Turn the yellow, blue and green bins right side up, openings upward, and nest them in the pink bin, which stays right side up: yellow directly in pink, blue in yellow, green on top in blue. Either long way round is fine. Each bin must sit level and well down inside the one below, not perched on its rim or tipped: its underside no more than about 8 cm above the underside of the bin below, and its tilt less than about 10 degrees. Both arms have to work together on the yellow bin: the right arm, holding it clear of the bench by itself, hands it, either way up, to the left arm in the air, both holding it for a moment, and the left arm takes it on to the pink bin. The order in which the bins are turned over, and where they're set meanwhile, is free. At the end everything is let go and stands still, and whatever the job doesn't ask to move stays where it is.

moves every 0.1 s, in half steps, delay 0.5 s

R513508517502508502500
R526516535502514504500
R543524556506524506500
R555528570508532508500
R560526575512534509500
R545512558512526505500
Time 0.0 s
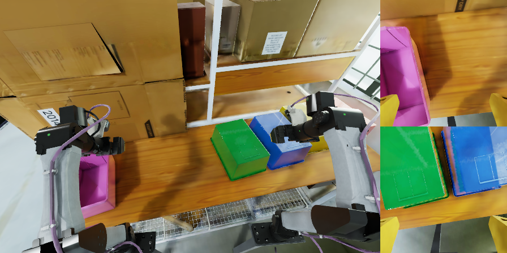C548 R596631350498588547600500505093 L418629338498586551600497509093

R549512556512528505500
R555512558514530507500
R567520565514534509500
R552516550510526508500
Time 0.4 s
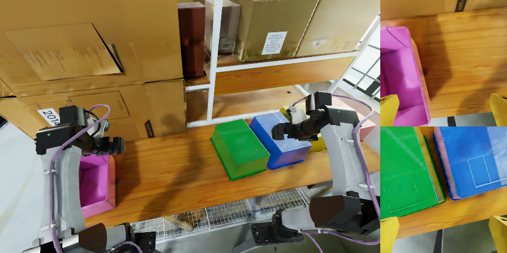C548 R603636357500588547600503494093 L418629338498586551600497509093

R552516548512526505500
R558512549514528507500
R573518555514534507500
R583524558514538509500
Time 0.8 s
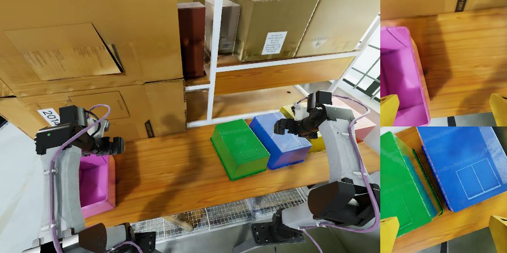C548 R611639365505586550598506481093 L418629338498586551600497509093

R585518556516538509500
R587510554518536507500
R590504552520536507500
R592498552522536505500
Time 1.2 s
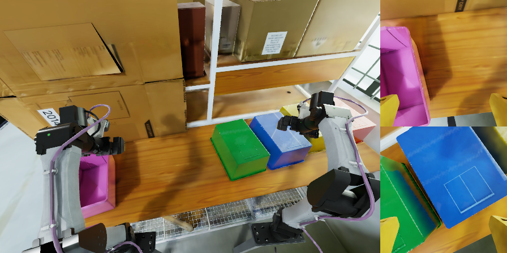C548 R619643371509585552594510468093 L418629338498586551600497509093

R595492554524536505500
R570482543520526501500
R572480539520526501500
R578482536520528501500
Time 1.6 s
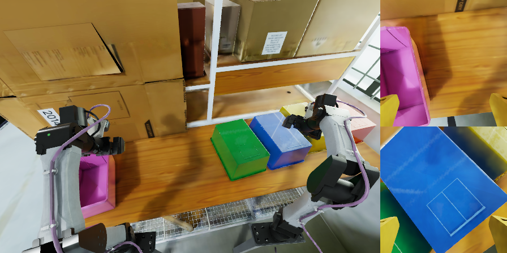C548 R631650377513585551587515453093 L418629338498586551600497509093

R596488538522534503500
R577490530518528503500
R577490528518526503500
R581486528520528501500
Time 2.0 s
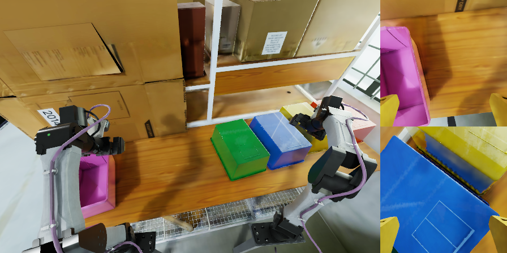C548 R642653382518583553579520442093 L418629338498586551600497509093

R597486530522532501500
R579486524518526501500
R579488520518526501500
R583488518520526501500
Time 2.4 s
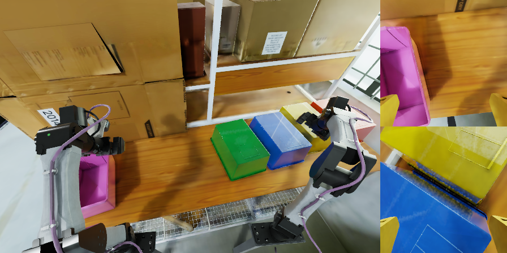C548 R654656385524581554568526432093 L418629338498586551600497509093

R595488520520530501500
R583488516518526501500
R573488513516522499500
R559484511516518499500
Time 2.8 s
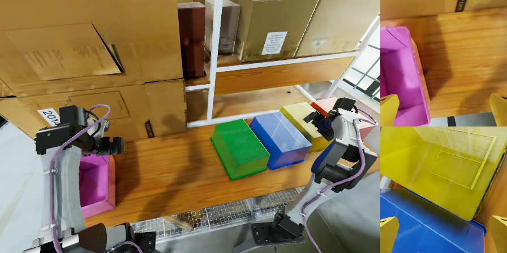C548 R664658387528579554559530426093 L418629338498586551600497509093

R559482511516518497500
R556482509516516497500
R550486508514514497500
R545484510512512497500
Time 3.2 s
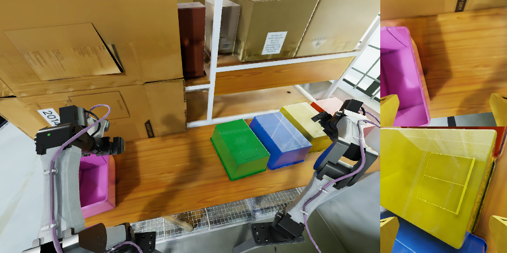C548 R676660388533577555548536420093 L418629338498586551600497509093

R541482510512510497500
R539482510512510497500
R538484508510510498500
R538486508510510498500
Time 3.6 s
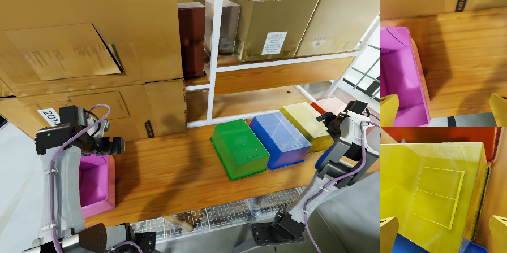C548 R681660387536576555543538419093 L418629338498586551600497509093

R532486509510508496500
R524486507508506498500
R522486507508506496500
R520486507508504496500
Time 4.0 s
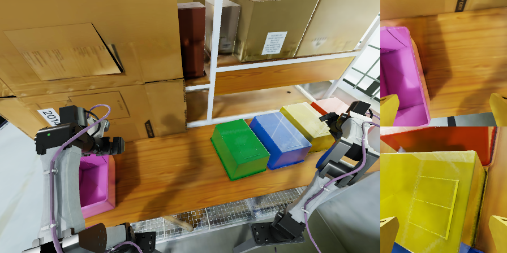C548 R685660388537575555540540418093 L418629338498586551600497509093

R520486507506504496500
R520486507506504496500
R518488505506504496500
R512490503
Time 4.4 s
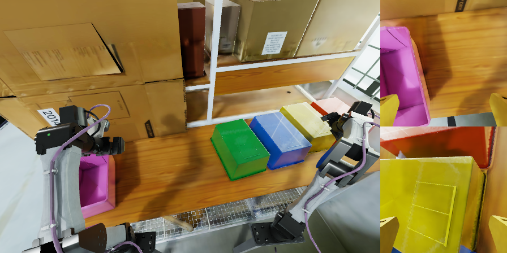C548 R686661388538574555539541417093 L418629338498586551600497509093

R506494502
R502496502
hold
hold
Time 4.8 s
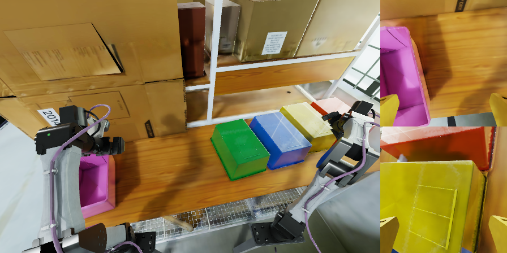C548 R688660388539573556538542418093 L418629338498586551600497509093

hold
hold
hold
R502530508
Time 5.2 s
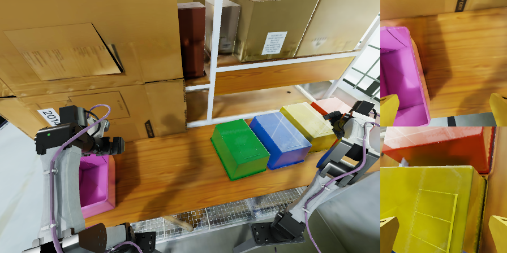C548 R688659389540572557538543418093 L418629338498586551600497509093

R505558516
R503566516
R499590516
R499596516
R497584512
R492572508
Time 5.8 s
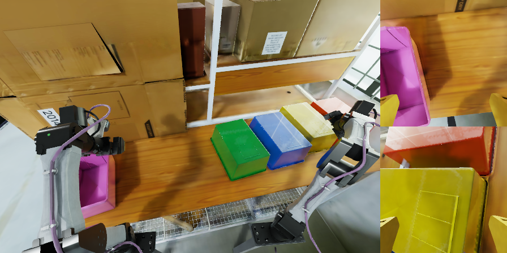C548 R690660390542570558538544419093 L418629338498586551600497509093

R486556503
R484546499
R478552491
R469562481492498506500
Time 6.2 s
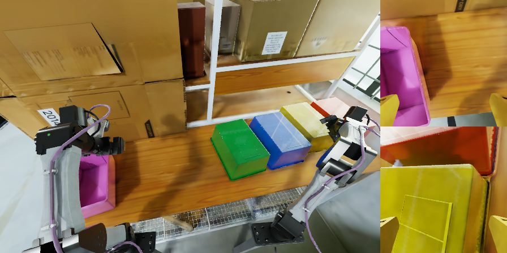C548 R691671391541572556537543418093 L418629338498586551600497509093

R461578470486498509500
R454592464483498513500
R451602446481496515500
R451612432477496517500
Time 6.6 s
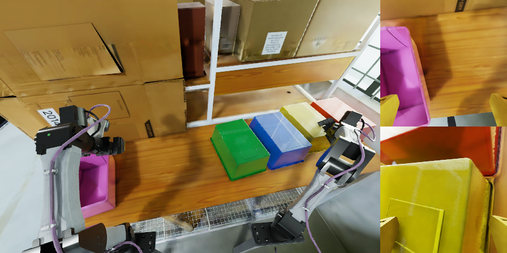C548 R693674393544567560538546420093 L418629338498586551600497509093

R451610402473496521500
R450608410469494523500
R455606390465494526500
R458606404463496526500
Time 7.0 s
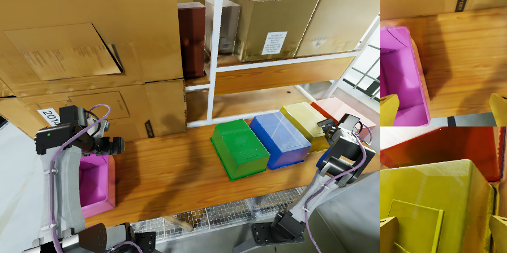C548 R693675393548560564540549423093 L418629338498586551600497509093

R456606412461496526500
R459604396461496526500
R457604402463496526500
R458606408461496526500
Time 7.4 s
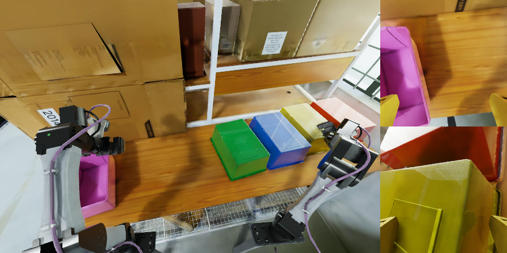C548 R692675388549556567542552426094 L418629338498586551600497509093

R459604396463496526500
R456604406463498526500
R456604410463498528500
R457604400463498528500
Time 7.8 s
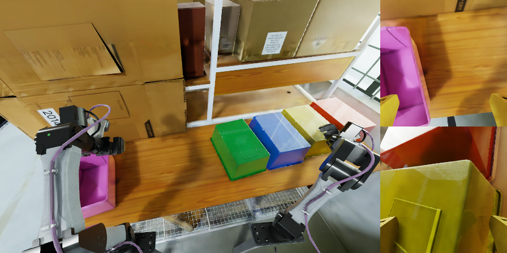C548 R693675383549556567543552426094 L418629338498586551600497509093

R454604408463498528500
R456602382463498528500
R455602398463498528500
R454602410463498528500
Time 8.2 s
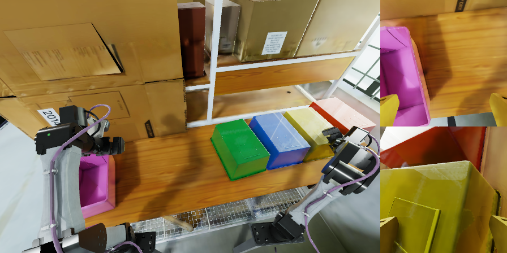C548 R693675378549556567543552426094 L418629338498586551600497509093

R453602400463498528500
R450602406465498528500
R450602412465498528500
R451602400465498530500
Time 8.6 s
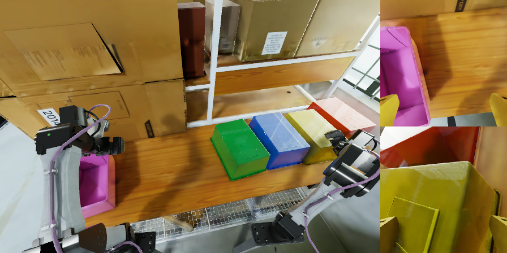C548 R694675372549556567543551426094 L418629338498586551600497509093

R450602412465498530500
R451602386465500530500
R449602400465500530500
R449602384465500530500
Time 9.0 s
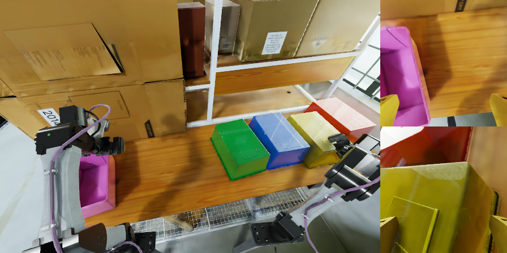C548 R694675367549556567543551426094 L418629338498586551600497509093

R447602402467500530500
R447600388467498530500
R444600407467498532500
R445600390467498532500
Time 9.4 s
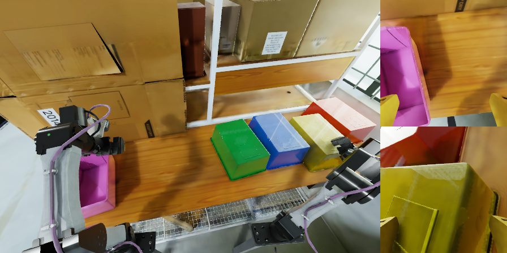C548 R695674361549556567544550425094 L418629338498586551600497509093

R442600409469498531500
R441600391470500533500
R440600409470500533500
R439600395470500533500
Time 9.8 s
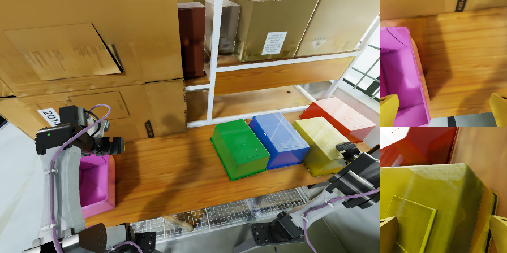C548 R696674352550556566544549425094 L418629338498586551600497509093

R436600413470498533500
R435600397472498533500
R434600413472498535500
R435600397472500535500
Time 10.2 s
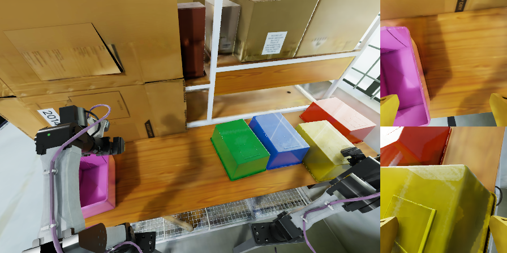C548 R697674344551556566544548425094 L418629338498586551600497509093

R432600415472500535500
R431600401474500537500
R430600419474500537500
R430596421474500537500
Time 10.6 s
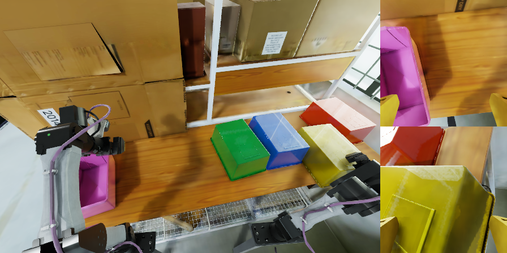C548 R698674337551556565545547424094 L418629338498586551600497509093

R430592425474500537500
R429568435476498537500
R427544445478498537500
R428498459480496537500
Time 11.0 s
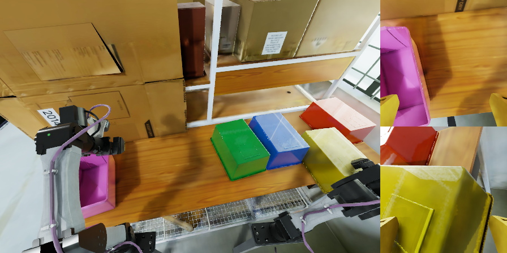C548 R699674329551556565545547424094 L418629338498586551600497509093

R433450471481494531500
R459438472489486513500
R489434472496476490500
R507448478501468474500
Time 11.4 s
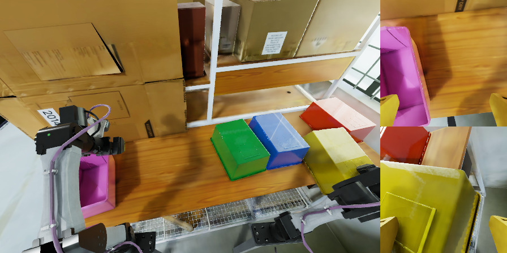C548 R699674322550561561541546421094 L418629338498586551600497509093

R515460487504462466500
R520474499504458462500
R532480503506456458500
R536482502506458452500
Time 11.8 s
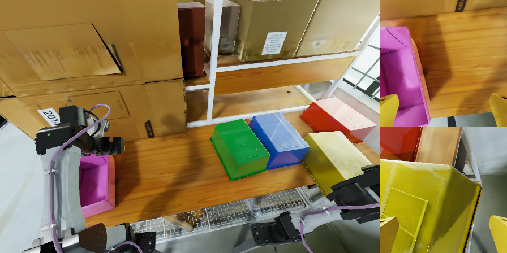C548 R698668318546567558540543419094 L418629338498586551600497509093

R538478502506458448500
R536482502503460444500
R536486504503460442500
R532492505501460442500
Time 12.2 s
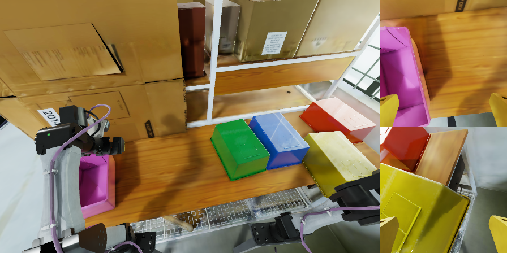C548 R704665314548559565556536425094 L418629338498586551600497509093

R528498503501462440500
R522502503499462440500
R518508503499464438500
R510518506497464440500
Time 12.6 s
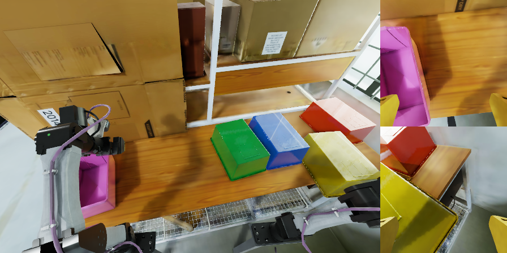C548 R711666311550548572572522434094 L418629338498586551600497509093

R502530506497466440500
R490542506495466442500
R482550507495466442500
R472560509493468444500
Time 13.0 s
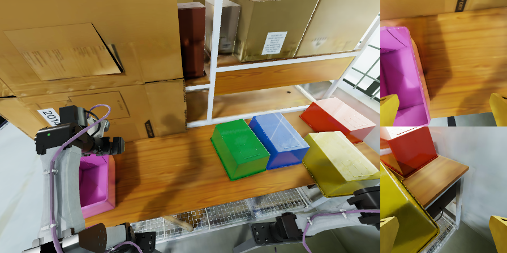C548 R718669310551536578583502444094 L418629338498586551600497509093

R464564510493468444500
R455568512491470442500
R447568514491470442500
R439566515491472444500
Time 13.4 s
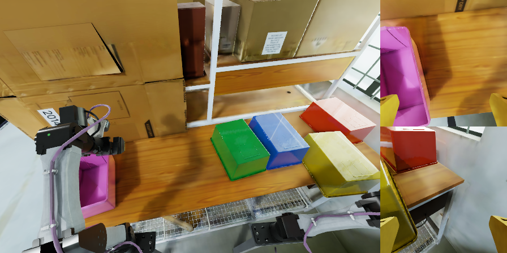C548 R721675309550524583586477455094 L418629338498586551600497509093

R435558517494474448500
R439546515494476456500
R443536513494480462500
R446528510495482470500
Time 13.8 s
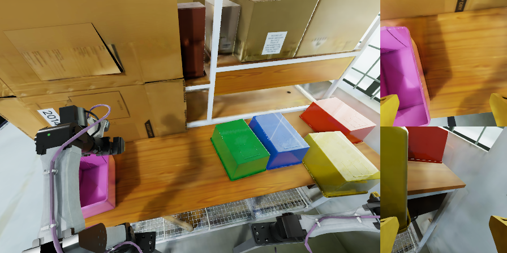C548 R719687310546516587582454465094 L418629338498586551600497509093

R448526510497484478500
R450528510497486484500
R454528508498488490500
R456528508498488492500
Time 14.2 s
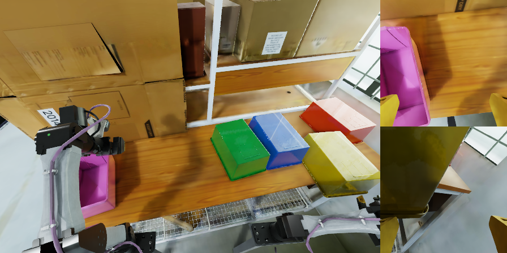C548 R713696311541509591572437473094 L418629338498586551600497509093

R458528508498490494500
R456530508498490496500
R456532508498490498500
R462528508500490502500
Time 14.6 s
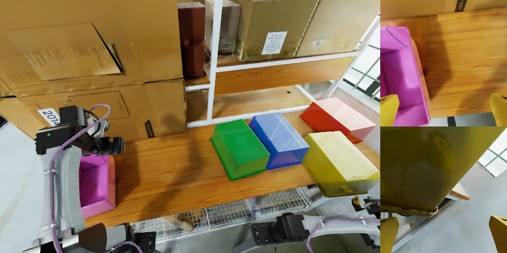C548 R710698312539506592565428477094 L418629338498586551600497509093

R466524508500490504500
R468520507500492506500
R470516507500492506500
R472518505500492508500
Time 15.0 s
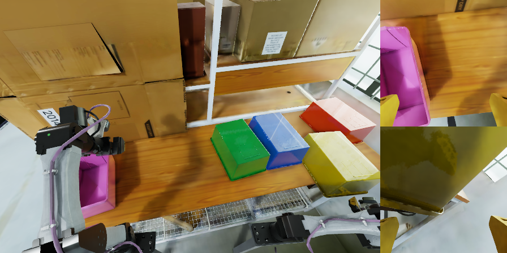C548 R708700313538504592560423479094 L418629338498586551600497509093

R472520505500492510500
R476518505500494508500
R482514505500496508500
R490508502
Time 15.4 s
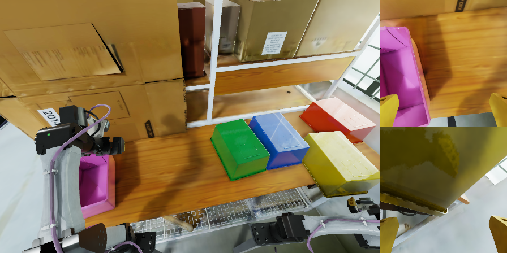C548 R707700313537503593559422479094 L418629338498586551600497509093

R496504502
hold
hold
hold
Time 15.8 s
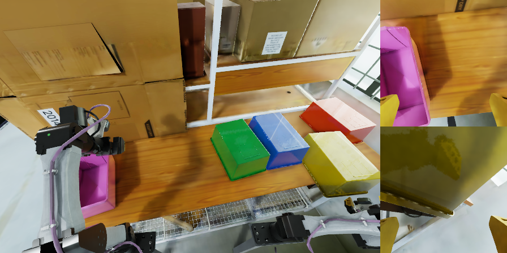C548 R704702313535504594562424480094 L418629338498586551600497509093

hold
hold
hold
hold
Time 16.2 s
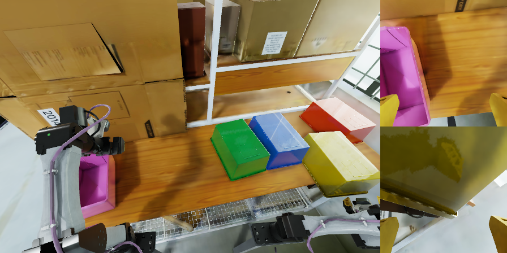C548 R703702313534504594562424481094 L418629338498586551600497509093

hold
hold
R495502486498510508500
R487506475499518518500
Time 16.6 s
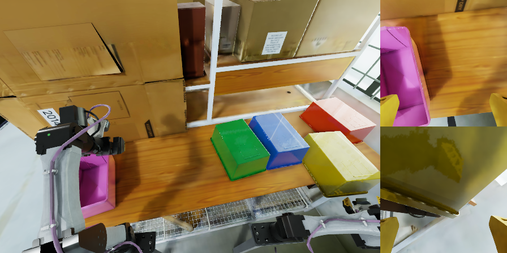C548 R703703313534505594563425481094 L418629338498586551600497509093

R488502507499518516500
R506480538498516504500
R520462547498510492500
R520456547500506490500
R521442523501506488500
R522426505501508488500
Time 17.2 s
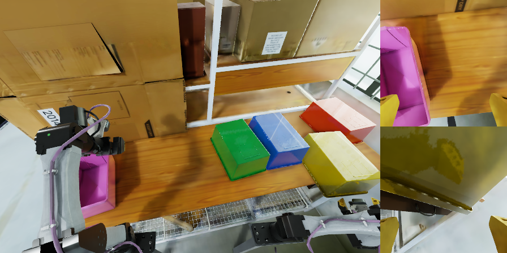C548 R698708313536509593571433479094 L418629338498586551600497509093

R520398503503504482500
R516378507503500476500
R513378511503496476500
R505380518503492474500
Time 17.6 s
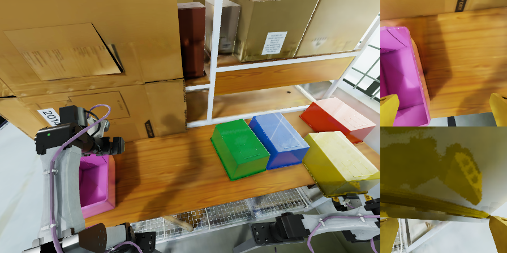C548 R698709320537512592572434479094 L418629338498586551600497509093

R499380526505486472500
R493382528505484470500
R488378535504480466500
R486370539504480462500
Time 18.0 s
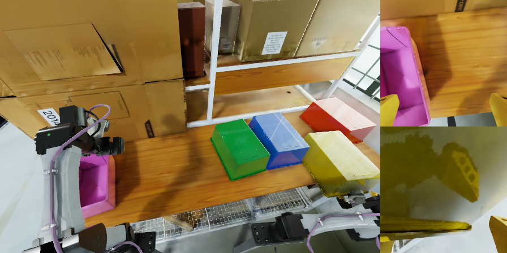C548 R700698319539508592567429478094 L418629338498586551600497509093

R486366541504480460500
R486362545504478456491
R486360549504478454491
R486362549506480454495
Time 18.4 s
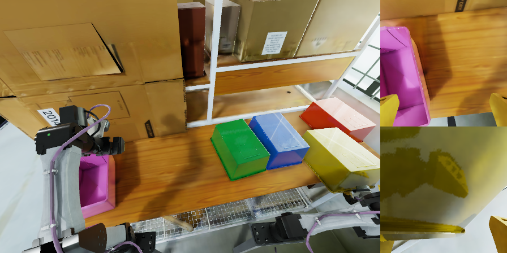C548 R699687322535504593561423481094 L418629338498586551600497509093

R482364553506480452489
R479366557506480450489
R479372557506480452494
R475372561506480448488
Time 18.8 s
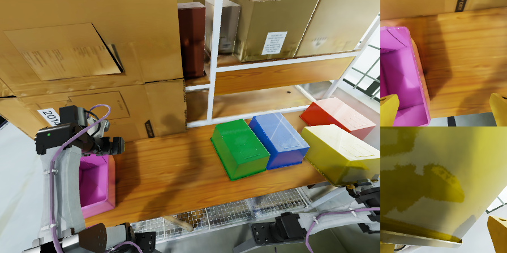C548 R697674329525499597552416486085 L418629338498586551600497509093

R473374563507480446488
R476386553508484450493
R475390555508484452487
R475394557508484450487
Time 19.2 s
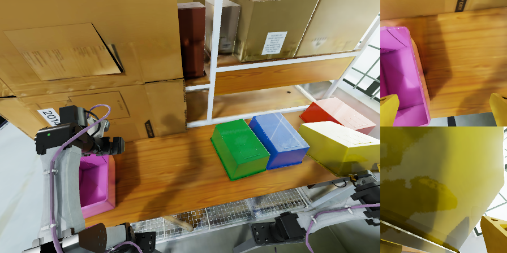C548 R694663337514495599541409490072 L418629338498586551600497509093

R473392565508484448478
R471396571508484450484
R475408575506488460468
R482418577507494470476
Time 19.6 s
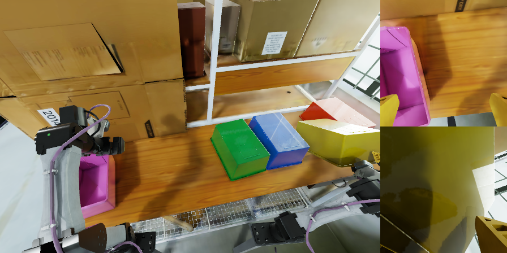C548 R692656345504493600529405492057 L418629338498586551600497509093

R483428573501494486473
R489456563496496502482
R498456544494498504485
R499454530492498504488
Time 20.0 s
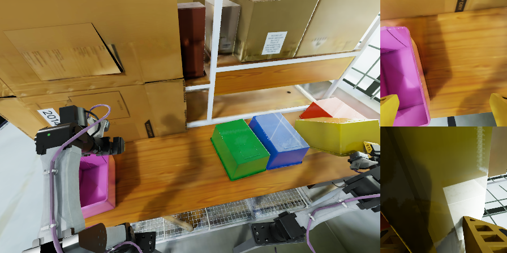C548 R689646356495490599507401490028 L418629338498586551600497509093

R503442518490498504491
R499424516492498502493
R494400508496498502493
R492374502500500500493
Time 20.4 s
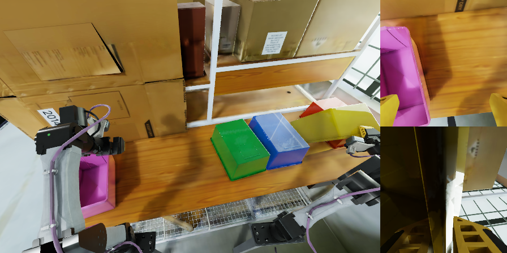C548 R686633368492486599500401486010 L418629338498586551600497509093

R486376499
R480354497506500490493
R478340495507500486493
R476350493511502481493
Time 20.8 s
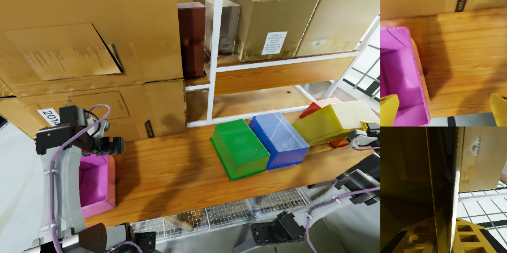C548 R689630371492491599505400492008 L418629338498586551600497509093

R472362491513502479493
R469360489511502481493
R474342491511502481493
R474350491511502479493
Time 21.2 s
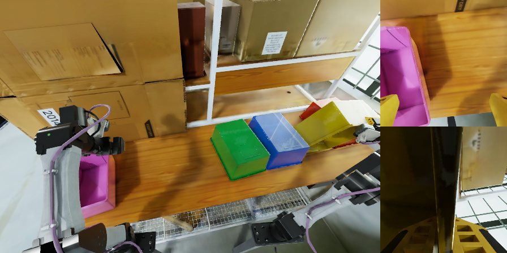C548 R691622372491495599511401496008 L418629338498586551600497509093

R471348489511502479493
R472380491509502486493
R472366491509502486493
R474356491509502488493
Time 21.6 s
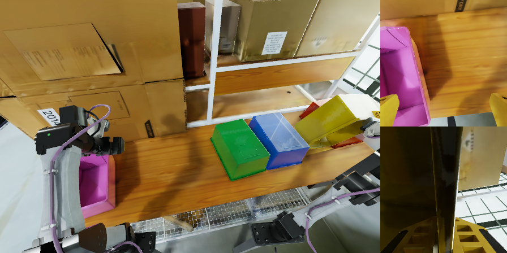C548 R691612372491494599510401495008 L418629338498586551600497509093

R474344491507504488493
R480382495508504490493
R464420498494506510493 L510490506502508504460
R450448502483510529493 L521482511504514506460
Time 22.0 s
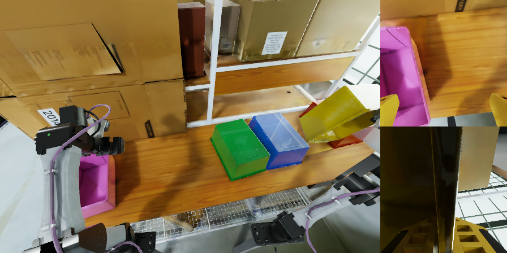C548 R690600372491494599508400494008 L418629338498586551600497509093

R454454502487510527493 L518482509504514506478
R434444495489514521493 L523472513506518510500
R417442488489516517493 L527466515509522514500
R395422477491516514493 L537460516511528518500
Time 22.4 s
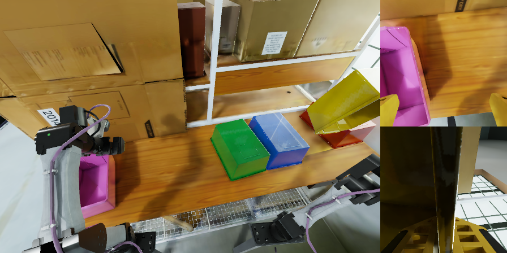C548 R687584370490492599504400493008 L418629338498586551600497509074

R397410473496512504493 L525468511509522516500
R389410471498510502493 L522470509509522516500
R393426473496512506493 L525470511509524518500
R391438477492512510493 L535466514511528520500
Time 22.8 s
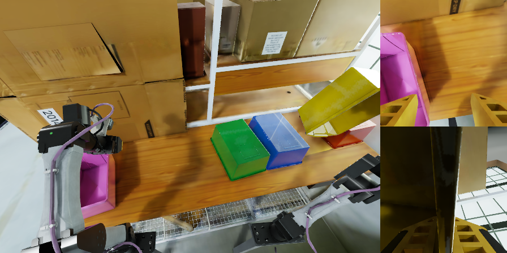C548 R683588373493503600525403505008 L423627340501585553600498500053

R407444478496510506493 L525470511509522516500
R405446474496510508493 L522472509511520516500
R401446473498512508493 L527470511513522517500
R389446471497512512493 L537468512515528519500
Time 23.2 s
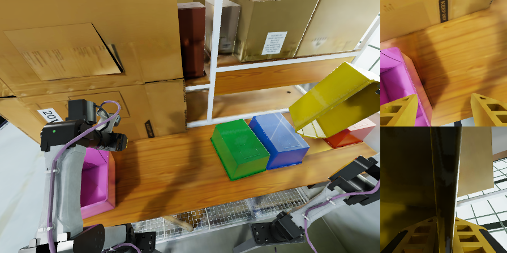C548 R669582372497510599533406510008 L428623342504582557599504487053

R403442472500508510493 L527466513515522515500
R405442470500508510493 L525464513517520515500
R407448470501512512493 L529464515519522515500
R395446471501512514493 L539464516521526517500
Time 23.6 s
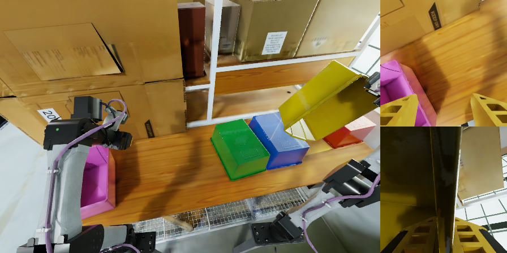C548 R656582372499519598542411518008 L435620343508581558596510473053

R404438468504510510493 L529466515519520515500
R406440462505512514493 L529462515523520515500
R410448464505514516493 L531460513525522515500
R402450468503514516493 L539458512525526515500
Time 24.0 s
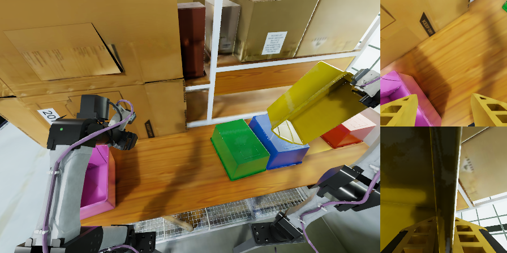C548 R646582372500526596549416523008 L440618343511579560592516463053

R416444468509512514493 L528462509523520513500
R420446464509514516493 L530462505525520513500
R420448464509516516493 L534460504527522513500
R410450466507518518493 L542460502529526513500
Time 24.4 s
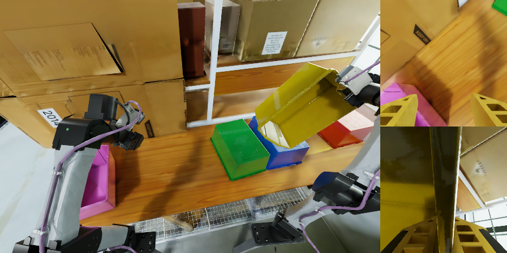C548 R630583372499535594557423529008 L448617344515577562584523451053

R424448467511514516493 L528464499525518511500
R432450465511518520493 L528468497524518509500
R434448465513520519493 L532472495527520511500
R424448465513522521493 L542474494527524511500
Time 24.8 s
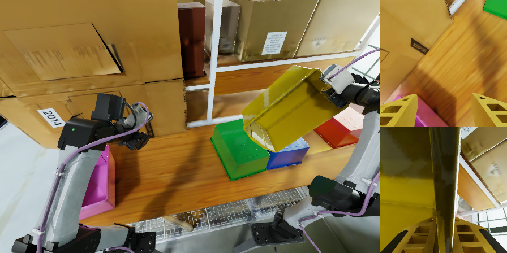C548 R619585371499542591563429533008 L454615345519574564577529443053

R434442465517518521493 L532474497524520509500
R442446465517520523493 L530472497526518507500
R444448469517524525493 L534474494528520509500
R433452471515524527493 L543476488530524509500
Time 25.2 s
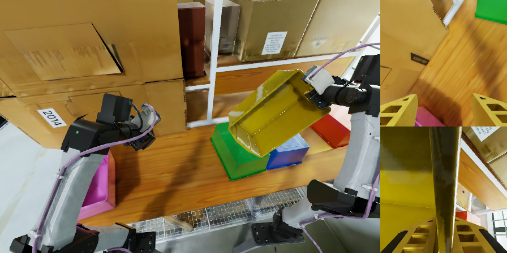C548 R605588370498550586568438538008 L460613344524571567568536437053

R445450475517520527493 L532472493528518507500
R453456474515524529493 L530474493528518505500
R451460478516526533493 L534474492530518505500
R441464483516526535493 L543480486530522505500
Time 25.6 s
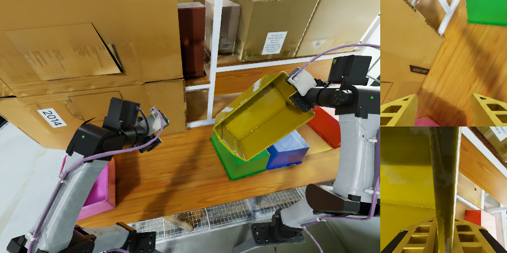C548 R593591369497556583573445540008 L467613343530567567558543431053

R449462488518522533493 L534476490528518503500
R454470492514524535493 L532478489530516501500
R454476496512526537493 L533480486532518501500
R438486499510526542493 L541486478532522503500
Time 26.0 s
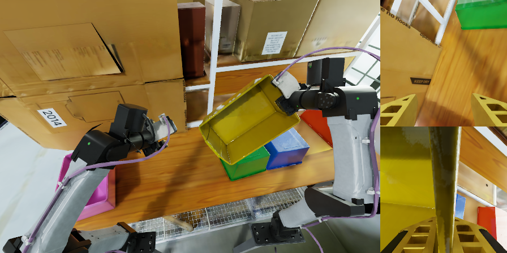C548 R581595366497562579578453540008 L474614340536564568547550428053

R448484502510522538493 L531478487530516501500
R448488506510524540493 L531480485530516499500
R446490510510526542493 L533488480532518497500
R436498511508524544493 L537494474532520497500
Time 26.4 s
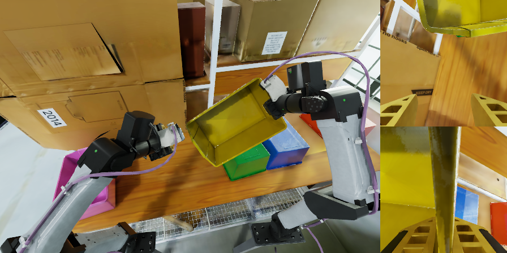C548 R568599363494566575585464539008 L482617336544559567535558426053

R443482515514522541493 L529486481530516497500
R451474520516522541493 L523480485530512495500
R457468524520522541493 L519482487528510493500
R457468526520520539493 L515486485526510493500
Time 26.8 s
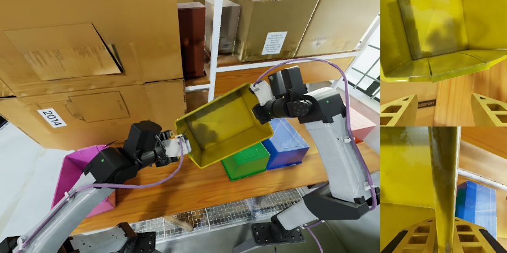C548 R561605361492571570589473537008 L488619333550556566526564427053

R459464526522518537493 L514482489524508493500
R461454526524516535493 L510478492522506491500
R465452528526514535493 L508476494520504491500
R467450528526514533493 L506478494518502491500
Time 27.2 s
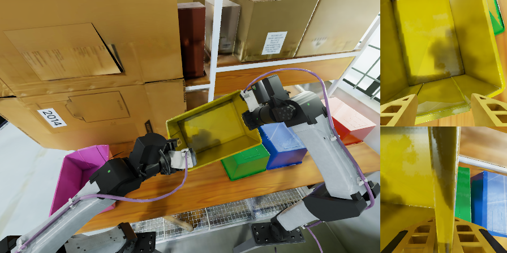C548 R554612359490576565593483534008 L493623328556551565517570430053

R469450527526514533493 L506478496518502491500
R467446526526512533493 L506480496516502493500
R467446526526512533493 L504480496516502493500
R471444525525510531493 L502476498516500493500
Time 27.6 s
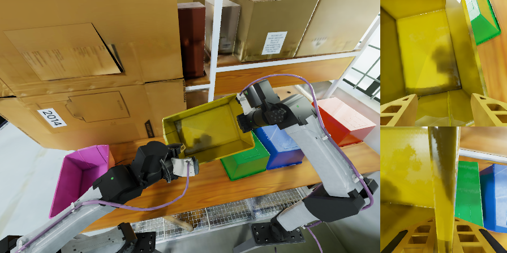C548 R550616359489577562595489530008 L495626326560548564513573433053

R473442525525508529493 L498476500514500491500
R477440525527508527493 L496472502512498491500
R477438525527508527493 L494472502512498491500
R477438525527508527493 L494474502512498491500
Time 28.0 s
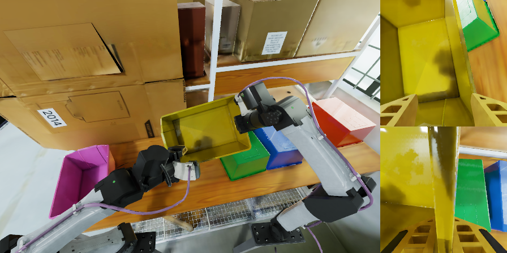C548 R548619359489578561596492528008 L497627324562546563510575435053

R477438525527508527493 L494474502510498492500
R481438523527506525493 L494478502508496494500
R485444521525504519493 L498484504506496496500
R491450516521502515493 L500492502
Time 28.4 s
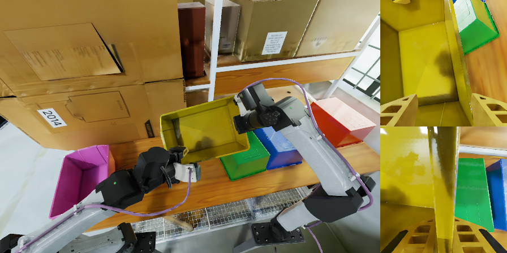C548 R548619359489578561596493527008 L497627324562546563510576435053

R494456510517502511493 L500496500
R498462506514500509493
R500470504510500506493
R502480502506500504493
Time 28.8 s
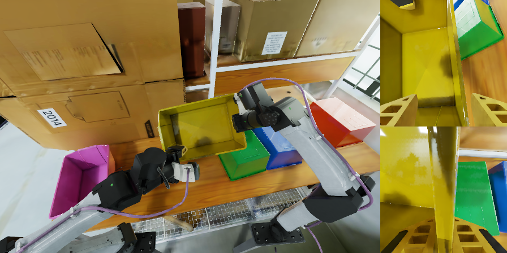C548 R545617361485574565597498524008 L497624324563541566513578439053

R500492502
hold
R502506500
R502506500
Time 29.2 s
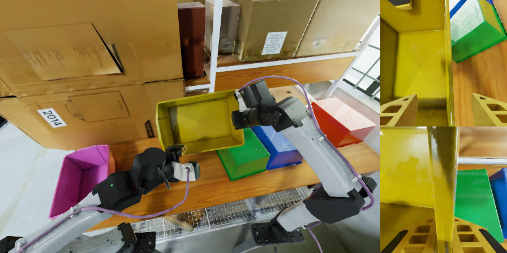C548 R545613362483570569597501524008 L497623324563540567514578439053

R502506500
R502506500
R502506500
R502506500
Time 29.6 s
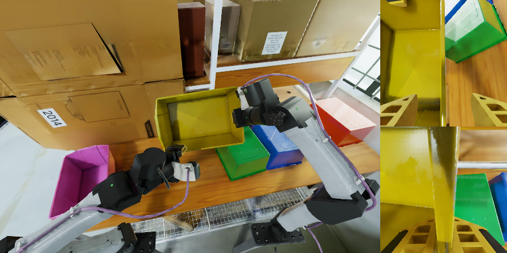C548 R545611362482568571597502524008 L497623324563540567514579440053

R500506500
R500506500
R500506500 L517510517504500502500
R500506500 L536518534510500502500
R500506500 L550528552514500501500
R500506500 L561538561516498503500
R500506500 L561534569512498501500
R500506500 L562524575510498498500
R500506500 L555516574508498496500
R500506500 L543510562506498494500
R500506500 L536498548506500492500
R500506500 L526484533506502492500
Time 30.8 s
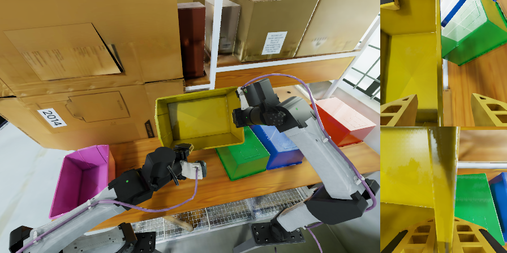C548 R545611362482568571597502524008 L505629331563539568510582444053

R500506500 L519480523506502492500
R500506500 L515480517504502492460
R500504500 L515480515504502492460
R500504500 L513484515502502494469
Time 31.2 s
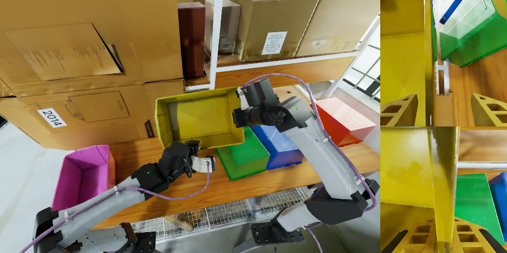C548 R545611362482568571597502524008 L511635340561538570511583445053

R496500502 L511494512500502498487
R496500502 L510496510500502498491
R496500502 L508494508500502498491
R494502502 L506494506500502498491
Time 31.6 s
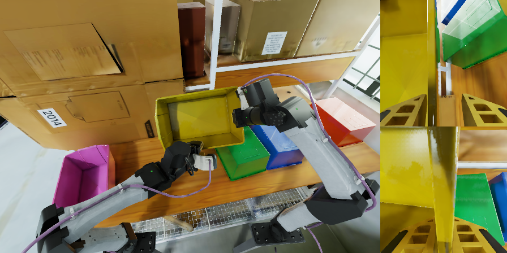C548 R545611362482569570597501524008 L512633341561535571513584447013

R494502500 L504494504
R494502500 L504494500
R494502498500498502540 L504494498
R494504498500498502540 L502494498
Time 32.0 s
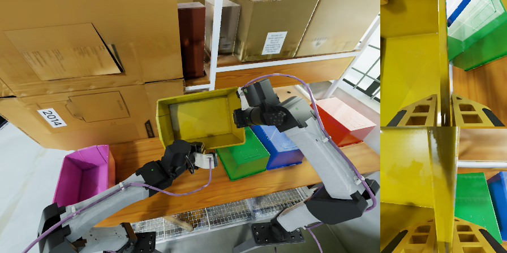C548 R546611362483569571597500523008 L513633342562536570513583446010

R496506496498498500527 L502492498
R506514494494500494500 L498480498504500496491
R510516492494500492500 L496476500506498494491
R510516492494500492500 L496476500506498494491
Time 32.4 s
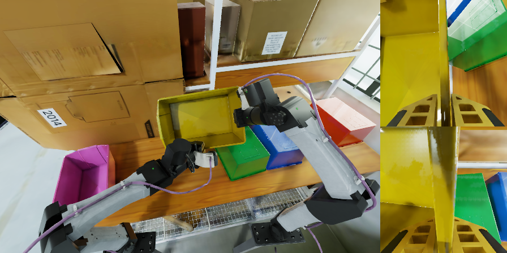C548 R545610363483568571597501523020 L513634342562536570512583446010

R509498468498500492500 L498476500506498494491
R509478444502500494500 L498478500506498496491
R511470441504502494500 L498478500506498496491
R517454429506502498500 L496480502506498496491
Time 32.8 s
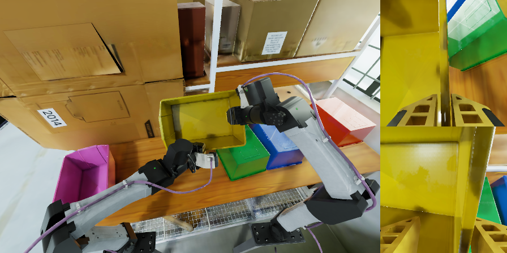C548 R544609363480566572597504523046 L514636342562539568510582444010

R512442417508500502500 L496486504504496496492
R508450422506498502500 L494494508
R537464438 L482500507498488498492
R564480457494494502500 L466506508494482500492
R587488472494494500500 L452508504492478500491
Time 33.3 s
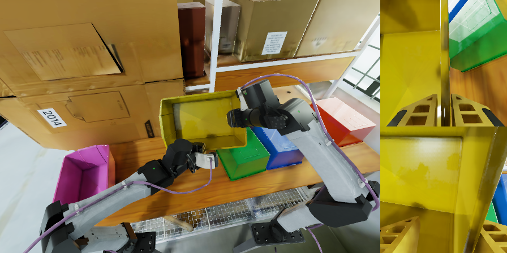C548 R544607359484565574598500522047 L514634341564537568511583445010

R573490487 L462508496492486502492
R568500493496494496540 L447500482492484498492
R566510497494492494540 L431496473490480496492
R582514502492494492526 L416494468488474495492
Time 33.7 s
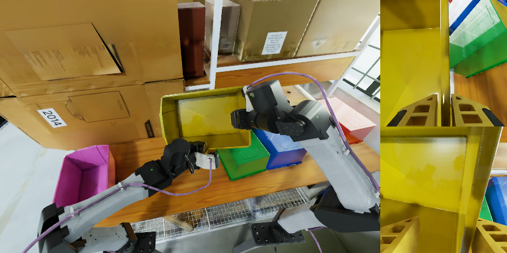C548 R546600351481562576597501523047 L514630341564532569514584447010

R558508497494492494507 L433510473488480499492
R546522496492490496500 L435524475484478503492
R546538500488492497500 L435540475480476505492
R558552507484498499500 L427540471478474505492
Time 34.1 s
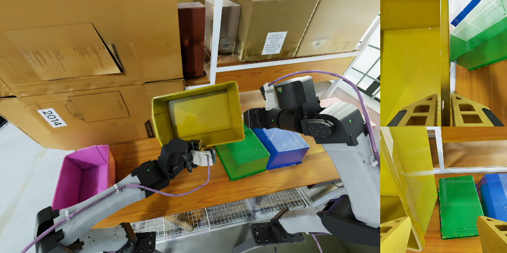C548 R562599351483562576598504519088 L506625340558530575524582448010

R542534506490498498500 L441536475482480505492
R537534510492496502500 L439532477482480503492
R541536514494498504500 L439534479482478503492
R557546519492504506500 L431532475480474501492
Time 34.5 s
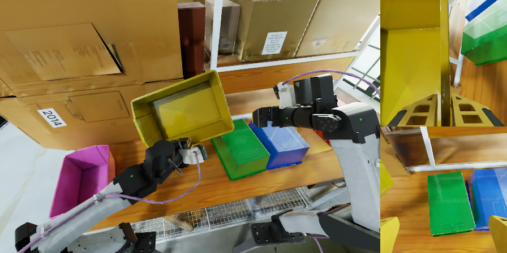C548 R571602352484566574598505517093 L498621339551528581535580451010

R539526518 L443528479484480503492
R537520522500498508500 L441524481484478503492
R543524528500500510500 L437522483484476501492
R562540533497504512500 L429520481482472501492
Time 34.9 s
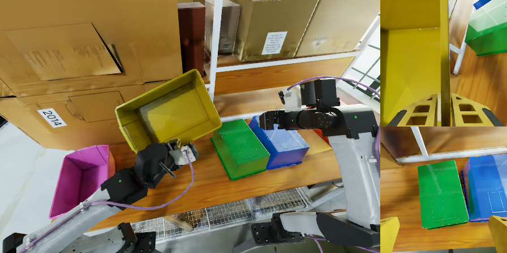C548 R580610354487572568599507512093 L489620336543530585544576451010

R541532530498500508500 L441520483486478503492
R542534534498500510500 L437522487486476503492
R548536538501500512500 L433526487484474503492
R568544541499506514500 L423528488480470503492
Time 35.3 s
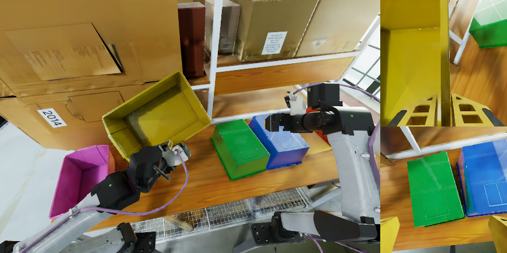C548 R590617356487575565599513504093 L480620334534532588554570454010

R550536536498502510500 L437528487484476505492
R546534536500500510500 L437528487484474505492
R552534536503502512500 L435534487482474503492
R570544537501506514500 L425534489480470503492
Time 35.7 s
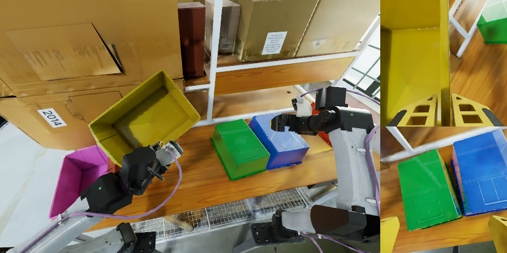C548 R598623359486576564598519498093 L473618333525534591563566458010

R554536532501502512500 L437534489482476505492
R552538532501502512500 L439534489482476505492
R554536532503502512500 L437536489480476505492
R570544535503506514500 L427536489478472503492
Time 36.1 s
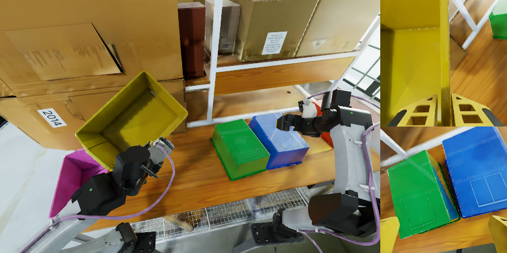C548 R605628362485576563597525494093 L466617333517535592570561464010

R555540529503502512500 L443536489480480505492
R553542528503502512500 L447540486478482505492
R557540527505502514500 L447544488476482503492
R571548531503506516500 L437544489474478501492
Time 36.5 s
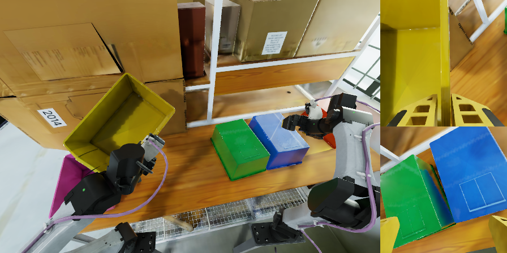C548 R614633366484576563594531488093 L458617334506538592578556472010

R555542525503502512500 L455544488476484501492
R553540526505502512500 L461546490474486499492
R557534525507502512500 L460552492472486499492
R571544527507506514500 L448554494472482497492
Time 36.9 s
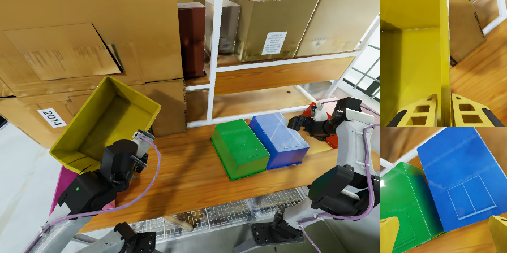C548 R623639369483575564591536482093 L449617334495540591583552482010

R559538521504504510500 L464554494472488499492
R557532523506504508500 L468556495472490497492
R559528525508504510500 L466556498470488495492
R573540529509506512500 L452556500470482493492
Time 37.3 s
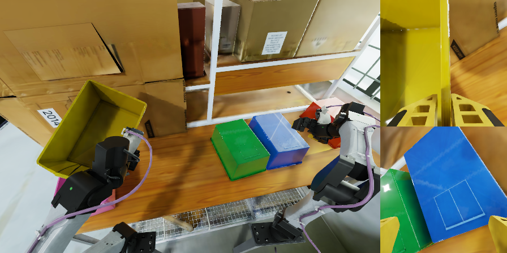C548 R632646372481574564588542478093 L440617335484542589588548493010

R561534523506506510500 L468552497472490495492
R537516516506502506500 L460556498472488491492
R517492513508500504500 L450560500469482487492
R513486511510498502500 L452558500471482489492
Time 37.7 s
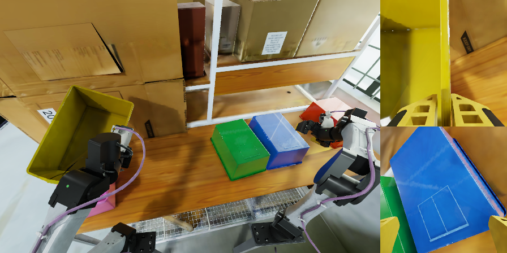C548 R640654374479574564584547473093 L431619336475546585590544502010

R510488510508498502500 L450562502469482487492
R510490508506498502500 L456560502471484485492
R510494506 L450558502473482483492
R508500502 L474554497475492487492
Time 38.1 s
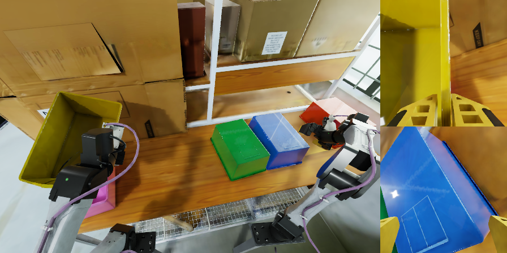C548 R646660376479573564582549470093 L421620337466551579591540513010

R504506500 L484552495475496487492
R500506500 L488548495477496487492
L484550495477494487492
L486552493477494487492
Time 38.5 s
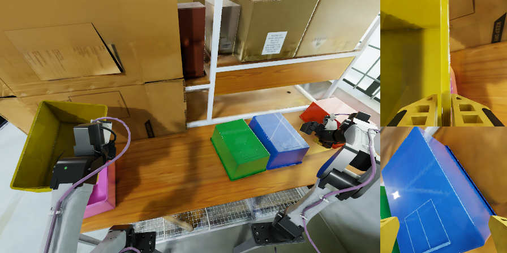C548 R647658377479571567582550473093 L409624340457557570590536527010

L492550492477498489492
L494546492477498489492
L496546492479498489492
L494546490479498489492
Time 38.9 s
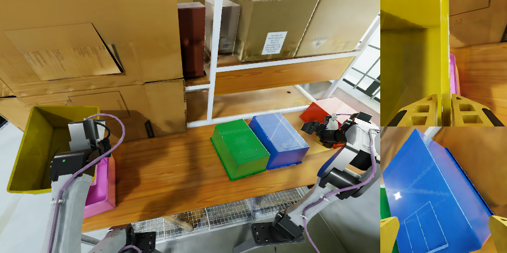C548 R648658377478571567581551472093 L405625341454560566589533531010

R498502496 L494548490477498489492
R498502498 L500546490479500489492
L506544490480502491492
L511542487480504491492
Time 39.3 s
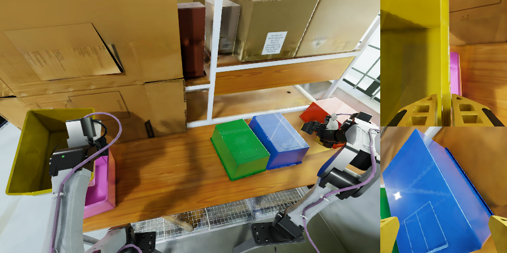C548 R648658377478571567582551473093 L402626341453561564588532534010

L511542487480504491492
L511542487480506491492
L511542487480506491492
L509540488482504493492
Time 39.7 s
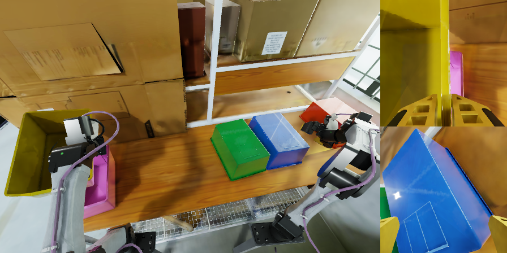C548 R648658377478571567582551473093 L400627342452562562588531536010

L507530488486504495492
L506520490490502498492
L504516492492502498492
L500512496
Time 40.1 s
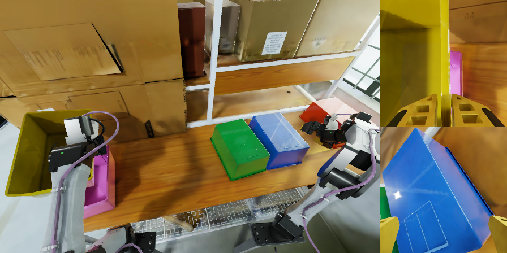C548 R648658377478571567582551473093 L400628342454564561588530535010

L500508498
L500506500
L498504500
L498504500
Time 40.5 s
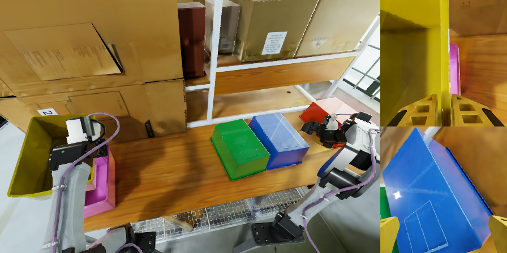C548 R648658377478571567582551473093 L401631340456568558590530533010

L500504500
hold
hold
hold
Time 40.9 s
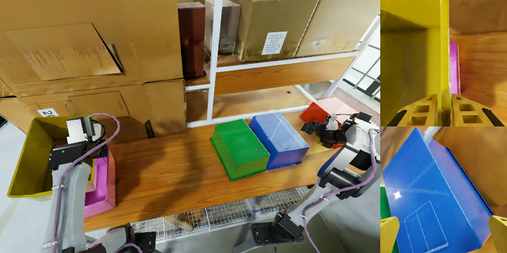C548 R648658377478571567582551473093 L402632340456569557590530532010

hold
hold
hold
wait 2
R494528508 L500494496500498498492
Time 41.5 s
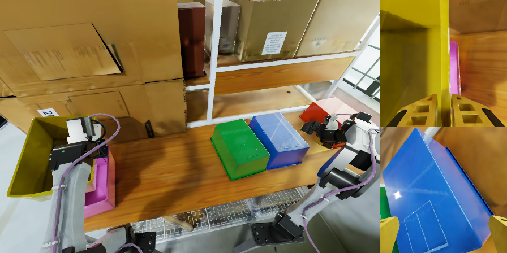C548 R648658377478571567582551473093 L401632340456569557590530532010

R489556517 L502490494498498494492
R489568519 L502488492496498492492
R487578525 L504480492498498492492
R489580533 L504470494502496492492
R495564528504504498500 L504470494506496494492
R501554522504504498500 L502474496506496494492
R505542516504506496500 L502480496506496496492
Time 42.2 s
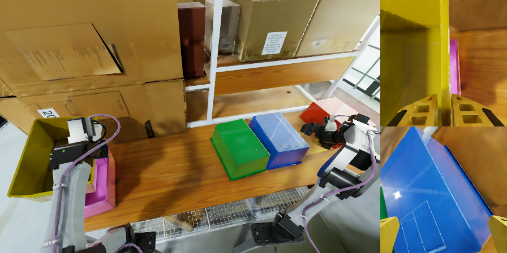C548 R647664377477572566581552472093 L402634339457572554590530530010

R506540508504504496500 L500498498508496496492
R504544500 L500514500508496496492
R506548494 L500530500508496498492
R505558486 L500540500508498498492
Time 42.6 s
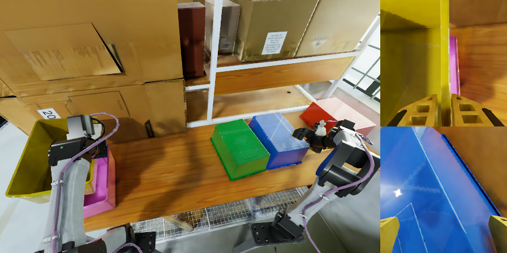C548 R644674380476572565581552473093 L402633339459574553591530530010

R507572476494504500500 L502528500512498499492
R506588466488506499500 L504514504518498501492
R514600449484506497500 L510504502520498503492
R521610435478508497500 L518502499518498501492
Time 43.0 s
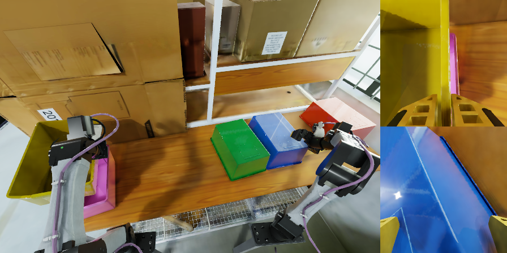C548 R645676381476568569581553476093 L402637338459576551591529529010

R538606410474508495500 L520502497516498501492
R536606410468510495500 L514496501514498503492
R547604390464510496500 L510500498512496503492
R534604402460512496500 L504496498512494503492
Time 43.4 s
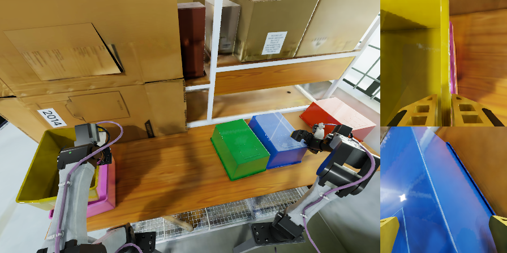C548 R645676382474560576581556484094 L403645336460577550591528529010

R524606411458510498500 L502492496510494506492
R529604399456510498500 L492500498508494500492
R540604380456510500500 L482512501508494494492
R537604386456512500500 L484510501508496494492
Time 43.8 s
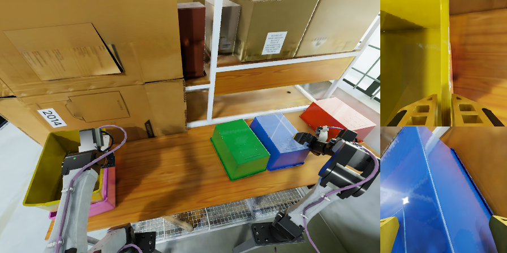C548 R648676379473556578582556488094 L406647336462577552592527529010

R537602388456512500500 L486514505506498492492
R537602386456508500500 L488522509503502488492
R529602399456508498500 L492520508504504490492
R537602388456508500500 L486530511501504486492
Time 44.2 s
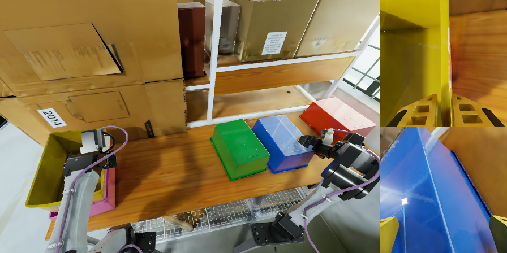C548 R652676374474555579582556489094 L405648336461576552592526530010

R537600390456506500500 L491534512501504484492
R546600378456506500500 L485536515499504480492
R535600394458506500500 L493526512501506486492
R537598388458504498500 L493524514501506484492
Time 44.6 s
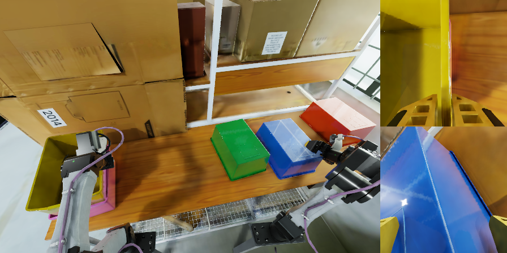C548 R658675365476555580582556486094 L402650336463577552592521534010

R533598392458502498500 L495520514503506486492
R544598380458502498500 L495526514503506488492
R533598394458502498500 L499518512504506492492
R535596390458500498500 L502518510506506494492
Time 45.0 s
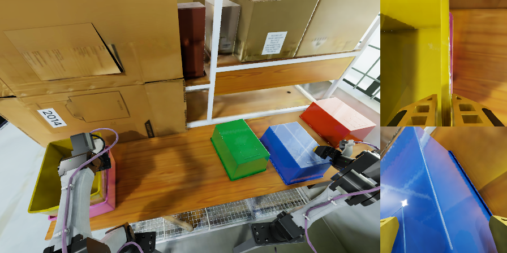C548 R665675356477555580581557485094 L399655336469581550593514534010

R533596394458498496500 L500518510506504496492
R533592396458498496500 L500516510504504496492
R529586401460498496500 L500510510504504498492
R517562429460496496500 L500506510504504498492
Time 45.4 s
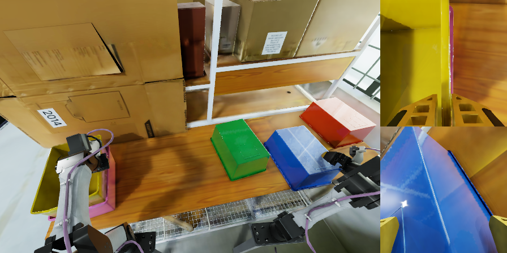C548 R671675347478555580580557483094 L398658337475583549594509534010

R506538456462496496500 L500504510506504500492
R499510470464496496500 L502504510506504500492
R495482478470496497500 L502502510506504500492
R491456488476498499500 L500500508
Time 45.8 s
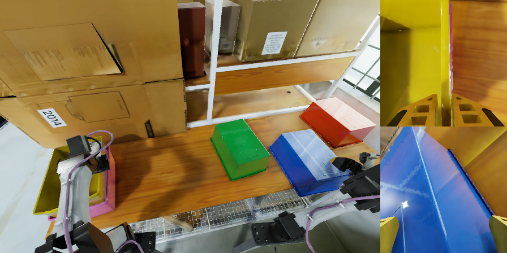C548 R675675341478556580579558481094 L398660337476584549594507533010

R488460493484498503500 L500496508
R489456476500498498500 L500496506
R496454456512498491500 L500494506
R500452454517498487500 L502494504
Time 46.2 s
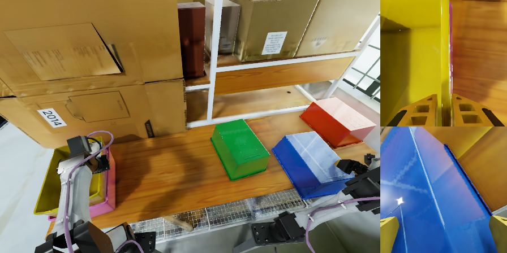C548 R678674337481567572582551475094 L398661337476583550594507533010

R513448445525500477500 L500496502
R519446445533500468500 L500496502
R524460447536498458500 L500496500
R534478448538498452500
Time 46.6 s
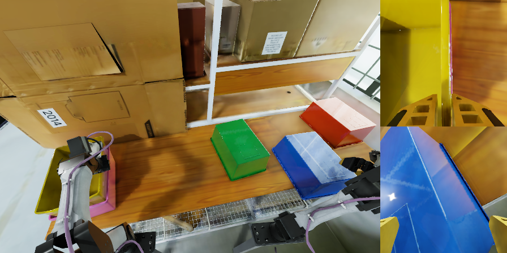C548 R679670335481569570584548475094 L398661338477583551594507532010

R540500454536498446500
R544514460533498442500
R533502476526496453500
R531508481524496451500
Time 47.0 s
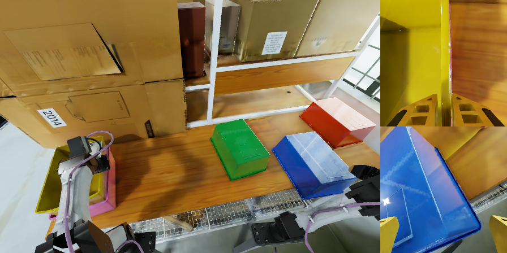C548 R684667325491563577588542477094 L398661338477583551594507532010

R529520479524498449500
R519530479522498457500
R517538475520500455500
R517544477520498451500
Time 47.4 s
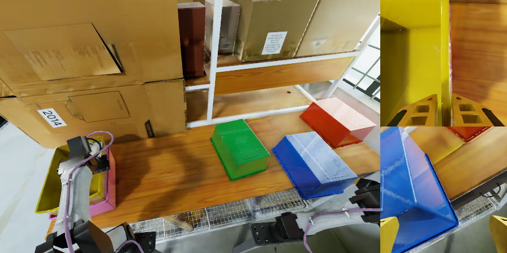C548 R689674316503554584594527479094 L398661338477583551594507532010

R507554482518498455500
R497560484518498457500
R487566487516498455500
R479568487516496455500
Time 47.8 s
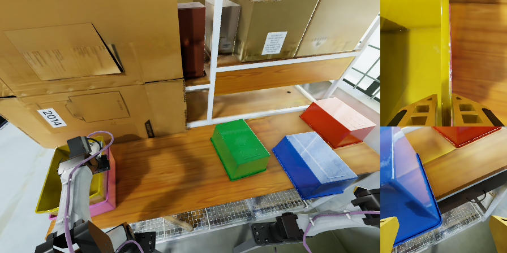C548 R692680312512546588597511481094 L398661338477583551594507532010

R467562489516496455500
R458554494514496453500
R450546498514496453500
R464526500510494459500
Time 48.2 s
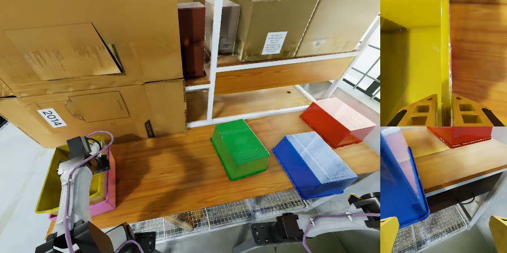C548 R691691310520538590598495480094 L398661338477582552594507532010

R466512500508494466500
R466500500509496470500
R456502502509496476500
R458504504509496482500
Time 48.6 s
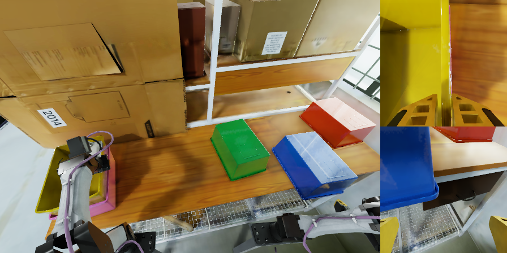C548 R683703308525530592596481480094 L398661338477582552594507532010

R466502504507496484500
R470500501507496488500
R470500499508498492500
R468502499508498494500
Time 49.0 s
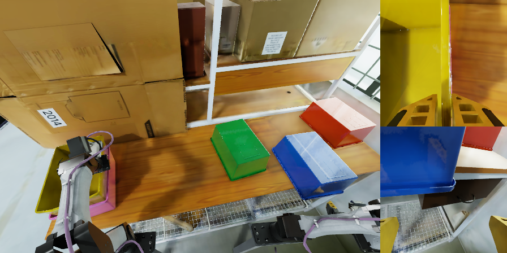C548 R678707309528524593593468480094 L398661338477582552594507532010

R466502502508498496500
R466502502508496496500
R472500501506498498500
R478498501506498500500
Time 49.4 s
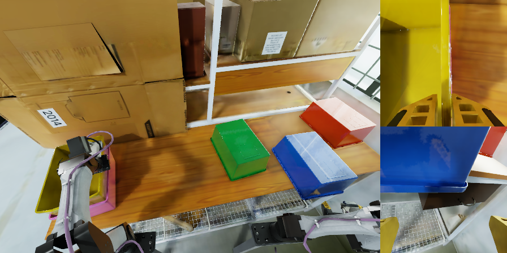C548 R675708309529522593590461481094 L398661338477582552594507532010

R480498501506498502500
R482498501506498504500
R480500501506498506500
R480500501506498506500
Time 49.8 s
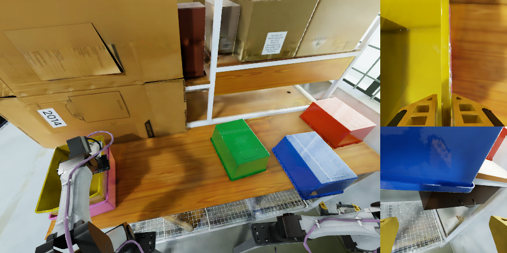C548 R673708309529520593589459481094 L398661338477582552594507532010

R484500501506498506500
R490498500
R496498500
hold
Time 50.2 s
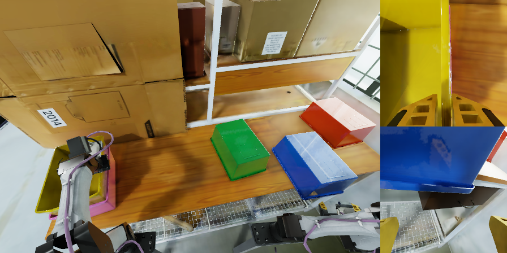C548 R673708309529520594588457481094 L398661338477582552594507532010

hold
hold
hold
R504498504498502494500 L500500500498500500527
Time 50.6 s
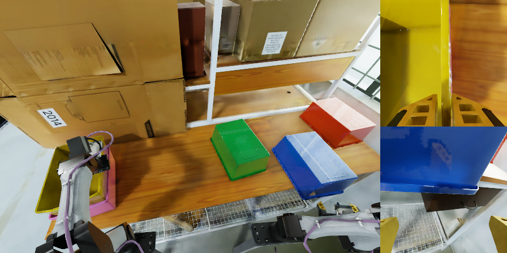C548 R671708309528518594589460481094 L398661338477582552594507532010

R506496510495502486500 L500500500498500500527
R515492519493504472500 L502500500498500498520
R525488527490504462500 L504506496
R528486545488506459500 L511482481496498496500
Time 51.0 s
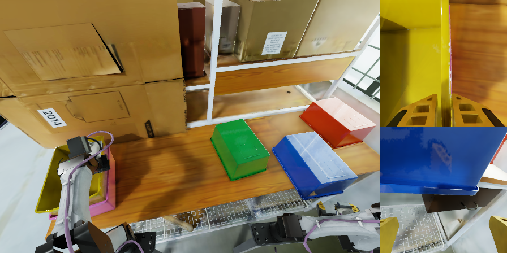C548 R671708309528518594589460481094 L398661338477582552594507532013

R529480561488506461500 L518458465496498496500
R526482547491508468500 L518458465496498496500
R526484533495510478500 L524448455494498494500
R523490521495512486500 L528454447490498492500
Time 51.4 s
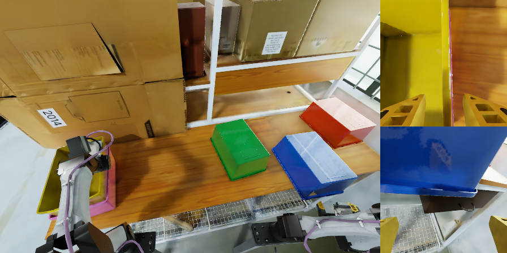C548 R671708310530516594586453481094 L398660339476581553595507531035

R519494513496510492500 L524472453488498493500
R514482509496510494500 L520490461488498493500
R514470507498508494500 L515510471488498491500
R512440509497504488500 L511516479488498491500
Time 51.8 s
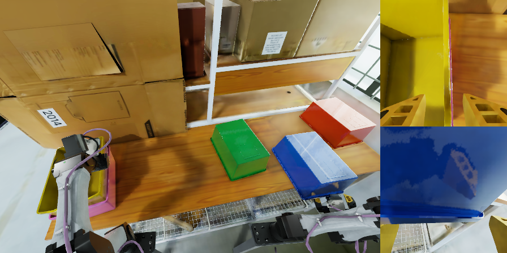C548 R672706319531515594579440484094 L399650336474579556594508532035

R515408515499500478500 L507514484490498492500
R515394517501496474500 L507512486492498494500
R507396524501492470500 L507510488492498494500
R497400528503488472500 L506508490492498494500
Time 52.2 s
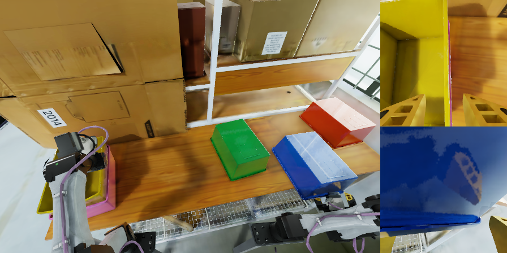C548 R672706319532515593579441482094 L401646333475579555594508532035

R491404530503486472500 L504506494494498496500
R488400535505484470500 L502504498
R486398537505482468500 L500508500
R486398537505482468500 L500506502
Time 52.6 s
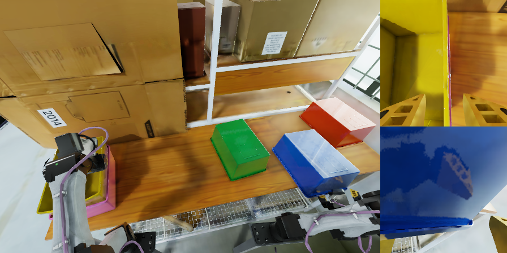C548 R673694320533511594572432483094 L401647331476581554595508532035

R484392543506482462493 L500506502
R486388547506484460493 L500504502
R488390547508484458500
R488386551508484454488
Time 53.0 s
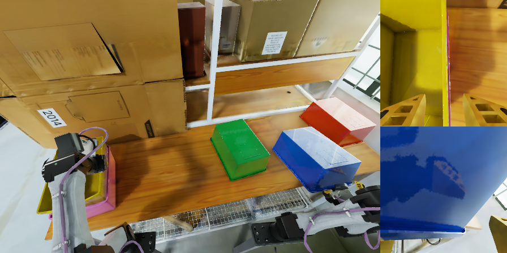C548 R672682324526506596564424487094 L402647330476582552595507532035

R487384555510484451488
R485388555510486453494
R483388559512486451488
R481392561512486449488
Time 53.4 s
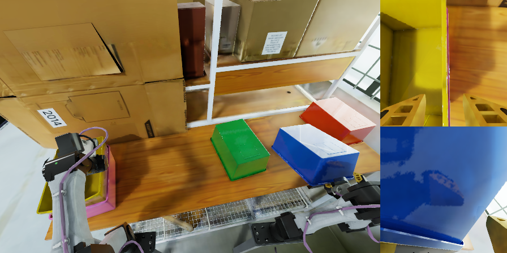C548 R668671330516501599555417492087 L402647330477583551594507532035

R485400555512490453494
R483404555512490453488
R483406559512490451488
R481406567514490447480
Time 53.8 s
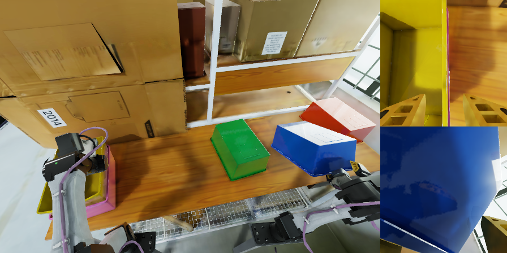C548 R664660339503496600540409495067 L402647330477583551594507532035

R479410571514490447485
R481420575512494457471
R488428579513498467478
R490434579507502482469
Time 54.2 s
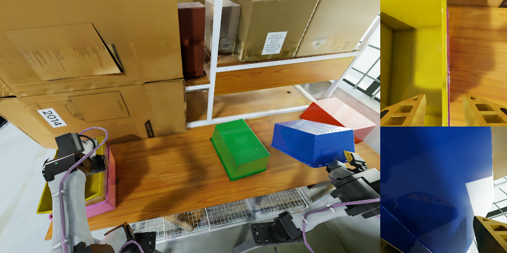C548 R660652347492493599525403496050 L402647330477583551594507532035

R491460574498502502479
R497456560496504502483
R502454544494504502486
R505446532492504502489
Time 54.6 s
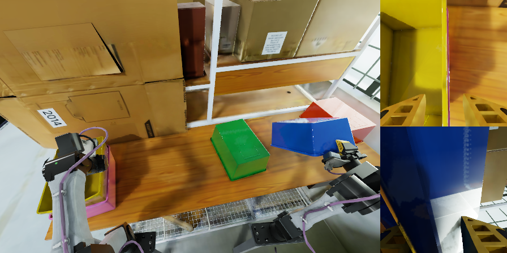C548 R657640358484488598502401488020 L402647330477583551594507532035

R505438524490504502493
R503414518494504502493 L514486507502510504516
R499390512498506500493 L531472515502520508516
R494370508502506496493 L543458520505526512509
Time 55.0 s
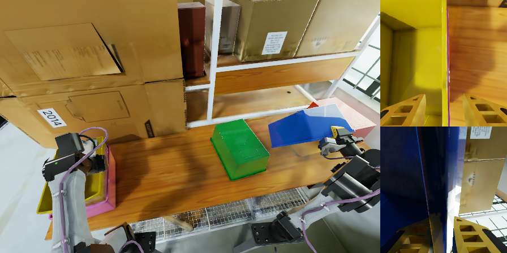C548 R655632368483486598501401486008 L402647330477583551594507532035

R488374505508506490493 L535456516505524512500
R486366501508508490493 L533452511505524514500
R482356499506508492494 L536452504503526516500
R482340499506510494494 L548450506503530516500
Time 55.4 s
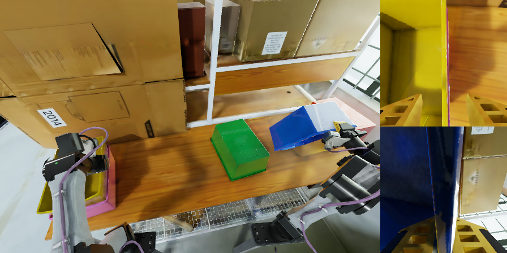C548 R657628370483493598508401494008 L405647332479582553596507528051

R478358495508510490494 L534458500501522514500
R478384493509510488494 L520468493500514510500
R476388495502514498494 L524466493501516512500
R474370497496516504494 L538458496503524514500
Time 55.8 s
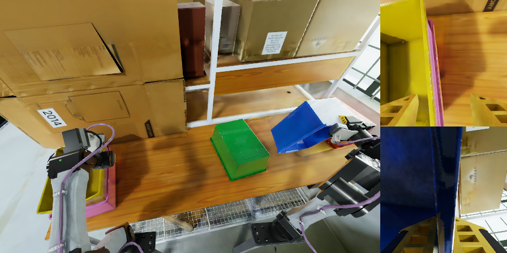C548 R658620371483495598512401497007 L410643335481580557598510518051

R466344496494518508494 L550446502505532518500
R465364490500518500494 L534458496505524514500
R469404485502516496494 L516472491502514510500
R463414486496516504494 L522472489503518512500
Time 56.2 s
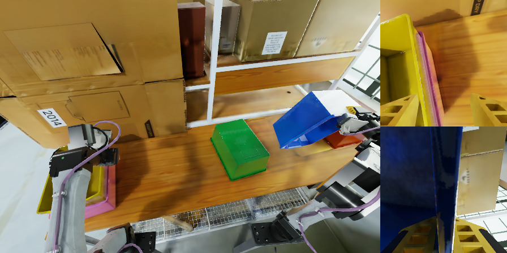C548 R658610371483497598516401500007 L414639336483579559599514509051

R453396488491518512494 L540460492507526516500
R445378489490518510494 L550452494507530516500
R429382485489518515494 L554446492511534518500
R423408482481520523494 L554444490513536519500
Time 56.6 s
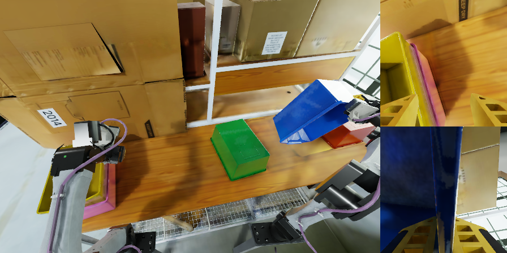C548 R655597372486502599524403505007 L421634338487576563598519497051

R433434483481520525494 L545454488511530518500
R425446481479520527494 L545452486513532517500
R423464482478522533494 L547448484515532517500
R429472483479522531494 L543450484515530515500
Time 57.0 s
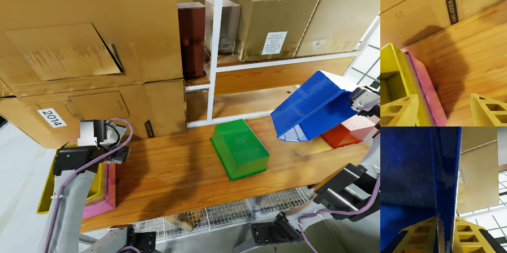C548 R650585372489506599530405509007 L428631339492574566596524484051

R423478482479522531494 L545450484519530515500
R419482480479522529494 L543450484519530515500
R419480478481522529494 L545450486521532515500
R415484476483522527494 L543450488523532513500
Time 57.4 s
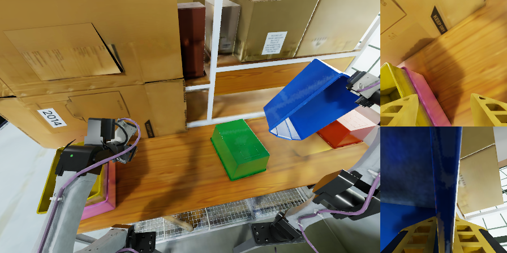C548 R639577371493516598543411518007 L437628340499572569590531469051

R419490474485522527494 L544448490525530513500
R417494474485524527494 L546446492527532511500
R442478469493522518494 L532450495524522507500
R442468461499524516494 L530454495524522507500
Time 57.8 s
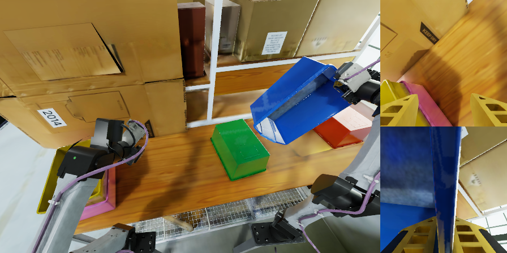C548 R623578372493530595558423528007 L447626338508570571580537454051

R438466461503524518494 L536456494524524507500
R426476465499524520494 L546458492524528507500
R434468461505518516494 L534462492522522505500
R440468457505522518494 L534468492522522507500
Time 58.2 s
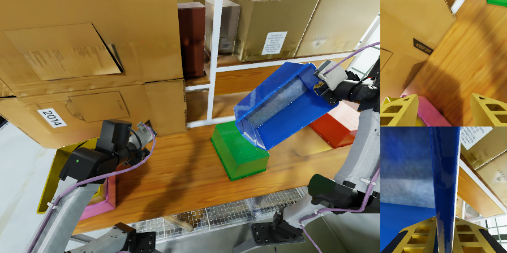C548 R610584372491543590568436537007 L454623337515567572572543445051

R444470457507524518494 L538472490522524507500
R434474459505526522494 L547474488522528507500
R446470462509520520494 L536476492520522505500
R454470464509524520494 L534476492522522505500
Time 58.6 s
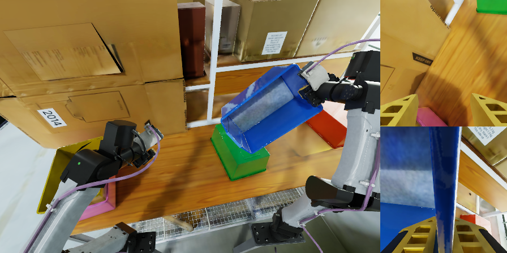C548 R597588372491552585575447540007 L461620336523563574563549439051

R454474466509526522494 L538476490524524505500
R444476467509526524494 L547476486526528505500
R454468468513520521494 L538474490522522503500
R461468470513524523494 L536476490524522501500
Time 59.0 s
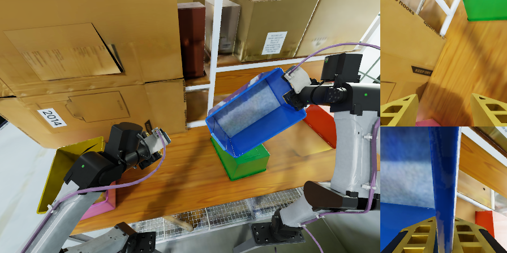C548 R585593370490559580580457542007 L468620335530560574553554434051

R459468472515526525494 L539478488524524501500
R447474472513526527494 L547482484526528503500
R459466476517520525494 L539476486524522501500
R463464480517522529494 L539476486524522499500
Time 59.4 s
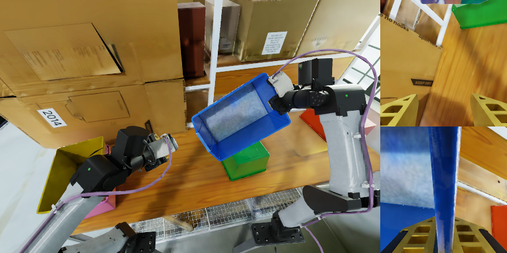C548 R574599369489565575584466542007 L475621333538557573543559432051

R461468484517524531494 L541478484526524499500
R453470486518526533494 L545484480526526499500
R455458488521520531494 L535480484524522499500
R462450496524520533494 L531478485524518497500
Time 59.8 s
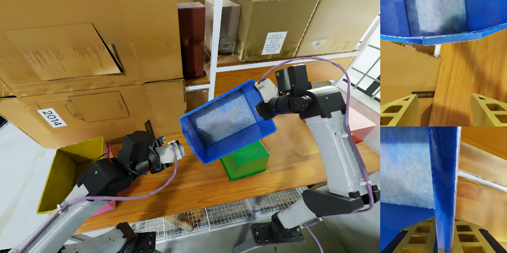C548 R564606366488571570588475540007 L482622331545554571532564430051

R472444503525522531494 L527476487524516495500
R472446505527520529494 L525478485522516495500
R472448505527516527494 L519476487520514495500
R476448507527514525494 L516472489518512493500
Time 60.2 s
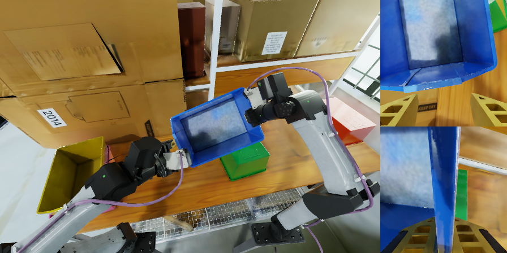C548 R556614363488576563592484536007 L488625328552551568522569431051

R482438507527514523494 L514474489518510493500
R484432509529512523494 L512474489516510493500
R484432509531512523494 L512476489514510493500
R484436511529510521494 L510476492514508493500
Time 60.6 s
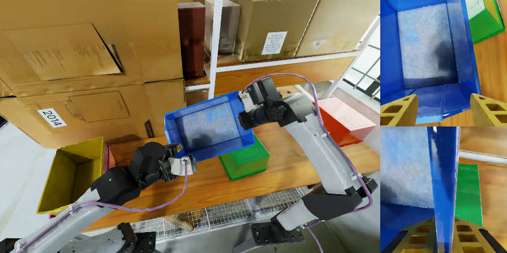C548 R551619362487578561595492530007 L493626327557548567516573434051

R482438509529510521494 L512478489514508493500
R488432509529510521494 L510478490512508493500
R490430510531508519494 L504474492512506493500
R494428510531508517494 L500472494512504493500
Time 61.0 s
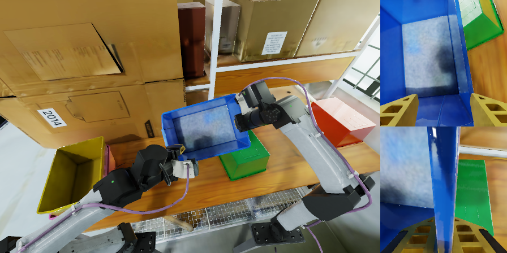C548 R548620362486578560596496528007 L495626326559546566514575435051

R494428510531508517494 L500472494510504494500
R496428510531506515494 L500474494510504494500
R496426510531506515494 L500474494510504494500
R498430510529506515494 L500476494508504494500
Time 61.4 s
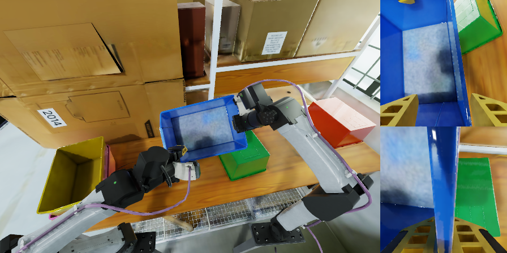C548 R547621362485579560596498526007 L496627325561545565512576436051

R500438508525504513494 L502486496506502496500
R498450508521504511494 L502496498
R496468508512502507494
R494482508506500504494
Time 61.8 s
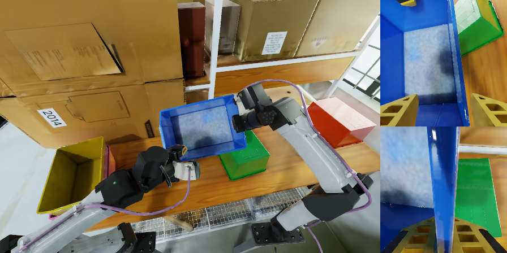C548 R547620362485577562597498526007 L496625325562543566513577437051

R496494506
R496500504
R498506504
R498508502
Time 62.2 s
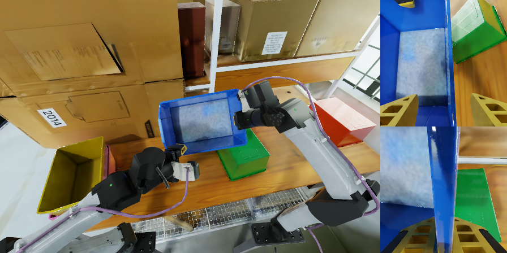C548 R547613362483570570597500523007 L496623324563540566514578439051

R498508502
R498508502
R498508502
R498506502
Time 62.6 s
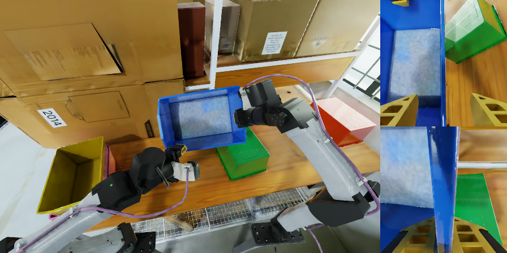C548 R547612363482568571597501523007 L496623324563540566514578439051

R498506502
R498506502
R498508502
R500506500
R500504498
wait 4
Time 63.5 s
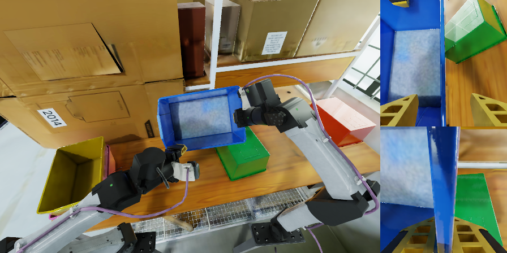C548 R546612363482568571597501523007 L496623325563540566514578439051

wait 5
L521508519
L544518538504500500500
L544518538
L556526545506500500500
L560522551508498500500
L550510546508498498500
L551516554506500498500
L551514560506500498500
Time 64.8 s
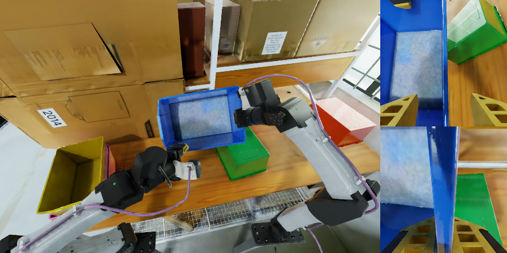C548 R546612363482569571597501524007 L500625327563540566514579440051

L555516564
L549514556
L540496544506502494500
L529474531508504490500
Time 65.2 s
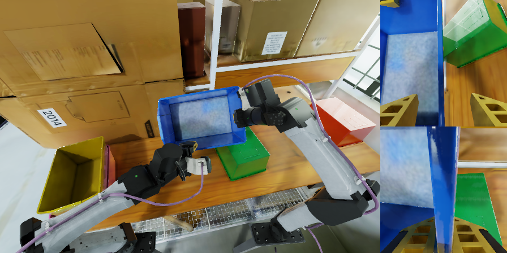C548 R547612363482569570597501524007 L507630333563539567513580441051

L523468521506504490500
L519468515506504492460
L517474513504504494460
L517478511504504496469
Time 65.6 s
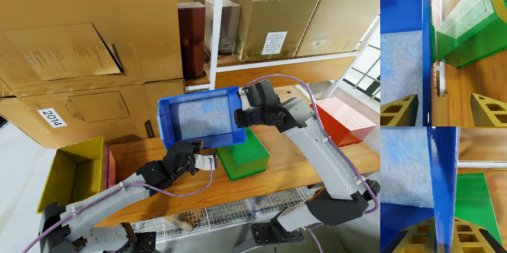C548 R547612363482569570597501524007 L513637341560542568512580441051

R498498504 L514488509500506498488
R498498504 L512488507500504498491
R496498502 L512490505500504498492
R494498500 L508490500502504498492
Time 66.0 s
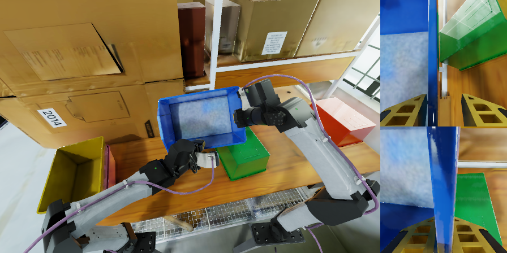C548 R547613363483570570597500524007 L514635342561538570515581443011

R494500498 L508490498
R494500498 L508490498
R494500498500500502540 L508490498
R494500498500498502540 L508492498
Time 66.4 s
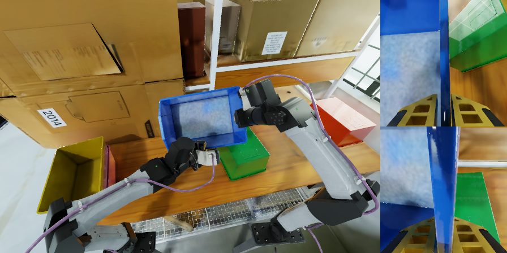C548 R548612363484569570597500523007 L515634344561538569515580442010

R498504496500498498527 L504492498
R514512495496502494500 L494484500
R516512495496502492500 L492482502506496498492
R516512495496502492500 L492482502506496498492
R515494471498502494500 L492484502504496498492
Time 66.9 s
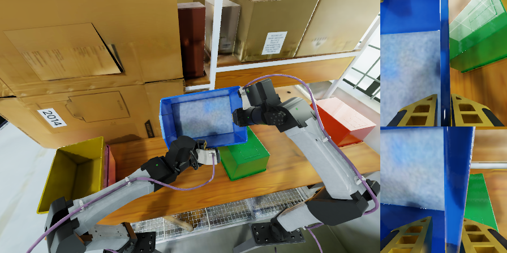C548 R545611364480567572597503524046 L516635344563540567513580441010

R512474447502502494500 L494484500
R513468443504502494500 L494484500
R511452431506502498500 L494484500
R508444422508500502500 L494492504
R505452428 L494502506
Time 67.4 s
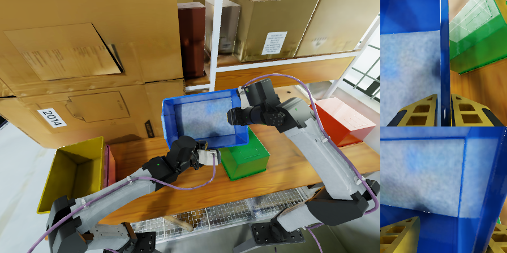C548 R545611364479567572597504524047 L516636344563540567513579440010

R533468444 L484510509496488500492
R560482461494496500500 L472516509492480500492
R585488472494494498500 L462516508490476500491
R575492482496496496500 L468512501490482500491
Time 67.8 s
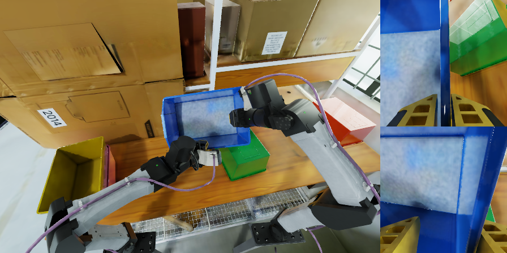C548 R546605358484563576598500521047 L517631342566536566513581443010

R564504497492492494540 L461496490490480496492
R558520509488486493540 L449478478490476492491
R567528521486486493526 L441462473491472488492
R542544534480484495507 L437452471493470486492
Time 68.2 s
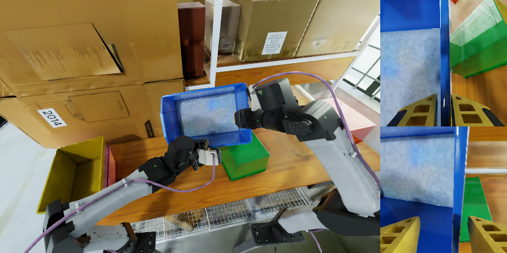C548 R553599352482561577598503521047 L515630343563536569517581444010

R506562544474478497500 L441452471493470486492
R483580557470476497500 L441460473491470486492
R482574549472478499500 L453478478492476492492
R492574548474484501500 L449484480490476492492
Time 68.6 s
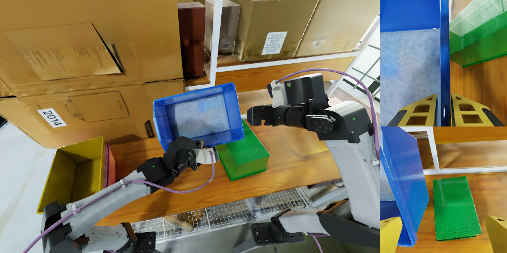C548 R567598354484561577598504517089 L509631342554539575524578442010

R498574550476486503500 L447484480490474494492
R499584560472486505500 L441480477490472492492
R499574554476486503500 L449482478492478494492
R501574554478486507500 L445484479492476494492
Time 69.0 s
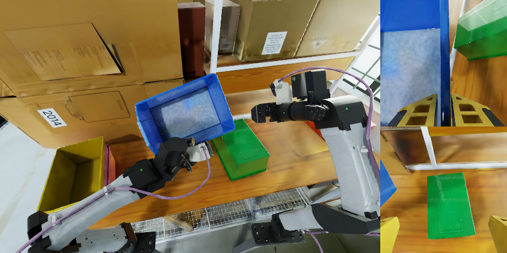C548 R569606362479569569597506523093 L501623340544536582540574446010

R502574550480486509500 L441488481490474494492
R509582556478488511500 L437488481490472494492
R504572548480488509500 L447494482490478496492
R506578548480488511500 L441496483490476496492
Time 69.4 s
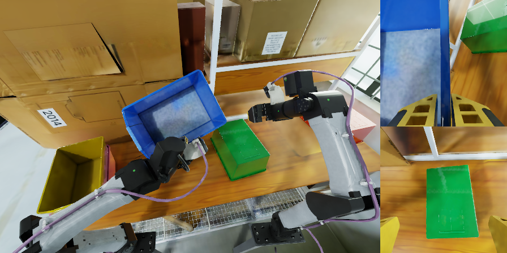C548 R570615368476576560596511525093 L495619339536537585549571448010

R510580546481488515500 L437498483490474498492
R516590549479488517500 L427496483488470499492
R512580541481490513500 L437500485490476500492
R512582535481490515500 L431500487490474498492
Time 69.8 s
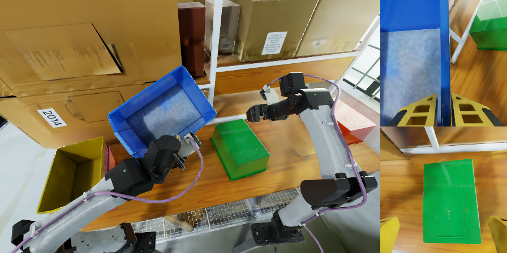C548 R572625375471580552595518526093 L488615337527538588560565453010

R514582533483490519500 L425506489488472501492
R522592537481490523500 L419504490486468501492
R517584531481490519500 L431506489488474503492
R517586527481490521500 L429510489488472503492
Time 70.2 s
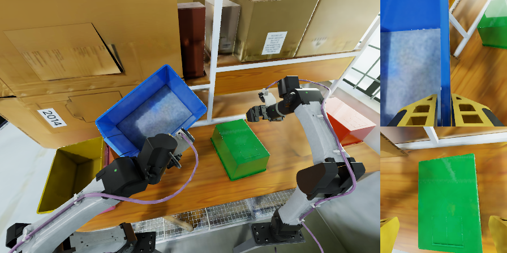C548 R575635382465582545593526525093 L481612336520539590568561458010

R517586523483490523500 L427518489486472503492
R525594523481492527500 L417516490484468503492
R521584517483494523500 L431514489486474505492
R506562508487494519500 L421514490484472503492
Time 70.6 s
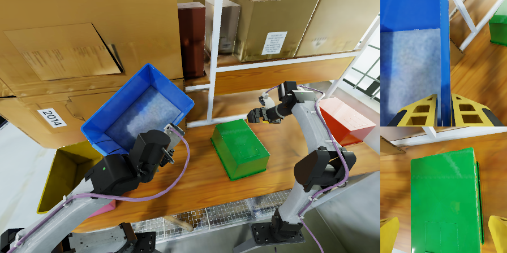C548 R580645386458582539591534524093 L473609336511541590576555466010

R494534500493492512500 L411520490482468503492
R490522498494492510500 L418524492480470503492
R492522496494492508500 L419526490478472501492
R492524496492494508500 L419530490476472499492
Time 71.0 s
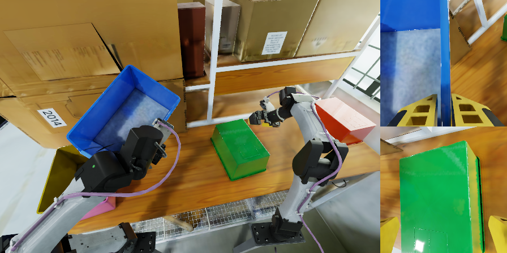C548 R584654390452581535588543522093 L465608337502544590582550474010

R494524496492494508500 L427534489476476499492
R496524496492496506500 L428540491474476497492
R498520496492498504500 L430544493472478495492
R500512494494498502500 L434542495474480495492
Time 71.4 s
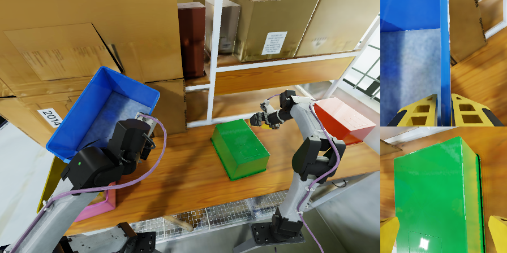C548 R584655390450580534587545522093 L452606338488545588588546488010

R500504492 L434544497474480493492
R502502492 L434548501472482491492
R500502494 L436548503472482491492
R500502496 L436550503472484491492
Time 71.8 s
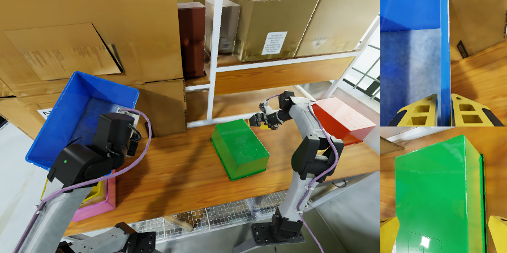C548 R583658391447579532585547524093 L438605338475549583591541503010

L442550503472488491492
L444548503474488491492
L468542501476496493492
L478540501478500493492
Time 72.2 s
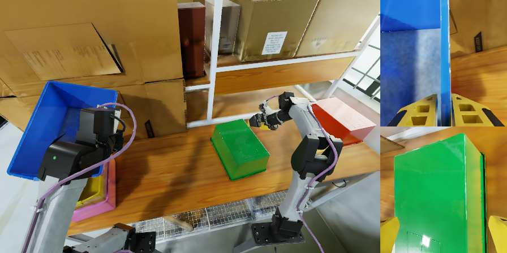C548 R583658391447578532584548524093 L422607339462555574591535521010

L480540499478502493492
L476540499480500493492
L480540499480500495492
L488538501480502495492
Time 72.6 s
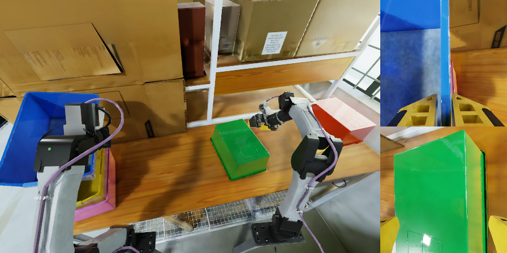C548 R583658390446579531584548524093 L412609340456560567590533530010

L492534500482504495492
L492534500482504495492
L492532498482504495492
L492532500482502495492
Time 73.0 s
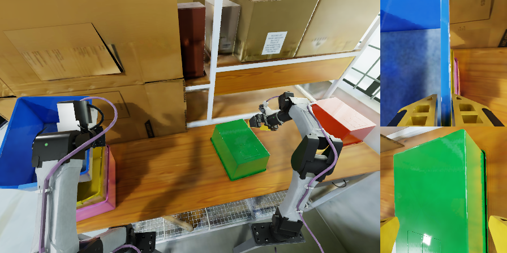C548 R583658390446579531584548524093 L407611340454562563589531534010

L494532500484504495492
L500534498484506495492
L506532498484506495492
L508532498484508495492
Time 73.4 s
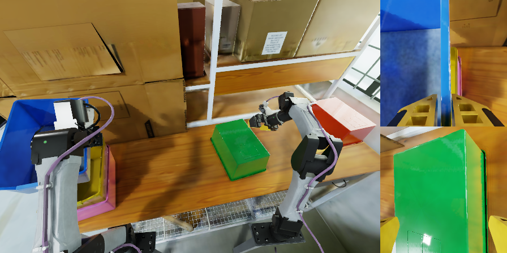C548 R583658390446579531584548524093 L404612340453563561588531536010

L510532498484508495492
L510532500484508495492
L508528498484506497492
L506522498488504497492
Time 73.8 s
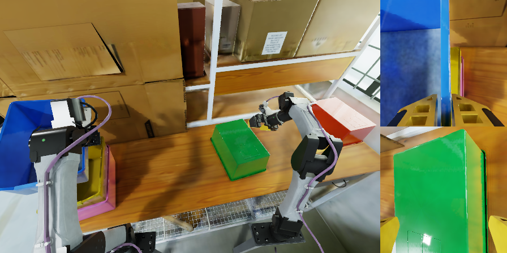C548 R583658390446579531584548524093 L402612340452564560588530538010

L504514496492502498492
L502504496
hold
hold
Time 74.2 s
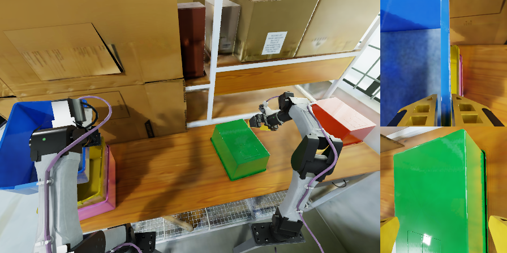C548 R583658390446579531584548524093 L403614340455568558589530534010

hold
hold
hold
R494528502 L496494498498498498492
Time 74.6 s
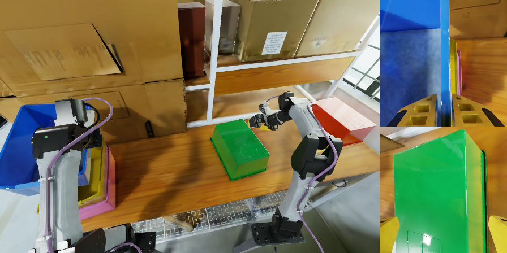C548 R583658390446579531584548524093 L403616340456570557590531532010

R486558505 L490492496496498496492
R486568503 L490492496496496496492
R484576507 L492518494496498496492
R479572515508502500500 L500542494
R483554515508502500500 L500542496
R489540513508502498500 L500538498
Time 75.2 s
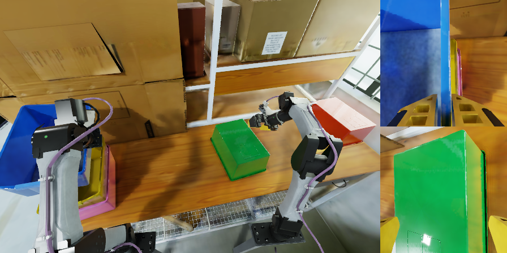C548 R583661390446579530584549523093 L403615340456570556590531532010

R497528514510502498500 L498526500510500502492
R502536506506502498500 L500526498512498503492
R504540498 L504526498512498503492
R508542496 L510518498512498503492
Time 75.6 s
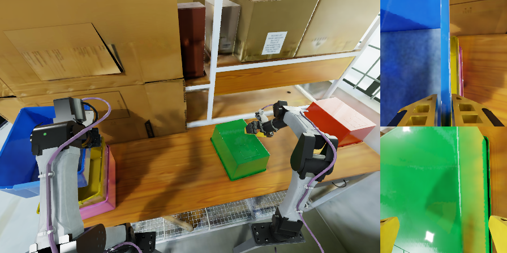C548 R581674389446579527584550521093 L402621339457575551590530531010

R514552489 L516514495512498503492
R521562483500500492500 L520512493512496503492
R525572481497502488500 L518512491512494503492
R524580467493500486500 L496520494510492496492
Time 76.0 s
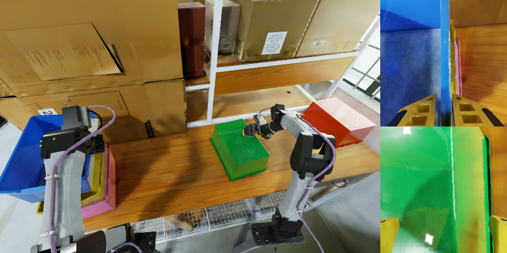C548 R580676391445578530583551523093 L402627338458575550590530530010

R524586451491500482500 L478532499507492488492
R514584423487500479500 L470546505505494480492
R505584396483500477500 L470554507503496474492
R505582396475502479500 L486544511501502478492
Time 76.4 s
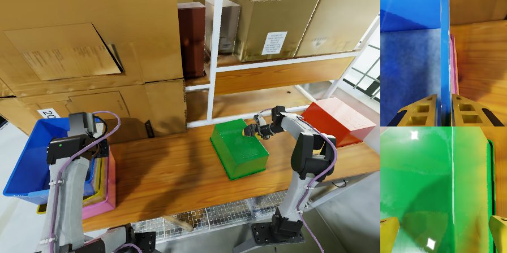C548 R580676391440572534580555525093 L406631337459575552591530528010

R501582386471502479500 L493560514501506478492
R494584380469502477500 L491582514499504478492
R492584380469500479500 L491578514499504480492
R482580375467500480500 L495562512501502484492
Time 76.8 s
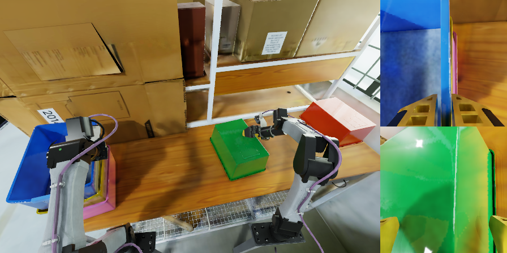C548 R579676389439568541579553531093 L401635336461577551591523534010

R476582373467500480500 L498548510501502488492
R476582377467500480500 L498538508504502492492
R470580375467500480500 L500526508504502494492
R468582373467500480500 L500518506
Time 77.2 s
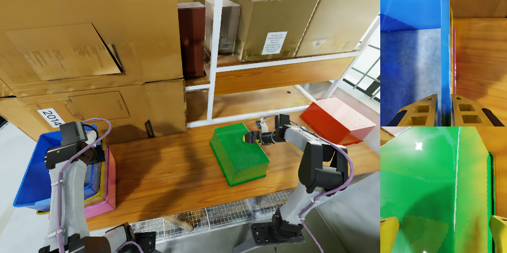C548 R577676379440567543580552530094 L399644337469581550593515533010

R472582381465500482500 L502514506
R468582377465502482500 L500514506
R464580378465504482500 L500512506
R471580383467504480500 L500512506
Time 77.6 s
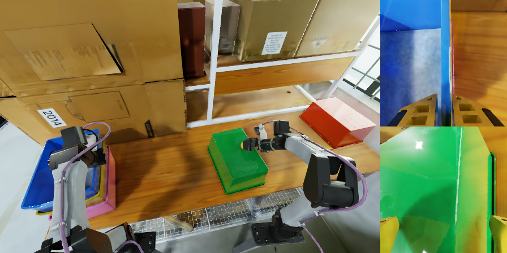C548 R572676370440568543580552531094 L398649337473582550594511533010

R500500500500500500500 L500500500500500500492
R500500500500500500500 L500500500
R511504516
R508504506
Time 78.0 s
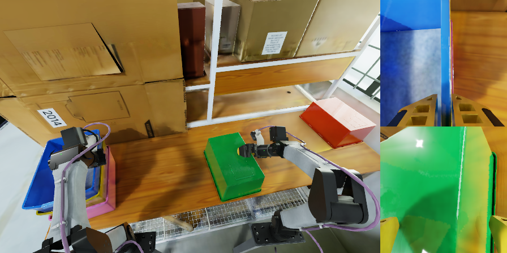C548 R564676361439568541579553531094 L398650338474582550594510532010

R506504498
R506504498
R510486494
R511470487
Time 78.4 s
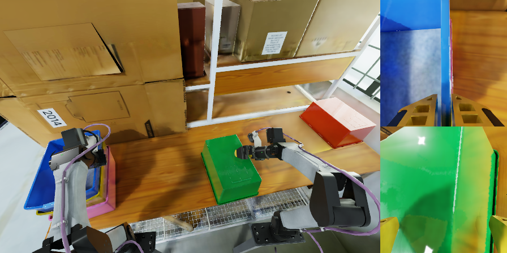C548 R563676361437568539578555530094 L398651338474582551594510532010

R517436485500500494500
R519404483500500492500
R523380485500500490500
R527376481495500488500
R527428473489500486500
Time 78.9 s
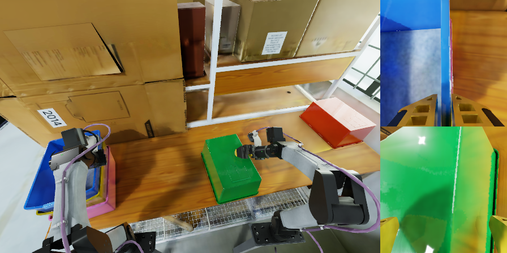C548 R563676360438569537578555529094 L398651338474582551594510532010

R522476467485500487500
R520518463481500489500
R519522471485500489500
R521516483492500490500
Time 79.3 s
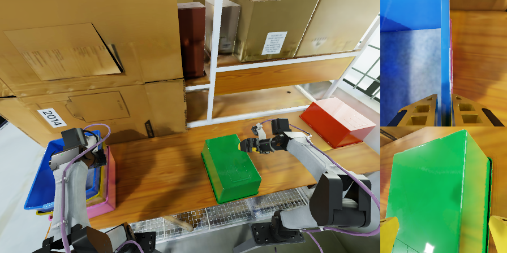C548 R567657362441571539581551529094 L398651338474582551594510532010

R520512489494500490500
R516508493496500492500
R512502497498500494500
R508498498
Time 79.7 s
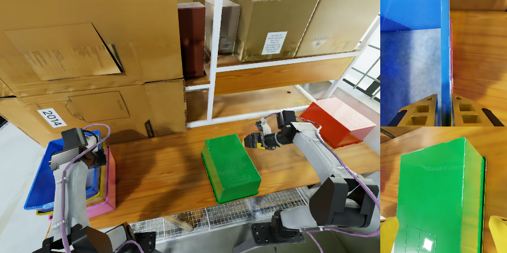C548 R569657359444576533583550525094 L398651338474582551594510532010

R506496498
R506496498
R506496498
R504496500
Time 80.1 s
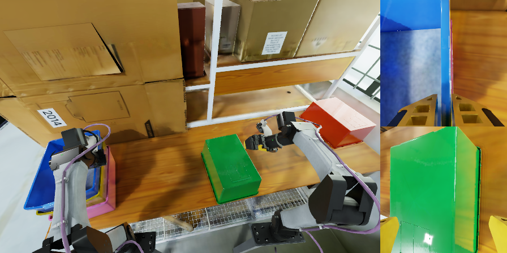C548 R571659358446579531584548523094 L398650338474582550594510533010

R502494500
R500494500
R500494500
hold
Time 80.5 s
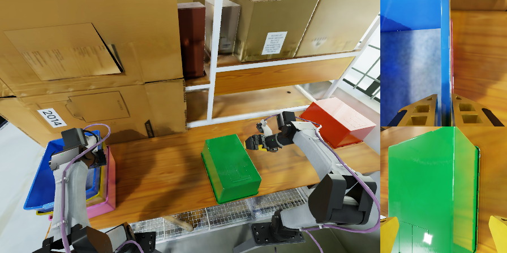C548 R571659358447579530585548523094 L398650338474582550594510533010

hold
hold
hold
hold
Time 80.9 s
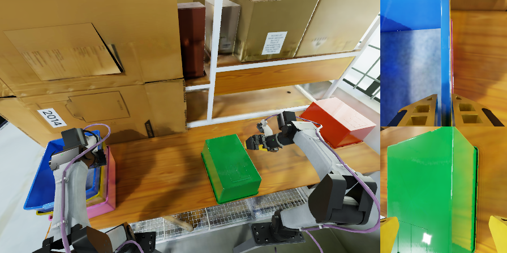C548 R572660358447579531585547523094 L398650338474582550594510533010

R490526502
R480554505502500502500
R478564503
R474576509
R469576519506502502500
R475560519506502502500
R483552517
R491546518
R494554508
R498558500
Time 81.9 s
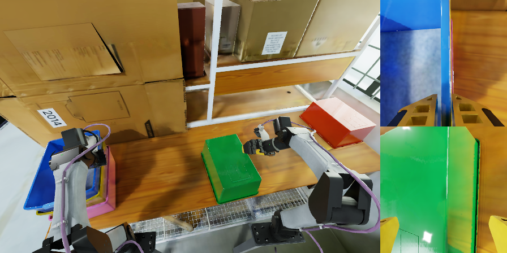C548 R569670357447580529585548524094 L398650338474582550594510533010

R502558498
R506560496
R508566492
R513576485492502500500
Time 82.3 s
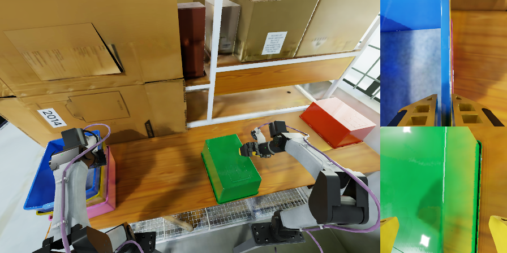C548 R568674358447579532585547525094 L398650338474582550594510533010

R513582471490502496500
R512588457488502491500
R497586432485502485500
R484582409481502483500
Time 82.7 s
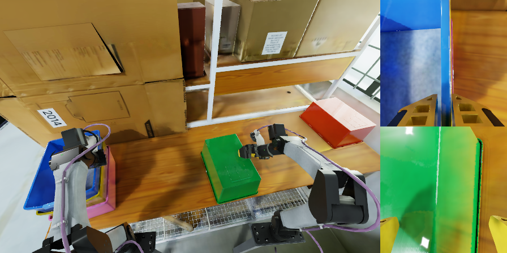C548 R567676359444575534583549527094 L398650338474582550594510533010

R486584407473504481500
R471584395467502484500
R463584394465504486500
R469586399463504486500
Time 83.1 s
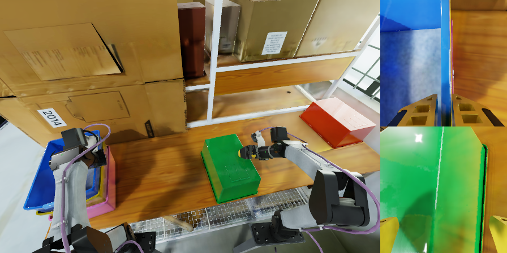C548 R567676359440569541580551532094 L398650338474582550594510533010

R461586400463506486500
R458584404463508486500
R468584409463508486500
R500500500500500500500
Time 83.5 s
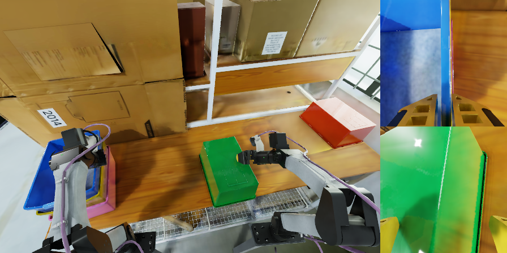C548 R561675352441568543581548534094 L398650338474582550594510533010

R500500500500500500500
R525502517
R506504508
R494508500
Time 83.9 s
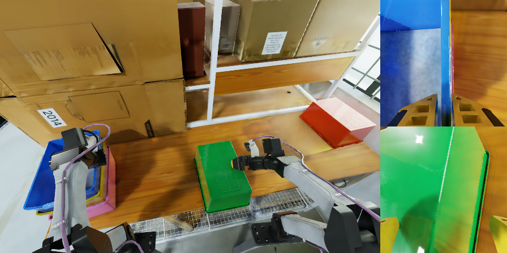C548 R555675346440569541580549534094 L398650338473582550594510533010

R494506502
R492506502
R492506502
R494504502
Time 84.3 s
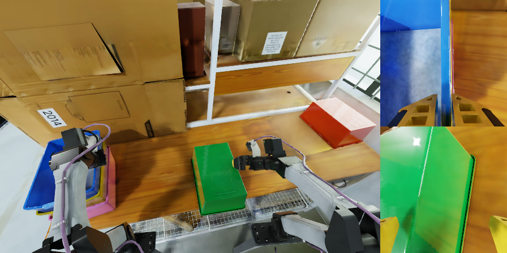C548 R557675346442570543582548531094 L398650338473582550594510533010

R494504502
R496504500
R496502500
hold
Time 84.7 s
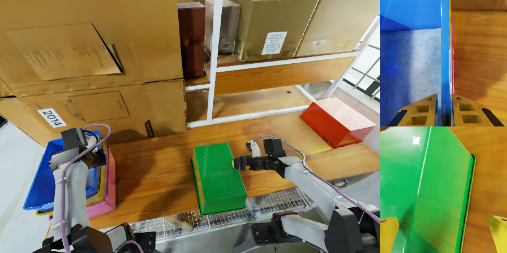C548 R557675347442570542582548531094 L398650338473582550594510533010

hold
hold
hold
hold
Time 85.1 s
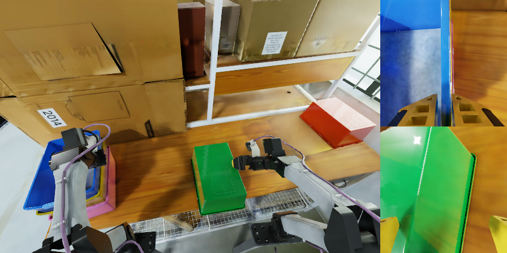C548 R557675347442570542581549532094 L398650338473582550594510533010

hold
R504464492494500498500
R507424484488502495500
R505400484476502491500
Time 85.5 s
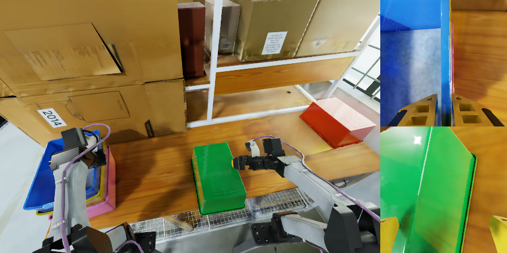C548 R557675347441570541581549532094 L398650338473582550594511533010

R503398482465502488500
R507450472463504488500
R510498461465504490500
R514522457472506491500
R513516471482506495500
R509508482488506497500
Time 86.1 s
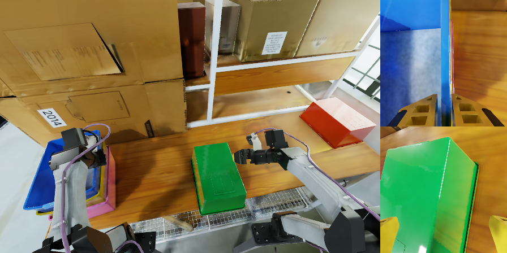C548 R556659349442571540581548532094 L398650338473582550594511533010

R509506486490504496500
R508504490492504498500
R506500494496504498500
R504496500
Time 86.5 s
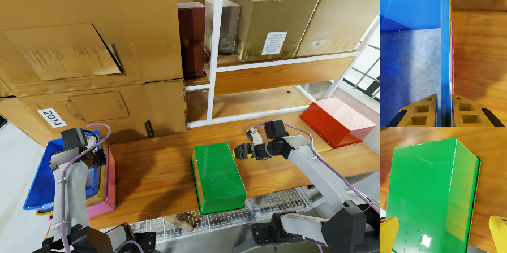C548 R556658346445577531583549527094 L398650338473582550594511533010

R502494504
R500494504
R500494504
R500494504
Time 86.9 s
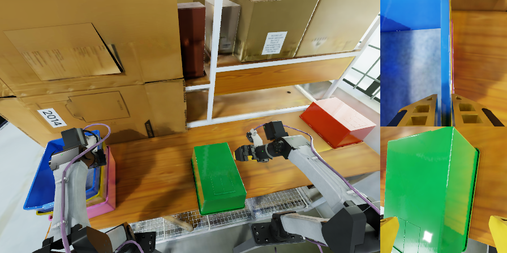C548 R557660344446579529584548524094 L398650338473582550594511533010

R500494504
R498496502
hold
hold
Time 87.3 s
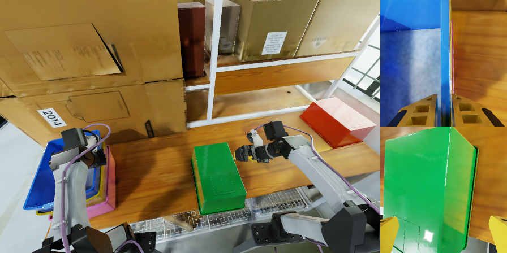C548 R557660344447580529584548523094 L398650338473582550594511533010

hold
R492528504
R482556507504502500500
R482562505
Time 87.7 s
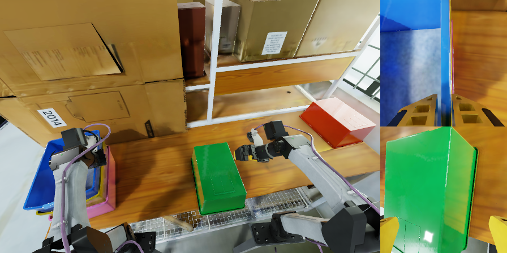C548 R557659345447579529584548523094 L398650338473582550594511533010

R478572507
R479568517508502502500
R481566515508502502500
R488560511
R496548510
R504546506
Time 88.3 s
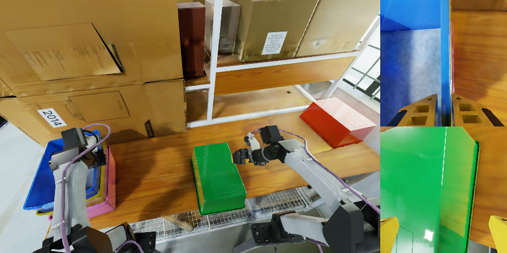C548 R554668344447580529585548523094 L398650338473582550594511533010

R508548500
R512552495
R515562485
R523574479492500494500
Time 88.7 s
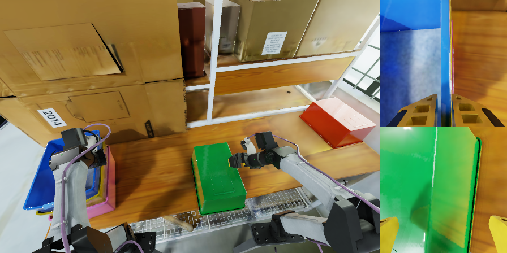C548 R553675345447579531585548523094 L398650338473582550594511533010

R522580463490500490500
R520586449487500485500
R499582432485502481500
R480580413479504479500
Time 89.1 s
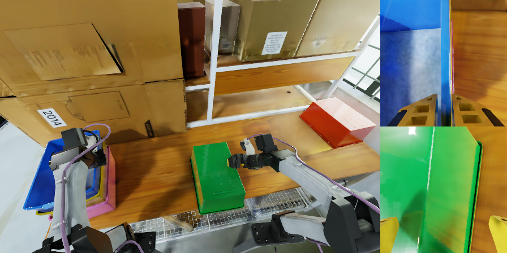C548 R552676346443574534582551526094 L398650338473582550594511533010

R482582411473502479500
R476580413469504481500
R472580421469506479500
R479580427471506479500
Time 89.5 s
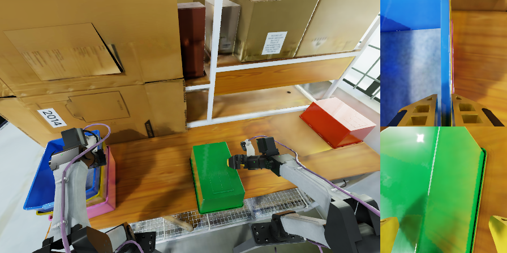C548 R550676346440568541580552531094 L398650338473582550594511533010

R475578431473506479500
R473576439475508477500
R481574445477506477500
R476574451479506477500
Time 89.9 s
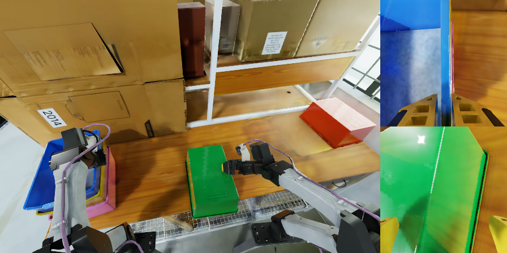C548 R539676339439569538579553532094 L398650338473582550594511533010

R470570457481508477500
R478568463481506475500
R485562471483506477500
R497562476483508475500
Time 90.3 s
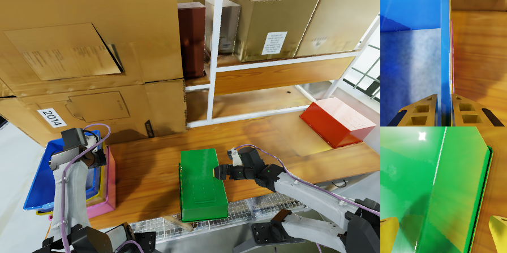C548 R530676334438569536578554531094 L398650338473582550594511533010

R500500500500500500500
R500500500
R510502500
R506506496
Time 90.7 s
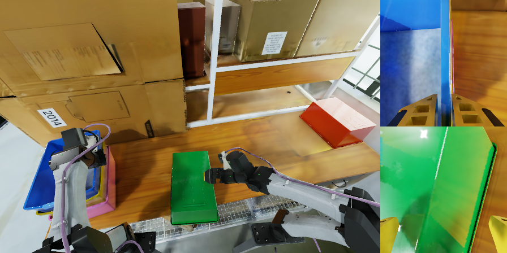C548 R521676331437570535578555529094 L398650338473582550594511533010

R506508494
R506508494
R512486489502496498500
R515462483502494496500
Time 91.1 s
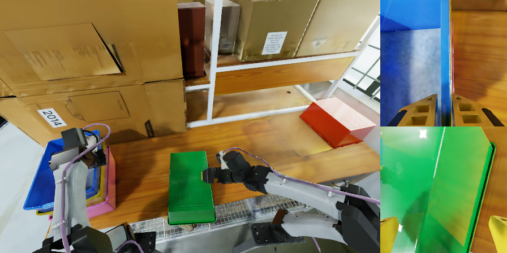C548 R520676331438570535578555528094 L398650338473582550594511533010

R509436474512486489500
R497416468523480483500
R484424467531472477500
R484446465537470470500
R489466472538472466500
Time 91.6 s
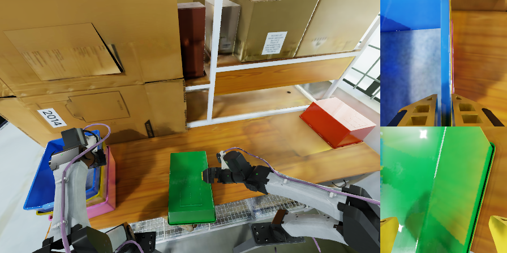C548 R521675330438570535579555528094 L398650338473582550594511533010

R489470476540474464500
R485466481544474466500
R483466485547474468500
R481476487547474468500
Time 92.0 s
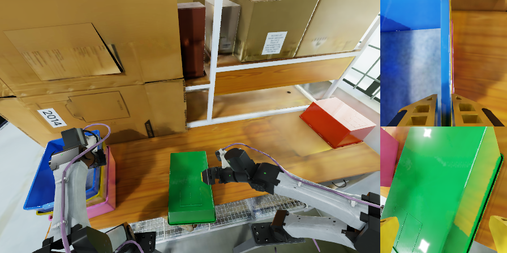C548 R517661325437569535576547544094 L398650338473582550594511533010

R481478489546476466500
R477476489547476468500
R473474489549474470500
R473476489549474472500
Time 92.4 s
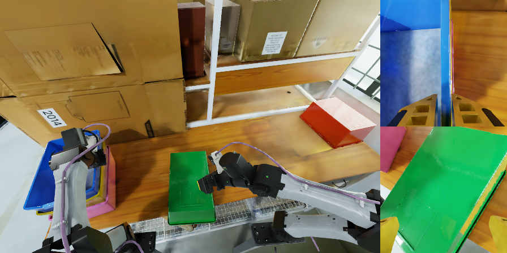C548 R513654318439569539571525566094 L398650338473582550594511533010

R469478487551474472500
R465478486551476472500
R463480486551476472500
R461482486551476474500
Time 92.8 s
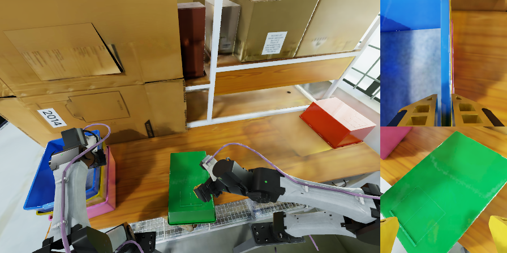C548 R508650313441568544561502579094 L398650338473582550594511533010

R459484484553476476500
R453484480553476478500
R445482479553476482500
R441482479553478484500
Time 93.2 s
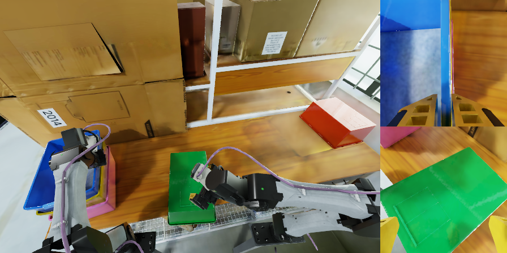C548 R503647309441565548549481585094 L398650338473582550594511533010

R439484477553478486500
R437488473555480485500
R435492471555480485500
R434498467553480488500
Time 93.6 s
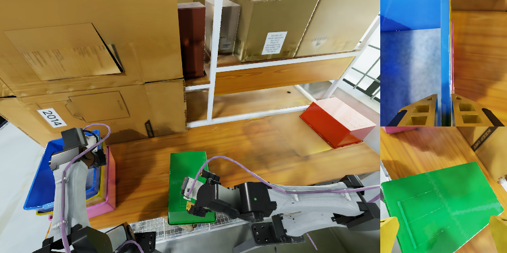C548 R497648302442562553528454584094 L398650338473582550594511533010

R436502465553482488500
R440508463553482488500
R442518461555482485500
R446532460555484485500
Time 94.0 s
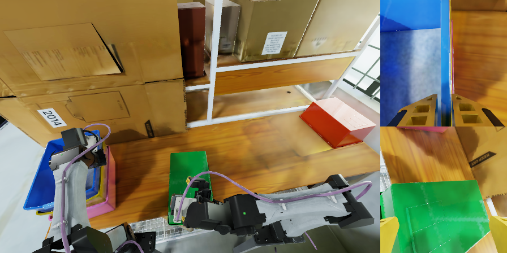C548 R489650296440556558510434574094 L398650338473582550594511533010

R452544460555486483500
R462562460555488481500
R468570461555488479500
R481550477541494486500
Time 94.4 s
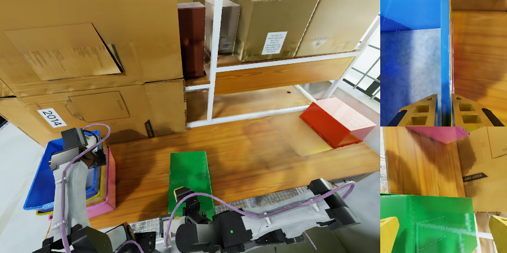C548 R480654288436547561495418557094 L398650338473582550594511533010

R487550481539496488500
R491556478541496488500
R495556480535496488500
R503572480537496484500
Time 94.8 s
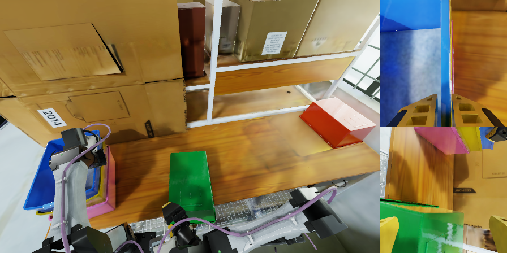C548 R474663281434539564480409535094 L398650338473582550594511533010

R507572484539496484500
R507564488535498488500
R515574487537498484500
R524574491537498484500
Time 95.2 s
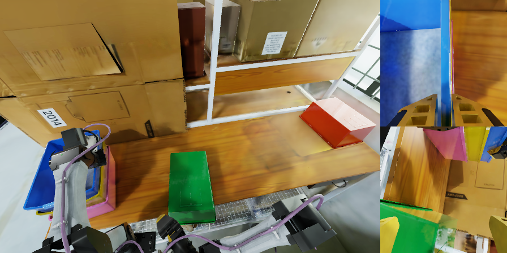C548 R472670277433534566473406520094 L398650338473582550594511533010

R526566493533500486500
R536572498535500484500
R540570502535500484500
R542570506535500484500
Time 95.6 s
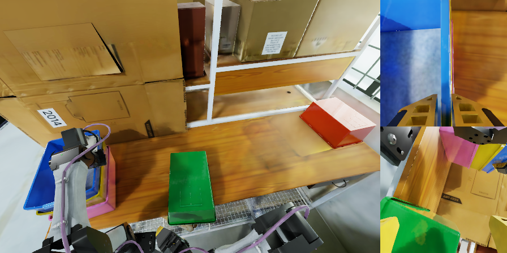C548 R473681275432529568464407504094 L398650338473582550594511533010

R532548507526502491500
R532534509522504493500
R533524511518504495500
R539532510520504493500
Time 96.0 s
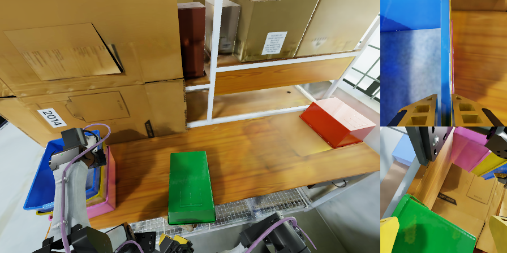C548 R477693273432524570455412486094 L398650338473582550594511533010

R539540510520504489500
R537536510518504491500
R533528511514504493500
R531526511514504493500
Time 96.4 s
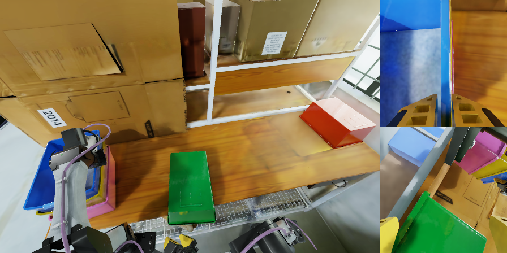C548 R479697274432520571452415479094 L398650338473582550594511533010

R531526511514504493500
R532528509514504493500
R530528509512504491500
R526522509510504494500
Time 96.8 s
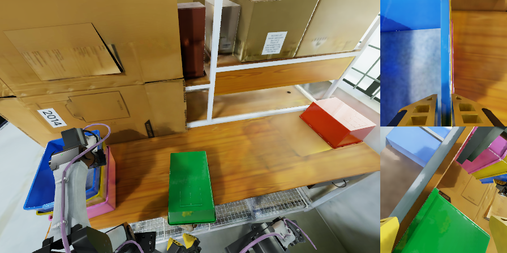C548 R483701274432518572449418473094 L398650338473582550594511533010

R522518509508504496500
R522518509508504496500
R522520509508504494500
R524520509508504494500
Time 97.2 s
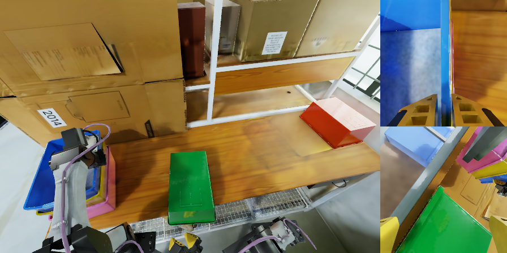C548 R484703275433517572448420470094 L398650338473582550594511533010

R524520509508504494500
R520516507506504494500
R510508504
hold
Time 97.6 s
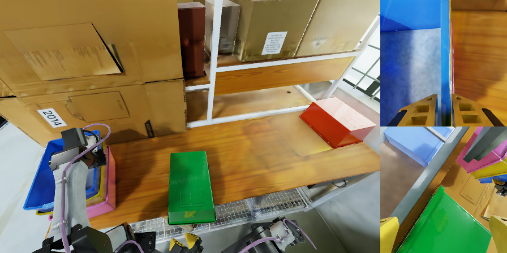C548 R484702275432516572449420470094 L398650338473582550594511533010

hold
hold
hold
R497498522 L500500500500500498527
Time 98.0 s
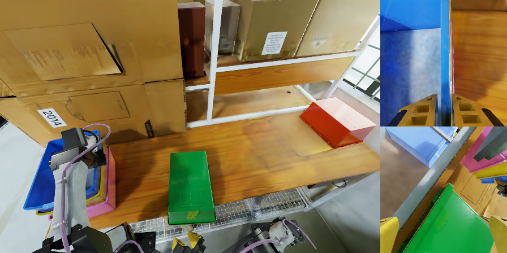C548 R487705276434516573446422468094 L398650338473582550594511533010

R494496542498498500500 L500500500500500498527
R493496560 L500500500500500498520
R487494571496496502500 L502504500
R483494555496494504500 L511480485
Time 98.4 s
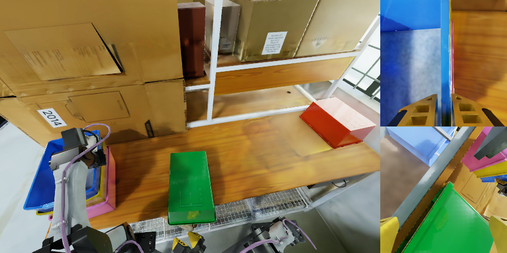C548 R487705276434516574446422468094 L398650338473582550594511533010

R482494535496490504500 L519456471
R483496513498490504500 L519458469
R486482505498490502500 L526456457
R488470501498492502500 L530462449490500494500
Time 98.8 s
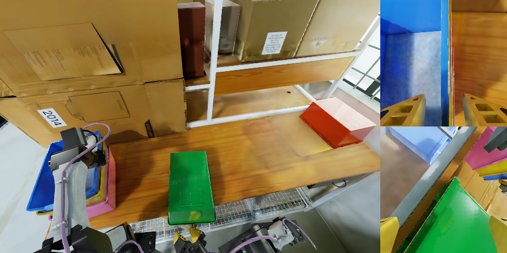C548 R488705284436516575444423469094 L398650338473582551594511533035

R488470503498494502500 L526478457488500493500
R486438507496498508500 L518496467488500493500
R486410511495500514500 L515518475488500493500
R489400515495502516500 L511524483488500493500
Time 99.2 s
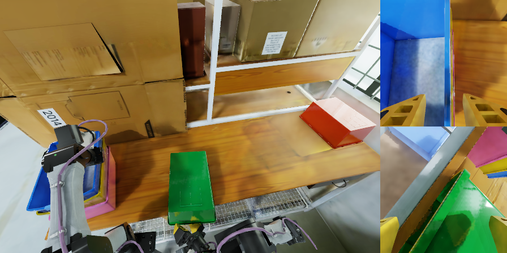C548 R488704288435516574445423469094 L399639335471579555594511533035

R493394522495506520500 L507522488490500494500
R497398530497510520500 L508520490490500494500
R501404532497512518500 L506518492492500494500
R504400538497514520500 L504516496494500496500
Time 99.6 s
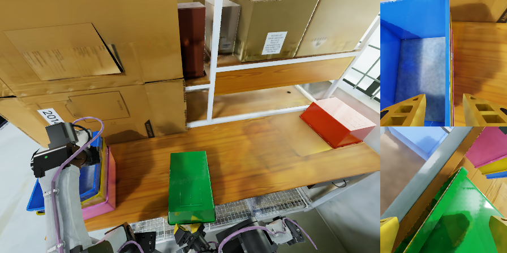C548 R487698288435515574447421470094 L401635332471579554594511533035

R508396544497516522500 L502512500
R508400544499514522500 L502510502
R508400550499516524492 L502510502
R508400554499516524492 L502510502
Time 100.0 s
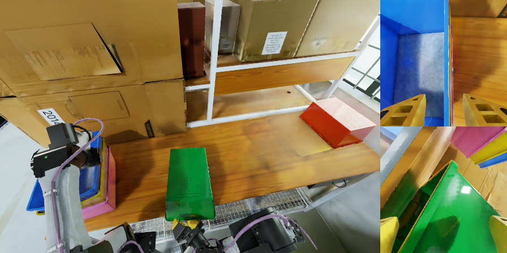C548 R486687290436511576454416473094 L402636330472581552594511533035

R508398554497516526500 L500510502
R509392558495516530488 L500508502
R507390562495514532488 L498504502
R503396560497514532494
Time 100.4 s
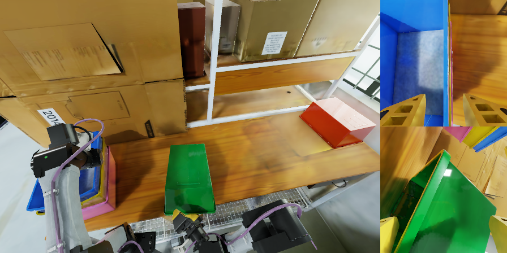C548 R487674296441506580460411477088 L402636330473581552594511533035

R501396564497512532486
R501398566498512534486
R501406556497508532492
R499408556497506532489
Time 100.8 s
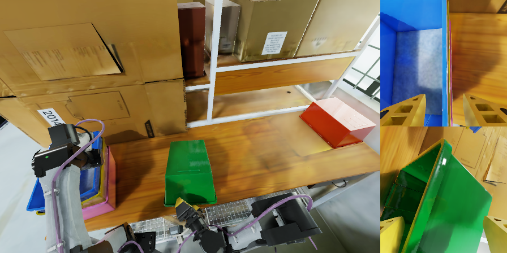C548 R490663304448501585468407482075 L402637330473582551594511532035

R499412558498506534489
R497412568498506536479
R495410572498506538484
R493416574500500534469
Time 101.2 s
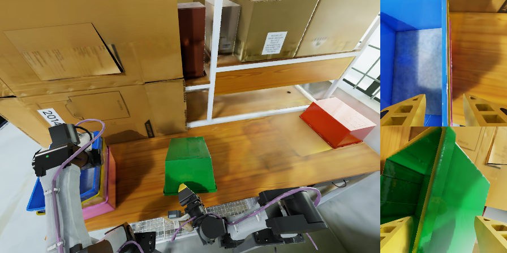C548 R491655314457497590476404486058 L402637330473582551594511532035

R489422575501496528476
R493432568501494516473 L522482509502512506516
R493460560498494500482 L547464518503526512516
R488476537496492498485 L547460518503526512509
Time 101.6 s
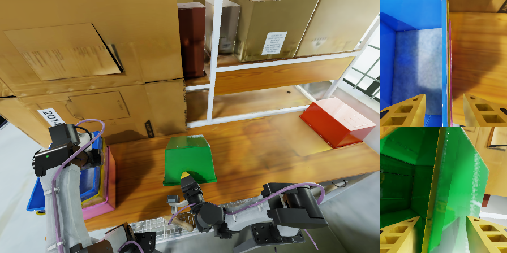C548 R492650323465495593483402489035 L402637330473582551594511532035

R491468530492494498487 L551444514507530516500
R491462526490496500490 L553438512507536522500
R501450528483498513492 L567436513507544526500
R507438526479500523492 L573432511509546526500
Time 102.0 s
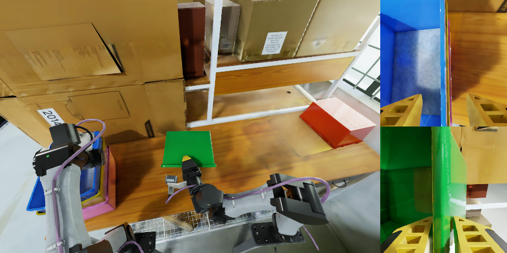C548 R492636336466487593497401485012 L407636332477582553596511525051

R527430527476502537492 L570436505511546526500
R543424526474506549492 L566440501511544526500
R563422529473508559492 L566444499513546525500
R571420529473510565492 L568444497515546525500
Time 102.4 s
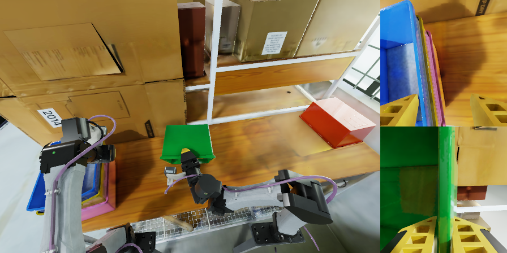C548 R490633339466490593496401488009 L416630335482579559598516509051

R577418530473510567492 L568444495519546525500
R577416530473510569492 L568444493521546525500
R581414530473510571492 L568442493525544523500
R583410528475510573492 L566438493531544521500
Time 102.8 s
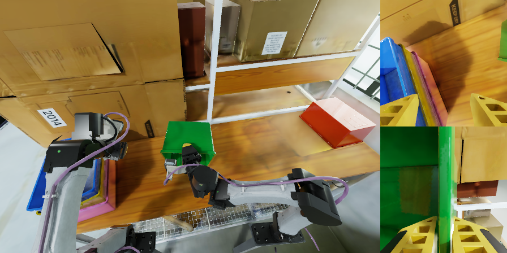C548 R494629343471499596506400501009 L429624337491575566596525485051

R581408526478508577492 L568436493535544518500
R579408522478508577493 L568436495537546516500
R577410522478508579493 L572444495537546514500
R575412521480508579493 L574454497535546514500
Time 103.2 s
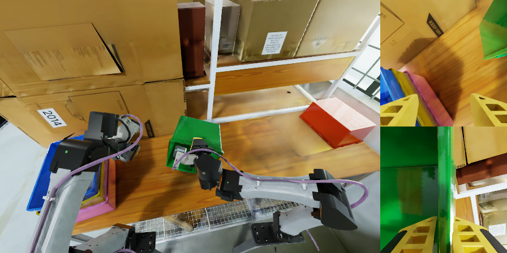C548 R504626348479509597527405515009 L443622337502573568586534461051

R573416517480508579493 L576466494535544512500
R571416515480508579493 L578468494537544510500
R569416513482508581493 L578472490538544508500
R565414511482510583493 L578468488540544506500
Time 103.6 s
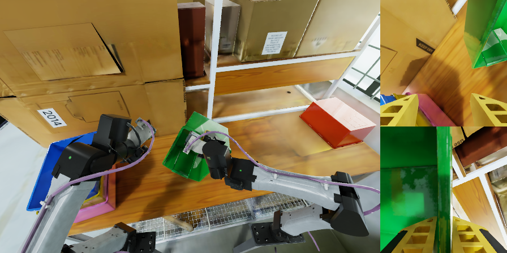C548 R517622354485520597552419525008 L457617335517566573568545443051

R562414507484510583493 L579472484542544506500
R556414505486510583493 L581474484542544504500
R540416496493506568493 L554468492536530500500
R534416494497504566493 L550468492534526496500
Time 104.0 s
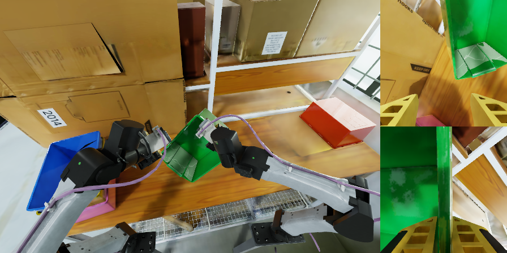C548 R526621358488530595569434530008 L470618333530562572551553433051

R528416493499504564493 L548468490534526494500
R530412497499506566493 L551476482534528494500
R524406495507504558493 L534470490528518493500
R516404493509504556493 L528466493528516491500
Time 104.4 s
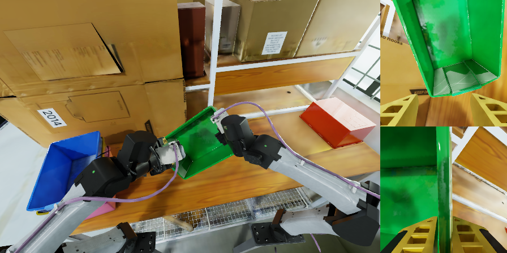C548 R535621362489542590585457530008 L483622329545556569530564429051

R512408491510502552493 L524464493526514491500
R514408493510502550493 L524470489524514491500
R514406495512502547493 L522470489522514491500
R512406495514502545493 L518470491522512491500
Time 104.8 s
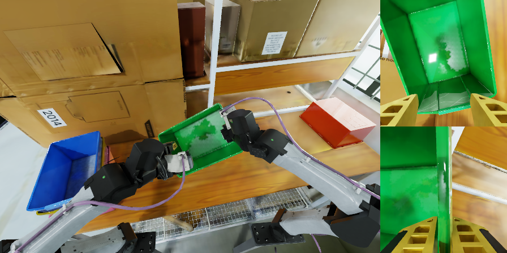C548 R539621363488548587591470529008 L489625326552553567520569430051

R508406496516502545493 L516468493522510491500
R508408496516502543493 L518468491520510491500
R508406496516502543493 L516468491520510491500
R508404496518502541493 L512468493518508491500
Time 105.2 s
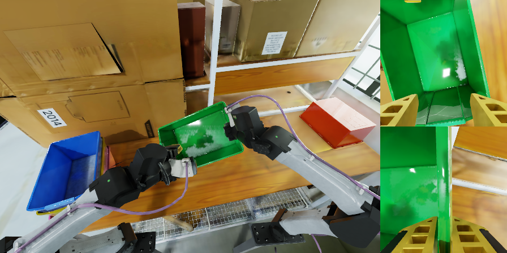C548 R541621363487552585594480527008 L493626325557549566515572433051

R504404496518502539493 L508466498516506489500
R502406494520500537493 L504462498516504489500
R502406494520500535493 L502462498514504489500
R502408496522500535493 L502464498514504489500
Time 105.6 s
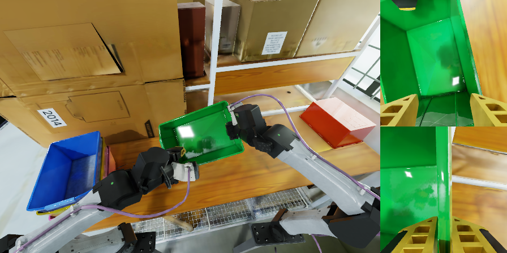C548 R542622364486553584595484526008 L496627323559548565512574434051

R502414496521500531493 L502464498514504489500
R502432496517500523493 L502464498514504489500
R496456500513500515493 L502468498510502492500
R492480506506500508493 L502480498506502494500
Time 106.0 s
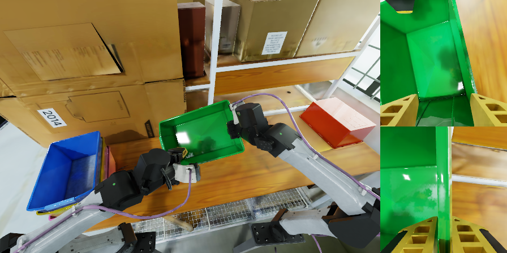C548 R542620364484553583596488525008 L496627323560547565511575435051

R494500506 L502492498
R496508504 L502496500
R498508504
R498508504
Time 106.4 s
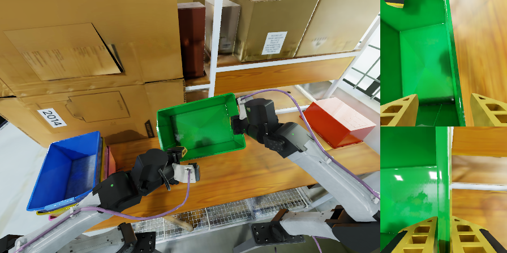C548 R543610362479544587597499524008 L496624323562542566513578438051

R498508504
R498508504
R498508504
R498508504
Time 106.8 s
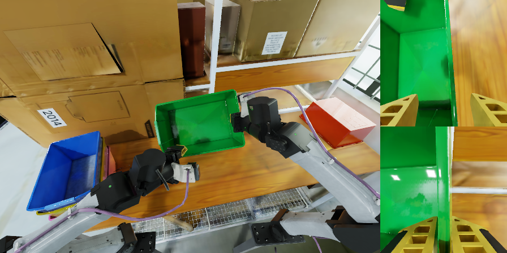C548 R543608363478543588597500524008 L497623323563540566514578439051

R498508504
R498508504
R498506502
R500504500
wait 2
L521518513498500496500
L541534526494500490500
L552546532491500486500
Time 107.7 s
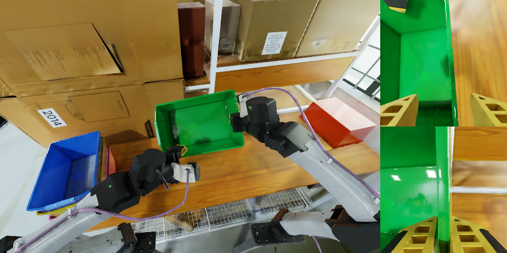C548 R542609363478543588597500524008 L497623323563540566514578439051

L558550543490500490500
L558540549494502490500
L559526557495500488500
L559528559498500490500
L550524550498500492500
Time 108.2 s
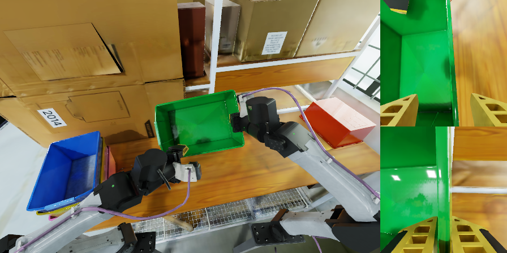C548 R542609363478543588597500524008 L500626325564540566515578439051

L540516542498500492500
L525500529500500490500
L515490519500500490500
L511488514500500492460
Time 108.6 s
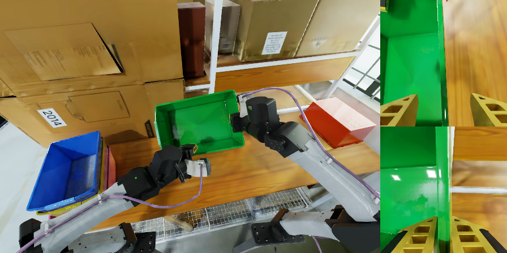C548 R542609363478543588597499524008 L510634333564541564515576437051

L507492512500500492460
L507494512500498494469
L506498510498500496488
L506498508498500496491
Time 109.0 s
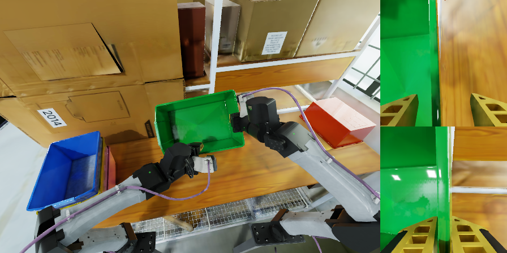C548 R542609363478543588597499524008 L513636336565541564515576437051

L504498508498500496491
L504498506498498498491
L502498504
R496500498
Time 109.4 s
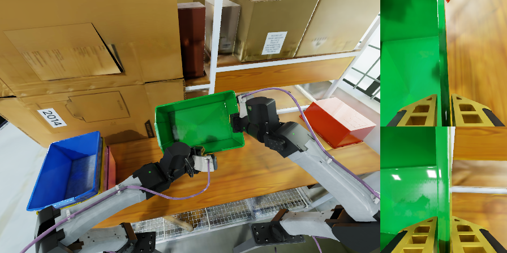C548 R542610363479543587597499524008 L513635337566539564516576437010

R496500498500498502539
R498500498500498502539
R500506496498498498527 L498494500
R504520492494498492500 L498480500506500498491
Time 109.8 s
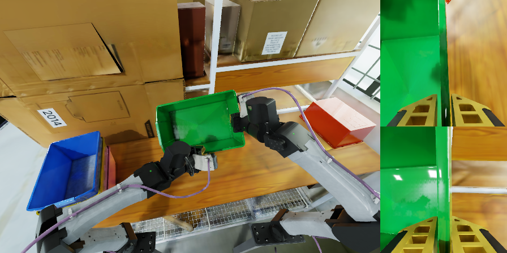C548 R543610364480543588597498523008 L514635337566539564517575436010

R506524492492498490500 L498472500510502496491
R506526494492498490500 L500472500510502496491
R503504472492498490500 L500472500508502496491
R502482450492498490500 L500474500508502496491
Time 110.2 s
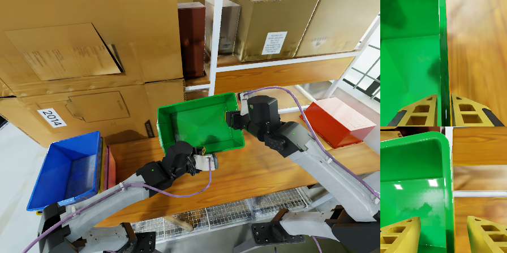C548 R542606365478538590597503523046 L514638337565543563516573433010

R501466444494500492500 L500474500508502496491
R507440440 L500476500508500496491
R511436437500506498500 L500480500506500496491
R513446443500508496500 L500488500
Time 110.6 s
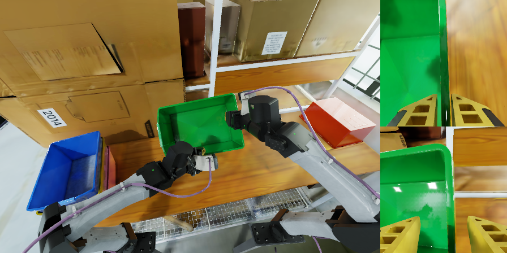C548 R542607364478540589597502524046 L514638337565543563516573433010

R549468468498510494500 L490480496502494496491
R580488492496512492500 L478468493500488494491
R588496504496510492500 L472464491498484494491
R590492502496504492500 L453458490492472494491
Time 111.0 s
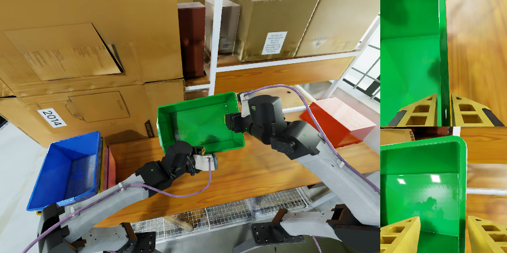C548 R539600354474541587596501528047 L514636337566541563516574435010

R580494496496498492500 L439460487486464495491
R572498497494494492500 L433472483482460497491
R558512491488494491500 L423478486478456499491
R543526486482496491500 L415484488476452501491
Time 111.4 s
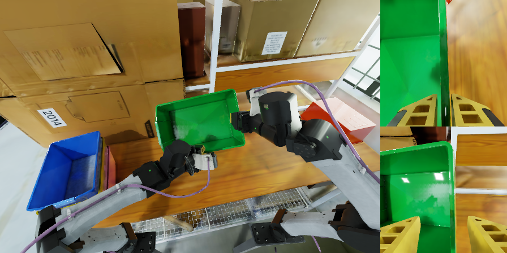C548 R548595351478541589597502523047 L513631337566537565520575437010

R531530483480496491500 L419494490476456503491
R529538477476502491500 L415500490476454503491
R529542473472506491500 L411502490476452503491
R525540473474508491500 L420508492476454505491
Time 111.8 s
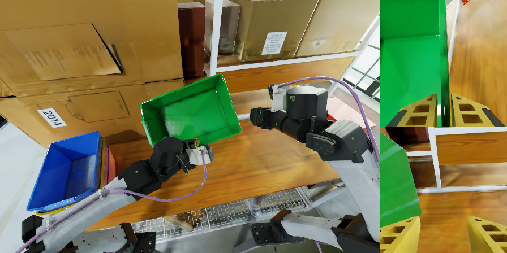C548 R563595352483544588598503518047 L504616334558532575537571440010

R529546473470512491500 L412508494476452505491
R533552470468516491500 L406510496474450505491
R533546474470518493500 L416520498476456507491
R527534485478514493500 L412526502474452509491
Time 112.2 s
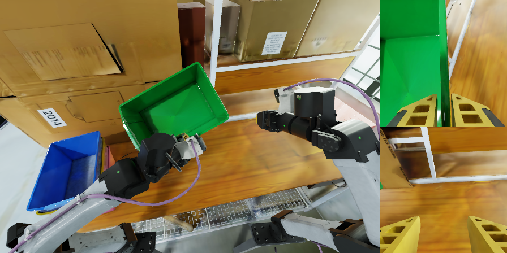C548 R567600349485554583599501517047 L495607333547533582552565444010

R522520495486512495500 L408534506472450511491
R518510501492510494500 L416538510473452513491
R514506505496508494500 L410540512473450513491
R512504505496508494500 L409546514469450515491
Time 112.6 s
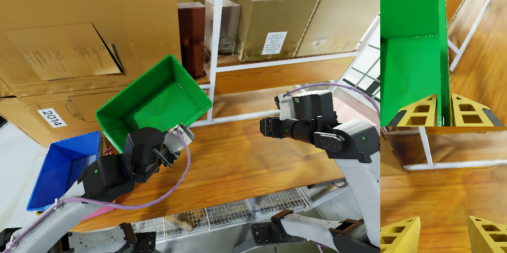C548 R569606345488564576599502514047 L485599331537534587565558450010

R512502507496508494500 L417550514471454517491
R510502506498506496500 L410550512469454515491
R508502504 L406552510469454515491
R506502500 L414552512469456515491
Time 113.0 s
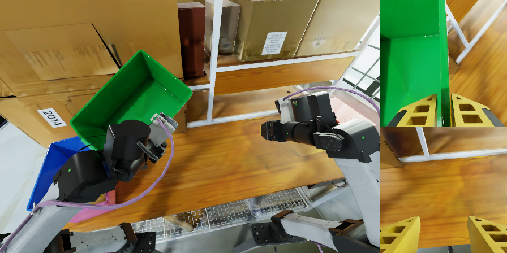C548 R571608343490567573599501512047 L472593331523537590578549461010

L416556510467458514491
L414558512465460512491
L418560512464462510491
L418564510462464508491
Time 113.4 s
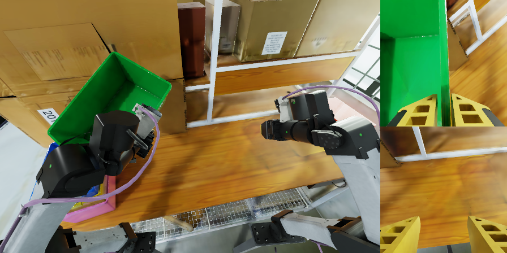C548 R572608344493568573600500509047 L461590333508540591586544473010

L422566512462466504491
L425568514460468502491
L423572516460468500491
L423574516460470498491
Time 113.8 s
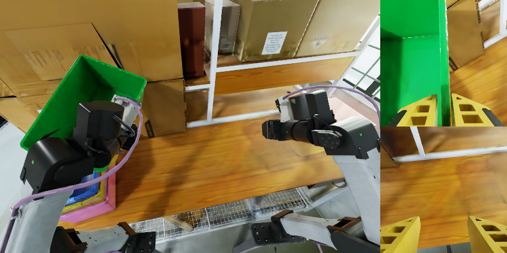C548 R572608344494568573600500509047 L446589335490544589591540490010

L423576516460470498491
L423578516460472496491
L423578516460474494491
L427578515462476494491
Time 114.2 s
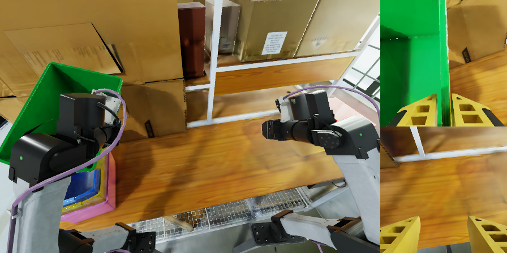C548 R572608344494568573600500509047 L431589337474549583593535508010

L448574510464486494491
L460572510466490494491
L464570510468490493491
L462570510468488493491
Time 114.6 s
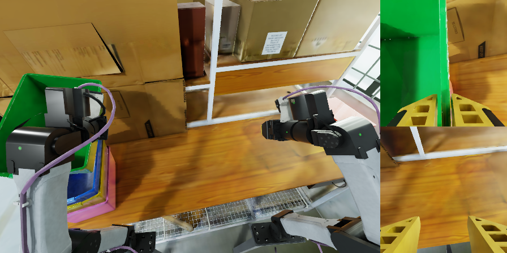C548 R572608344494568573600499509047 L418592338464554576592532521010

L465568512468488493491
L470566511470490493491
L474562509472492493491
L476560505472492495491
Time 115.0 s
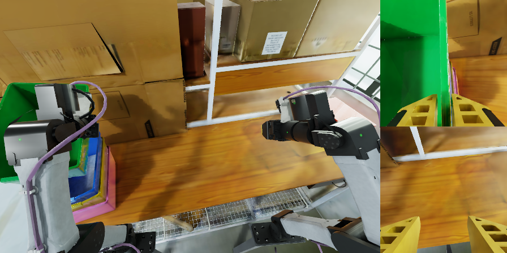C548 R572608344494568573600500509047 L409595339458558570591530529010

L476558505474492495491
L476560507472492495491
L476560509474492493491
L480558511474494493491
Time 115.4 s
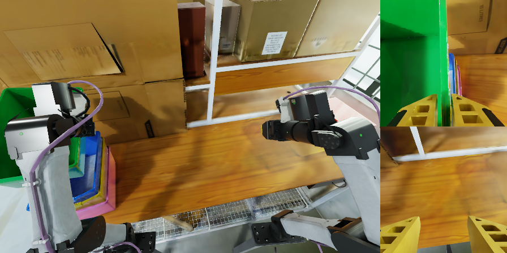C548 R572608344494568573600500509047 L405597340456561566590530532010

L486556509474496495491
L492552506476498495491
L492550504476498495491
L492550504476498495491
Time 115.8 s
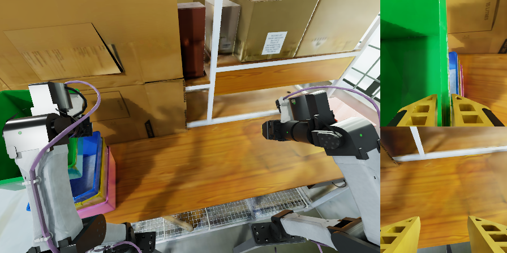C548 R572608344494568573600500509047 L402598340455562564589529534010

L492550504476498495491
L494548502478498495491
L498538496482498497491
L500526490488498499491
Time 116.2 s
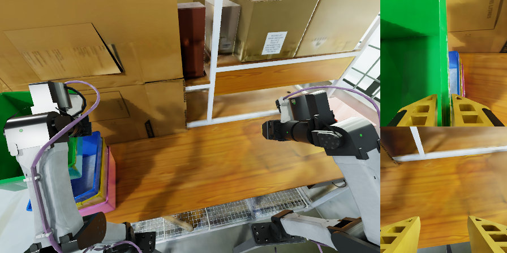C548 R572608344494568573600500509047 L402598341455562564589529534010

L500518492490498498491
L498514494494498500491
L498506496
hold
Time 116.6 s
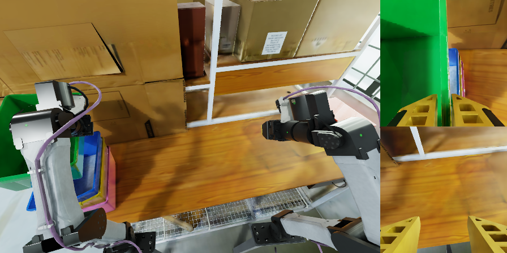C548 R572608344494568573600500509047 L401602342456567560590530533010

L498496498
L498494498
L498494498
L498494498
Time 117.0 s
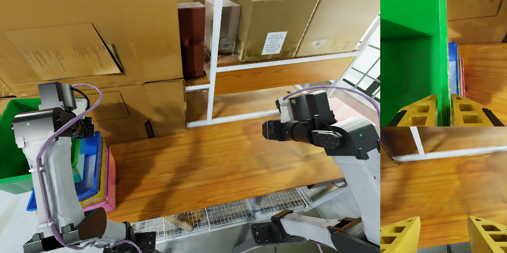C548 R572608344494568573600500509047 L402605341457570557590531531010

L498492498
L498492500
L500492500
L500492500
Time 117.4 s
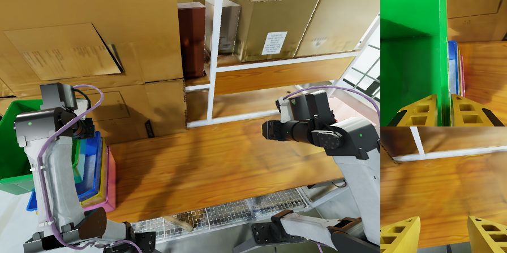C548 R572608344494568573600500509047 L402606341457570556590531531010

L500492500
L500492500
L500500500506502498491
L500508500506504496491
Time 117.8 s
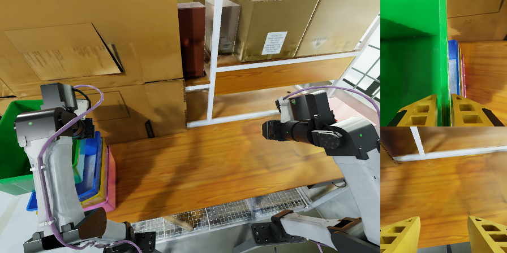C548 R572608344494568573600500509047 L401606341456570556589531532010

L500524500506504496491
L502536504504506496491
L508540510504508496491
L513534513506508496491
L519526511508508496491
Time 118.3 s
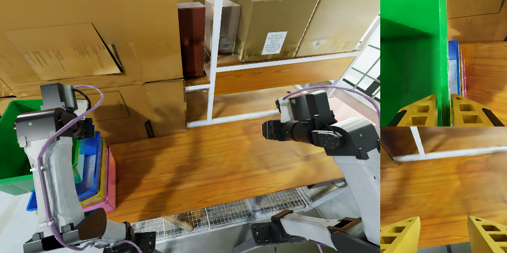C548 R572608344494568573600500509047 L401606340455570556589531532010

L528520507508506496491
L530518503508506496491
L530518501506504496491
L506528504504500490491
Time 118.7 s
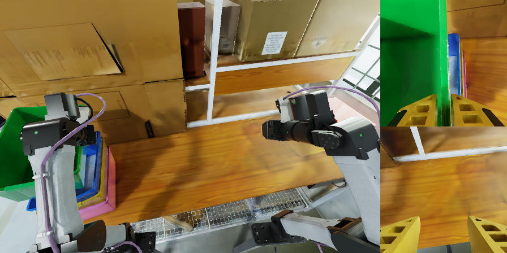C548 R572608344494568573600500509047 L400613339455570555589532533010

L486536509503498484491
L475548515501500474491
L475556517501502468491
L487560521501508468491
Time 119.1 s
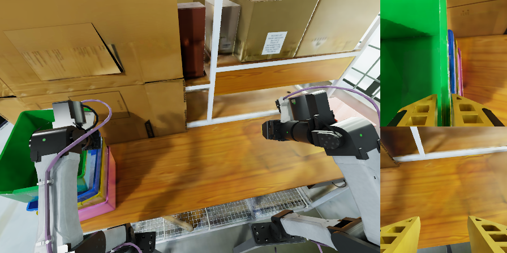C548 R572608344494568573600500509047 L404617338457570557590531530010

L501568520497510470491
L505566518495510474491
L503556514495508478491
L503544514499506480491
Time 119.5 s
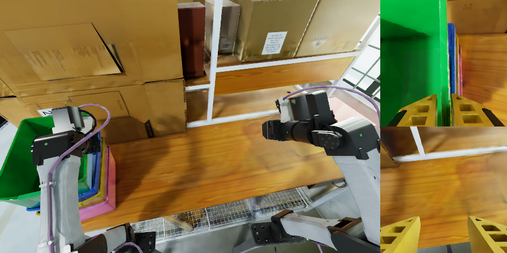C548 R572608344494568573600500509047 L399622337459572556590525535010

L503538512499506482491
L505536512499506484491
L504532510499506486491
L504530510499506488491
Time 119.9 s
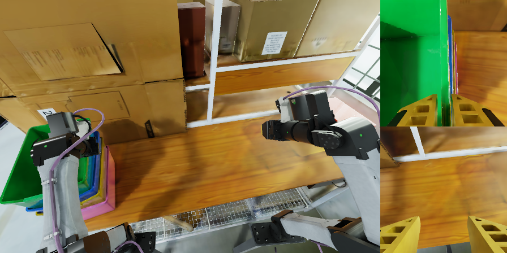C548 R572608344494568573600500509047 L397630339467576556593516533010

L504530510499506488491
L506524508500504490491
L506518506500504490491
L506512506500504490491
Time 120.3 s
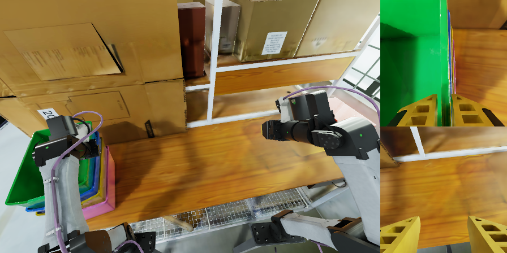C548 R572608344494568573600500509047 L397634339470577556594513533010

L506510506500504492491
L506510506500504492491
L506510506500504492491
L506510506500504492491
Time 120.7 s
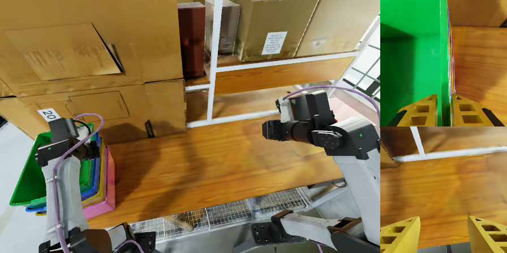C548 R572608344494568573600500509047 L397637339471578555594512532010

L508510506500504492491
L506508504500504494491
L504508504
L502506502
L502506502
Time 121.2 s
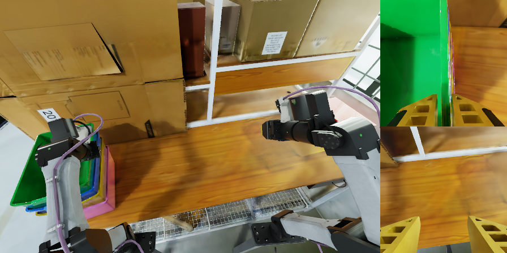C548 R572608344494568573600500509047 L397637339472578556594511533010

L504504502
L504502502
L504502502
hold
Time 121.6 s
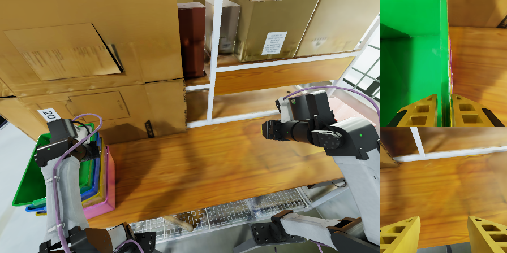C548 R572608344494568573600500509047 L397637340474578556594509532010

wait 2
L502502500498500500527
L500502500498500500527
L500502498498500500520
hold
L502502498
L502502498
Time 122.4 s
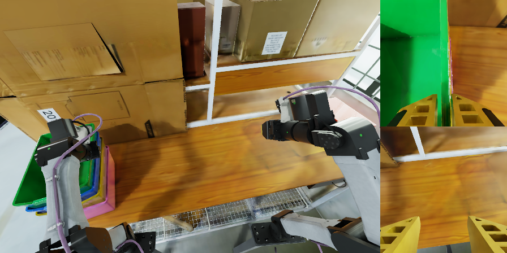C548 R572608344494568573600500509047 L397637340474579556594509532016

L502502496
L502502496
L507484486
L513468473
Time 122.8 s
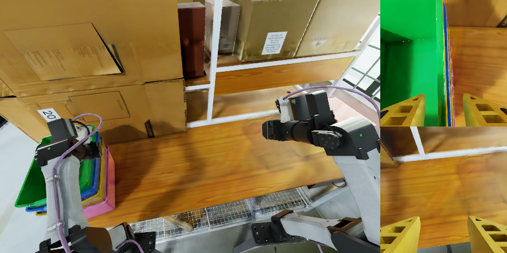C548 R572608344494568573600500509047 L397637340474578556595510531036

L524438459502500498500
L534412446506502498500
L541404444512506493500
L550408446516510491500
L556414451522516489500
L556416457524520489500
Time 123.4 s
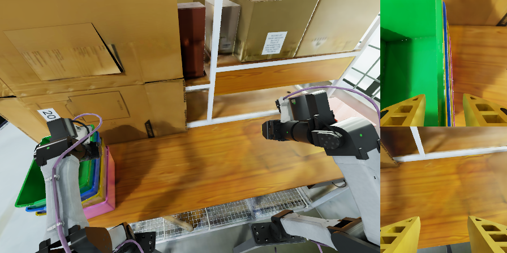C548 R572608344494568573600500509047 L398633338474578556595510531036

L560416461528524489500
L564414465530526491500
L553440472522522493500
L539462476514516495500
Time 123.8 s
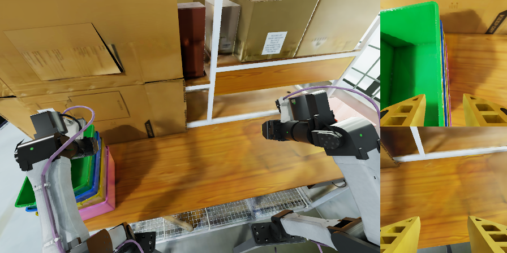C548 R572608344494568573600500509047 L402620334477574563596506528036

L525484483506510498500
L517490485504506498500
L513488485
L513488485
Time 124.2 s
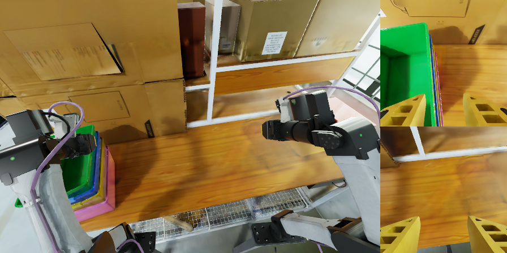C548 R572608344494568573600500509047 L408608331486565574598499519036

L511488485
L507488488
L504492492
hold
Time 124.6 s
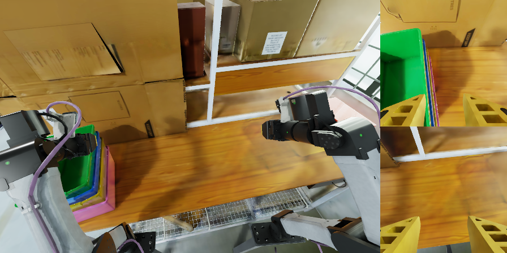C548 R572608344494568573600500509047 L410607331490565576599497516036

hold
L498502502
L498502502
L498502502
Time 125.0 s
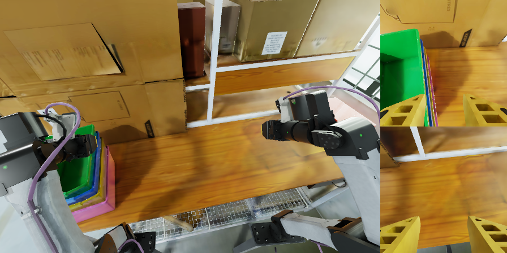C548 R572608344494568573600500509047 L412606329490563577599497515036

L498502502
L498502502
L498502502
L498502502
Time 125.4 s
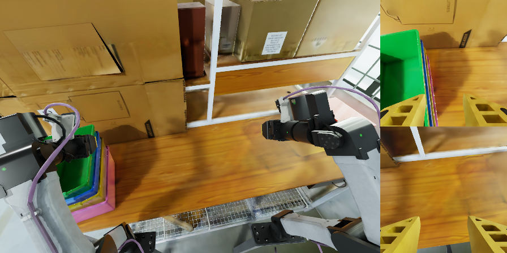C548 R572608344494568573600500509047 L412605329491563577599497515036

L498502502
L498502502
hold
hold
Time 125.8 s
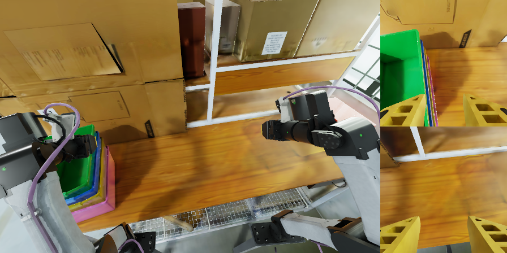C548 R572608344494568573600500509047 L412605329491563577599497515036

hold
hold
hold
hold
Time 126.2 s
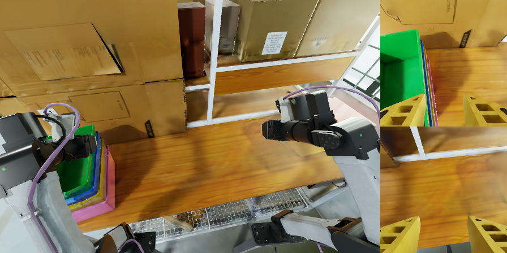C548 R572608344494568573600500509047 L412605329491563577599497515036

done
